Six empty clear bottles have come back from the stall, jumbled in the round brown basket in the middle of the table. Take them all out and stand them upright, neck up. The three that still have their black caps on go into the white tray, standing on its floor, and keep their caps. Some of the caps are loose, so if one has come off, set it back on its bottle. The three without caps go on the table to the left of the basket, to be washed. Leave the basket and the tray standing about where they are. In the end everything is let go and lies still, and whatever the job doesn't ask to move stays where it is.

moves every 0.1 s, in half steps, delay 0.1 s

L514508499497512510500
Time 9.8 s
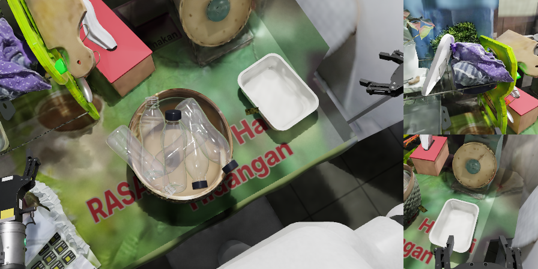C576 R598675332437557553563498578070e643669223 L408675283476528593597501525070e476700177

L528516499494526520500
L531522494492530523500
L531520494494528524500
L532518492496528525500
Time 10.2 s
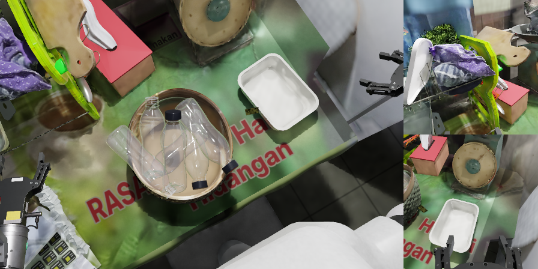C576 R598675332437557553563498578070e643669223 L414676283489527595599516507070e473698171

L533518493496528525500
L532516492497528528500
L532516492498526529500
L532516492499526527500
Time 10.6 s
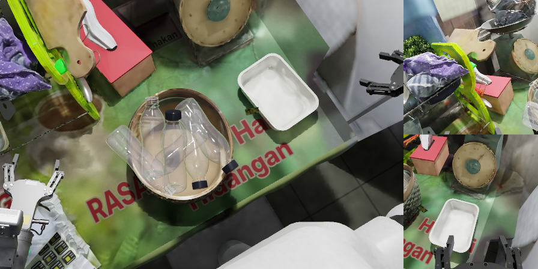C576 R598675332437557553563498578070e643669223 L422679282503528596593535487070e470694164

L533516493499526527500
L532516492501526528500
L533516493501526528500e474472468
L532516492501526528500e470468466
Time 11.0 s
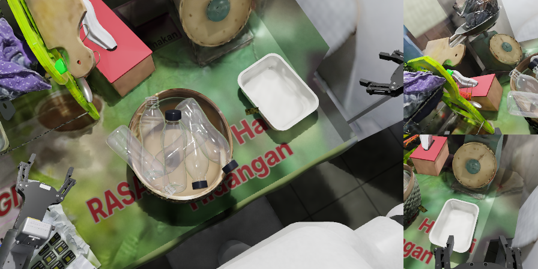C576 R598675332437557553563498578070e643669223 L429681281515528595580553471070e467692160

L534518491500526530500
L533518493501524528500
L533516493503526529500
L532516492503526529500e470470480
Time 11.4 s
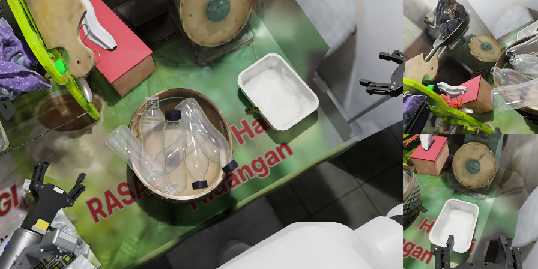C576 R598675332437557553563498578070e643669223 L436683279527531591560569459070e463687156

L530514491503524529500e467468478
L532520490503526529500
L532518492503526529500
L531516494503526529500
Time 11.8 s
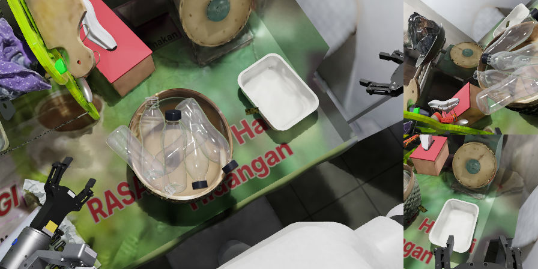C576 R598675332437557553563498578070e643669223 L443686278536535587535581453070e458683153

L531512494504526527500e472480497
L531514494504526527500e472478497
L530516491503526529500
L531514494504526527500
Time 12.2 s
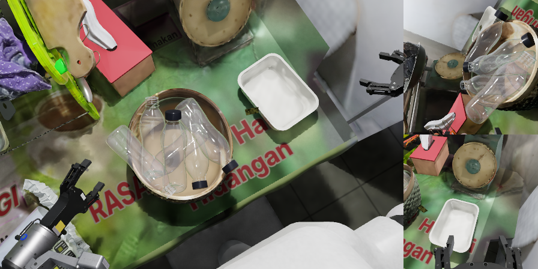C576 R598675332437557553563498578070e643669223 L449689276544541580509587451070e453680153

L530512495506528528500
L530512495506528528500
L527512496505526525500
L516508500501516514500e478486507
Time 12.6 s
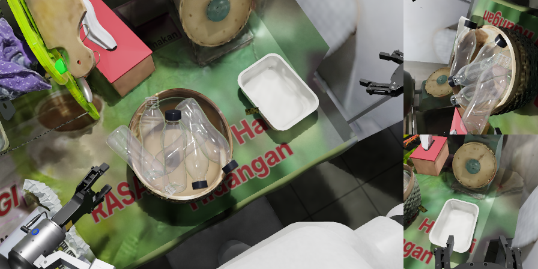C576 R598675332437557553563498578070e643669223 L455692275550547572482588455070e450679156

L515506501501516514500e476484507
L514510499500518516500
L516506500501518514500
L509506500502510510500
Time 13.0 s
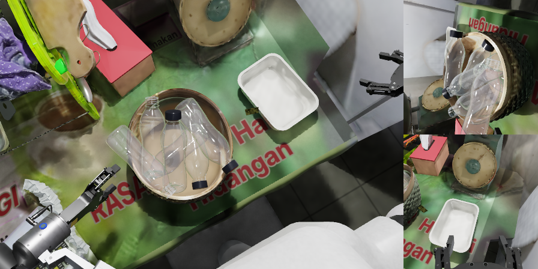C576 R598675332437557553563498578070e643669223 L459694275554552566467585459070e446677158

L508506502502510510500
L512506502501514512500e476484510
L512506502501516514500e471480512
L509506500500516513500
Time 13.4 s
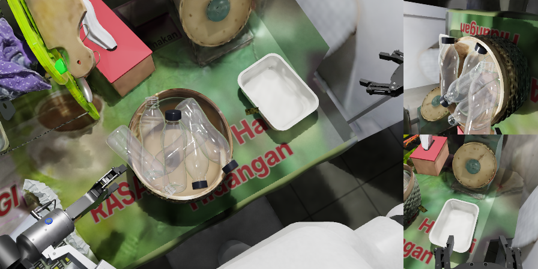C576 R598675332437557553563498578070e643669223 L461695275555556562457583464070e443676160

L506502501501508507500
hold
hold
hold
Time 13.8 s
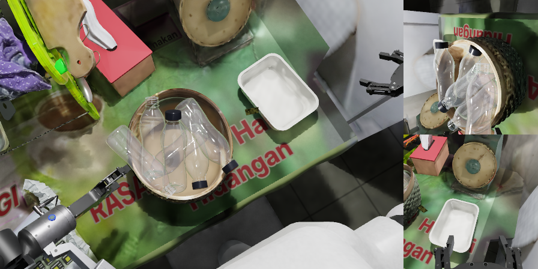C576 R598675332437557553563498578070e643669223 L462695275555558560452581466070e440674162

hold
L500514521495498513500
L500528543489496528500
L506524548489496533500
L508520545491496534500
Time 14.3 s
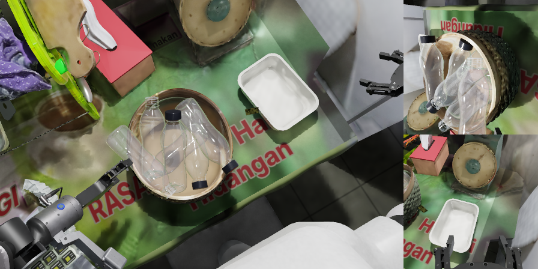C576 R598675332437557553563498578070e643669223 L461700280545568557443572460070e438674166

L516526538495498522500e478492541
L524532536498502508500e487498534
L516536525
L515530524
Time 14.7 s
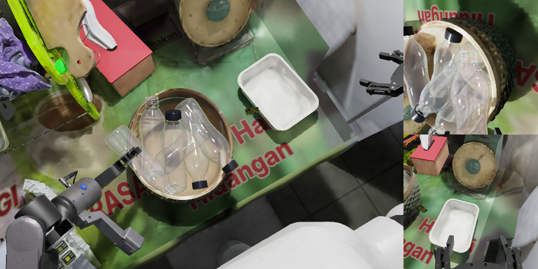C576 R598675332437557553563498578070e643669223 L463706288535576555434561457070e435675174

L513522518
L509516514
L503508506501498498460e495492502
L501502503500500500460e490486497
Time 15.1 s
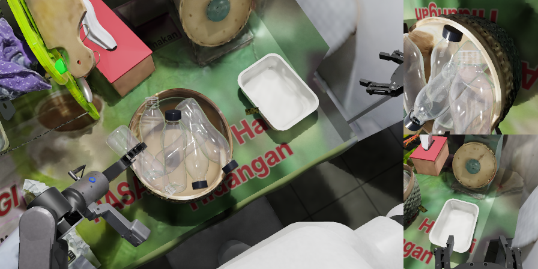C576 R598675332437557553563498578070e643669223 L466710291535576555434562457066e436678178

L492482498499500502460
L491462500500500500460
L481442501502500501460
L476432503
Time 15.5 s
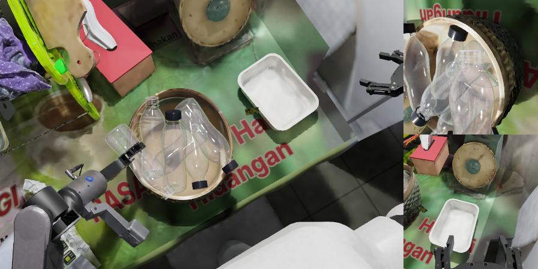C576 R598675332437557553563498578070e643669223 L465705291536576555435562457061e433674178

L469422504e458438507
L466414504e455428508
L462412503
L461412504
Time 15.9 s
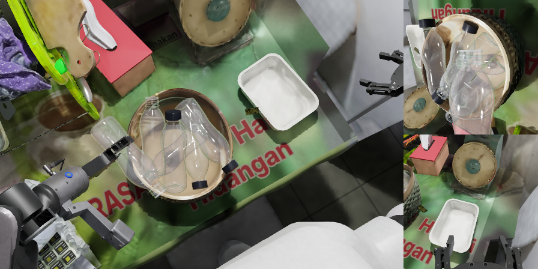C576 R598675332437557553563498578070e643669223 L461690291537575555435563458061e427664179

L475446505
L486482504e489474499
Le493482496
L494502499
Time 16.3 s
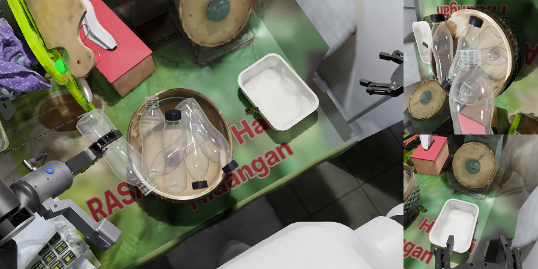C576 R598675332437557553563498578070e643669223 L458681291536575555434562458061e424658181

L496500500
L496500500
hold
hold
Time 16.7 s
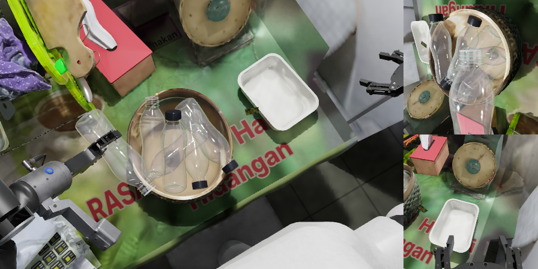C576 R598675332437557553563498578070e643669223 L457681291535575555434562458061e423657180

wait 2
L506502501499500497490e501502503
L520504504499500488490e501506503
L539504507502502476490e504512502
L556504510501504464490e508518502
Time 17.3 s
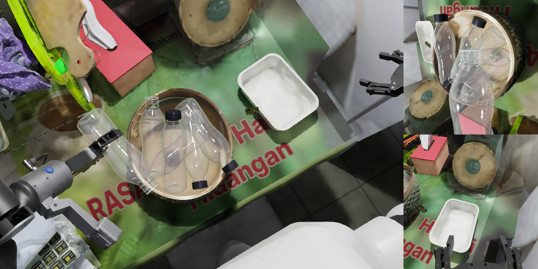C576 R598675332437557553563498578070e643669223 L459680292540573556438566458061e424658180

L567502511499502454490e510524503
L571498515500500445490e513528500
L569492519502496437490e517532498
L560484523501492430490e519536494
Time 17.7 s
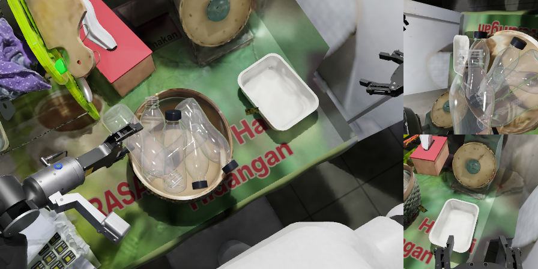C576 R598675332437557553563498578070e643669223 L471679294560558556459582459061e425662181

L547480527501486426490e523538492
L523482533501480421490e526540489
L499488536498476419490e529542488
L472502540495468420490e532542487
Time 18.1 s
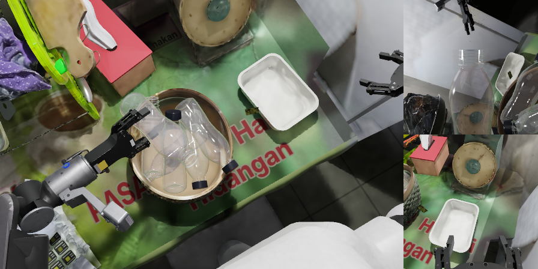C576 R598675332437557553563498578070e643669223 L480672302574512566519590461061e430670179

L447516540494462422490e534540482
L426542533490458425490e537538481
L407566525488452428490e539536478
L399592512486450433490e540534476
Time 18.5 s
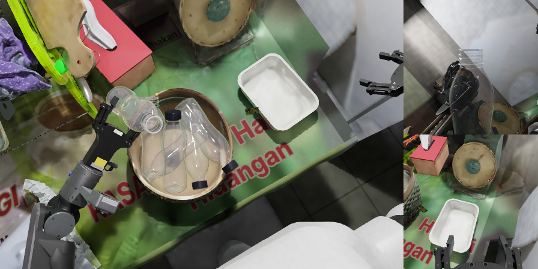C576 R598675332437557553563498578070e643669223 L466675310548479585574562474061e437677175

L395616496483448439490e540530476
L399632480479448446490e538526475
L411640464478452452490e538522475
L423640450479454459490e536520476
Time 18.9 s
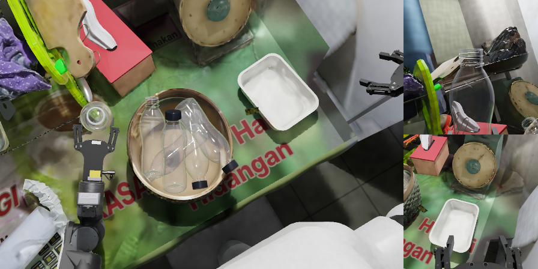C576 R598675332437557553563498578070e643669223 L443697309502478598597523503061e444683171

L438634442479458466490e532516478
L452618441481464472490e528514481
L467598446484472478490e525510484
L480572457488478484490e517508489
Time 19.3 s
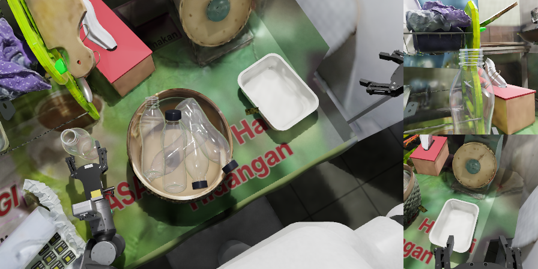C576 R598675332437557553563498578070e643669223 L429722298470495595595503531061e450686167

L492544473491488491490e511504492
L501516489e505502496
L502504496
hold
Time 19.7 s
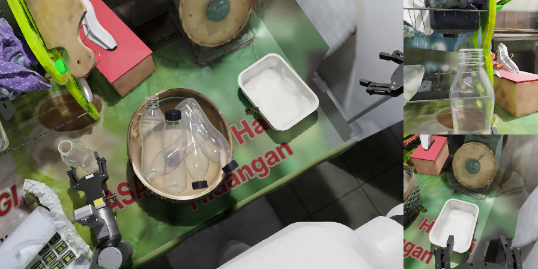C576 R598675332437557553563498578070e643669223 L427730293462502593593500538061e452686165

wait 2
L502502501
L502506501
L500510500
L500510500
L502510501
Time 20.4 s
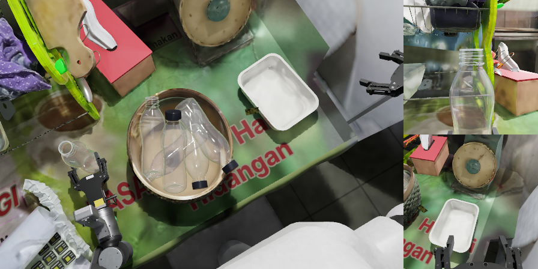C576 R598675332437557553563498578070e643669223 L427732292462502593593500538061e453687166

L504510502
L504510502
L502510501
L502514501
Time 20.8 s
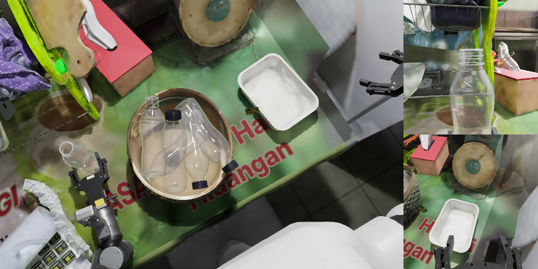C576 R598675332437557553563498578070e643669223 L426733293462501593593499538061e453688167

L500500500
L500500500500500500490
hold
hold
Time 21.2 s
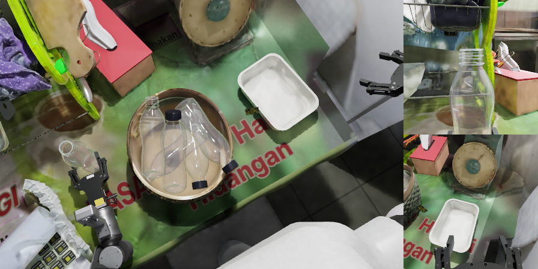C576 R598675332437557553563498578070e643669223 L426733293462501593593499538061e453688167

hold
hold
L502502501500500500514
L502502501500500500510
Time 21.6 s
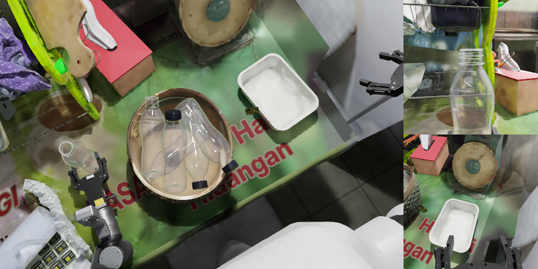C576 R598675332437557553563498578070e643669223 L426733293462500593593499538061e453688167

L500502500500500500508
hold
hold
hold
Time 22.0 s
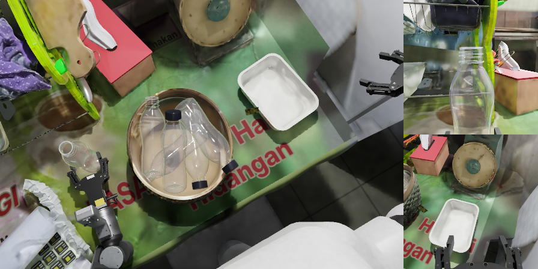C576 R598675332437557553563498578070e643669223 L426733293462501593593499538069e454688166

hold
L512496473
L523492444
L522498446
L520468450498508499500
L520436445500516500500
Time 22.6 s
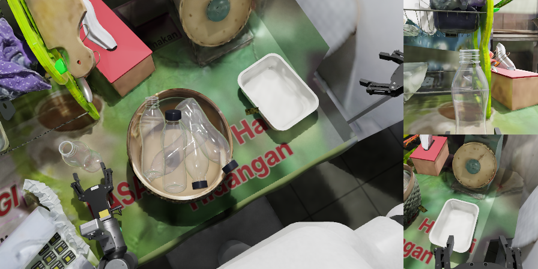C576 R598675332437557553563498578070e643669223 L430731285463501593593499537069e452683160

L516408457499524502500
L514396474497528501500
L510384485499528502500
L510386490502526501500
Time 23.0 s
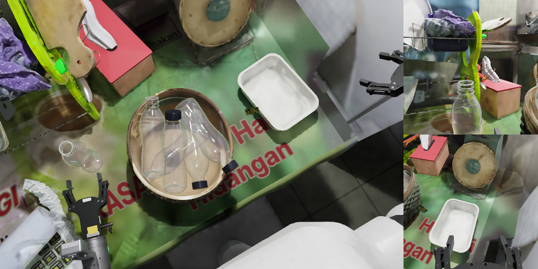C576 R598675332437557553563498578070e643669223 L433713277478501598598499522069e440663153

L508386493501522503500
L508388498499520502500
L509434500497512501500
L509482500498506504500
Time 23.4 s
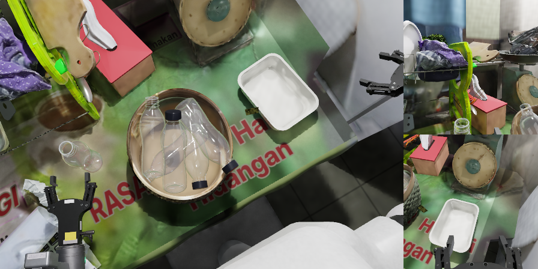C576 R598675332437557553563498578070e643669223 L433691276491500600600498509069e427637157

L504502497
hold
hold
hold
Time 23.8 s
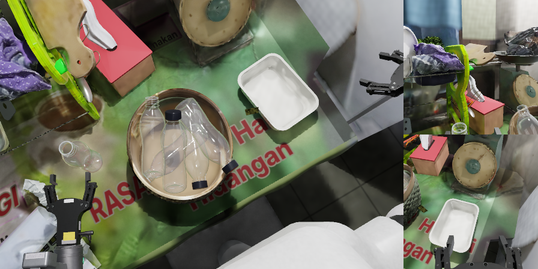C576 R598675332437557553563498578070e643670224 L434690276493500600600499507069e426633158

hold
R496500500e501502503
R483502502497496505500e499506511
R461506504496490512500e499514522
R443508506494486515500e497520535
R426506506493482517500e494526545
R411504505491478520500e493528555
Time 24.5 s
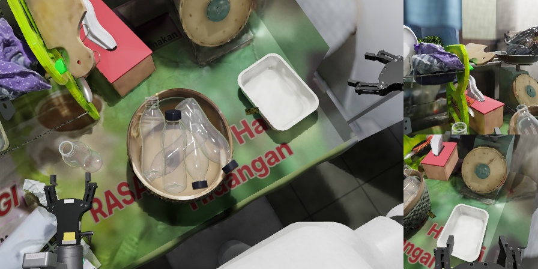C576 R590676333429553546557505582070e642672229 L434690276493500600600499507069e426633158

R398502500489474521500e493528564
R389500495487470520500e491526572
R383494490488468518500e489524580
R381492482487466516500e486518586
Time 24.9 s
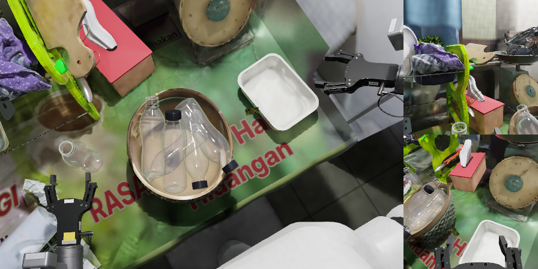C576 R572678332417546530542518589070e641677240 L434690276493500600600499507069e426633158

R383490474485464510500e484512589
R390492468486462506500e484504594
R397492463487462502500e484496594
R410496461486464497500e483486591
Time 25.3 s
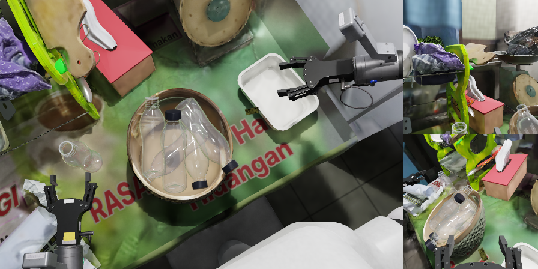C576 R546677326409541499514533594070e638679259 L434690276493500600600499507069e426633158

R424500460486466492500e485478587
R438506463488468489500e486470581
R454510467490472485500e488466573
R468516471490478481500e490462565
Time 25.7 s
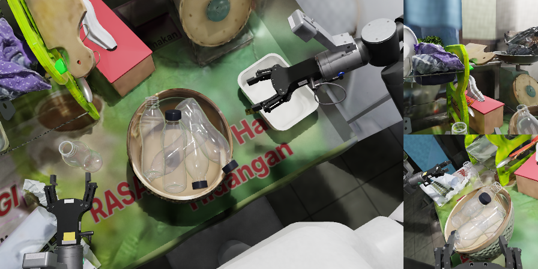C576 R531678317414545474494542590070e635675275 L434690276493500600600499507069e426633158

R480518478491482479500e494458558
R491518484491484479500e495456552
R500518491493488478500e497456544
R506518497495494479500e500460534
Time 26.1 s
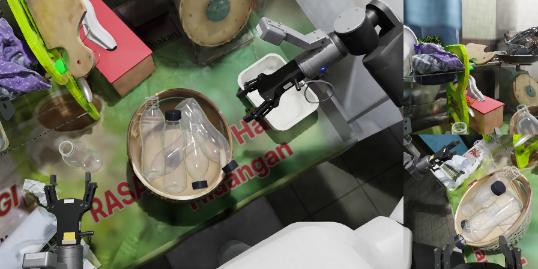C576 R528682312425552460489550586070e634668285 L434690276493500600600499507069e426633158

R510516498494496481500e502464526
R512516502495498484500e500468521
R513512505496498486500e501474514
R512508504497500489500e502480510
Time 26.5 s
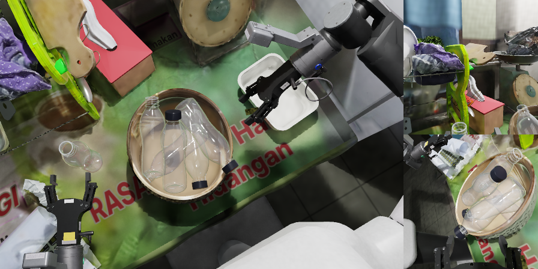C576 R530686311434560455493555583070e634661291 L434690276493500600600499507069e426633158

R507504504e502488505
R504502502e502494501
hold
hold
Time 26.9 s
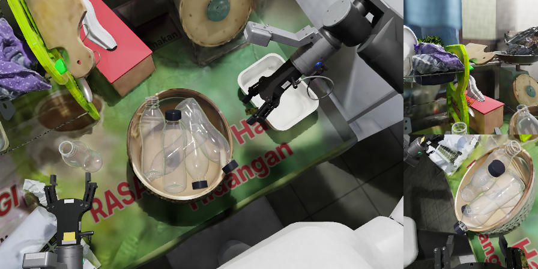C576 R531687311437562454496556582070e634658292 L434690276493500600600499507069e426633158

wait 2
R496500500502498501500e496500503
R485502494504494502500e488504510
R466504487509488505500e477510517
R448502474514480508500e464516526
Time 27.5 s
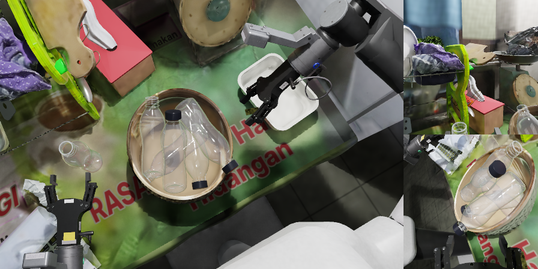C576 R529688311437563454493555583070e632659294 L434690276493500600600499507069e426633158

R433500464518472509500e450516534
R421496453523464512500e438512544
R412494444530458512500e426502549
R408492435535452512500e416492555
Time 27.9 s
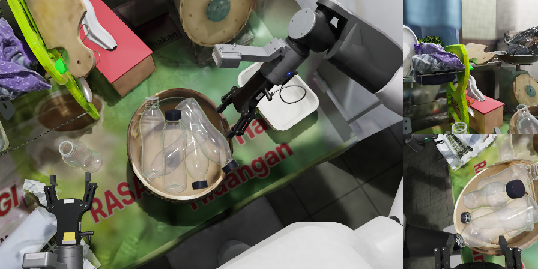C576 R516689304444566451472541587070e622661300 L434690276493500600600499507069e426633158

R407492428542446511500e405478558
R414494427547444509500e399462557
R423496427551440507500e397446554
R437504435557438503500e396428546
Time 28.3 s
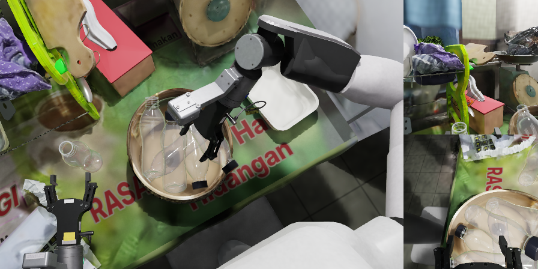C576 R500689292455576453443517581070e607658310 L434690276493500600600499507069e426633158

R452510445561438501500e399414537
R466516462563440497500e404404526
R479522480562444494500e411398514
R489522499561448492500e421396503
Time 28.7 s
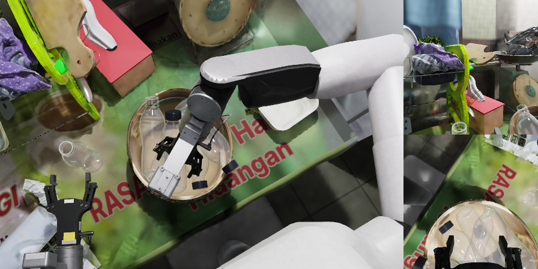C576 R490693281473593476412486545070e585640318 L434690276493500600600499507069e426633158

R500520518560452489500e430398492
R505516530554458488500e442406485
R508512536547466489500e454416480
R509506539540474489500e464432478
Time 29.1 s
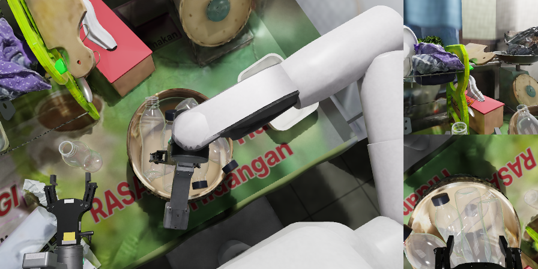C576 R490698285483598507402483508070e572621316 L434690276493500600600499507069e426633158

R507502533530480491500e474450481
R505500521519488494500e483470489
R502498508508496498500e494486494
hold
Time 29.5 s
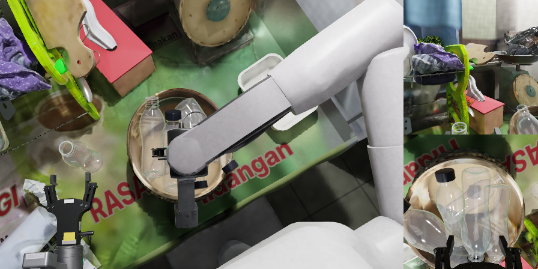C576 R491698291486596523401487494070e568612314 L434690276493500600600499507069e426633158

hold
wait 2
R498512504497498501500
R494522508494496503500
R495528513493496505500e511494501
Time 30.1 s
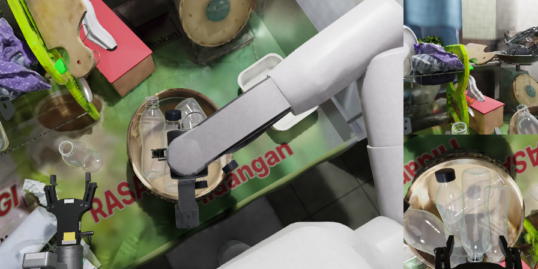C576 R491699291485596522401487492070e568612314 L434690276493500600600499507069e426633158

R495528513494498503500e510488498
R496524520496498503500
R495518513494498503500
R497522510
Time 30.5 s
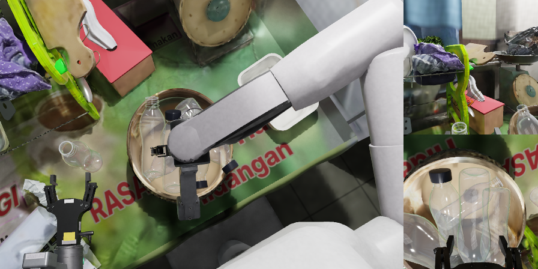C576 R489705293482597517402484490070e569612314 L434690276493500600600499507069e426633158

R494526508e492500498
R494530506e488498496
R496528507500498500500
R494528506
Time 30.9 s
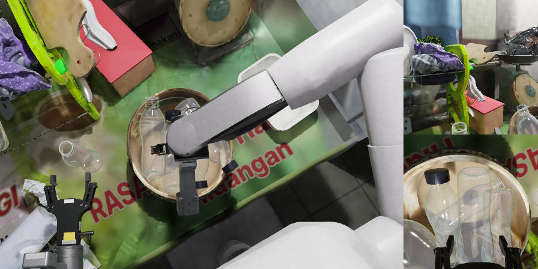C576 R488710295481597516402483491070e568614314 L434690276493500600600499507069e426633158

R495530504
R495526502
R496522503
R496520503
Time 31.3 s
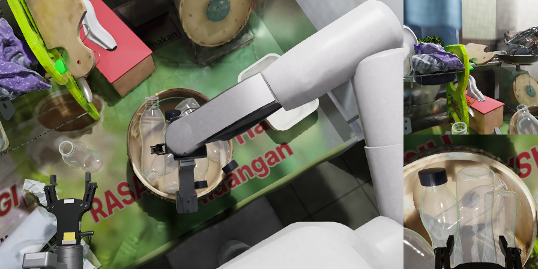C576 R487715296481597515402483490070e567616314 L434690276493500600600499507069e426633158

R497512501500500500460
R498506499500498500460
R500502500500500500460
R500502500500500500460
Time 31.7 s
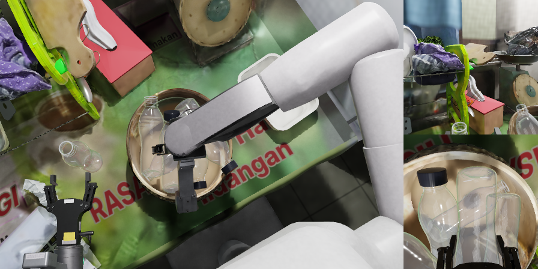C576 R487717296481597515402483490062e566617314 L434690276493500600600499507069e426633158

R500502500500500500460
R500476500
R500450500
R496418500
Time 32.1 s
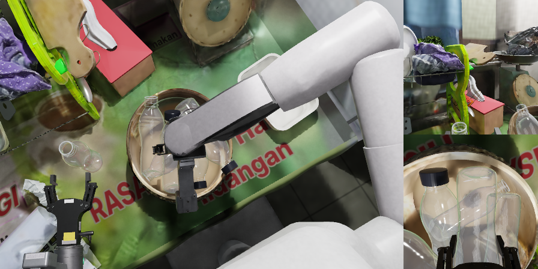C576 R487716296482597515402483490061e566617314 L434690276493500600600499507069e426633158

R495404502
R494390503
R495384504
R495380504e525422470
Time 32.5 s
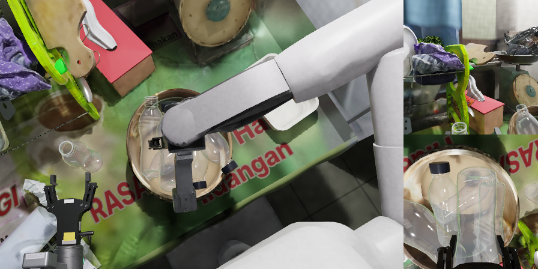C576 R488696295483597515402484490061e571607312 L434690276493500600600499507069e426633158

R494382506e523416465
R493424512
R494470506
R499496502
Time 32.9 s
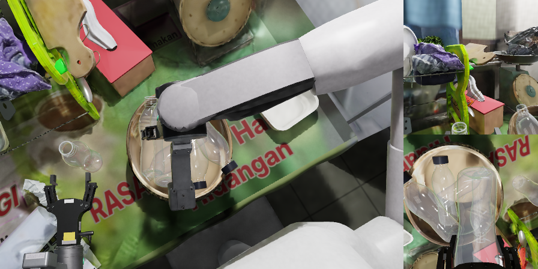C576 R487678296481597515402483490061e575595308 L434690276493500600600499507069e426633158

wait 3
R497500505501500503490e505504503
R488500518501498512490e518512509
R478502536502496522490e536522517
R476502553504494531490e556534523
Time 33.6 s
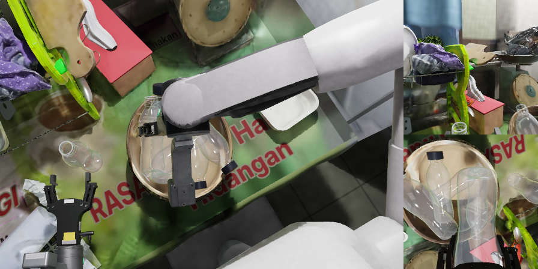C576 R485677299475595516403477488061e578597309 L434690276493500600600499507069e426633158

R478502563504492539490e573546525
R484500568506492544490e585556523
R492498566507490547490e595564517
R505496559509488548490e604568505
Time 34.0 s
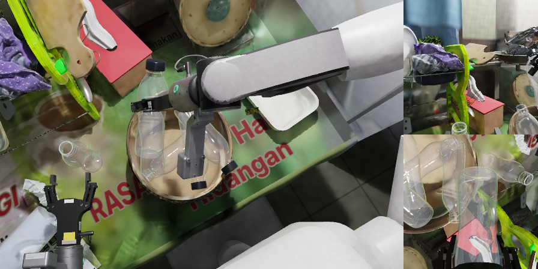C576 R478676312446582519416450479061e592606313 L434690276493500600600499507069e426633158

R520494547510488546490e609570495
R534492530509486543490e612570481
R546492511510484541490e613568467
R557494494509484539490e610560452
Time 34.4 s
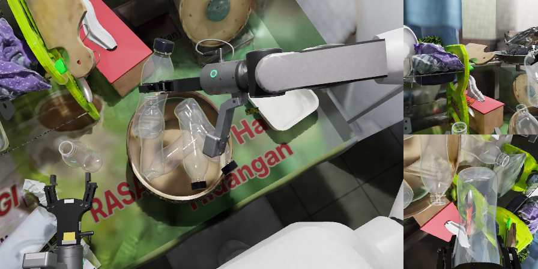C576 R481672320419557517441428464061e614619311 L434690276493500600600499507069e426633158

R567496477509482534490e603552444
R569498464510482528490e593542436
R566500458507484522490e578532435
R558502454504486518490e564524439
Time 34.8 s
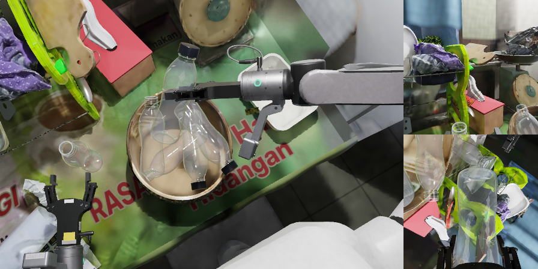C576 R493669315406534508466420450061e633629300 L434690276493500600600499507069e426633158

R551502459504490514490e552516446
R539504464502492508490e537510456
R523502478500494504490e520506475
R509502491e508502489
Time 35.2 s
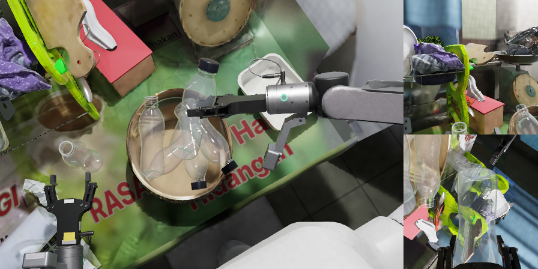C576 R501669308403526502477420445061e642632291 L434690276493500600600499507069e426633158

hold
hold
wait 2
R502500508504502502490e501500498
R504498534512504504490e501502498
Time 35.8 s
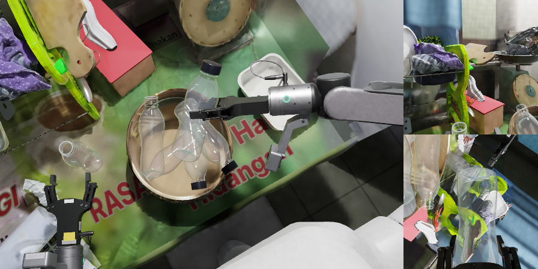C576 R502669307403525501479419445061e643632290 L434690276493500600600499507069e426633158

R510498566521508507490e500502500
R519500596529510509490e499502502
R531506607538508509490e499504502
R544514614545504506490e499504502
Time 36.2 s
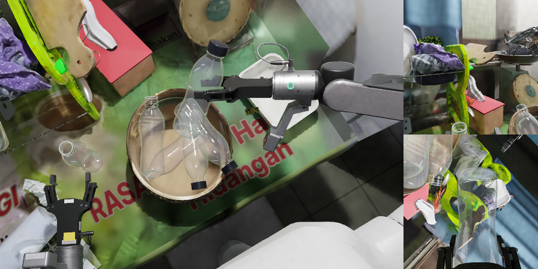C576 R505668321402518509481430431061e643632290 L434690276493500600600499507069e426633158

R554526606549500501490e499504502
R565538596552496496490e498506504
R574554578550490488490e499506502
R582570562546484482490e498506504
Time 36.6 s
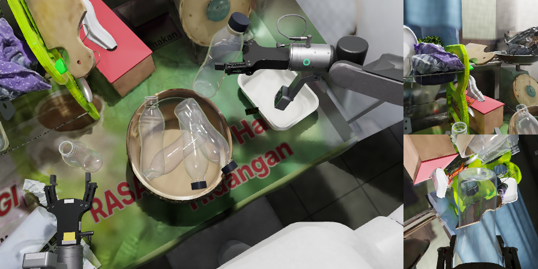C576 R517673340402514511484460410061e643633290 L434690276493500600600499507069e426633158

R588582547542480477490e498506504
R591588533535480473490e499506502
R591586521528480472490e499504502
R582576512520482475490e499504502
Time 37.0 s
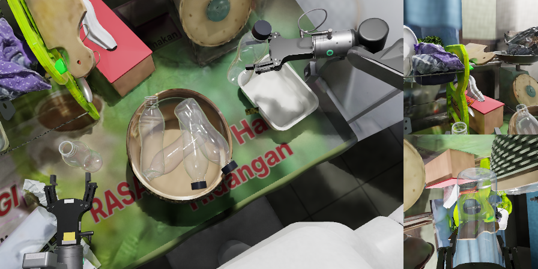C576 R535690348404529502495491401061e643634290 L434690276493500600600499507069e426633158

R565560510513488480490e499504502
R538536505507492488490e499502502
R515514501e499502502
hold
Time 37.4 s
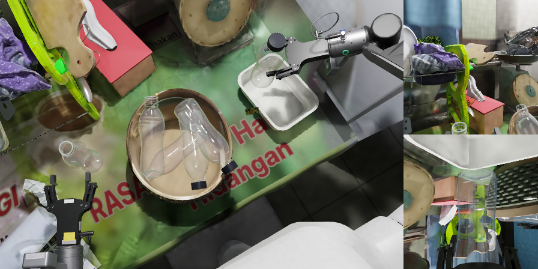C576 R547700349409541497503499400061e643635290 L434690276493500600600499507069e426633158

hold
hold
hold
R495528504e489508512
R494590506e468524535
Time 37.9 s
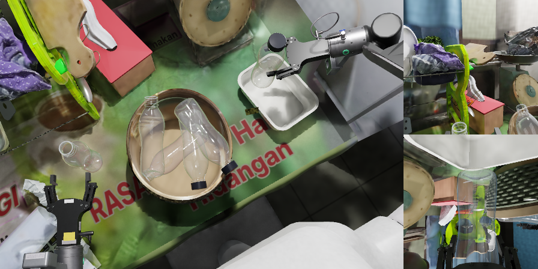C576 R546701349409540497504500400061e642636291 L434690276493500600600499507069e426633158

R496640500e451542549
R502628488e457540538
R502566488e480522516
R502520496
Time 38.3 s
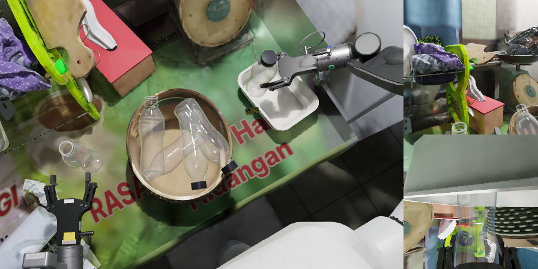C576 R546721349409540496504500400061e635641298 L434690276493500600600499507069e426633158

hold
hold
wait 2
R499502502
R499504502
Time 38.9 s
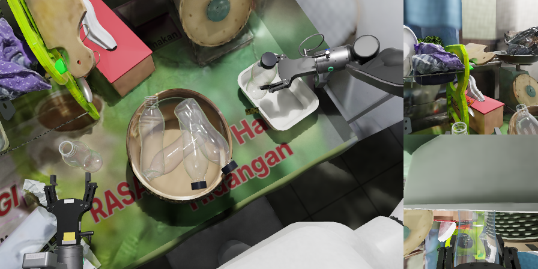C576 R546723349409541496504499400061e634642298 L434690276493500600600499507069e426633158

R500506500
R500504500
R500506500
R500508500
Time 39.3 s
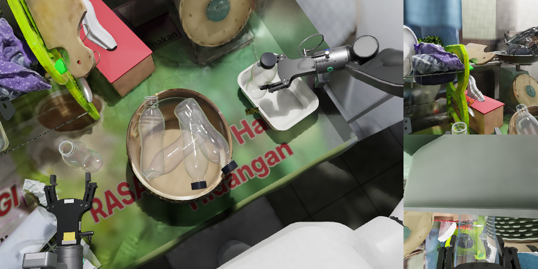C576 R546723349409540496504500400061e634643298 L434690276493500600600499507069e426633158

R501510498
R500500500
R500500500500500500490
hold
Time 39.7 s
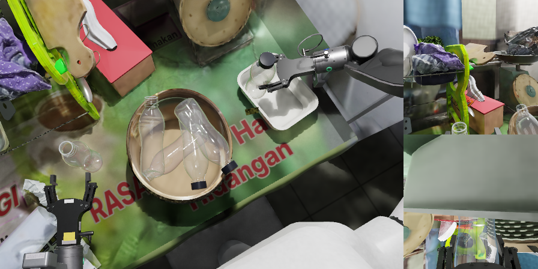C576 R545723349408540496504500400061e633643299 L434690276493500600600499507069e426633158

hold
hold
hold
R500502500500500500514
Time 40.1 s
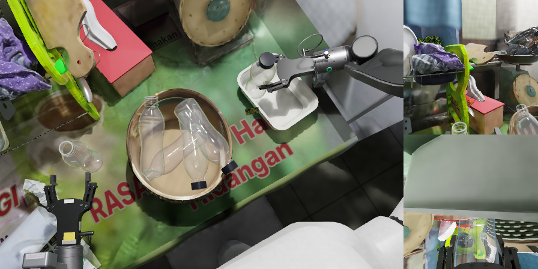C576 R545723349408540496504500400061e633643299 L434690276493500600600499507069e426633158

R500502500500500500510
R501502498500500500508
hold
hold
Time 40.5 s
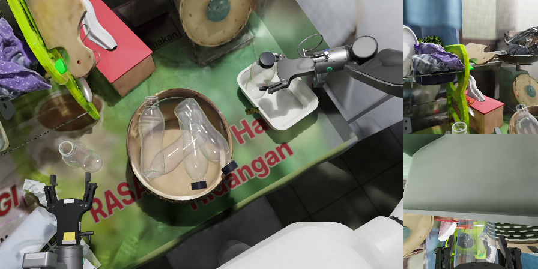C576 R545723349408540497504500400069e634643299 L434690276493500600600499507069e426633158

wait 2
R511494501
R521488502
R528484503
R527482505
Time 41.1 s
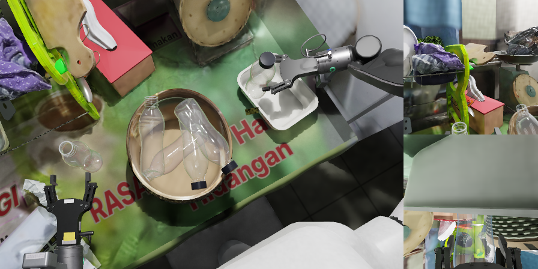C576 R548723349408540496504500400069e635642298 L434690276493500600600499507069e426633158

R527482505
R525484504
R540458506500500496500
R558432506502500492500
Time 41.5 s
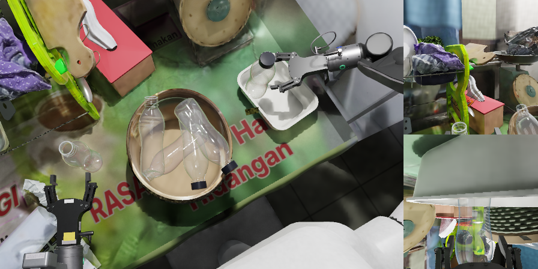C576 R553719349409541495505499400069e638640295 L434690276493500600600499507069e426633158

R550402513504502488500
R531392510503502486500
R511380508505502487500
R507380508504502488500
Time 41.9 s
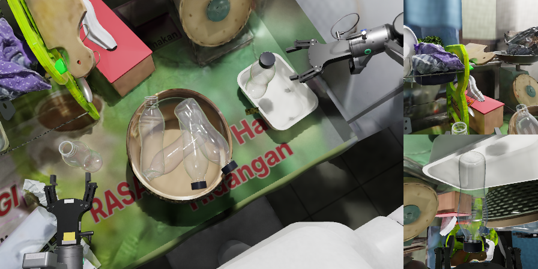C576 R562702349414550495504498400069e645634286 L434690276493500600600499507069e426633158

R501422507
R499468506
hold
hold
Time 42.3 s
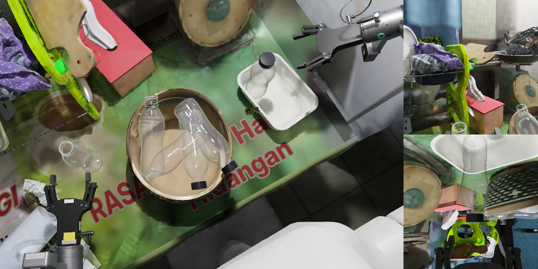C576 R562690350415553497504500400069e648632281 L434690276493500600600499507069e426633158

hold
R496496500499502502500e501500498
R480488499496508507500e504500493
R462476495490518515500e507498488
R448468491482526520500e510498481
R443470483474530523500e513500475
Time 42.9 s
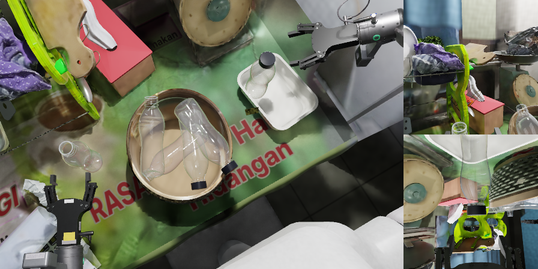C576 R558687350412548501497496400069e649632280 L434690276493500600600499507069e426633158

R442474476467534523500e512502473
R445482466462536520500e515502467
R449494450456532515500e514504465
R453506434451528510500e513506466
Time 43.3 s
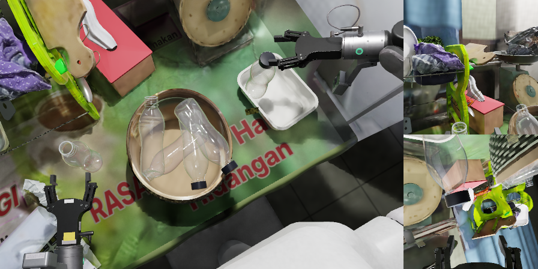C576 R545682346408535517471467410069e652632274 L434690276493500600600499507069e426633158

R456512420449524507500e512508465
R460520409451518503500e511508467
R467520405454510501500e509510471
R473516411462504498500e506508476
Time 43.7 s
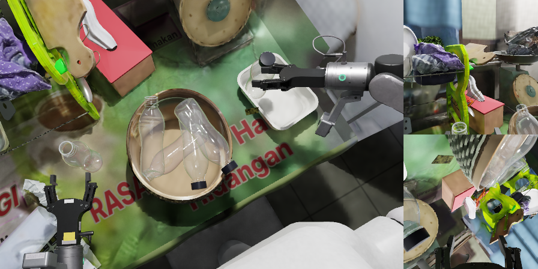C576 R537686330410538519459436435069e654633268 L434690276493500600600499507069e426633158

R479508430473502499500e505506482
R486504454485500499500e504504488
R494502481494500499500e501502494
R499498497
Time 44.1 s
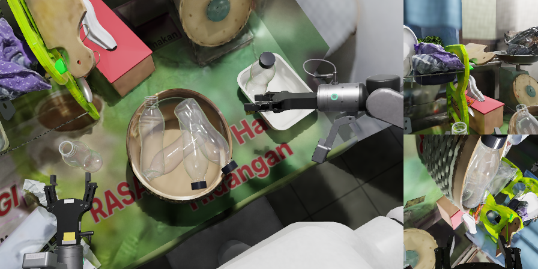C576 R534688317410542513458427447069e655635265 L434690276493500600600499507069e426633158

hold
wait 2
R497500501e498500504
R490504506496500498500e495500518
R478506511492500494500e488500539
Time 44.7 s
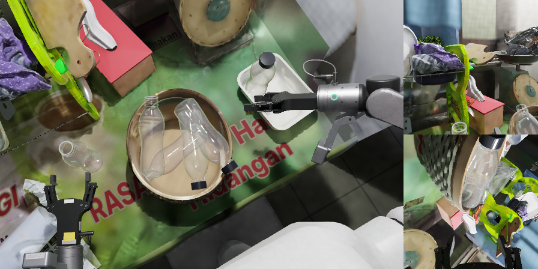C576 R533688317410543513457426448069e655635266 L434690276493500600600499507069e426633158

R466510513490500490500e481498558
R455510512489498487500e472494574
R450514509488494484500e462488584
R443514506486492479500e451482592
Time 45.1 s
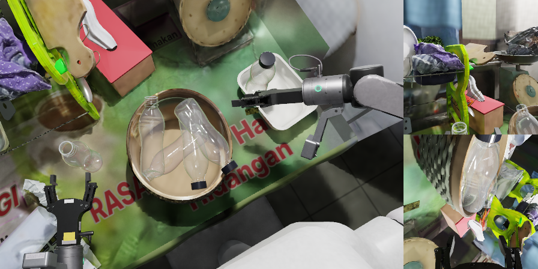C576 R526690320414550510451425455069e650634277 L434690276493500600600499507069e426633158

R443522497485492474500e440478595
R441520487486490470500e428466593
R447510485491488466500e418452590
R452504479495484463500e409446581
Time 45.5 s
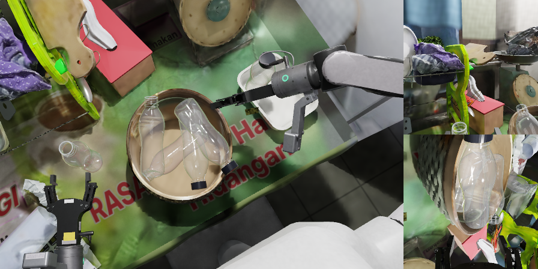C576 R516695318426567498438431461069e638628295 L434690276493500600600499507069e426633158

R462506473495484459500e402440570
R471502469498484456500e396436558
R479498466500482457500e397434545
R488492467504482459500e400434530
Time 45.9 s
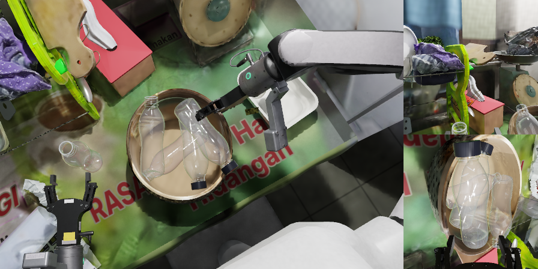C576 R510696312450586488424450458069e619617308 L434690276493500600600499507069e426633158

R495490470506486460500e405436517
R499486472505486464500e413442506
R503486477507488470500e426450499
R505488482507490474500e439460495
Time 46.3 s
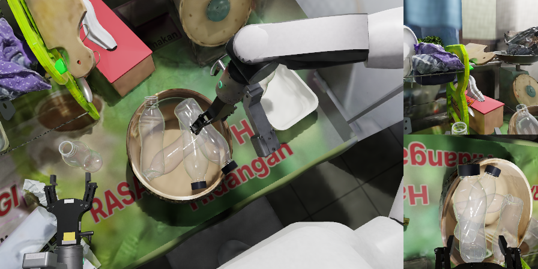C576 R510694305477596486418473449069e601605311 L434690276493500600600499507069e426633158

R504490488506492480500e453470495
R501494494504496488500e471482496
Re488492498
hold
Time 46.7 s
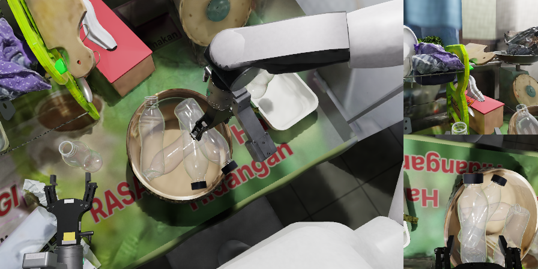C576 R511692303489599488418484445069e593600311 L434690276493500600600499507069e426633158

hold
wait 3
R497512501503498499500
R496522500
R497530496504498497500
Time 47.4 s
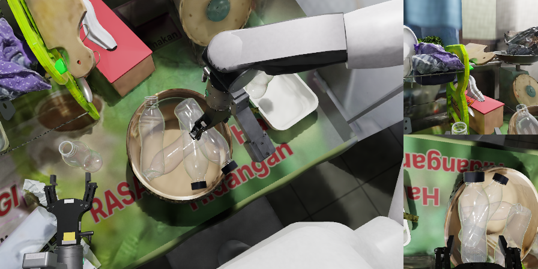C576 R511694303490599489418485445069e592600311 L434690276493500600600499507069e426633158

R498532495
R498532492504498497500
R498530495
R499528493501498498500
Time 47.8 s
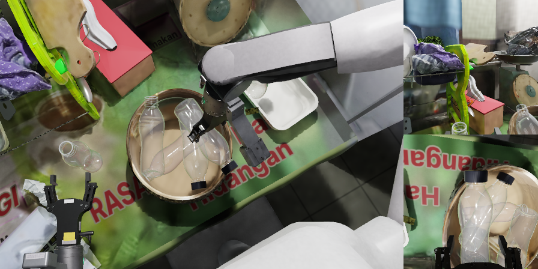C576 R510699303491599493418488444069e589602312 L434690276493500600600499507069e426633158

R500530496
R498532495501498498500
R498532495
R500522496
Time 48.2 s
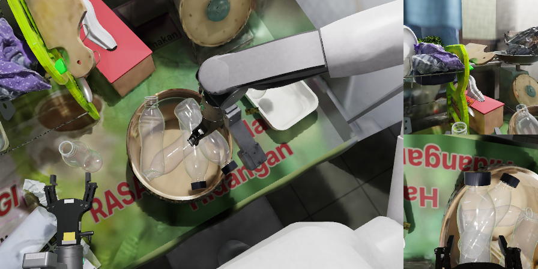C576 R510705303492599494418490443069e586604313 L434690276493500600600499507069e426633158

R500524496
R497528496
R500528496
R499524497
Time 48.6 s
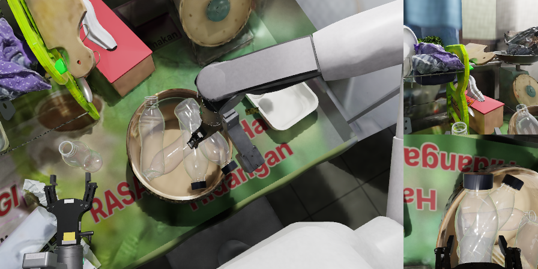C576 R509710302492599494419490443069e584606314 L434690276493500600600499507069e426633158

R499522497
R499514497500500500460
R501506498500500500460
R501500498500498500460
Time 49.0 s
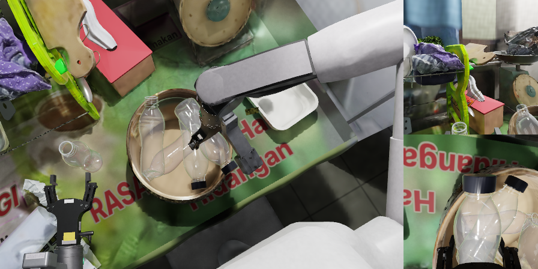C576 R509713302492599494418490443062e583608314 L434690276493500600600499507069e426633158

R501500498500498500460
R501502498500500500460
R501480498
R501458498
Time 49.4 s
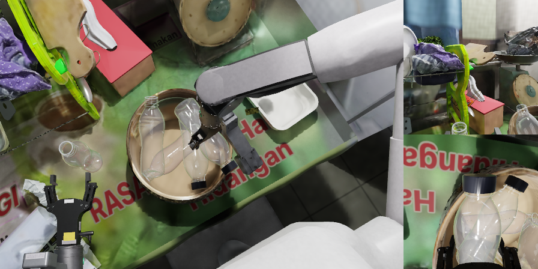C576 R509713302492600494418490443062e584607314 L434690276493500600600499507069e426633158

R497436501
R496426503
R495412504
R495404504
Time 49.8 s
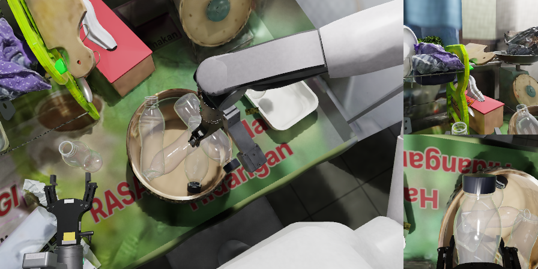C576 R510700301493600493418490443062e586602312 L434690276493500600600499507069e426633158

R495440504
R494478506
hold
hold
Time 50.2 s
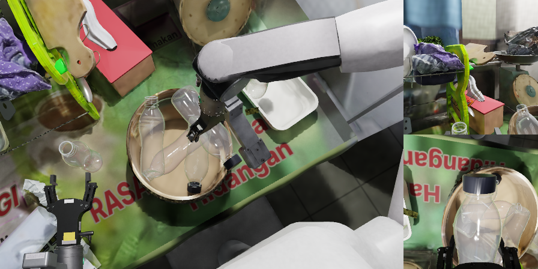C576 R509691302492599494419490443062e589597310 L434690276493500600600499507069e426633158

R503498504497502501490e506504501
R508500506490512502490e522514505
R518502512482524504490e540528510
R529506518472536506490e560540511
R540508523465546506490e577552509
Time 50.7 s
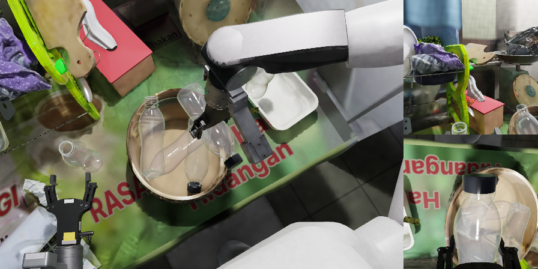C576 R512691303489598486413484453062e595601311 L434690276493500600600499507069e426633158

R549512531458554507490e589562502
R560514532452562509490e600570492
R570516535449566507490e606574480
R580518536446568508490e607574464
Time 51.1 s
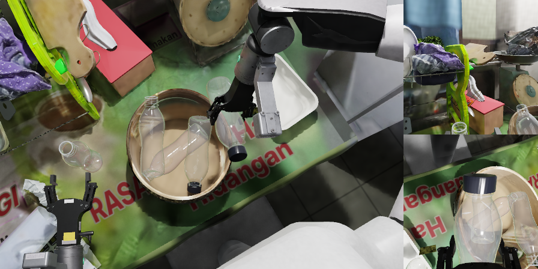C576 R522692308474589463404471497062e612613310 L434690276493500600600499507069e426633158

R588520535446568508490e606570450
R595522535448568508490e602562436
R598520532451566508490e593554427
R603520528453564507490e584544420
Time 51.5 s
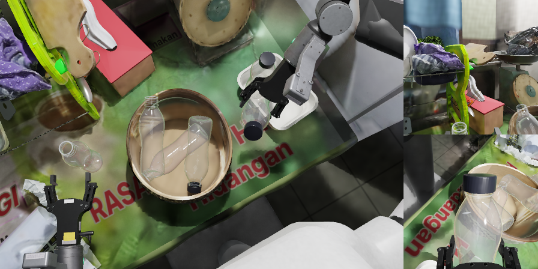C576 R539695314448570450418476551062e632626300 L434690276493500600600499507069e426633158

R599518523460558508490e571534418
R594516519467550507490e557524424
R582512512472542506490e545516433
R564512507480532503490e530508448
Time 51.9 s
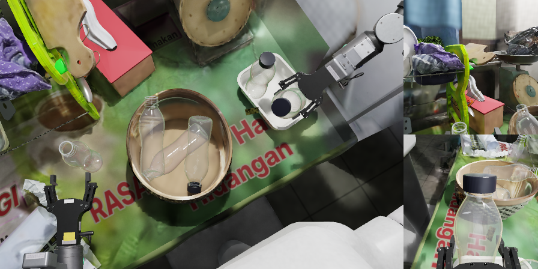C576 R557697318426553457445490583062e646633286 L434690276493500600600499507069e426633158

R538508505489520503490e517506468
R514500503496508503490e508504486
R504498502
hold
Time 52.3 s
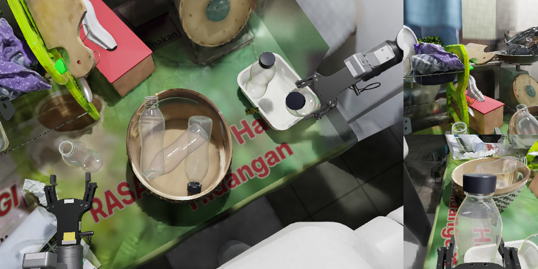C576 R564699319421549463455496589062e649634279 L434690276493500600600499507069e426633158

hold
hold
R495500502498502504490e499500502
R477500508496510516490e496498507
R460500520493524530490e492496516
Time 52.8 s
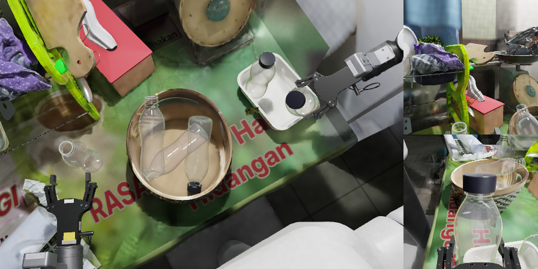C576 R563698320418545464457495590062e649634280 L434690276493500600600499507069e426633158

R457504534489536537490e489498521
R469514549486548538490e484502526
R492522566485556537490e483506527
R520532577486562531490e483510527
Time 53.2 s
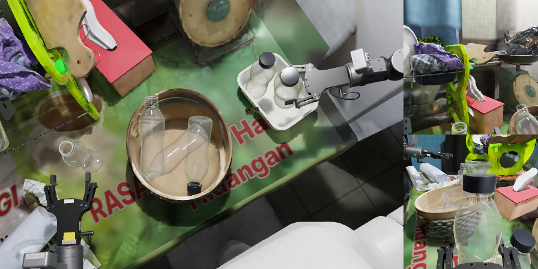C576 R555696331402517491490491599062e647634284 L434690276493500600600499507069e426633158

R542542574488560523490e484512521
R550540556490548515490e489512517
R537534529493530505490e493508510
R514518508497510501490e498504504
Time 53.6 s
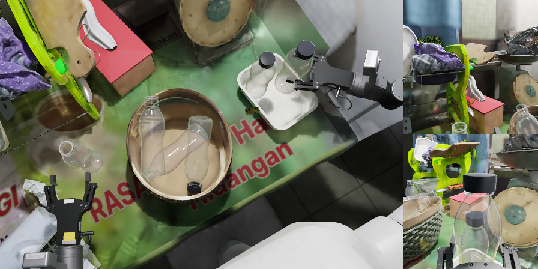C576 R563702346405501530530499595062e644635288 L434690276493500600600499507069e426633158

R500504500
hold
hold
hold
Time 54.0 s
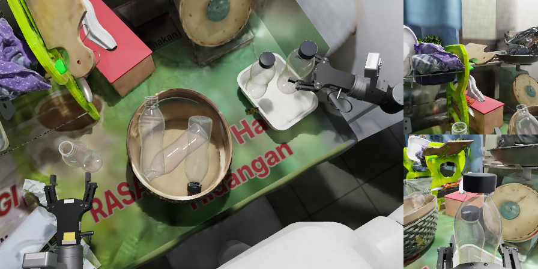C576 R564703347405501532532500595062e644636288 L434690276493500600600499507069e426633158

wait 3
R500504500e499502502
R498518504e493510510
R496536507499498497490e482520520
R494554503e476532524
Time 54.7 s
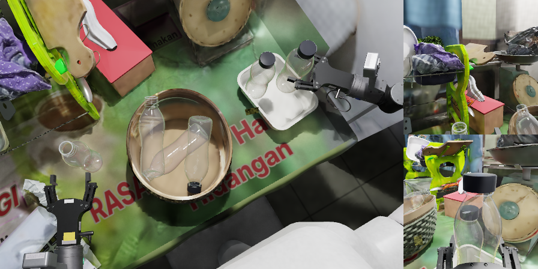C576 R563705348405501532532500595062e642638290 L434690276493500600600499507069e426633158

R493562501e475544521
R493570492e476554515
R498572487e478556507
R502562488496502500490e484548500
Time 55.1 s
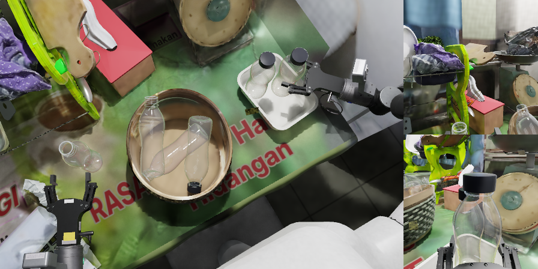C576 R562716348405501531531499595062e638646293 L434690276493500600600499507069e426633158

R503542490e489532499
R502520492e496514498
R501506498
hold
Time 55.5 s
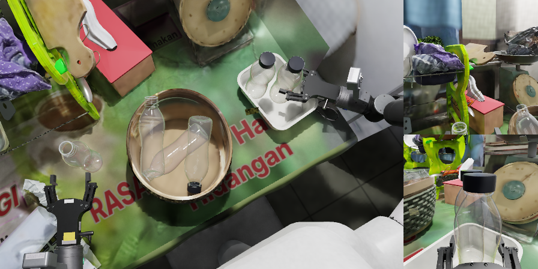C576 R562723347405502532532501595062e636652293 L434690276493500600600499507069e426633158

hold
hold
R500500500500500500514
R500500500500500500509
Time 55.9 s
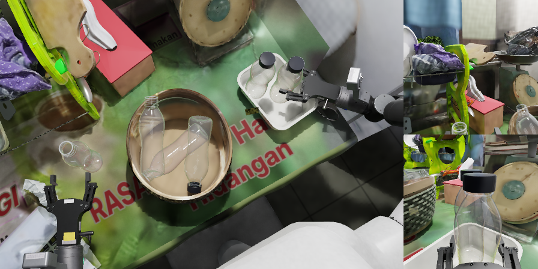C576 R562723347405502532532501595062e636652293 L434690276493500600600499507069e426633158

R500500500500500500507
hold
hold
hold
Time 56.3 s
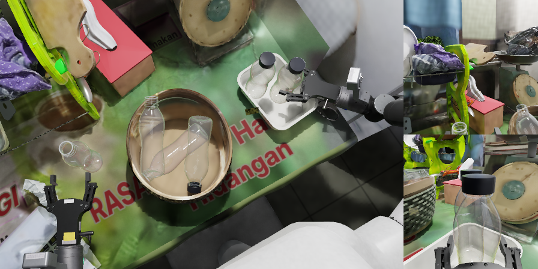C576 R562723347405502532532501595069e636652293 L434690276493500600600499507069e426633158

hold
R512498495
R523498492
R532498492
R532498492
R532498492
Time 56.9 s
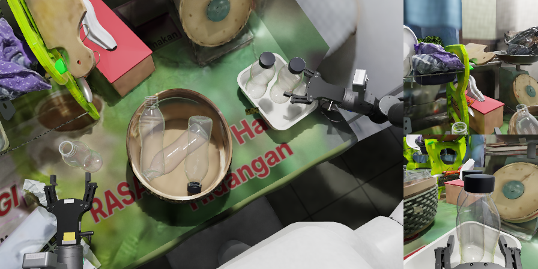C576 R566722345405501531531501595069e638651292 L434690276493500600600499507069e426633158

R531492494
R531488494
R529486493499502497500
R525486491
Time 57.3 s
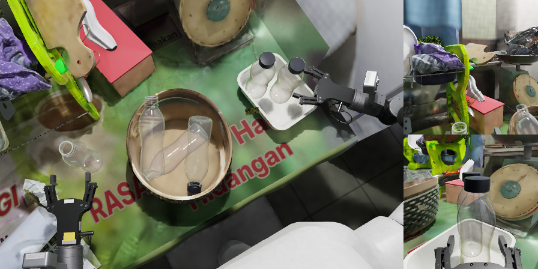C576 R571721344405502532532501595069e640649290 L434690276493500600600499507069e426633158

R527484492
R524486493499500497500
R523456494497500489500
R523424494495500484500
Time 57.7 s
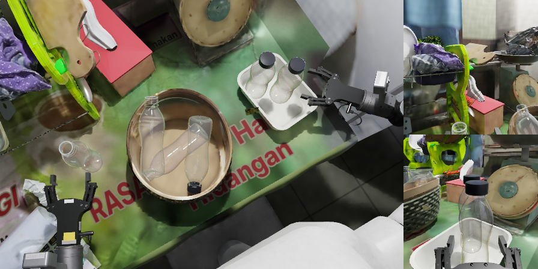C576 R576717341405505531532501595069e643643287 L434690276493500600600499507069e426633158

R524400502497502485500
R518398500497502485500
R511396501498502487500
R505396503498502490500
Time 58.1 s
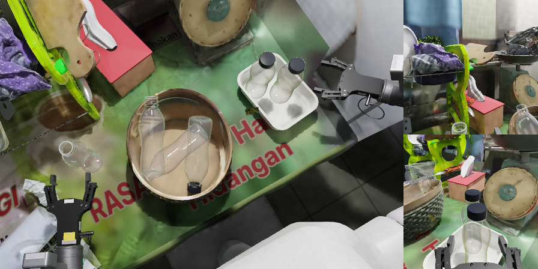C576 R579701340407518531532502595069e650625277 L434690276493500600600499507069e426633158

R504436502
R502474501e498480495
Re496494507
hold
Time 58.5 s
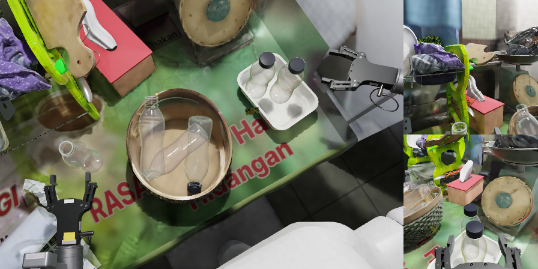C576 R580690341407520532532501595069e651616270 L434690276493500600600499507069e426633158

hold
hold
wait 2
L519502524493502496500
L537504549485504494500
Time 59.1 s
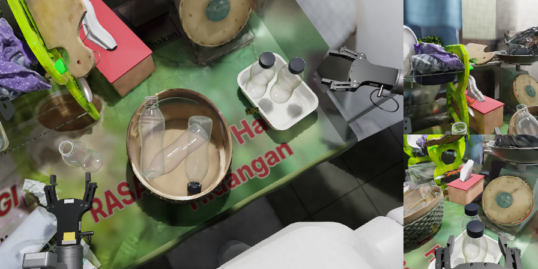C576 R580690340407521531532501595069e651615271 L435691276493502600600499507069e426634158

L542492554489504494500
L544490549489506492500
L552494548482508491500
L545488542486508492500
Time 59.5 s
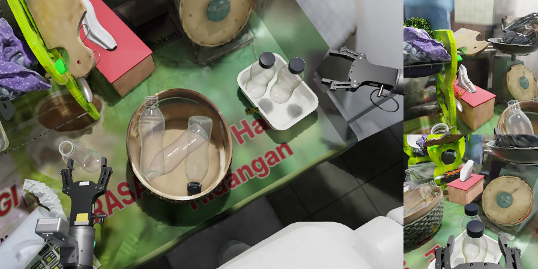C576 R580690340407521531532501595069e651615271 L443693286497516599600495504069e428640156

L545486542487512491500
L552496546481516490500
L536488535489510494500
L535486537490510493500
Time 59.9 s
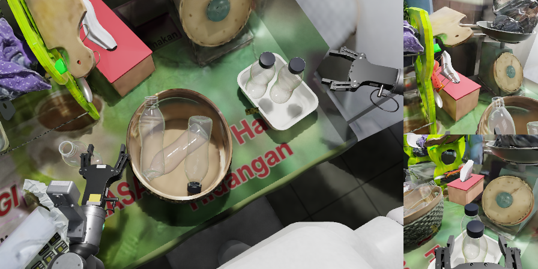C576 R580690340407521531532501595069e651615271 L453693294507529595599489496069e429650157

L548504542479516489500
L548498550482518491500
L536494547486516492500
L529496538488512493500
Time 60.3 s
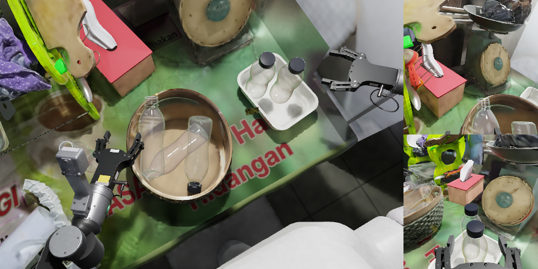C576 R580690340407521531532501595069e651615271 L462695301520542589597482487069e431661164

L522498535491510495500
L519502528493508496500
L513502523495506497500
L511500517496506495500
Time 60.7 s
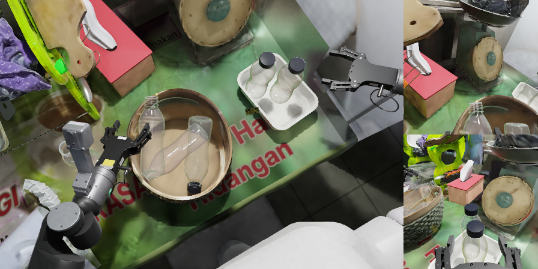C576 R580690340407521531532501595069e651615271 L466696307527548584596478482069e431668172

L510500515496504495500
L509502514496504498500
L511502513496504498500
L510504512495504497500
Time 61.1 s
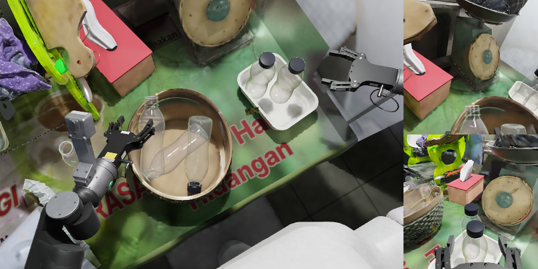C576 R580690340407521531532501595069e651615271 L468696309530550581595475480069e431671177

L506502510
L503500506
hold
hold
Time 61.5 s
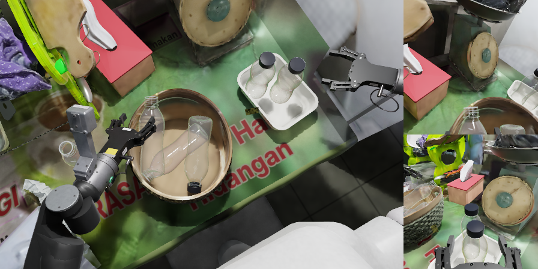C576 R580690340407521531532501595069e651615271 L469697311532551580594474479069e432672180

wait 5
L513512523497496510500
L526526545497490519500
L532514538499494511500
L524516531
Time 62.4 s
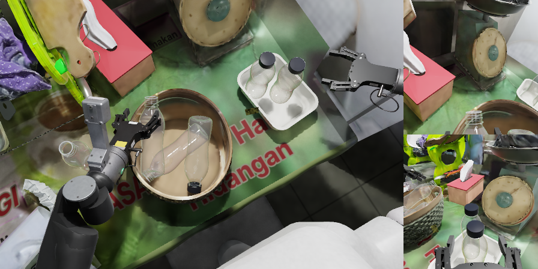C576 R580690340407521531532501595069e651615271 L471700316524555580597481484069e434677186

L512526541501498503500
L513528539
L513522534
L506514526
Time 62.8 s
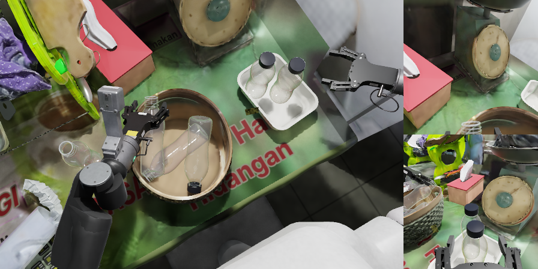C576 R580690340407521531532501595069e651615271 L474705323522555580597483485069e437681193

L506510519
L504504509501500498460
L501500503501500498460
L507472499500500500460
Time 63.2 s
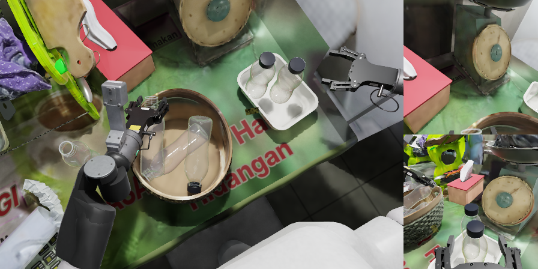C576 R580690340407521531532501595069e651615271 L475707326523555580597483485047e438682196

L514448496500500500462
L527416496503502499468
L532404495503500499469
L539390496504500500469
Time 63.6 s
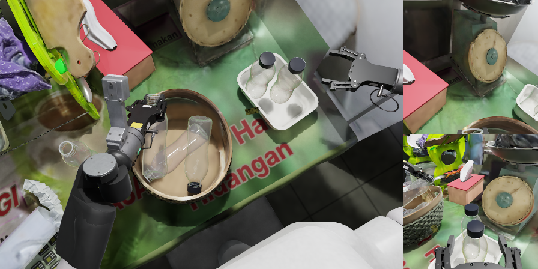C576 R580690340407521531532501595069e651615271 L478697325522557579597482485031e439682199

L543386496
L528424499e493486535
L512466504e481480510
L496498500
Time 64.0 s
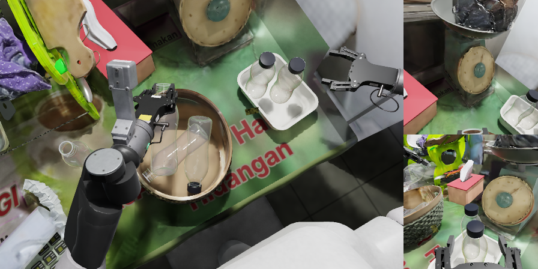C576 R580690340407521531532501595069e651615271 L485681324523555580597482484031e441683207

hold
hold
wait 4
L477490483510504510490
L453482466522508518490
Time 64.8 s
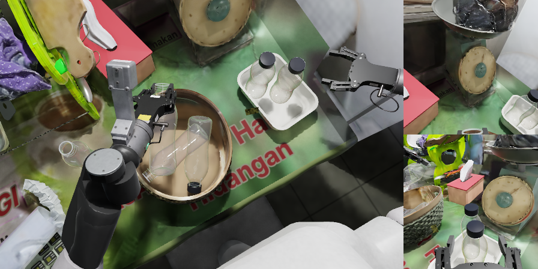C576 R580690340407521531532501595069e651615271 L484680323523554581597484484031e439681205

L459492471515506515490e453456432
L462500466515504515490e460452422
L456494456525506518490
L468506462514504512490
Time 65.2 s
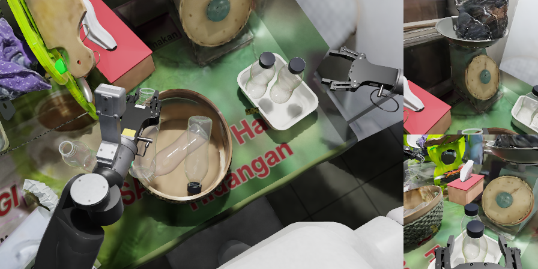C576 R580690340407521531532501595069e651615271 L477676319521545587598496478031e431674193

L467512460513502509490
L459500453526504511490
L464512458517502511490
L467518455514498508490
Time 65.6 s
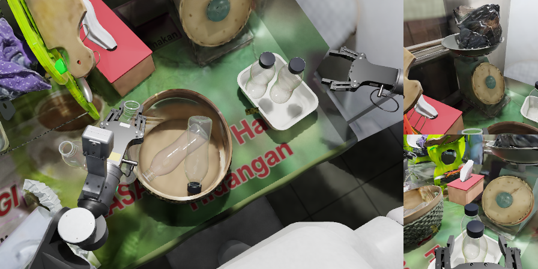C576 R580690340407521531532501595069e651615271 L468676310520530593597510476031e427661172

L462508448527498505490
L467520455518498505490
L463530455514494503490
L458518448524492502490
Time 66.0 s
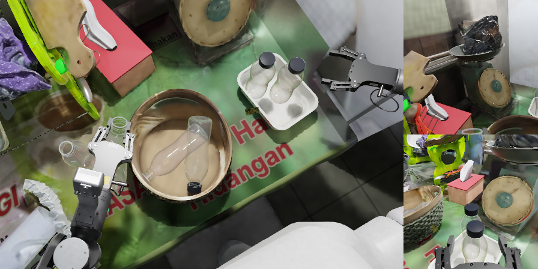C576 R580690340407521531532501595069e651615271 L462676301518514597596517480031e427650162

L465528454515494501490
L467532455514492499490
L459524449524486497490
L469530461515490497490
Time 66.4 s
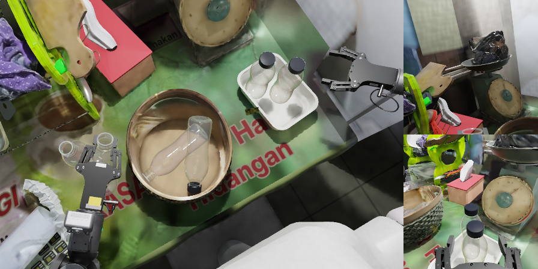C576 R580690340407521531532501595069e651615271 L455677292512496599597520489031e427644158

L472532463514488494490
L463526455524480493490
L461540450524476490490
L464542453523474487490
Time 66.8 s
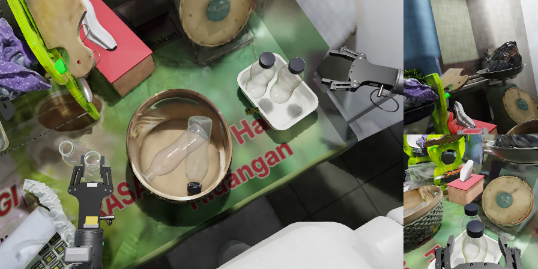C576 R580690340407521531532501595069e651615271 L448681283500480598598518503031e430650157

L467544460521472486490
L469548465520472488490
L473546474517472489490
L478542482513476489490
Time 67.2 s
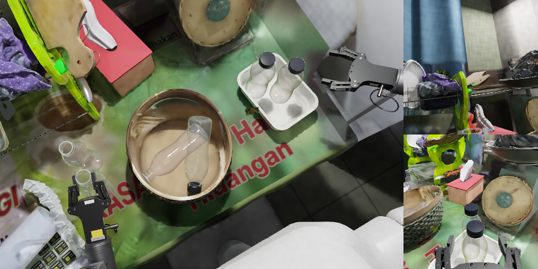C576 R580690340407521531532501595069e651615271 L441689275480465592597508524031e439665154

L484534487512480490490
L490530493507488495490
L495526497502494496490
L496522500
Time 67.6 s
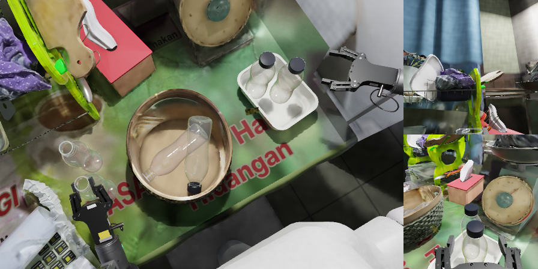C576 R580690340407521531532501595069e651615271 L439695272468461586594500535031e447676155

L497516501502496501490
L500516500e521520502
L497516501
L496518498501498498490
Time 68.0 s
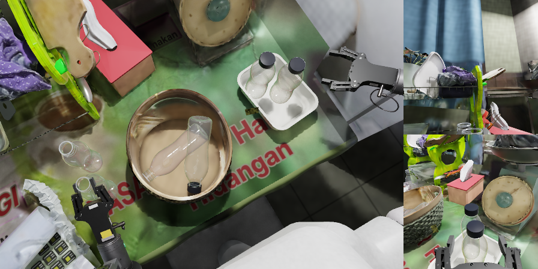C576 R580690340407521531532501595069e651615271 L439699273467460585593500536031e450679155

L498512499
L499506502
hold
hold
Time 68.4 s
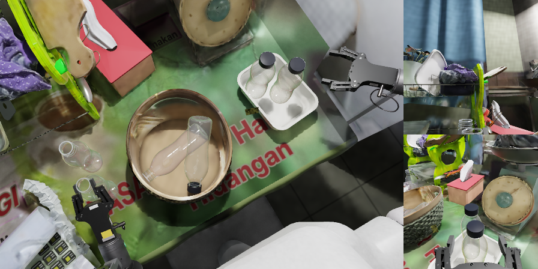C576 R580690341407521531532501595069e651615271 L438700272466460585593499537031e452680156

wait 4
L500500500500500500540
L500500500500500500540
L500500500500500500533
L500500500500500500513
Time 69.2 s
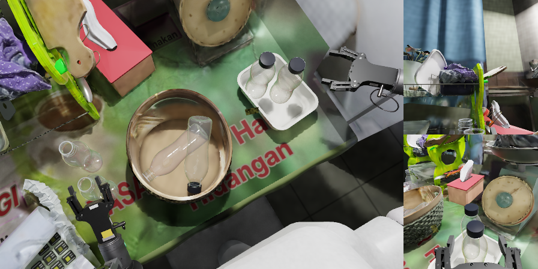C576 R580690341407521531532501595069e651615271 L438701272466460585593499537056e452680156

hold
hold
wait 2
L510506476
L518514453
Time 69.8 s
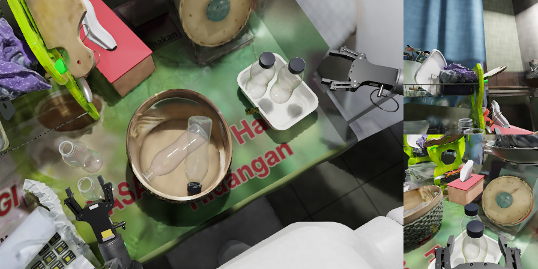C576 R580690341407521531532501595069e651615271 L438700272466459585593500537069e452680155

L519498447
L517472450
L513442466
L507426483
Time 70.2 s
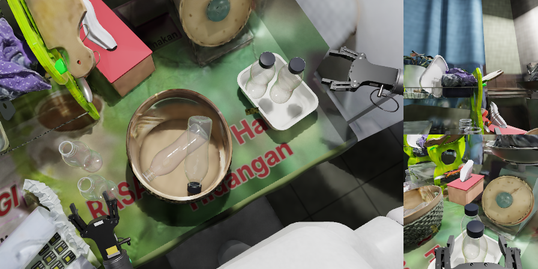C576 R580690341407521531532501595069e651615271 L442697262466460585593499537069e453676149

L503448495
L502482496
hold
hold
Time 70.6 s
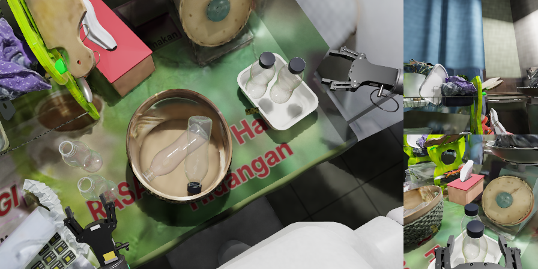C576 R580690341407521531532501595069e651615271 L443690261466460585593499537069e450670146

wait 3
R492500498502496501500e501506503
R469498486504484500500e503518504
R440496472508468498500e503532506
R420490464514456496500e502542513
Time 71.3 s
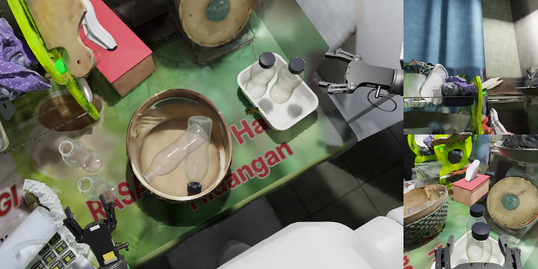C576 R576690338405521524524499597069e651617271 L443690261466460585593499537069e450669146

R409486463520446492500e500550521
R411484466527442487500e494552528
R422482481534444482500e488548535
R436484497538450475500e484540539
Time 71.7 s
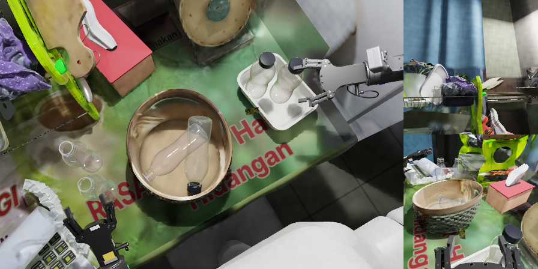C576 R560690328405531489484485598069e651626276 L443690261466460585593499537069e450669146

R449480516539456473500e480532542
R461474531539466473500e477522542
R472474540537474477500e478512536
R481474535530482482500e482506529
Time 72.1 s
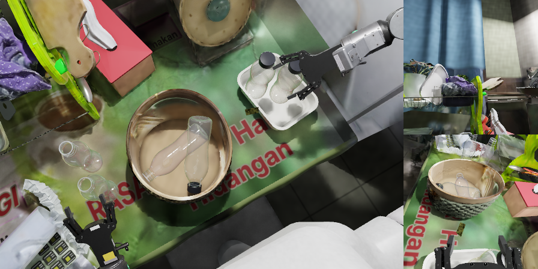C576 R552689331420555474452468582069e647632283 L443690261466460585593499537069e450669146

R489482526517492489500e488502518
R493488512506498497500e495498509
R498496504
hold
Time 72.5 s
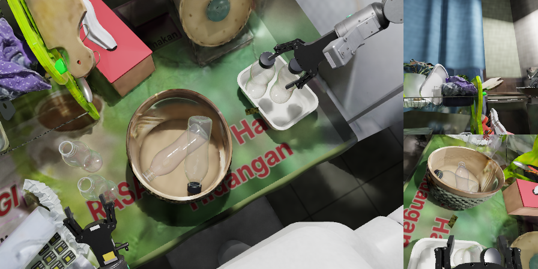C576 R550686335426563476445463575069e645633286 L443690261466460585593499537069e450669146

hold
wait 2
R494504499501498498500e497502505
R476510490498494495500e488504518
R451520476495490493500e475506534
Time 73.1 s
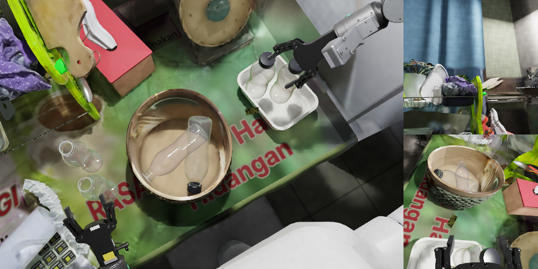C576 R549687335427564476444464575069e644633288 L443690261466460585593499537069e450669146

R426528460493484487500e461508547
R408534447494480481500e447508560
R396536431498476478500e432506568
R394538418500472475500e418500572
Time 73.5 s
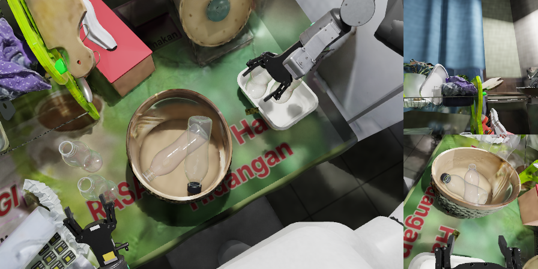C576 R535693327438570466433475570069e635634298 L443690261466460585593499537069e450669146

R397540409504470471500e402494573
R404544404512468468500e389486568
R415544400521468466500e377478561
R431544404528468465500e367470549
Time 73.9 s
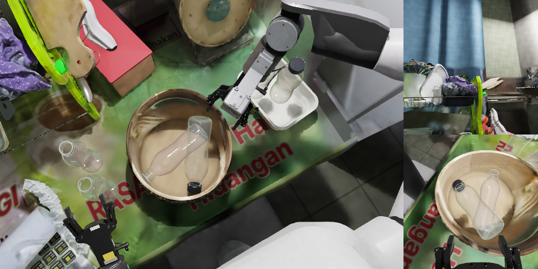C576 R515703310462584461417489555069e615633311 L443690261466460585593499537069e450669146

R445540412534468466500e360462537
R458538426539470469500e359458522
R469534438544470473500e361454505
R478530452546472477500e366452492
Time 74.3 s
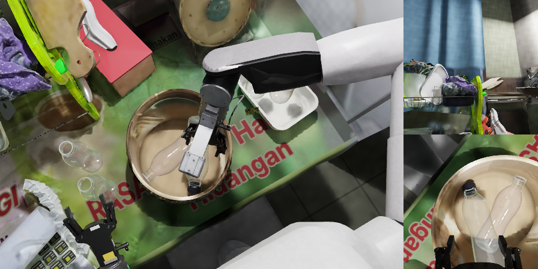C576 R505712294491598480407499537069e589626318 L443690261466460585593499537069e450669146

R485522465549474481500e375454479
R490516476547476484500e387456469
R492510485542478489500e403460464
R494506494540480494500e420466464
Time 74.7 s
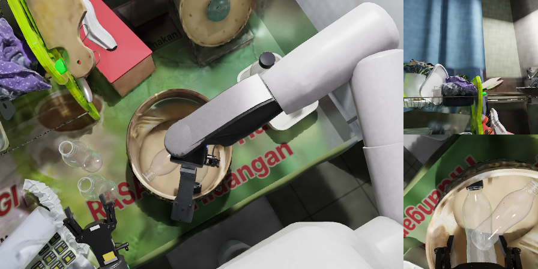C576 R503716289504599513402501522069e565617314 L443690261466460585593499537069e450669146

R495502497531484496500e438472467
R498500499522488498500e455480474
R497500501514492499500e474488484
R500500500507496499500e489496492
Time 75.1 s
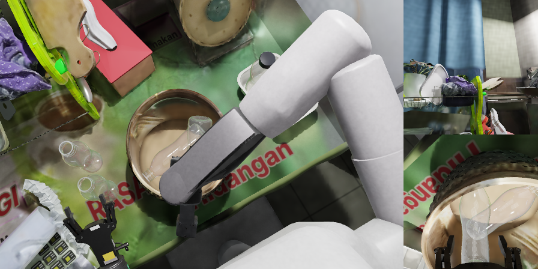C576 R501717289504594533401500513069e553612308 L443690261466460585593499537069e450669146

hold
hold
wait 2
R502510505
R502522510
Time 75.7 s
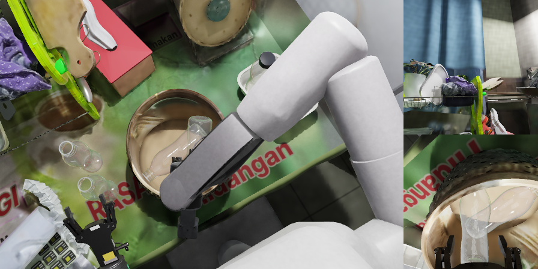C576 R501717289504594535401500512069e552612307 L443690261466460585593499537069e450669146

R504530509
R503530511498502499500
R503528511
R502522508
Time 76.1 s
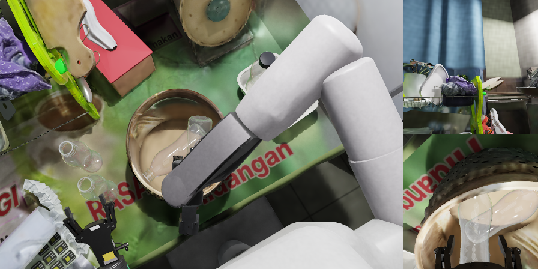C576 R502722291504594535401500512069e552615308 L443690261466460585593499537069e450669146

R502524508
R502528510
R503530511
R504530509
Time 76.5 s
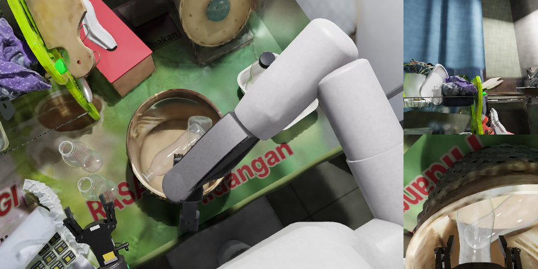C576 R502727293504594535401500512069e551618309 L443690261466460585593499537069e450669146

R503518506
R503518506
R502524510
R502526508
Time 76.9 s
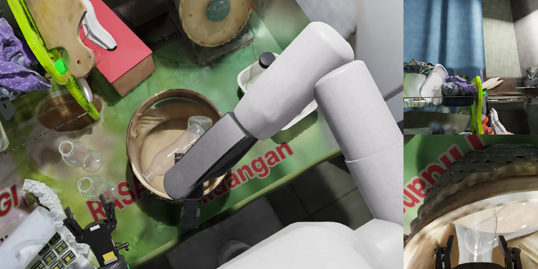C576 R502731294504594535401500512069e551621309 L443690261466460585593499537069e450669146

R503520506
R502518505e511522508
R502512505497500501460e510518507
R503506499496502500460
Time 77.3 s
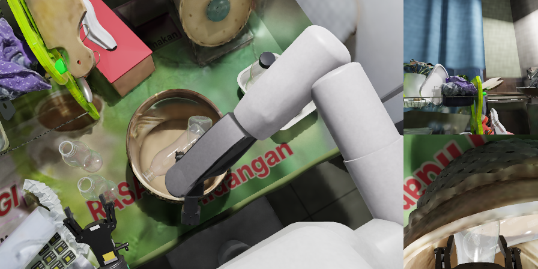C576 R502735295504594535401500512065e552624310 L443690261466460585593499537069e450669146

R502500501498500499460
R502500501500500500460
R502500501500500500460
R502474501
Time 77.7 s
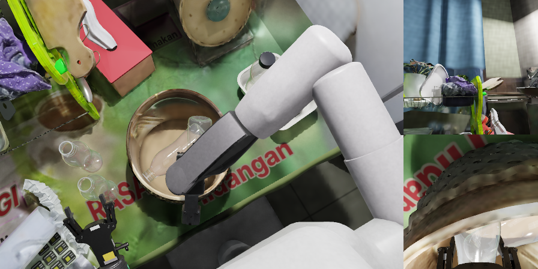C576 R502735295504594534401500512061e553624310 L443690261466460585593499537069e450669146

R502446501
R497418501
R495404502
R494390503
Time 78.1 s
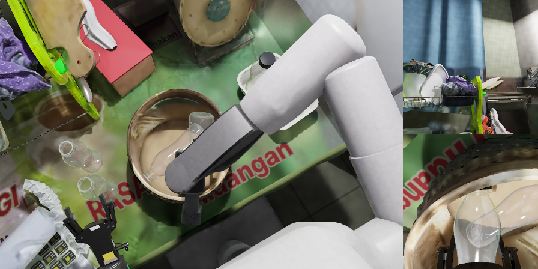C576 R503724295505594533401501512061e555616310 L443690261466460585593499537069e450669146

R494382503
R493378505e531402471
R493380505e531398462
R490422510505500503490
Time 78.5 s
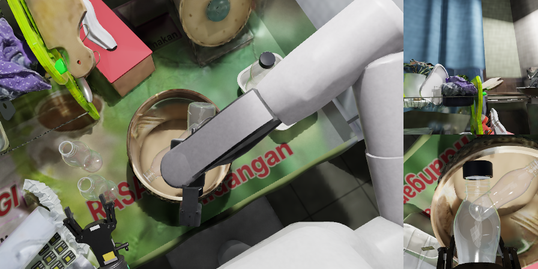C576 R504702294506595532401502512061e561602307 L443690261466460585593499537069e450669146

R494470506
hold
hold
hold
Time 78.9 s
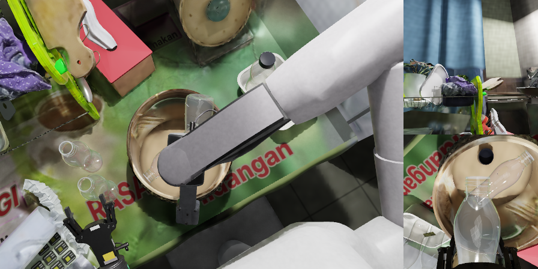C576 R503695296505594534401500512061e563595305 L443690261466460585593499537069e450669146

hold
hold
hold
hold
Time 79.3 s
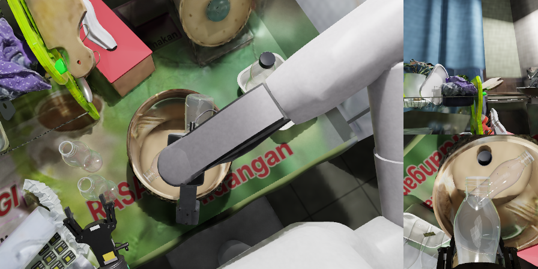C576 R503695296505594534401500512061e563595305 L443690261466460585593499537069e450669146

hold
hold
hold
hold
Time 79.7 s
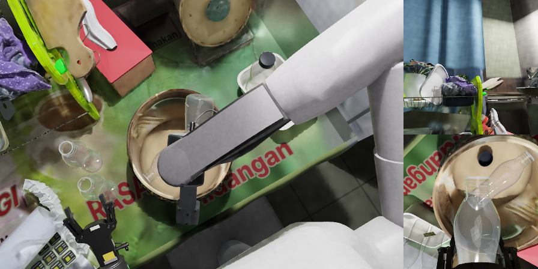C576 R503695296505594534401500512061e563595305 L443690261466460585593499537069e450669146

hold
hold
hold
hold
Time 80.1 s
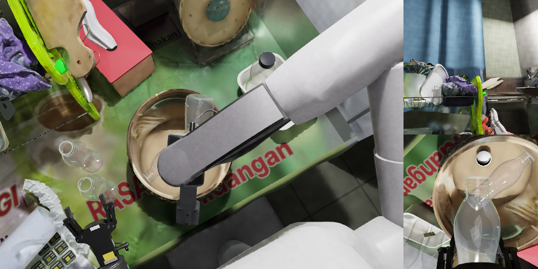C576 R503695296505594534401500512061e563595305 L443690261466460585593499537069e450669146

hold
hold
hold
R496502498496498503490e504504505
R489510487489496508490e513516514
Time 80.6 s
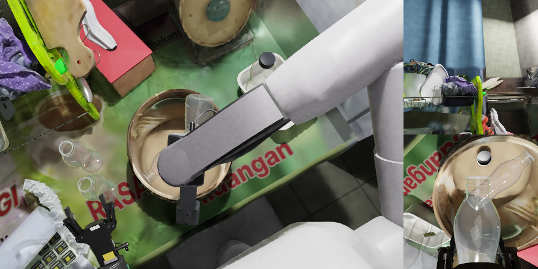C576 R502695295504594534401500512061e564596305 L443690261466460585593499537069e450669146

R477518474479494514490e526534528
R466522462469490520490e538554539
R456522454462490529490e552572546
R452518450454492535490e568586547
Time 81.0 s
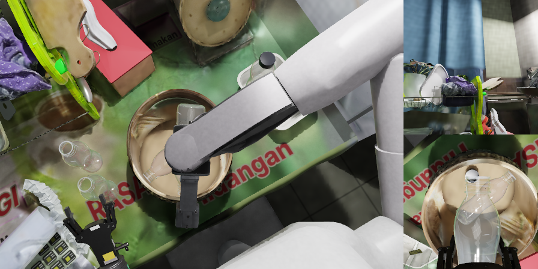C576 R496698289491598518401489506061e570603310 L443690261466460585593499537069e450669146

R451508451451496542490e582600542
R452496463448502547490e597608531
R460484481448508551490e611612516
R470472505451516553490e621610499
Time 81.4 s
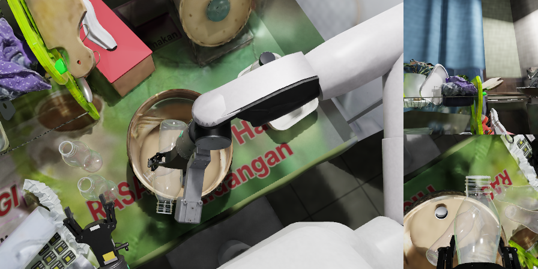C576 R485697280459590484409460511061e586621317 L443690261466460585593499537069e450669146

R489466528456522553490e629600478
R509466550460526554490e635586459
R535468571466532550490e636568441
R560474584472534544490e632544427
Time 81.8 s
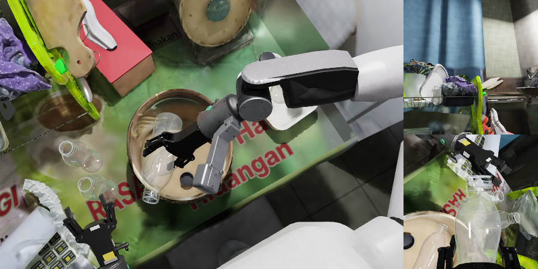C576 R482687286424558470435434538061e611639312 L443690261466460585593499537069e450669146

R578480587478534538490e622518420
R593486586486534531490e609494415
R601488574491532525490e594474417
R604488560494526520490e578458422
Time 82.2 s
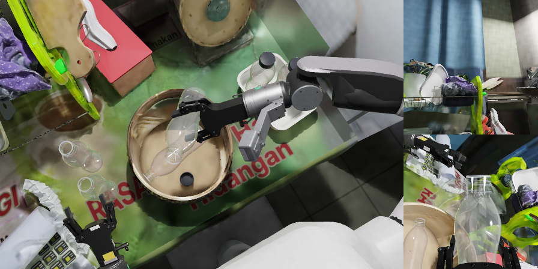C576 R496680303406529483467426558061e635642297 L443690261466460585593499537069e450669146

R601488545495522513490e562446431
R589488534497518510490e548442440
R575486522500514509490e533446452
R560488516500510504490e522450464
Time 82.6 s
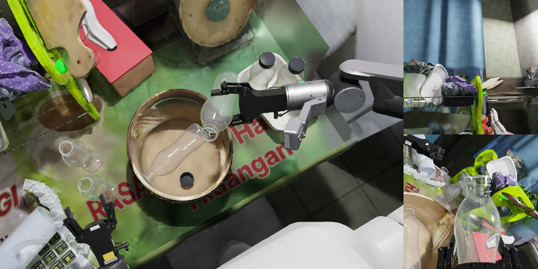C576 R514676311402517497484424564061e646633284 L443690261466460585593499537069e450669146

R544494507e512458477
R527502501498502499490e505474487
R512504499e503488495
R504502497
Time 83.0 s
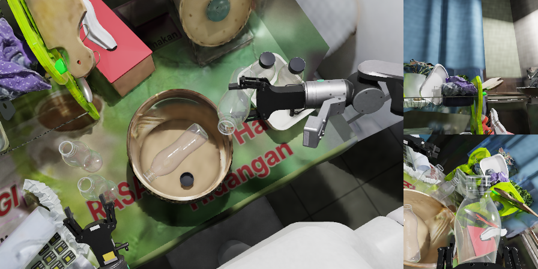C576 R521674313401516500488424564061e649626280 L443690261466460585593499537069e450669146

hold
hold
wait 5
R500500500499500502490e499502502
R496500500496502507490e497506505
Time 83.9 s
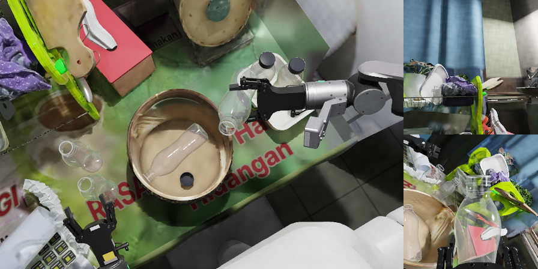C576 R522674313401516500488424564061e649626280 L443690261466460585593499537069e450669146

R493502501492504511490e493514512
R489504499484504517490e491522518
R490506502479508523490e490530519
R493510505474512527490e490540519
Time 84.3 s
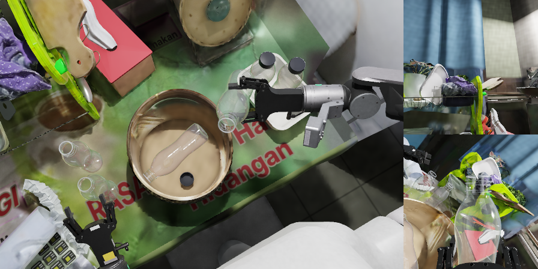C576 R520673313400505503498428570061e648629282 L443690261466460585593499537069e450669146

R502516508472516528490e490546515
R511522517468520530490e492552507
R525532525465526531490e496560498
R543546530462532529490e501562485
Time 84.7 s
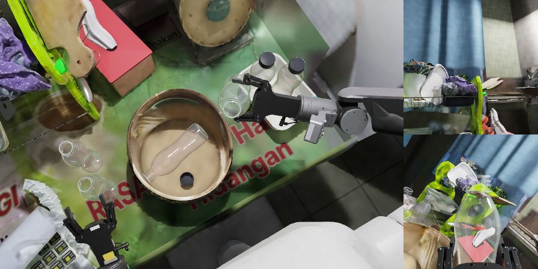C576 R521673316402487514519443580061e646636285 L443690261466460585593499537069e450669146

R560562532459536526490e505558473
R573572532461540522490e507554465
R587576533462542520490e509548457
R597580527466542518490e511540454
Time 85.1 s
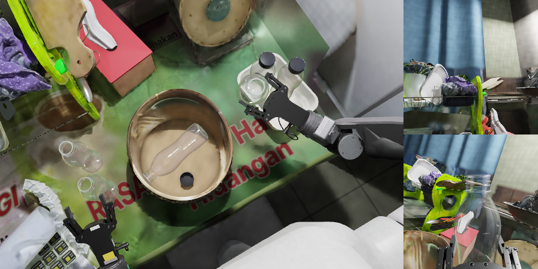C576 R532682324413474543549471582061e647647280 L443690261466460585593499537069e450669146

R601580520468542513490e512532452
R595574510473536508490e513522455
R587562503478530507490e510514460
R569550498485524503490e508508468
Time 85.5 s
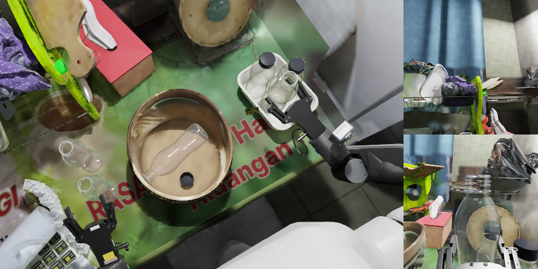C576 R553697329435479573575495566061e649654271 L443690261466460585593499537069e450669146

R542532498491514500490e504506480
R517514498496506500490e503502490
R504504500
hold
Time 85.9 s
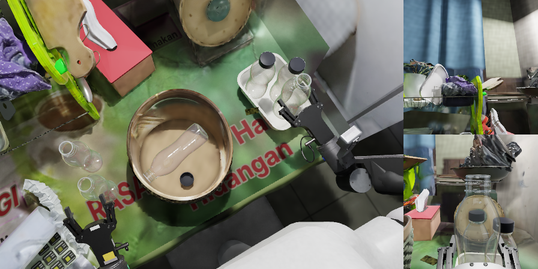C576 R561702329441482579580499559061e650655267 L443690261466460585593499537069e450669146

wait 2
R504514502e498510495
R508542506e492534482
R512574511e483562468
R506590510e471578464
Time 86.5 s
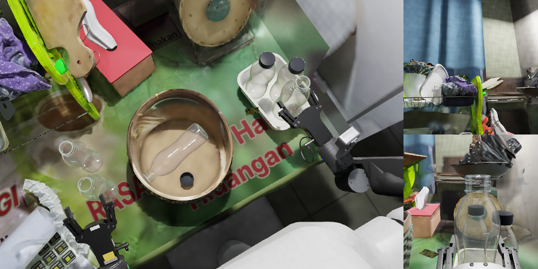C576 R561708330441483579580500560061e649660265 L443690261466460585593499537069e450669146

R497586505e466574470
R492558502e472552480
R495524502e486524492
R499504502
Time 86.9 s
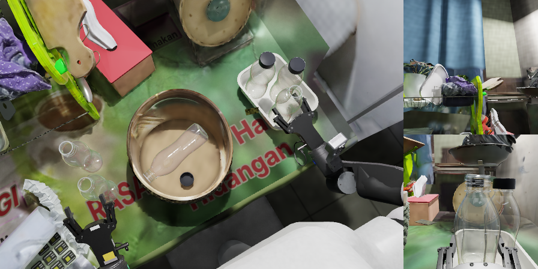C576 R561722330442483579581500559061e644671260 L443690261466460585593499537069e450669146

hold
hold
hold
R502500501499500502514
R500500500499500502510
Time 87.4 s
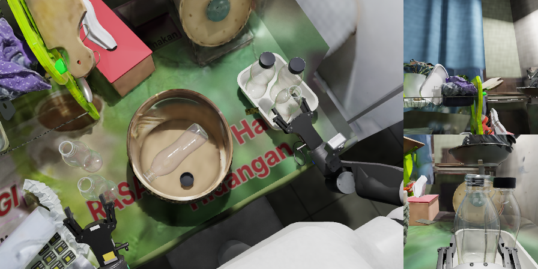C576 R561722330442483580581500559061e644672260 L443690261466460585593499537069e450669146

R500500500500500500508
hold
hold
hold
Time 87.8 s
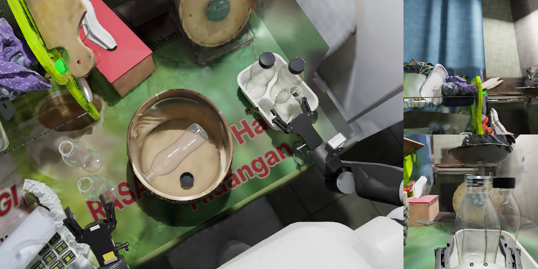C576 R561722330442482579581500559069e644672260 L443690261466460585593499537069e450669146

hold
R506502492
R514502482
R518504475
R519504474
R517504477
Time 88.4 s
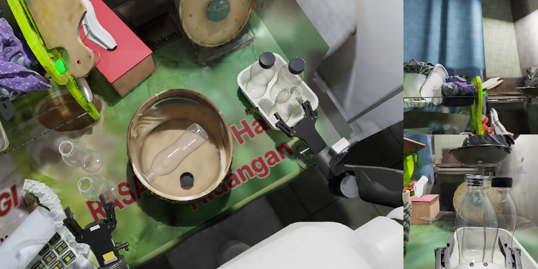C576 R564722327442482579581500559069e645671258 L443690261466460585593499537069e450669146

R517500477
R517496477498500499500
R516494474
R515494476
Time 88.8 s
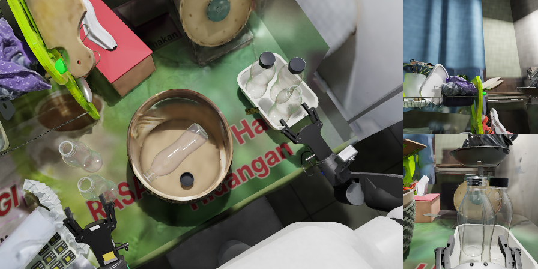C576 R567722322442483580581500559069e646669255 L443690261466460585593499537069e450669146

R516496479498500499500
R515496481
R510496485
R511462483493500496500
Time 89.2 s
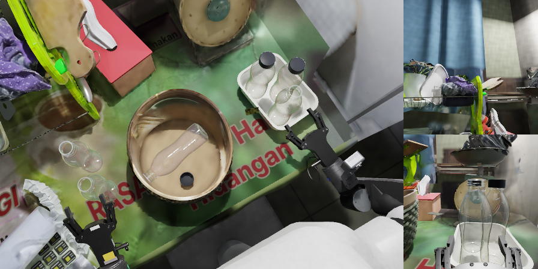C576 R570721319442484580581499559069e649665254 L443690261466460585593499537069e450669146

R513428480489500494500
R506450480491496495500e526432514
R500488487496496498500e509476496
R505500496
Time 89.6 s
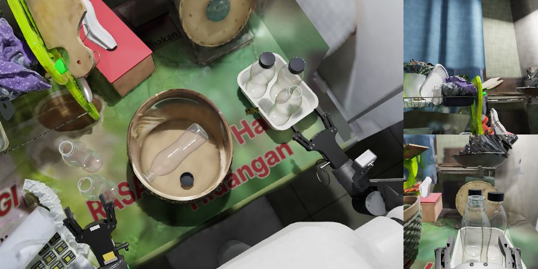C576 R571712316441489580580500560069e653655256 L443690261466460585593499537069e450669146

hold
hold
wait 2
L504496505501502503500e498502504
L514484516504508509500e488500510
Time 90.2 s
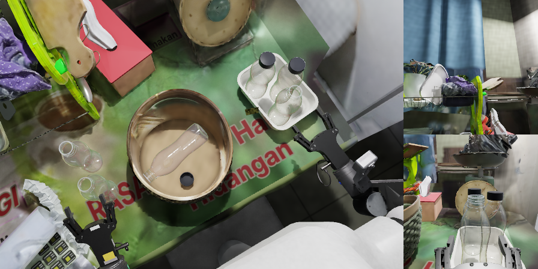C576 R572712316441489580581500559069e653654256 L443689261466459585593500537069e449669146

L526468532506518519500e474498523
L536454542509526530500e461492531
L545444547512532538500e452488540
L552442546511536547500e447480544
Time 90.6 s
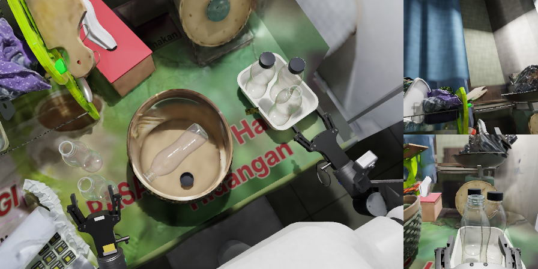C576 R572712316441489580581500559069e653654256 L450682267486452586596513523069e444668151

L555446541512538554500e443470547
L551454532511538560500e443460547
L541466524508534566500e446450542
L530478516505530566500e453442534
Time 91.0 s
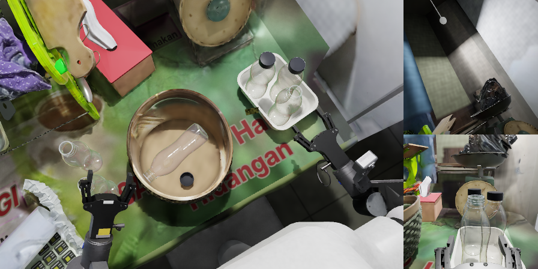C576 R572712316441489580581500559069e653654256 L462673275530449581587550500069e433662159

L514490508503526567500e461438527
L495498502503522567500e468436517
L479504498500516564500e476440510
L465508497499510556500e486444501
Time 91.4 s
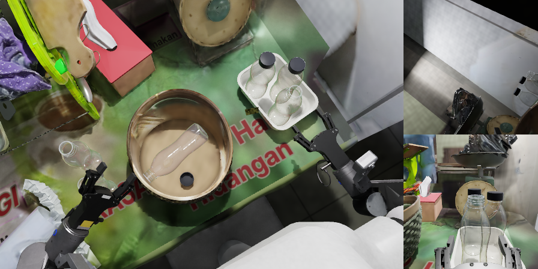C576 R572712316441489580581500559069e653654256 L465672275564471571553584487069e426650164

L460508494499506549500e490452497
L458506494497504539500e496460495
L464504495498502529500e498470495
L476502498500500518500e500484496
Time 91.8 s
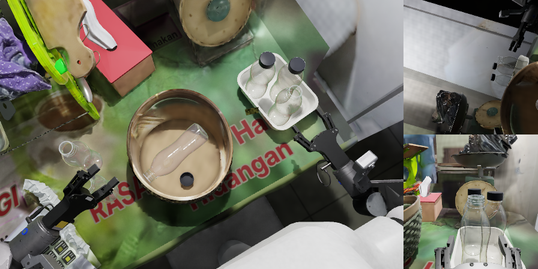C576 R572712316441489580581500559069e653654256 L458675274573494568523596484069e424641164

L489500499499500506500e500494496
hold
hold
hold
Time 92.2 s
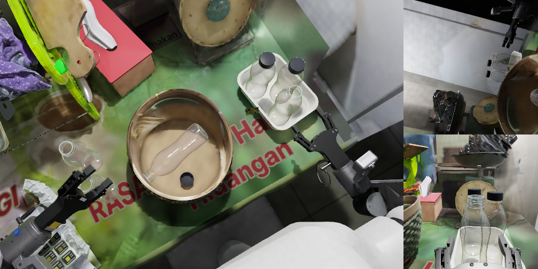C576 R572712316441489580581500559069e653654256 L456675274573498568518597483069e424639163

hold
L505502503501502503500e499502502
L522512510503506504500e495514513
L549526519503514506500e493530530
L576538527504524509500e489544551
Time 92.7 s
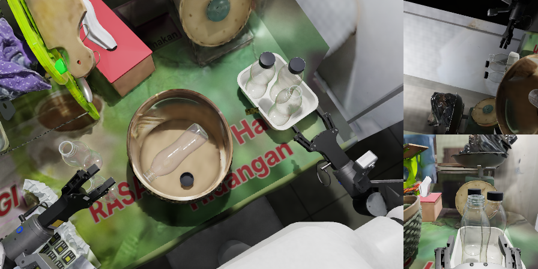C576 R572712316441489580581500559069e653654256 L459677275576500565515597483069e423641166

L599544535508532515500e486548572
L618548538511540522500e487546593
L634552538514548530500e489536614
L639558533515554540500e493518632
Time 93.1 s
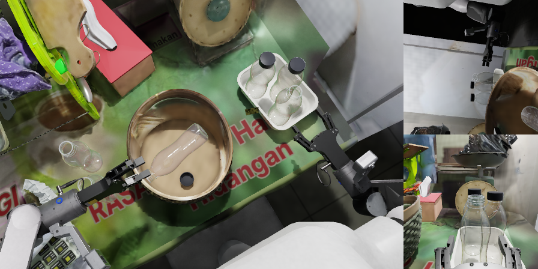C576 R572712316441489580581500559069e653654256 L479688280589509545497599486069e421649181

L634566526518558551500e499496647
L612572519521560559500e509472652
L582580516523562567500e520448654
L542580520527562573500e533428647
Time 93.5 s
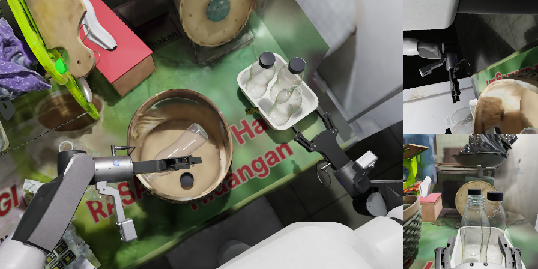C576 R572712316441489580581500559069e653654256 L503704284591541510458590507069e422648209

L501576528529558577500e544412630
L466564538529552577500e553404612
L441548548528546574500e558404592
L426526554526540566500e559410572
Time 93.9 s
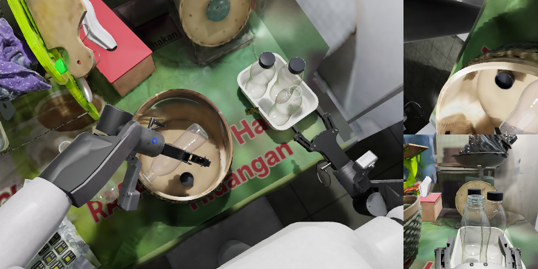C576 R572712316441489580581500559069e653654256 L501719290556583492428553545069e430632234

L426510554522532557500e554424552
L438500544518522543500e543442534
L463496528511514526500e528464520
L484496512503506511500e511486508
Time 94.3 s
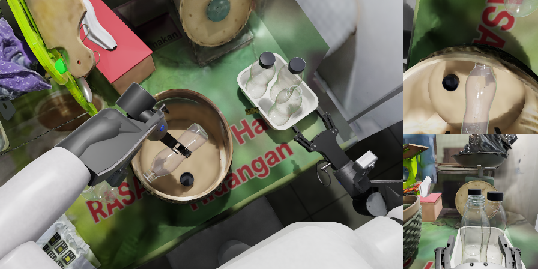C576 R572712316441489580581500559069e653654256 L488722300522598497426518565069e439619243

L496500503
hold
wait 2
L497530496499506497500
L495558493497512494500
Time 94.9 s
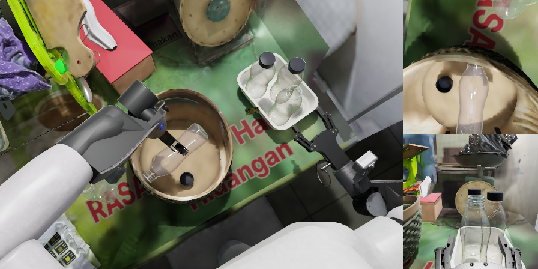C576 R572712316441489580581500559069e653654256 L487722301519598498427516567069e441618245

L495552488496508495500
L498550490497508496500
L501556494498512495500
L505558491497506496500
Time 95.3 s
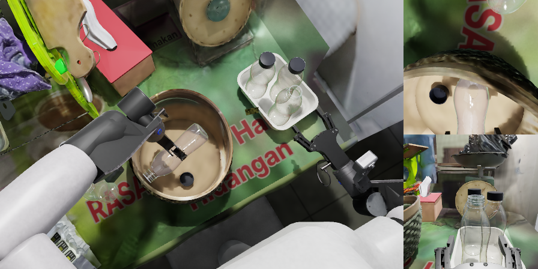C576 R572712316441489580581500559069e653654256 L486731300523597496432519571069e441622246

L508552493
L512542495
L510534494
L506524497
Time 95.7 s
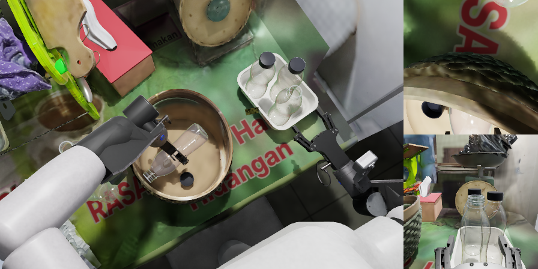C576 R572712316441489580581500559069e653654256 L488742299524597494435521573069e443629248

L505520498e500526500
L503510499500500500460e498520499
L504502497498500499460
L500500500500500500460
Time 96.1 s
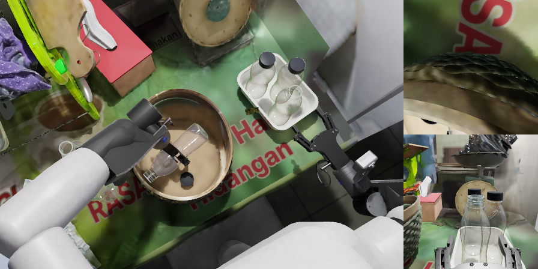C576 R572712316441489580581500559069e653654256 L489745298524597494435521573063e443633249

L499500502500500500460
L500500500500500500460
L500474500
L500448500
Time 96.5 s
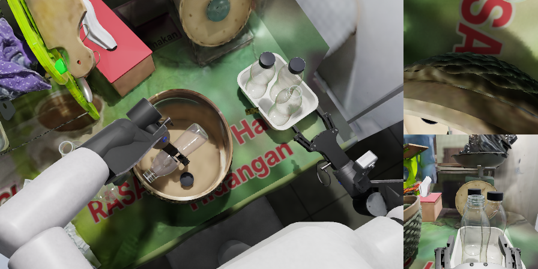C576 R572712316441489580581500559069e653654256 L489744298524597493435521573063e443632248

L500418504
L500404504
L500390504
L498386504
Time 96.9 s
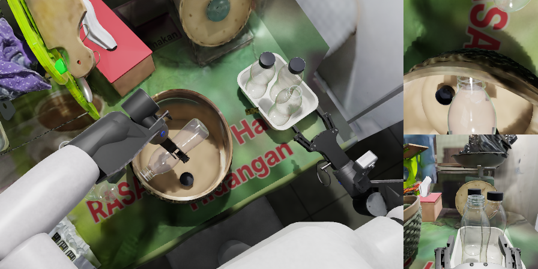C576 R572712316441489580581500559069e653654256 L489729298524597493435521573063e441622246

L498382504
L498382504e512412477
L500428504e514440487
L494478506
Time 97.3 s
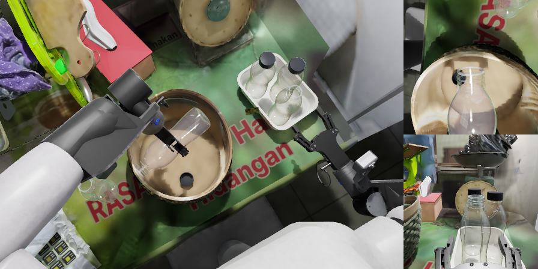C576 R572712316441489580581500559069e653654256 L489707298525597493435522573063e441609241

hold
hold
hold
L496494491507490490490
L491488484517480482490
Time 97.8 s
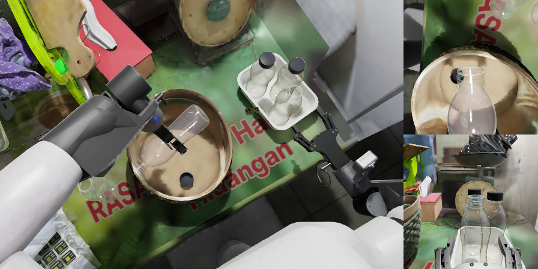C576 R572712316441489580581500559069e653654256 L488705298525597495434520572063e440606239

L488482476519476476490
L494482472517476473490e439512411
L498484474515476472490e450514415
L493484476512476473490
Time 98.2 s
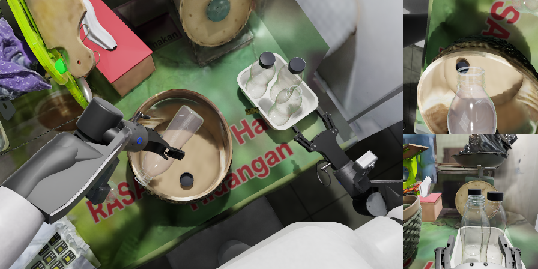C576 R572712316441489580581500559069e653654256 L487702294540591513427524564063e428609224

L496484473509476471490
L498488474506474472490
L499490472504474471490
L499490472505476469490
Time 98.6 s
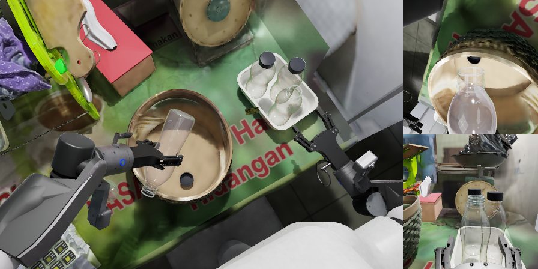C576 R572712316441489580581500559069e653654256 L487699290554580527422535552063e421615207

L498490474502476467490
L500490475499476468490
L497492476498478470490
L498494474496478469490
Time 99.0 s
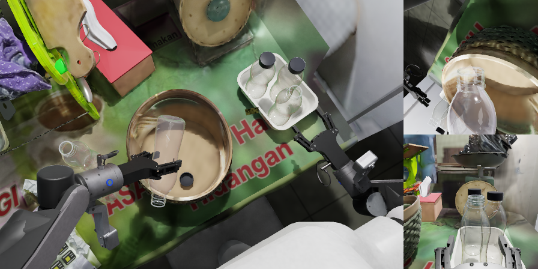C576 R572712316441489580581500559069e653654256 L487697285565566538424552540063e418621193

L497494476493478467490
L497494476493480467490
L494496477493480467490
L495496475491480466490
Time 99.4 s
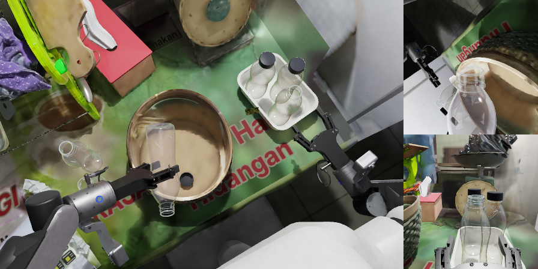C576 R572712316441489580581500559069e653654256 L487695281572553545432568529063e418625184

L493498476488480467490
L493498476487482468490
L492500477486482467490
L489502478486482467490e508522468
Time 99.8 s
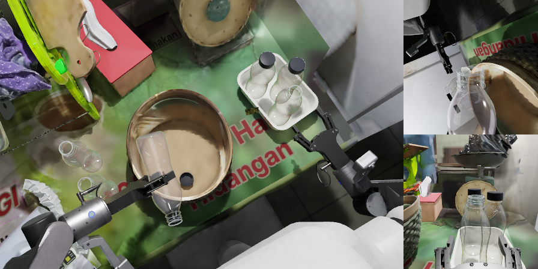C576 R572712316441489580581500559069e653654256 L486694276577536552451586513063e419629176

L487504477485484469490e509520471
L486502479483484468490
L486502479483484468490
L486506479483484468490
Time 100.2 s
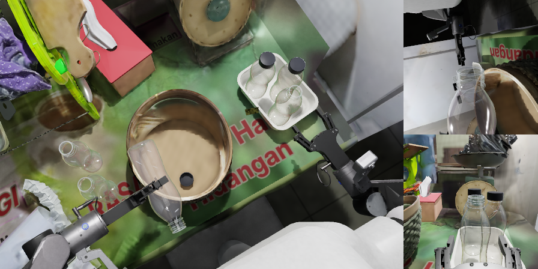C576 R572712316441489580581500559069e653654256 L484693272578524558471596499063e421632171

L486508479481486467490
L484508478480486469490
L484508480480486469490
L484508480480486469490
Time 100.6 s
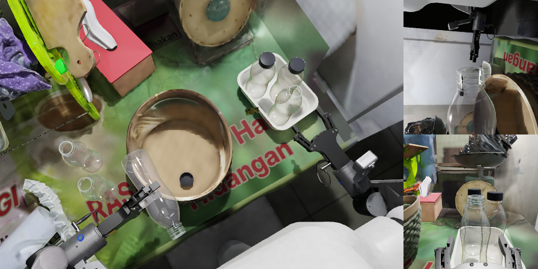C576 R572712316441489580581500559069e653654256 L482694268576514563495599484063e422633168

L481512481479486471490
L479512480479486471490
L479512480479486471490
L479512480480486469490
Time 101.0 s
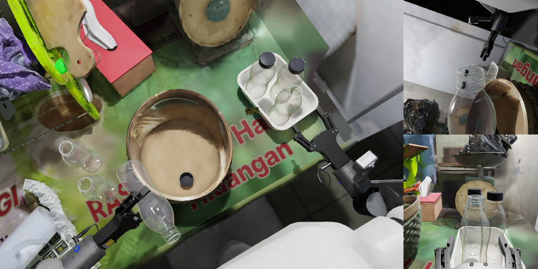C576 R572712316441489580581500559069e653654256 L478695264572507569519594471063e422634166

L478512482479486471490
L478516482478486470490e508508481
L476516481479486471490
L476520481479486471490
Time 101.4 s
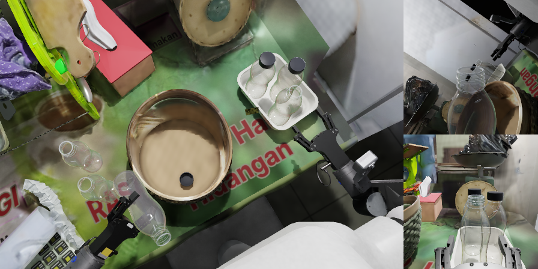C576 R572712316441489580581500559069e653654256 L475696262567502574540584462063e423635164

L475520482478484473490
L475520482477484472490
L474520481479484471490
L473522483480484474490
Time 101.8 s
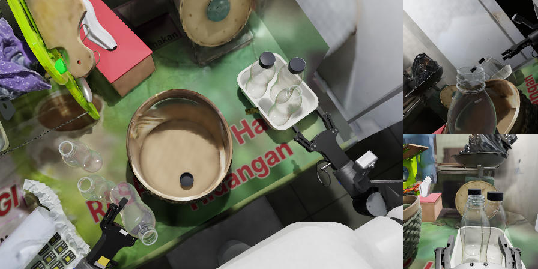C576 R572712316441489580581500559069e653654256 L470699258558501581560566456063e424635162

L472526485478482473490
L470526484480482474490
L470528484480482474490
L469530486480480474490
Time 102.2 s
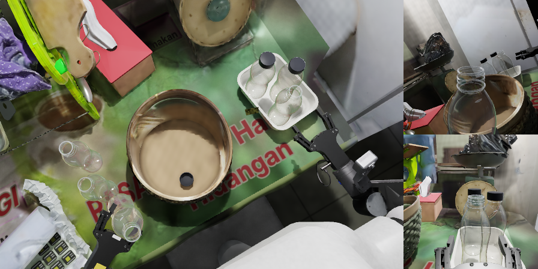C576 R572712316441489580581500559069e653654256 L463704256546502589580543457063e424635162

L471532487482478474490
L471534487484478475490
L474538489484478475490
L475542491484476475490e501516503
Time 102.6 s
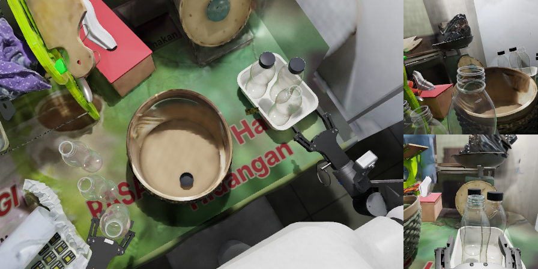C576 R572712316441489580581500559069e653654256 L456711254531506595592522468063e424636162

L480542494487476477490e500522504
L485540494490478481490
L490536497491482486490
L496526500495490493490
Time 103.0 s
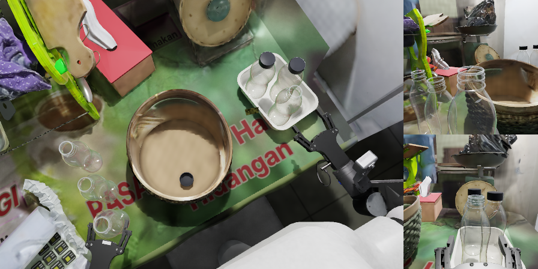C576 R572712316441489580581500559069e653654256 L451719253516511598598506483063e424640164

L500522500496496495490
L498520499497496496490
L498518499
L500516500499496497490
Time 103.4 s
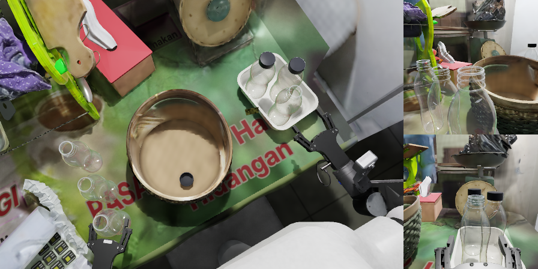C576 R572712316441489580581500559069e653654256 L451723253512513598599502487063e423643167

L500516500
L502514501499498497490
L499510502
L497504501
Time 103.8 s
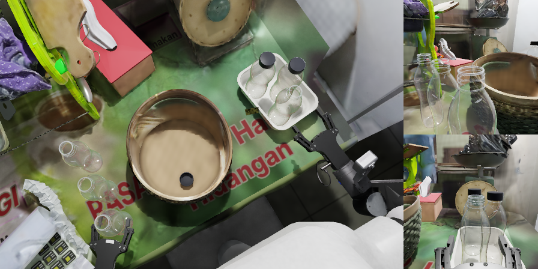C576 R572712316441489580581500559069e653654256 L451726253511514598599500489063e423646169

Le503502490
Le504500488
L495500497
L496500498
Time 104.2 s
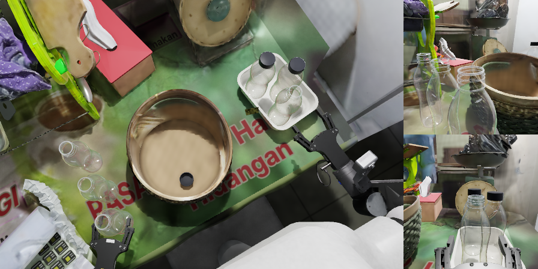C576 R572712316441489580581500559069e653654256 L451726253511513599599500489063e423646168

hold
hold
hold
hold
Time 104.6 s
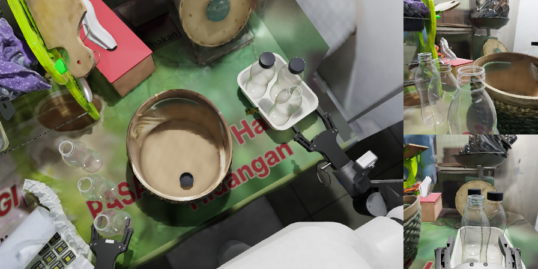C576 R572712316441489580581500559069e653654256 L451726253510514599599500490063e423646168

hold
L500500500500500500514
L500500500500500500508
L500500500500500500506
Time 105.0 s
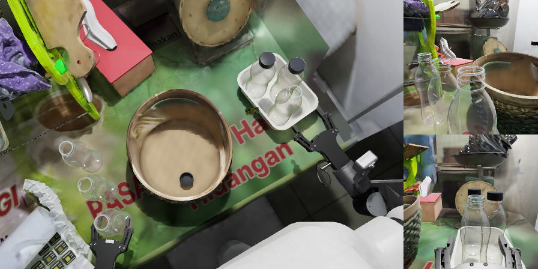C576 R572712316441489580581500559069e653654256 L451726253510514599599500489063e423646168

hold
hold
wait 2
L497494471
L494486443
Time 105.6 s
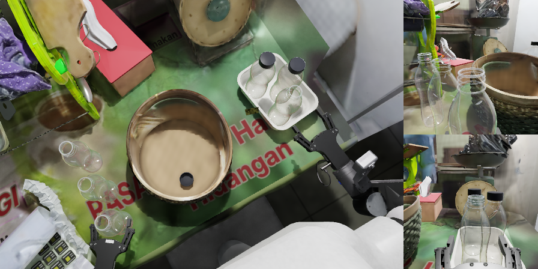C576 R572712316441489580581500559069e653654256 L451726252511513599599500489069e424645167

L495492454
L496486457496498500500
L497472451
L494474447
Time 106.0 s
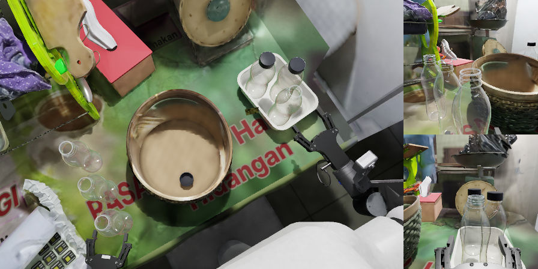C576 R572712316441489580581500559069e653654256 L450723243510514598599501490069e425640162

L497486471
L498458478491500500500
L499424477487500500500
L492440485495498502500
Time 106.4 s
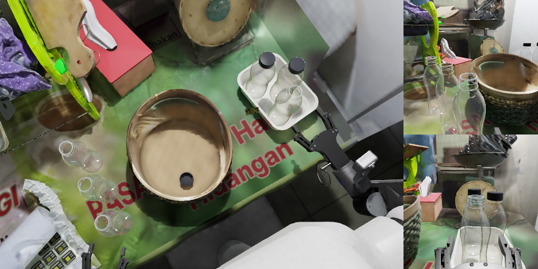C576 R572712316441489580581500559069e653654256 L450716236511520597599500489069e427631156

L494476499
L501496503
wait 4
R488502496
R477502492
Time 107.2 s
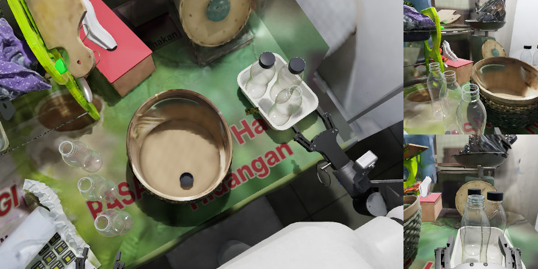C576 R572713315441489580581500559069e653655256 L449711235510521597599500489069e431623151

R472500489
R472500489
R472502489
R472500489
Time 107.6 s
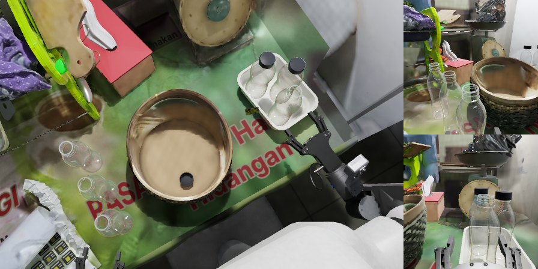C576 R566713313441490580581500559069e652658253 L449711235510521597599500489069e431623151

R472500489
R475500491
R475498491498498499500
R473498490
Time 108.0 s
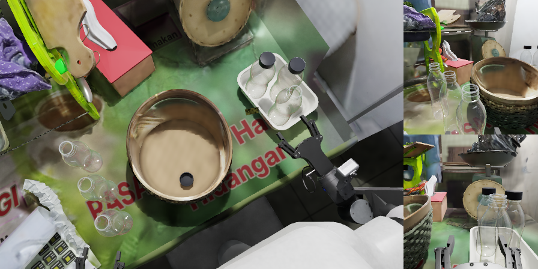C576 R561713311441490580580500559069e651661251 L449711235510521597599500489069e431623151

R472496489498498499500
R470496488499496497500
R471496487
R473496488500496500500
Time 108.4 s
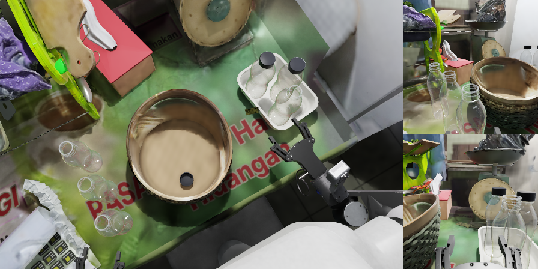C576 R556713309439492579579499561069e651662250 L449711235510521597599500489069e431623151

R472498489498496499500
R480498494
R481496492498496495500
R476496490498490492500
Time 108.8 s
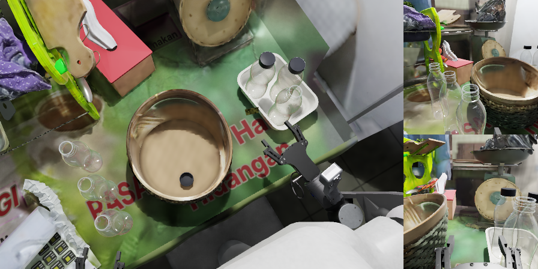C576 R551713307437493578578498563069e650663250 L449711235510521597599500489069e431623151

R473494488498486492500
R473494488498486490500
R473494488498488490500
R473494488497486489500
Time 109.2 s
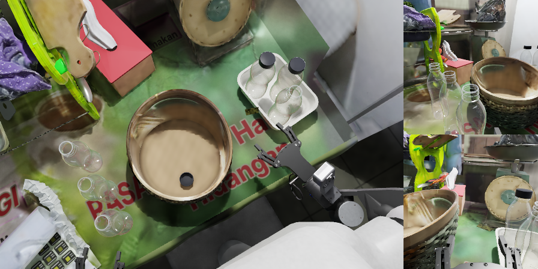C576 R546712305431499572572495569069e651660254 L449711235510521597599500489069e431623151

R473492488497484489500
R473490488499484488500
R474490489499484488500
R474490489499484488500
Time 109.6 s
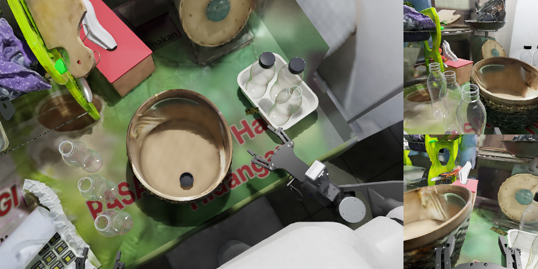C576 R540711302424507565564491576069e652656260 L449711235510521597599500489069e431623151

R473490488500482487500
R472490489500480487500
R479490493500484491500
R480490491501484489500
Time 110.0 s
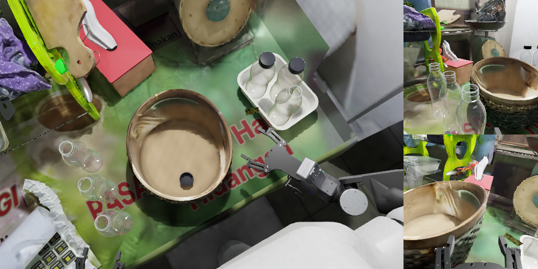C576 R535710299418514555553486584069e652650267 L449711235510521597599500489069e431623151

R474492489500480487500
R472488489503478486500
R482490495502488492500
R483490493502486492500
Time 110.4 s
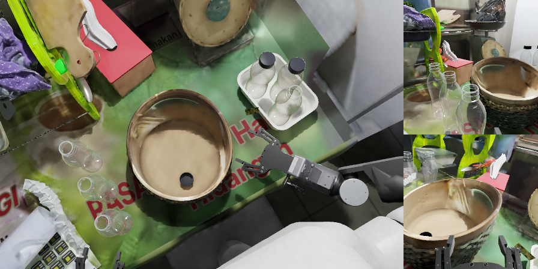C576 R531709297413522544541482589069e651644274 L449711235510521597599500489069e431623151

R479494489503478486500
R478490490505478487500
R475488491506478485500
R473490490507474483500
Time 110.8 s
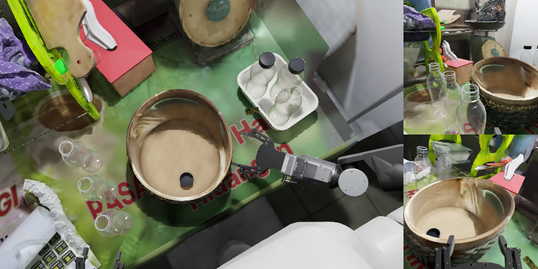C576 R527708295410529533527478594069e649639279 L449711235510521597599500489069e431623151

R479488493506478489500
R480488496507478488500
R477492492507472483500
R481488497506480489500
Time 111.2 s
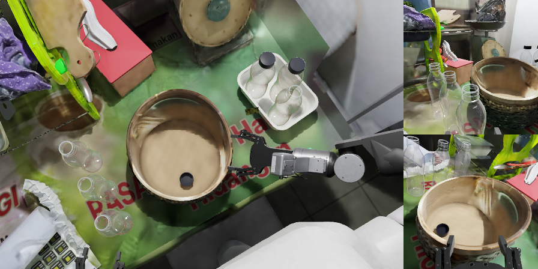C576 R522707292409538517507474596069e647634283 L449711235510521597599500489069e431623151

R480488499507480490500
R478492490508472484500
R472486497510470485500
R471484498509468487500
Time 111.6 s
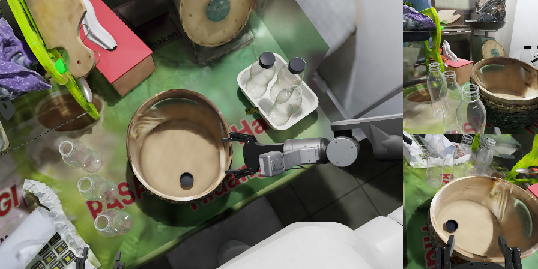C576 R519707289413549501485470594069e647636283 L449711235510521597599500489069e431623151

R470484505511470488500
R469484506511470488500
R469484504510470490500
R468484505510470490500
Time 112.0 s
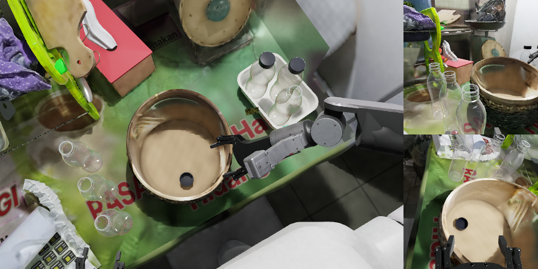C576 R515706287421559484459469586069e645654280 L449711235510521597599500489069e431623151

R470488505511468488500
R470490505511468488500
R470494505508468489500
R473496504508466489500
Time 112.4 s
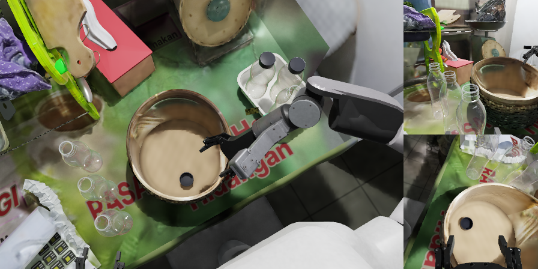C576 R511706286434569470436470571069e633667287 L449711235510521597599500489069e431623151

R475500505507466488500
R473502504507466488500e425492564
R475508505506466485500e423480563
R480512508505466482500
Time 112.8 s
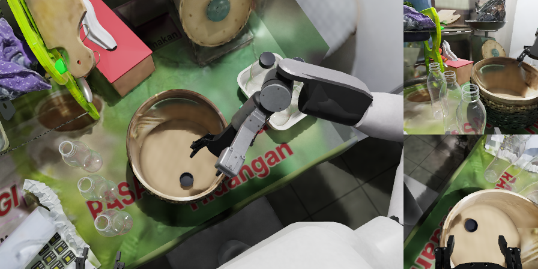C576 R507708285451576458418476551069e618669298 L449711235510521597599500489069e431623151

R477514508501470485500
R478518507499472486500e431440561
R490516510501480489500
R492516516503484490500
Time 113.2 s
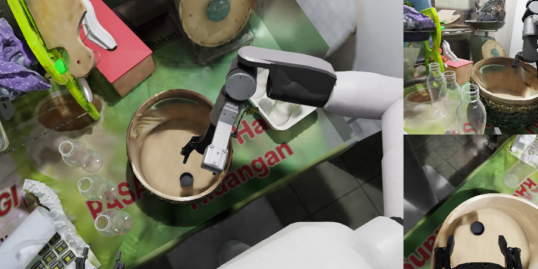C576 R504712285470580448406485532069e603663308 L449711235510521597599500489069e431623151

R492522507497482489500e450454530
R489526508498482487500
R491520513500488491500
R493518510498492495500
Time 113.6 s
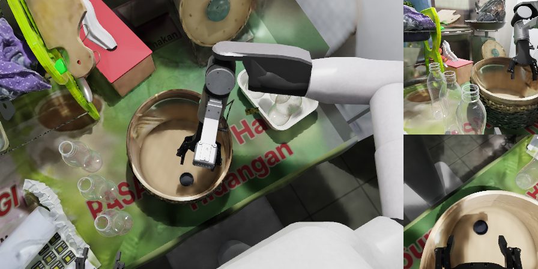C576 R502716286482581444402493521069e594656314 L449711235510521597599500489069e431623151

R495524509497494494500e468478510
R494528508497494494500e466478509
R493530512498494495500
R493528510497494496500
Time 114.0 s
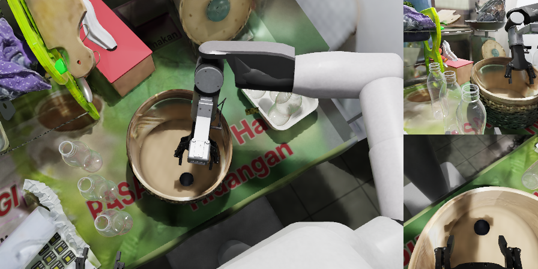C576 R501721287488580441401497516069e587652315 L449711235510521597599500489069e431623151

R494526506496496495500
R496520503496496495500e469478506
R495518504e474472506
R494518511
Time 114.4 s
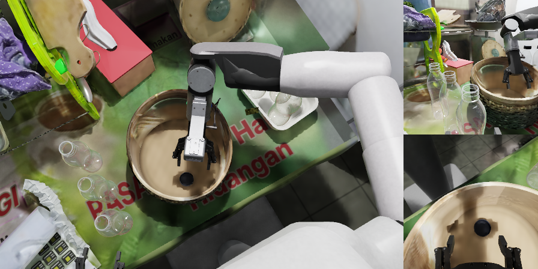C576 R500726287492578438401500513069e581652315 L449711235510521597599500489069e431623151

R494518508
R493516505
R495516502e482474504
R496514503e479466505
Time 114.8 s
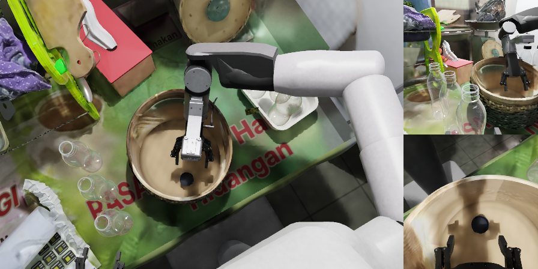C576 R498729288492578438401500513069e578650316 L449711235510521597599500489069e431623151

R501514512
R496510507
R496510503
R496510503e486480501
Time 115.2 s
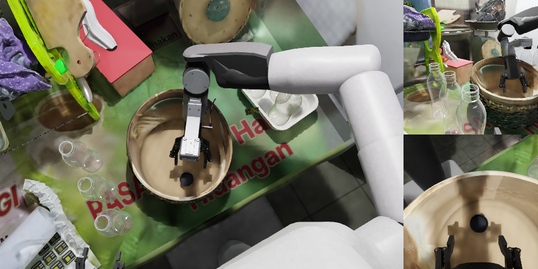C576 R498731289492578439401500512069e575647316 L449711235510521597599500489069e431623151

R498508504e483474502
R500506509
R497506505
R496506503
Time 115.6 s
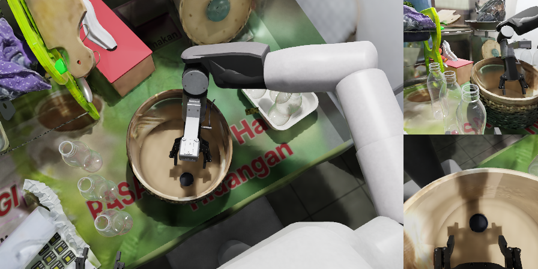C576 R497733289492578438401500512069e572644316 L449711235510521597599500489069e431623151

R499506502e487482500
R499508502e484478500
R501508507
R499508506
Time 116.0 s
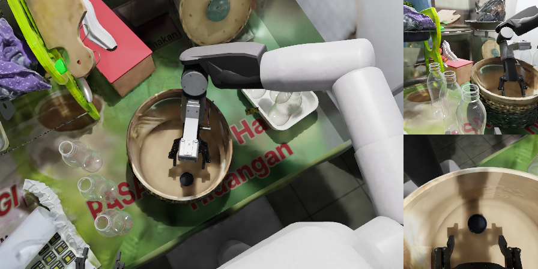C576 R497734289492578438401500512069e570642316 L449711235510521597599500489069e431623151

R497508505
R498508504
R498506504e487486500
R501506503e487482500
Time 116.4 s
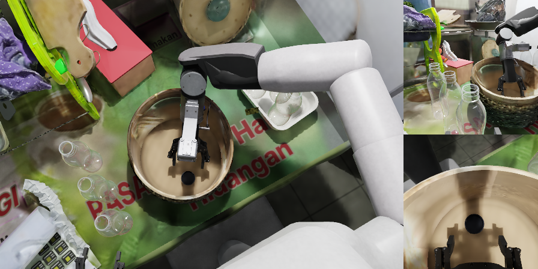C576 R496735289492578438401500512069e568643316 L449711235510521597599500489069e431623151

R501502507
R500500504
R500500504
hold
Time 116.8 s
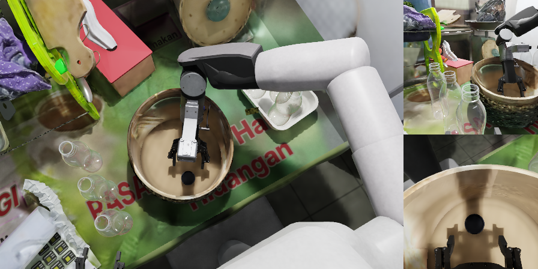C576 R496736289492578438401500512069e567641315 L449711235510521597599500489069e431623151

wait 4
R499510493
R499520486
R501526480
R500526479
R500516487
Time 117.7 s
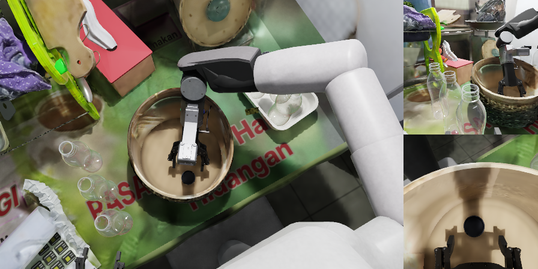C576 R496739287492579439401500512069e566642315 L449711235510521597599500489069e431623151

R501516485e488498496
R500522484e488500496
R501524480
R500516487
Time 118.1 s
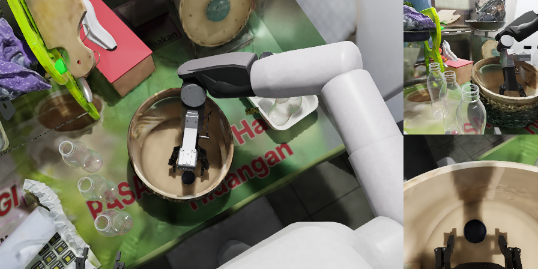C576 R496743285492579439401500513069e564643314 L449711235510521597599500489069e431623151

R501516485
R500522484
R501516485
R501512489
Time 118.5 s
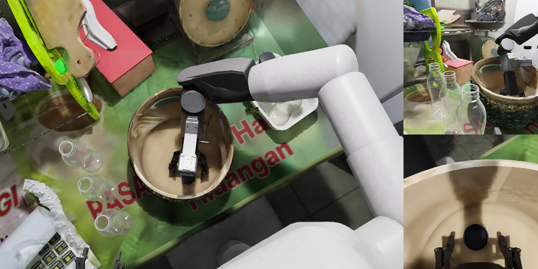C576 R496747282492579439401500512069e563645314 L449711235510521597599500489069e431623151

R498512490
R500510491500500500460
R501504494501500498460
R500458496501500498460
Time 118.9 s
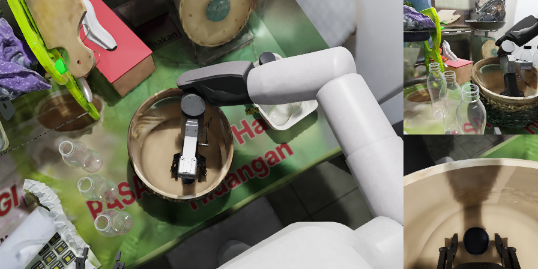C576 R495748282492579439401500513048e563645314 L449711235510521597599500489069e431623151

R503416495500500500461
R497392501499500502462
R498392504500500500462
R496392503
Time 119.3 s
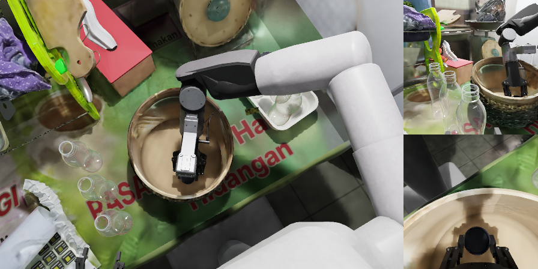C576 R496733281493578438401501513038e567636316 L449711235510521597599500489069e431623151

R499392502
R498392504
R496394503
R497436501
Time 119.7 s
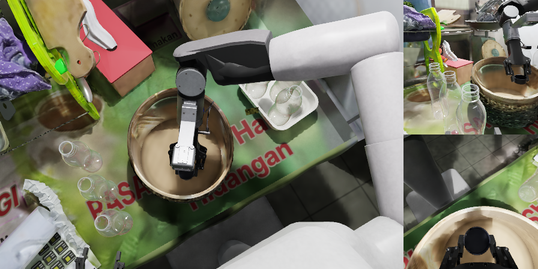C576 R496714281493578438401501513038e572625317 L449711235510521597599500489069e431623151

R500478500
hold
hold
hold
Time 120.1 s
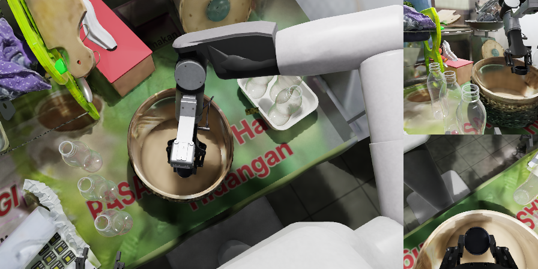C576 R496706281492579439401500513038e574621317 L449711235510521597599500489069e431623151

R512504499
R523506499
R530508500
R530506500
R529506502e517480498
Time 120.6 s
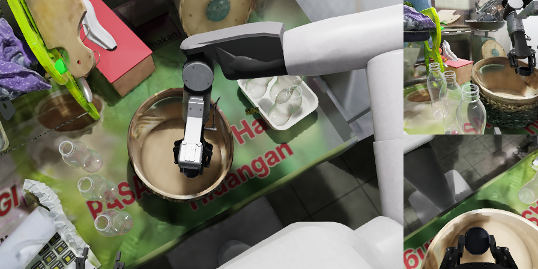C576 R500707281493579439401501513038e577620317 L449711235510521597599500489069e431623151

R529508502e515478497
R530508503
R525506500
R524502497499500506490
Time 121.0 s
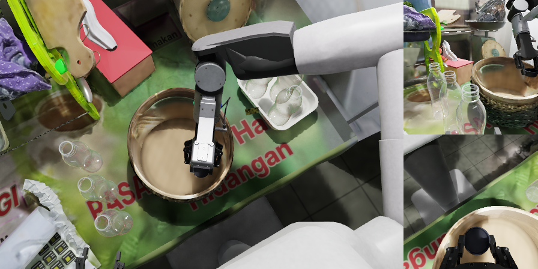C576 R506709281493579439401501513038e581618317 L449711235510521597599500489069e431623151

R527502496497500510490
R530502498497500510490
R529502497497500510490
R530500495497500510490
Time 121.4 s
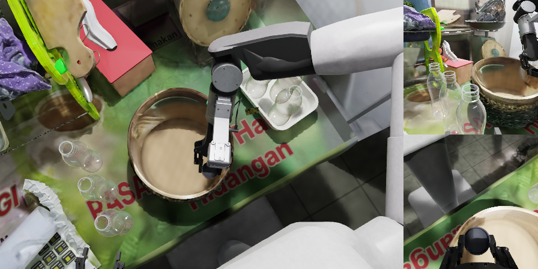C576 R511709281488577438401495513038e589619317 L449711235510521597599500489069e431623151

R529500497495500518490
R529500497495500527490
R527502496494502524490
R528504494496504525490
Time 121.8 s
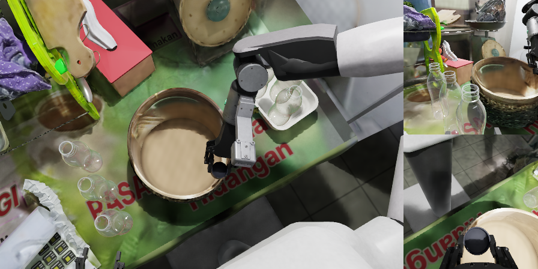C576 R516709281477574436403480512038e600621316 L449711235510521597599500489069e431623151

R529504497496504529490e582540478
R525502495495502522490e568538479
R522504498498504526490
R522504498501504532490
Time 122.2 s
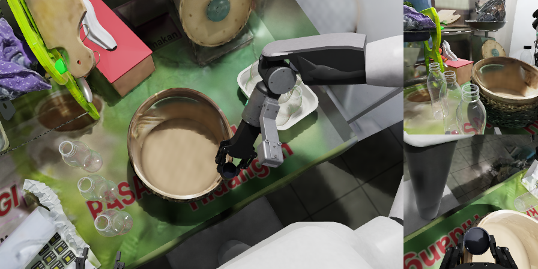C576 R521710281463567436408463514038e614627312 L449711235510521597599500489069e431623151

R522504498499506522490
R522504498504506522490
R522506501508504532490
R519506499502504522490
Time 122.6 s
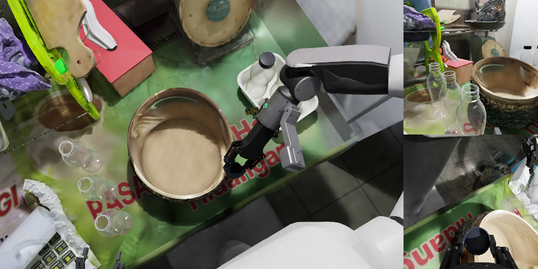C576 R525711281448560439418444514038e625631306 L449711235510521597599500489069e431623151

R519508499506506519490
R520510504515508526490
R518508500508506518490
R516510500512506516490
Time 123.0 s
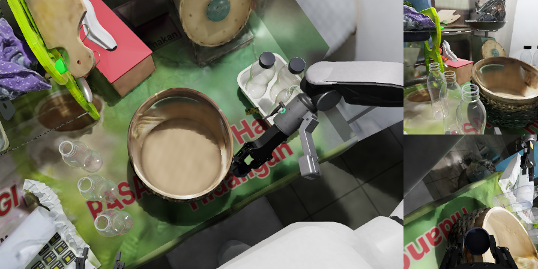C576 R529713282436555446429431512038e635634299 L449711235510521597599500489069e431623151

R516514504523506521490
R515510501513506514490
R514512503517504511490
R513518509528504515490
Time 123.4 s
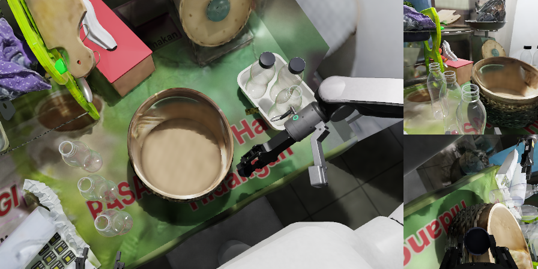C576 R532716283429554455438422505038e641635292 L449711235510521597599500489069e431623151

R510512503518506509490
R511512501520504506490
R512518507532502508490
R514522508535504507490
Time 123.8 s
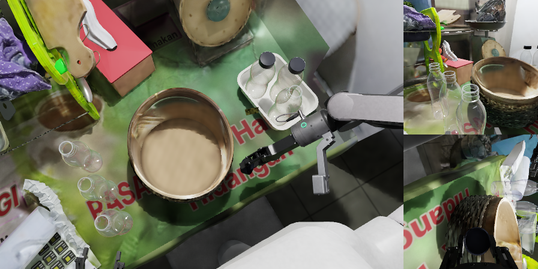C576 R534719286423556468444418490038e645634287 L449711235510521597599500489069e431623151

R513522505534502504490
R512522504535500503490
R511522506536500501490
R509522505535500498490
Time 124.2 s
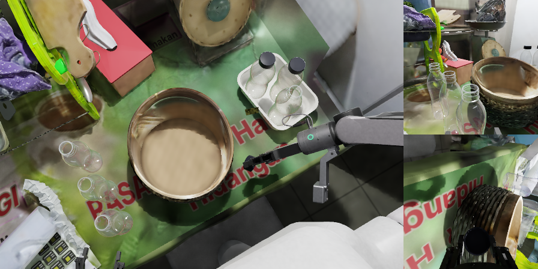C576 R536724289421560485447422467038e648633282 L449711235510521597599500489069e431623151

R510524503536500496490
R510524503536498496490
R511524501534496496490
R510526503533496493490
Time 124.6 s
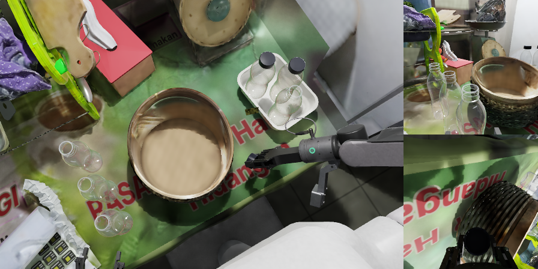C576 R538729291423564502445436446038e649633281 L449711235510521597599500489069e431623151

R509526500534494491490
R508524498533494493490
R508522498529494493490
R508518493519496494490
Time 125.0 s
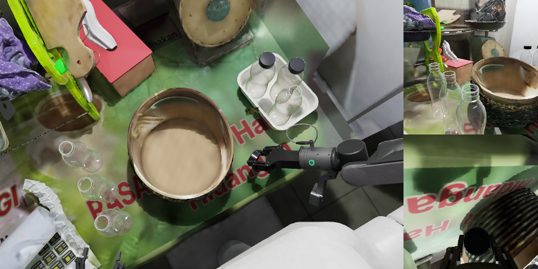C576 R541734294426565517444456430038e647634283 L449711235510521597599500489069e431623151

R505514496518496496490
R506516497519496494490
R508518498519496494490
R506514497514496496490
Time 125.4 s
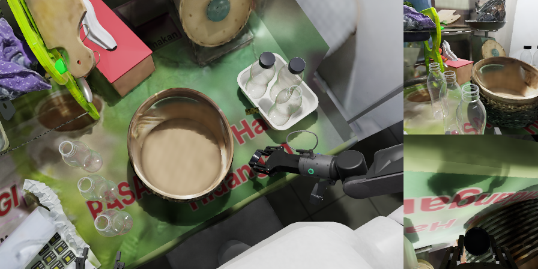C576 R542737294428565526445470423038e645635286 L449711235510521597599500489069e431623151

R507514495509496496490
R507512499512496495490e497512501
R507514499514498496490e497514501
R510516494510498494490
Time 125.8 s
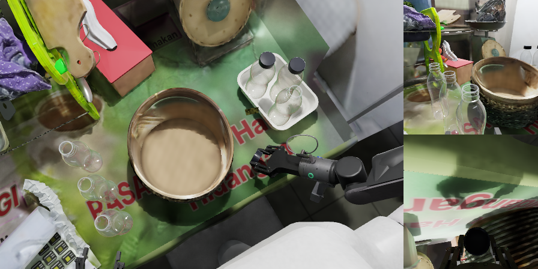C576 R543738295429564531446480419038e644637287 L449711235510521597599500489069e431623151

R509516491507498495490
R504510497508498498490
R504508497508498498490
R506508497506498497490
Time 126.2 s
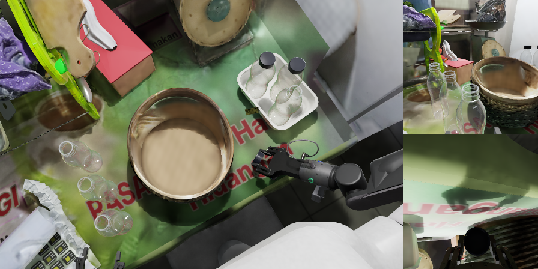C576 R545740295431563535446487417038e643639288 L449711235510521597599500489069e431623151

R505508496505498498490
R504508497505498498490
R504508497505498498490
R505506498505498498490
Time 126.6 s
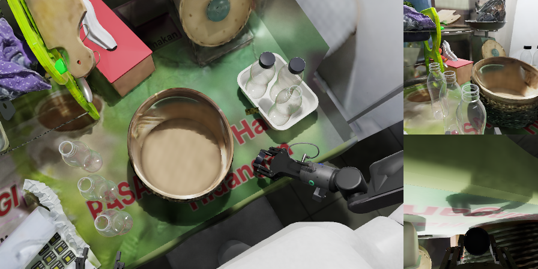C576 R545742295431563537447492416038e643640289 L449711235510521597599500489069e431623151

R505506498505498498490
R504506497506498497490
R504508497505498496490
R504508497504498497490
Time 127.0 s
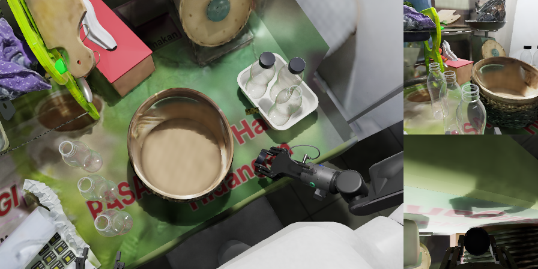C576 R546742295432562539448496415038e642641290 L449711235510521597599500489069e431623151

R505508498505498498490
R504506497505498498490
R502504496
R499502497
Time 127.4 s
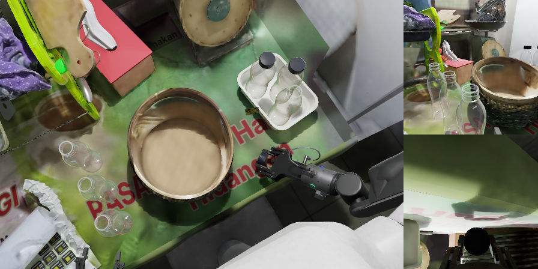C576 R547743295432561541449500414038e641642290 L449711235510521597599500489069e431623151

hold
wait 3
R500510500
R500516500
R501516498
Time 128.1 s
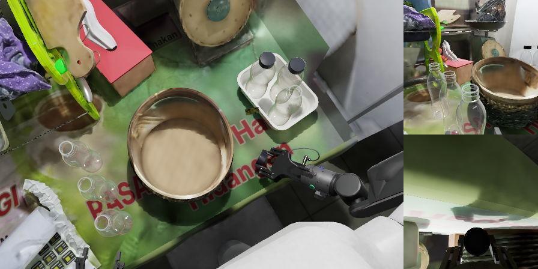C576 R547745295432561541449500414038e641643291 L449711235510521597599500489069e431623151

R501512498
R501508498500502500517
R501504498498502499517
R501506498491500486514
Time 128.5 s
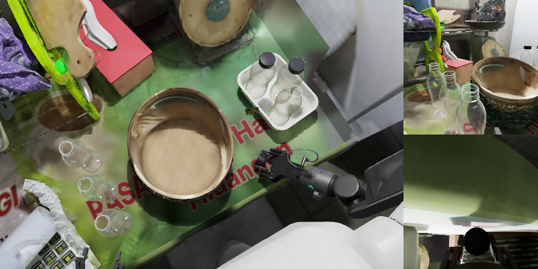C576 R547746295432561541448500414045e639645292 L449711235510521597599500489069e431623151

R500504500485498474500
R492492507485500474500
R491488509486500475500
R490490506485500474500e497498505
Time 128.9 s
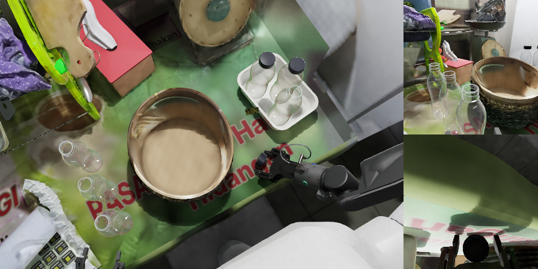C576 R549749294446578532449500414053e640643292 L449711235510521597599500489069e431623151

R489492508485500474500
R488492505484500475500
R488492505484498475500
R487492507485498474500
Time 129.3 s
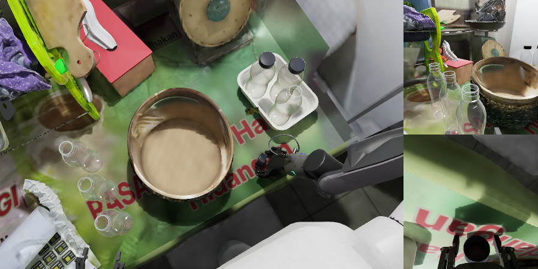C576 R549749293465591521448499415053e636643295 L449711235510521597599500489069e431623151

R488494510487498473500
R485496510486498475500
R488496510485498474500
R490496510485498474500
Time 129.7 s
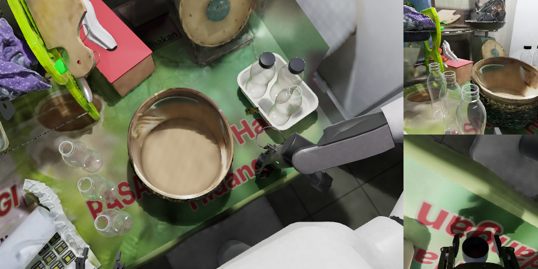C576 R549749293486599508448499415053e627646303 L449711235510521597599500489069e431623151

R488498510485498474500
R488498510494498486460
R488496510501498498460
R496498503500500500460
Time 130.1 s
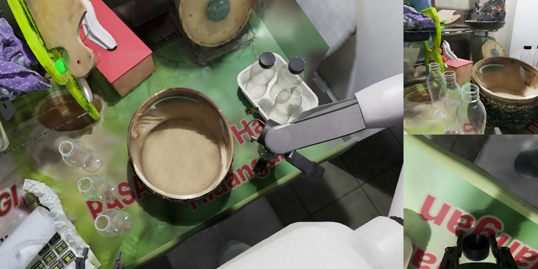C576 R548749294500600500449500414040e617648309 L449711235510521597599500489069e431623151

R499500502500500500462
R499500502500500500462
R499498502500500500462
R500468500
R500440500
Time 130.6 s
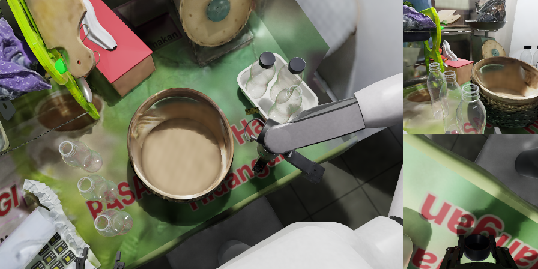C576 R548748294500600499449500414038e618647309 L449711235510521597599500489069e431623151

R495426504
R496424507
R496454507
R496484507
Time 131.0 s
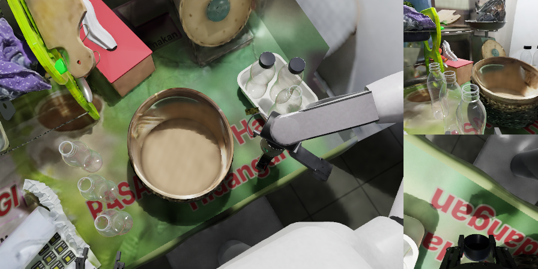C576 R548735294500600499449500414038e620642308 L449711235510521597599500489069e431623151

hold
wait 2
R487462516496500507490
R472424531494500515490
R463408557495502527490
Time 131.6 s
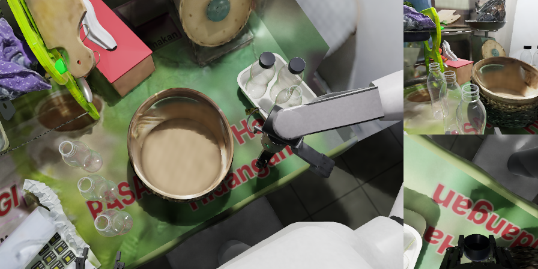C576 R547729295497600497449496414038e623639307 L449711235510521597599500489069e431623151

R463412564494502533490
R475418573497508535490
R481422569501508537490
R491430563504510536490
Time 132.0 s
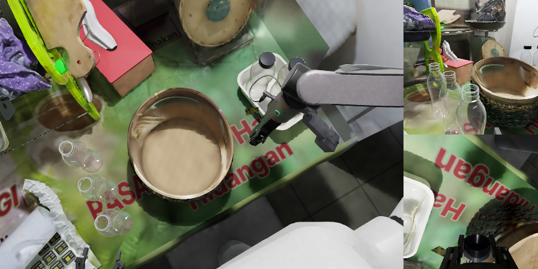C576 R539712307474596493452480415038e633635300 L449711235510521597599500489069e431623151

R499438556506512535490
R506448548509512534490
R511452540512510533490
R517460532514510533490
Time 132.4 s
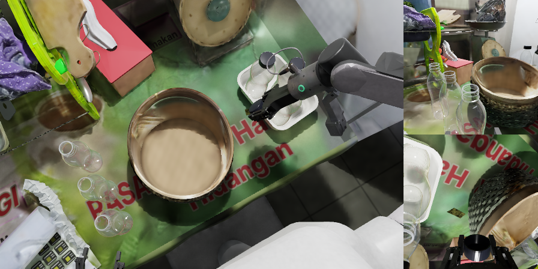C576 R538699318449586500453473416038e644633288 L449711235510521597599500489069e431623151

R523464528517512532490
R529474522517510527490
R529478518517510527490
R529484513518510526490
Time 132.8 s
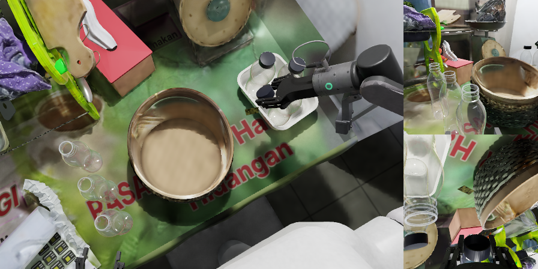C576 R541692323433573513454473415038e652630274 L449711235510521597599500489069e431623151

R531490510517508523490
R522496505512506516490
R525498504514506516490
R525494504518504521490
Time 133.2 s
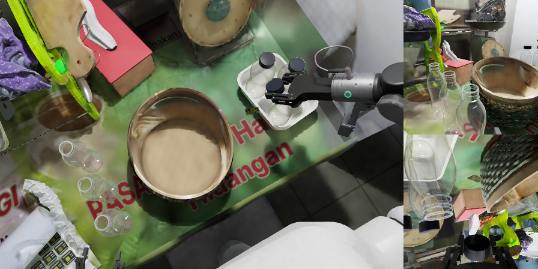C576 R546688326422556527454477414038e656627259 L449711235510521597599500489069e431623151

R524502502513504514490
R524506502513506514490
R525502504517504518490
R526508502513504514490
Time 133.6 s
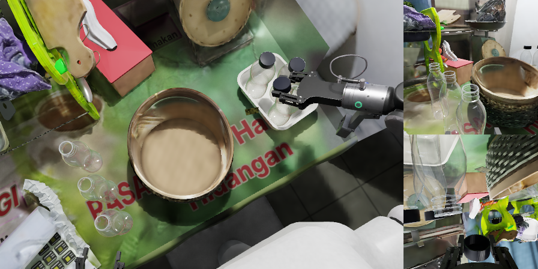C576 R550686327416541535455483412038e657625252 L449711235510521597599500489069e431623151

R523510503512504511490e497480501
R521508502513504514490e497480510
R523516499512502511490
R517514498510502507490
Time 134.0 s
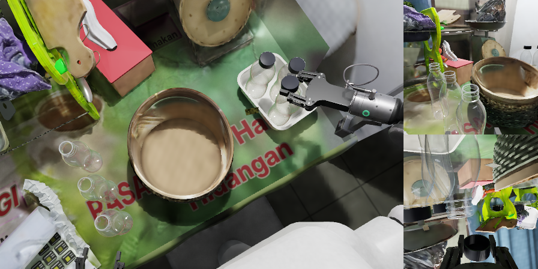C576 R554687328413528541454488412038e657623252 L449711235510521597599500489069e431623151

R512512499507502508490
R509510500509500509490
R511512501510500507490e496496529
R510510503510502507490e495494531
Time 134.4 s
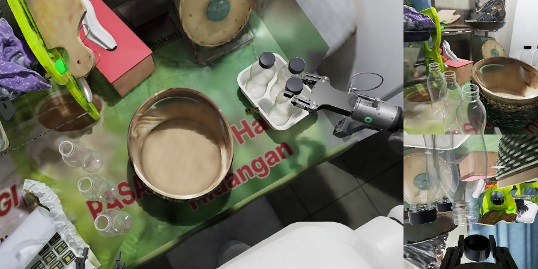C576 R557688328412519544454491412038e657623254 L449711235510521597599500489069e431623151

R508514498506500506490
R508512498506500506490
R507510499506500506490
R504510500505500503490
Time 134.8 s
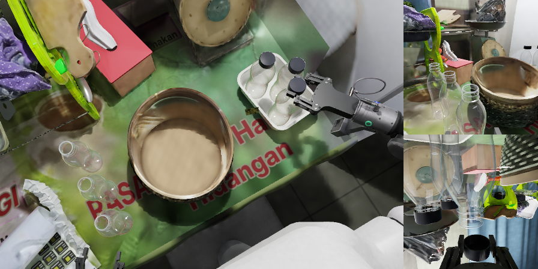C576 R558689328412512546454494412038e656623258 L449711235510521597599500489069e431623151

R502508501505500503490
R502506501504500505490e495500527
R502508501504500505490e494500528
R503512499504498502490
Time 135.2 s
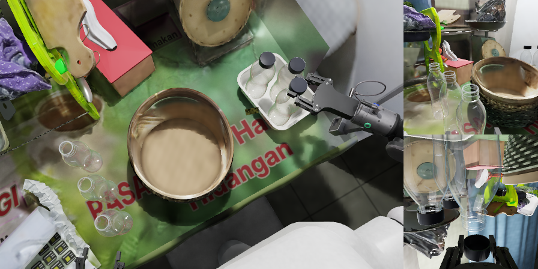C576 R559690329412507547453497412038e655624262 L449711235510521597599500489069e431623151

R503512499504498502490
R503510499505500503490
R502508501504500505490
R502508501504500505490
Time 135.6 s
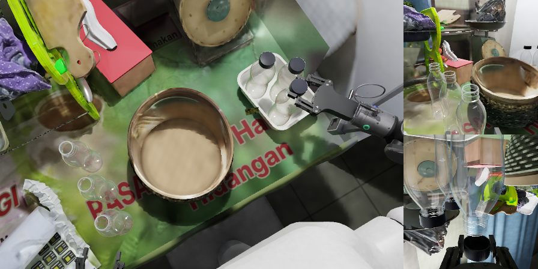C576 R560691329412503546453499411038e655625266 L449711235510521597599500489069e431623151

R504508502
R503508499504498502490
hold
hold
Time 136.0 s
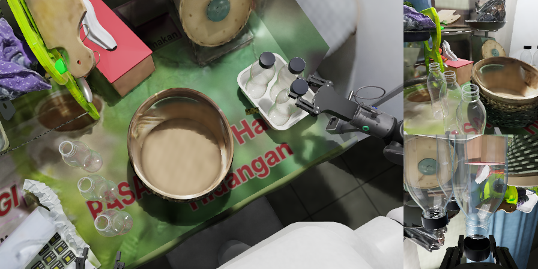C576 R561692329411500546454500411038e654626268 L449711235510521597599500489069e431623151

hold
hold
R497502501
R497504501
R497506501
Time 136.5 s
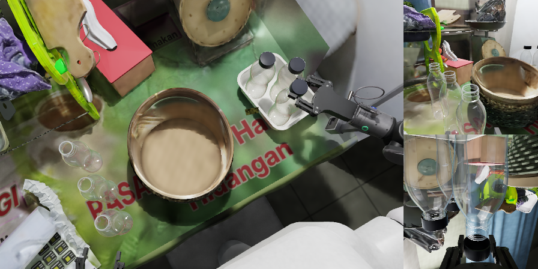C576 R560693329411500546454500411038e654627269 L449711235510521597599500489069e431623151

R497506501
R496506503
R497504501
R498504499
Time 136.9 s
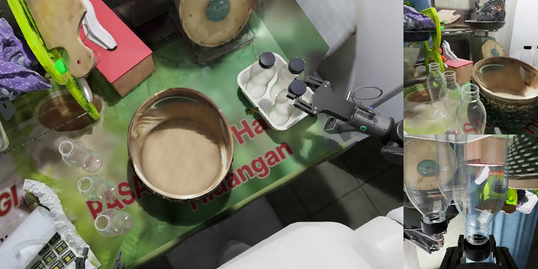C576 R560694330411500546454500411038e653628270 L449711235510521597599500489069e431623151

R500506500
R500508500
R500508500
R500506500
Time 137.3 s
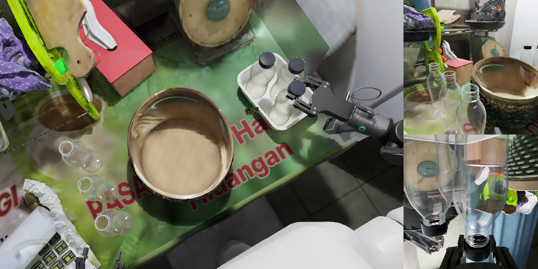C576 R560695330411500546454500411038e653628271 L449711235510521597599500489069e431623151

R500506500
R500506500
R500506500
R501506498
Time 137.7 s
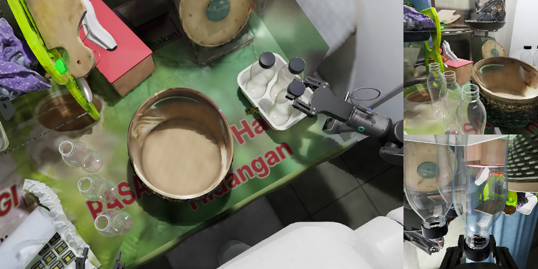C576 R560696330411500546454500411038e652629272 L449711235510521597599500489069e431623151

R501508498
R500508500
R500508500
R501506498
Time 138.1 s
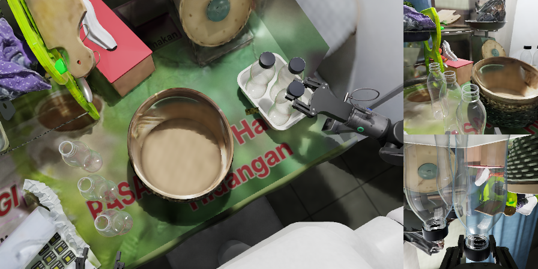C576 R560697330411500546454500411038e652629273 L449711235510521597599500489069e431623151

R501506498
R500506500
R500508500
R499508497
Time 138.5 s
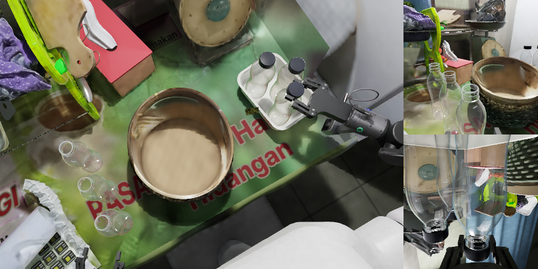C576 R560698330411500546454500411038e652629274 L449711235510521597599500489069e431623151

R499508497
R500506500
R500506500
R501508498
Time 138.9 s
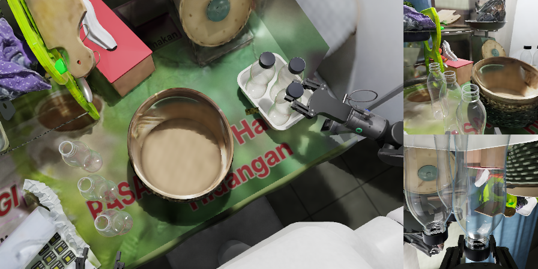C576 R560699330411500546454501411038e651630275 L449711235510521597599500489069e431623151

R501510498
R500500500
R500500500
hold
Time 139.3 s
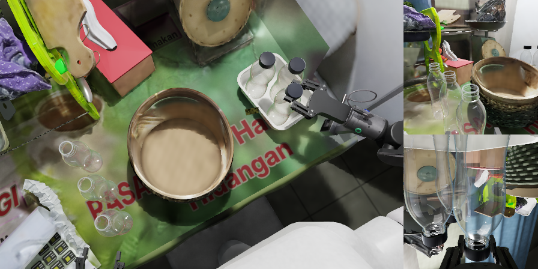C576 R559699330411500546454500411038e651630276 L449711235510521597599500489069e431623151

hold
hold
R502500501502500501533
R500500500502500501533
R498502499500500500529
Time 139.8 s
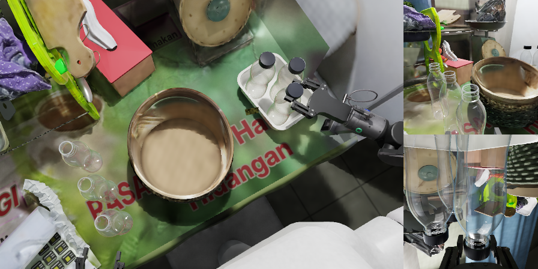C576 R560699330411499546454501411050e651630276 L449711235510521597599500489069e431623151

R500502500500500500510
hold
hold
hold
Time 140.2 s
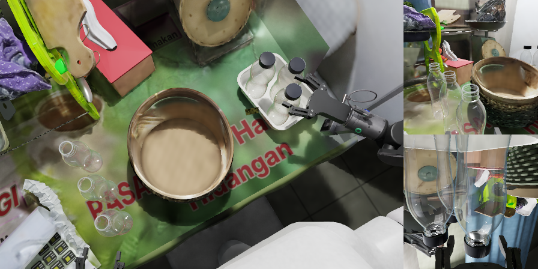C576 R560699330411499546454501411069e651630276 L449711235510521597599500489069e431623151

hold
R510498494
R520496488
R530498486
R530496486
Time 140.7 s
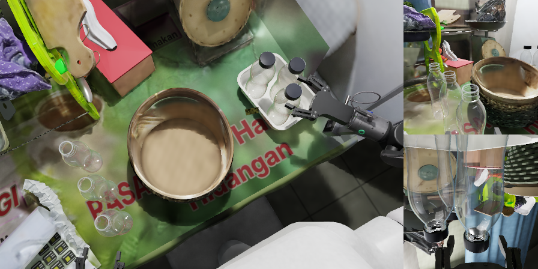C576 R562699328411499546454501411069e652629274 L449711235510521597599500489069e431623151

R520498492
R529484488
R545466479
R542442486
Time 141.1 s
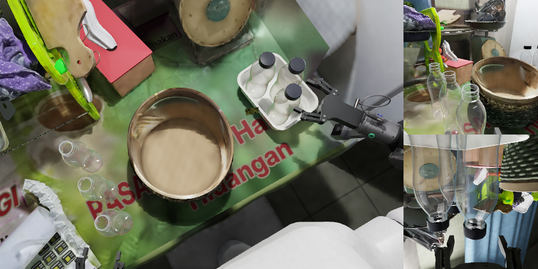C576 R566697326411499545455501411069e653627271 L449711235510521597599500489069e431623151

R524426493
R511450497
R507482499
hold
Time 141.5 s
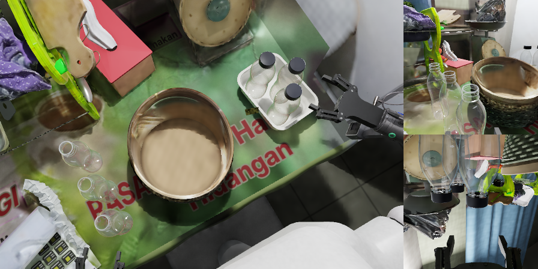C576 R572686324411499546454501411069e655619258 L449711235510521597599500489069e431623151

hold
hold
hold
hold
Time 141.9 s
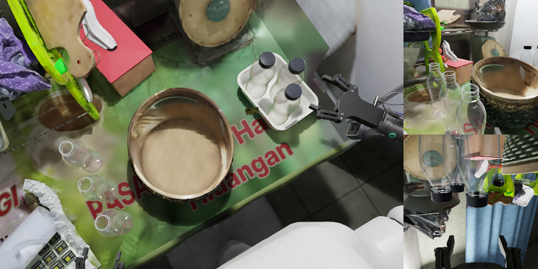C576 R572686323411499546454501411069e655619258 L449711235510521597599500489069e431623151

hold
hold
hold
hold
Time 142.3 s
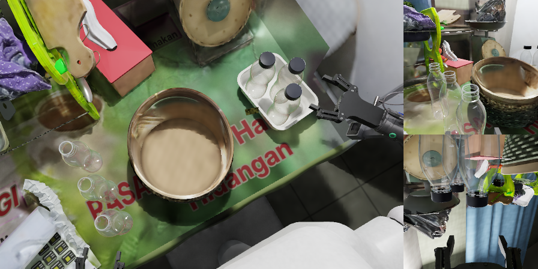C576 R572686323411499546454501411069e655619258 L449711235510521597599500489069e431623151

hold
hold
hold
hold
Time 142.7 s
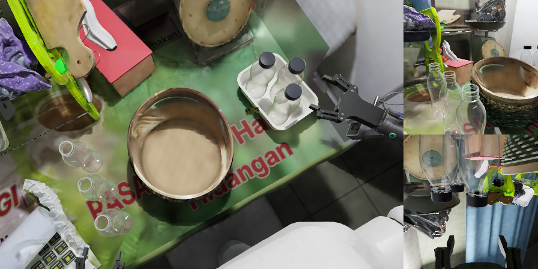C576 R572686323411499546454501411069e655619258 L449711235510521597599500489069e431623151

done
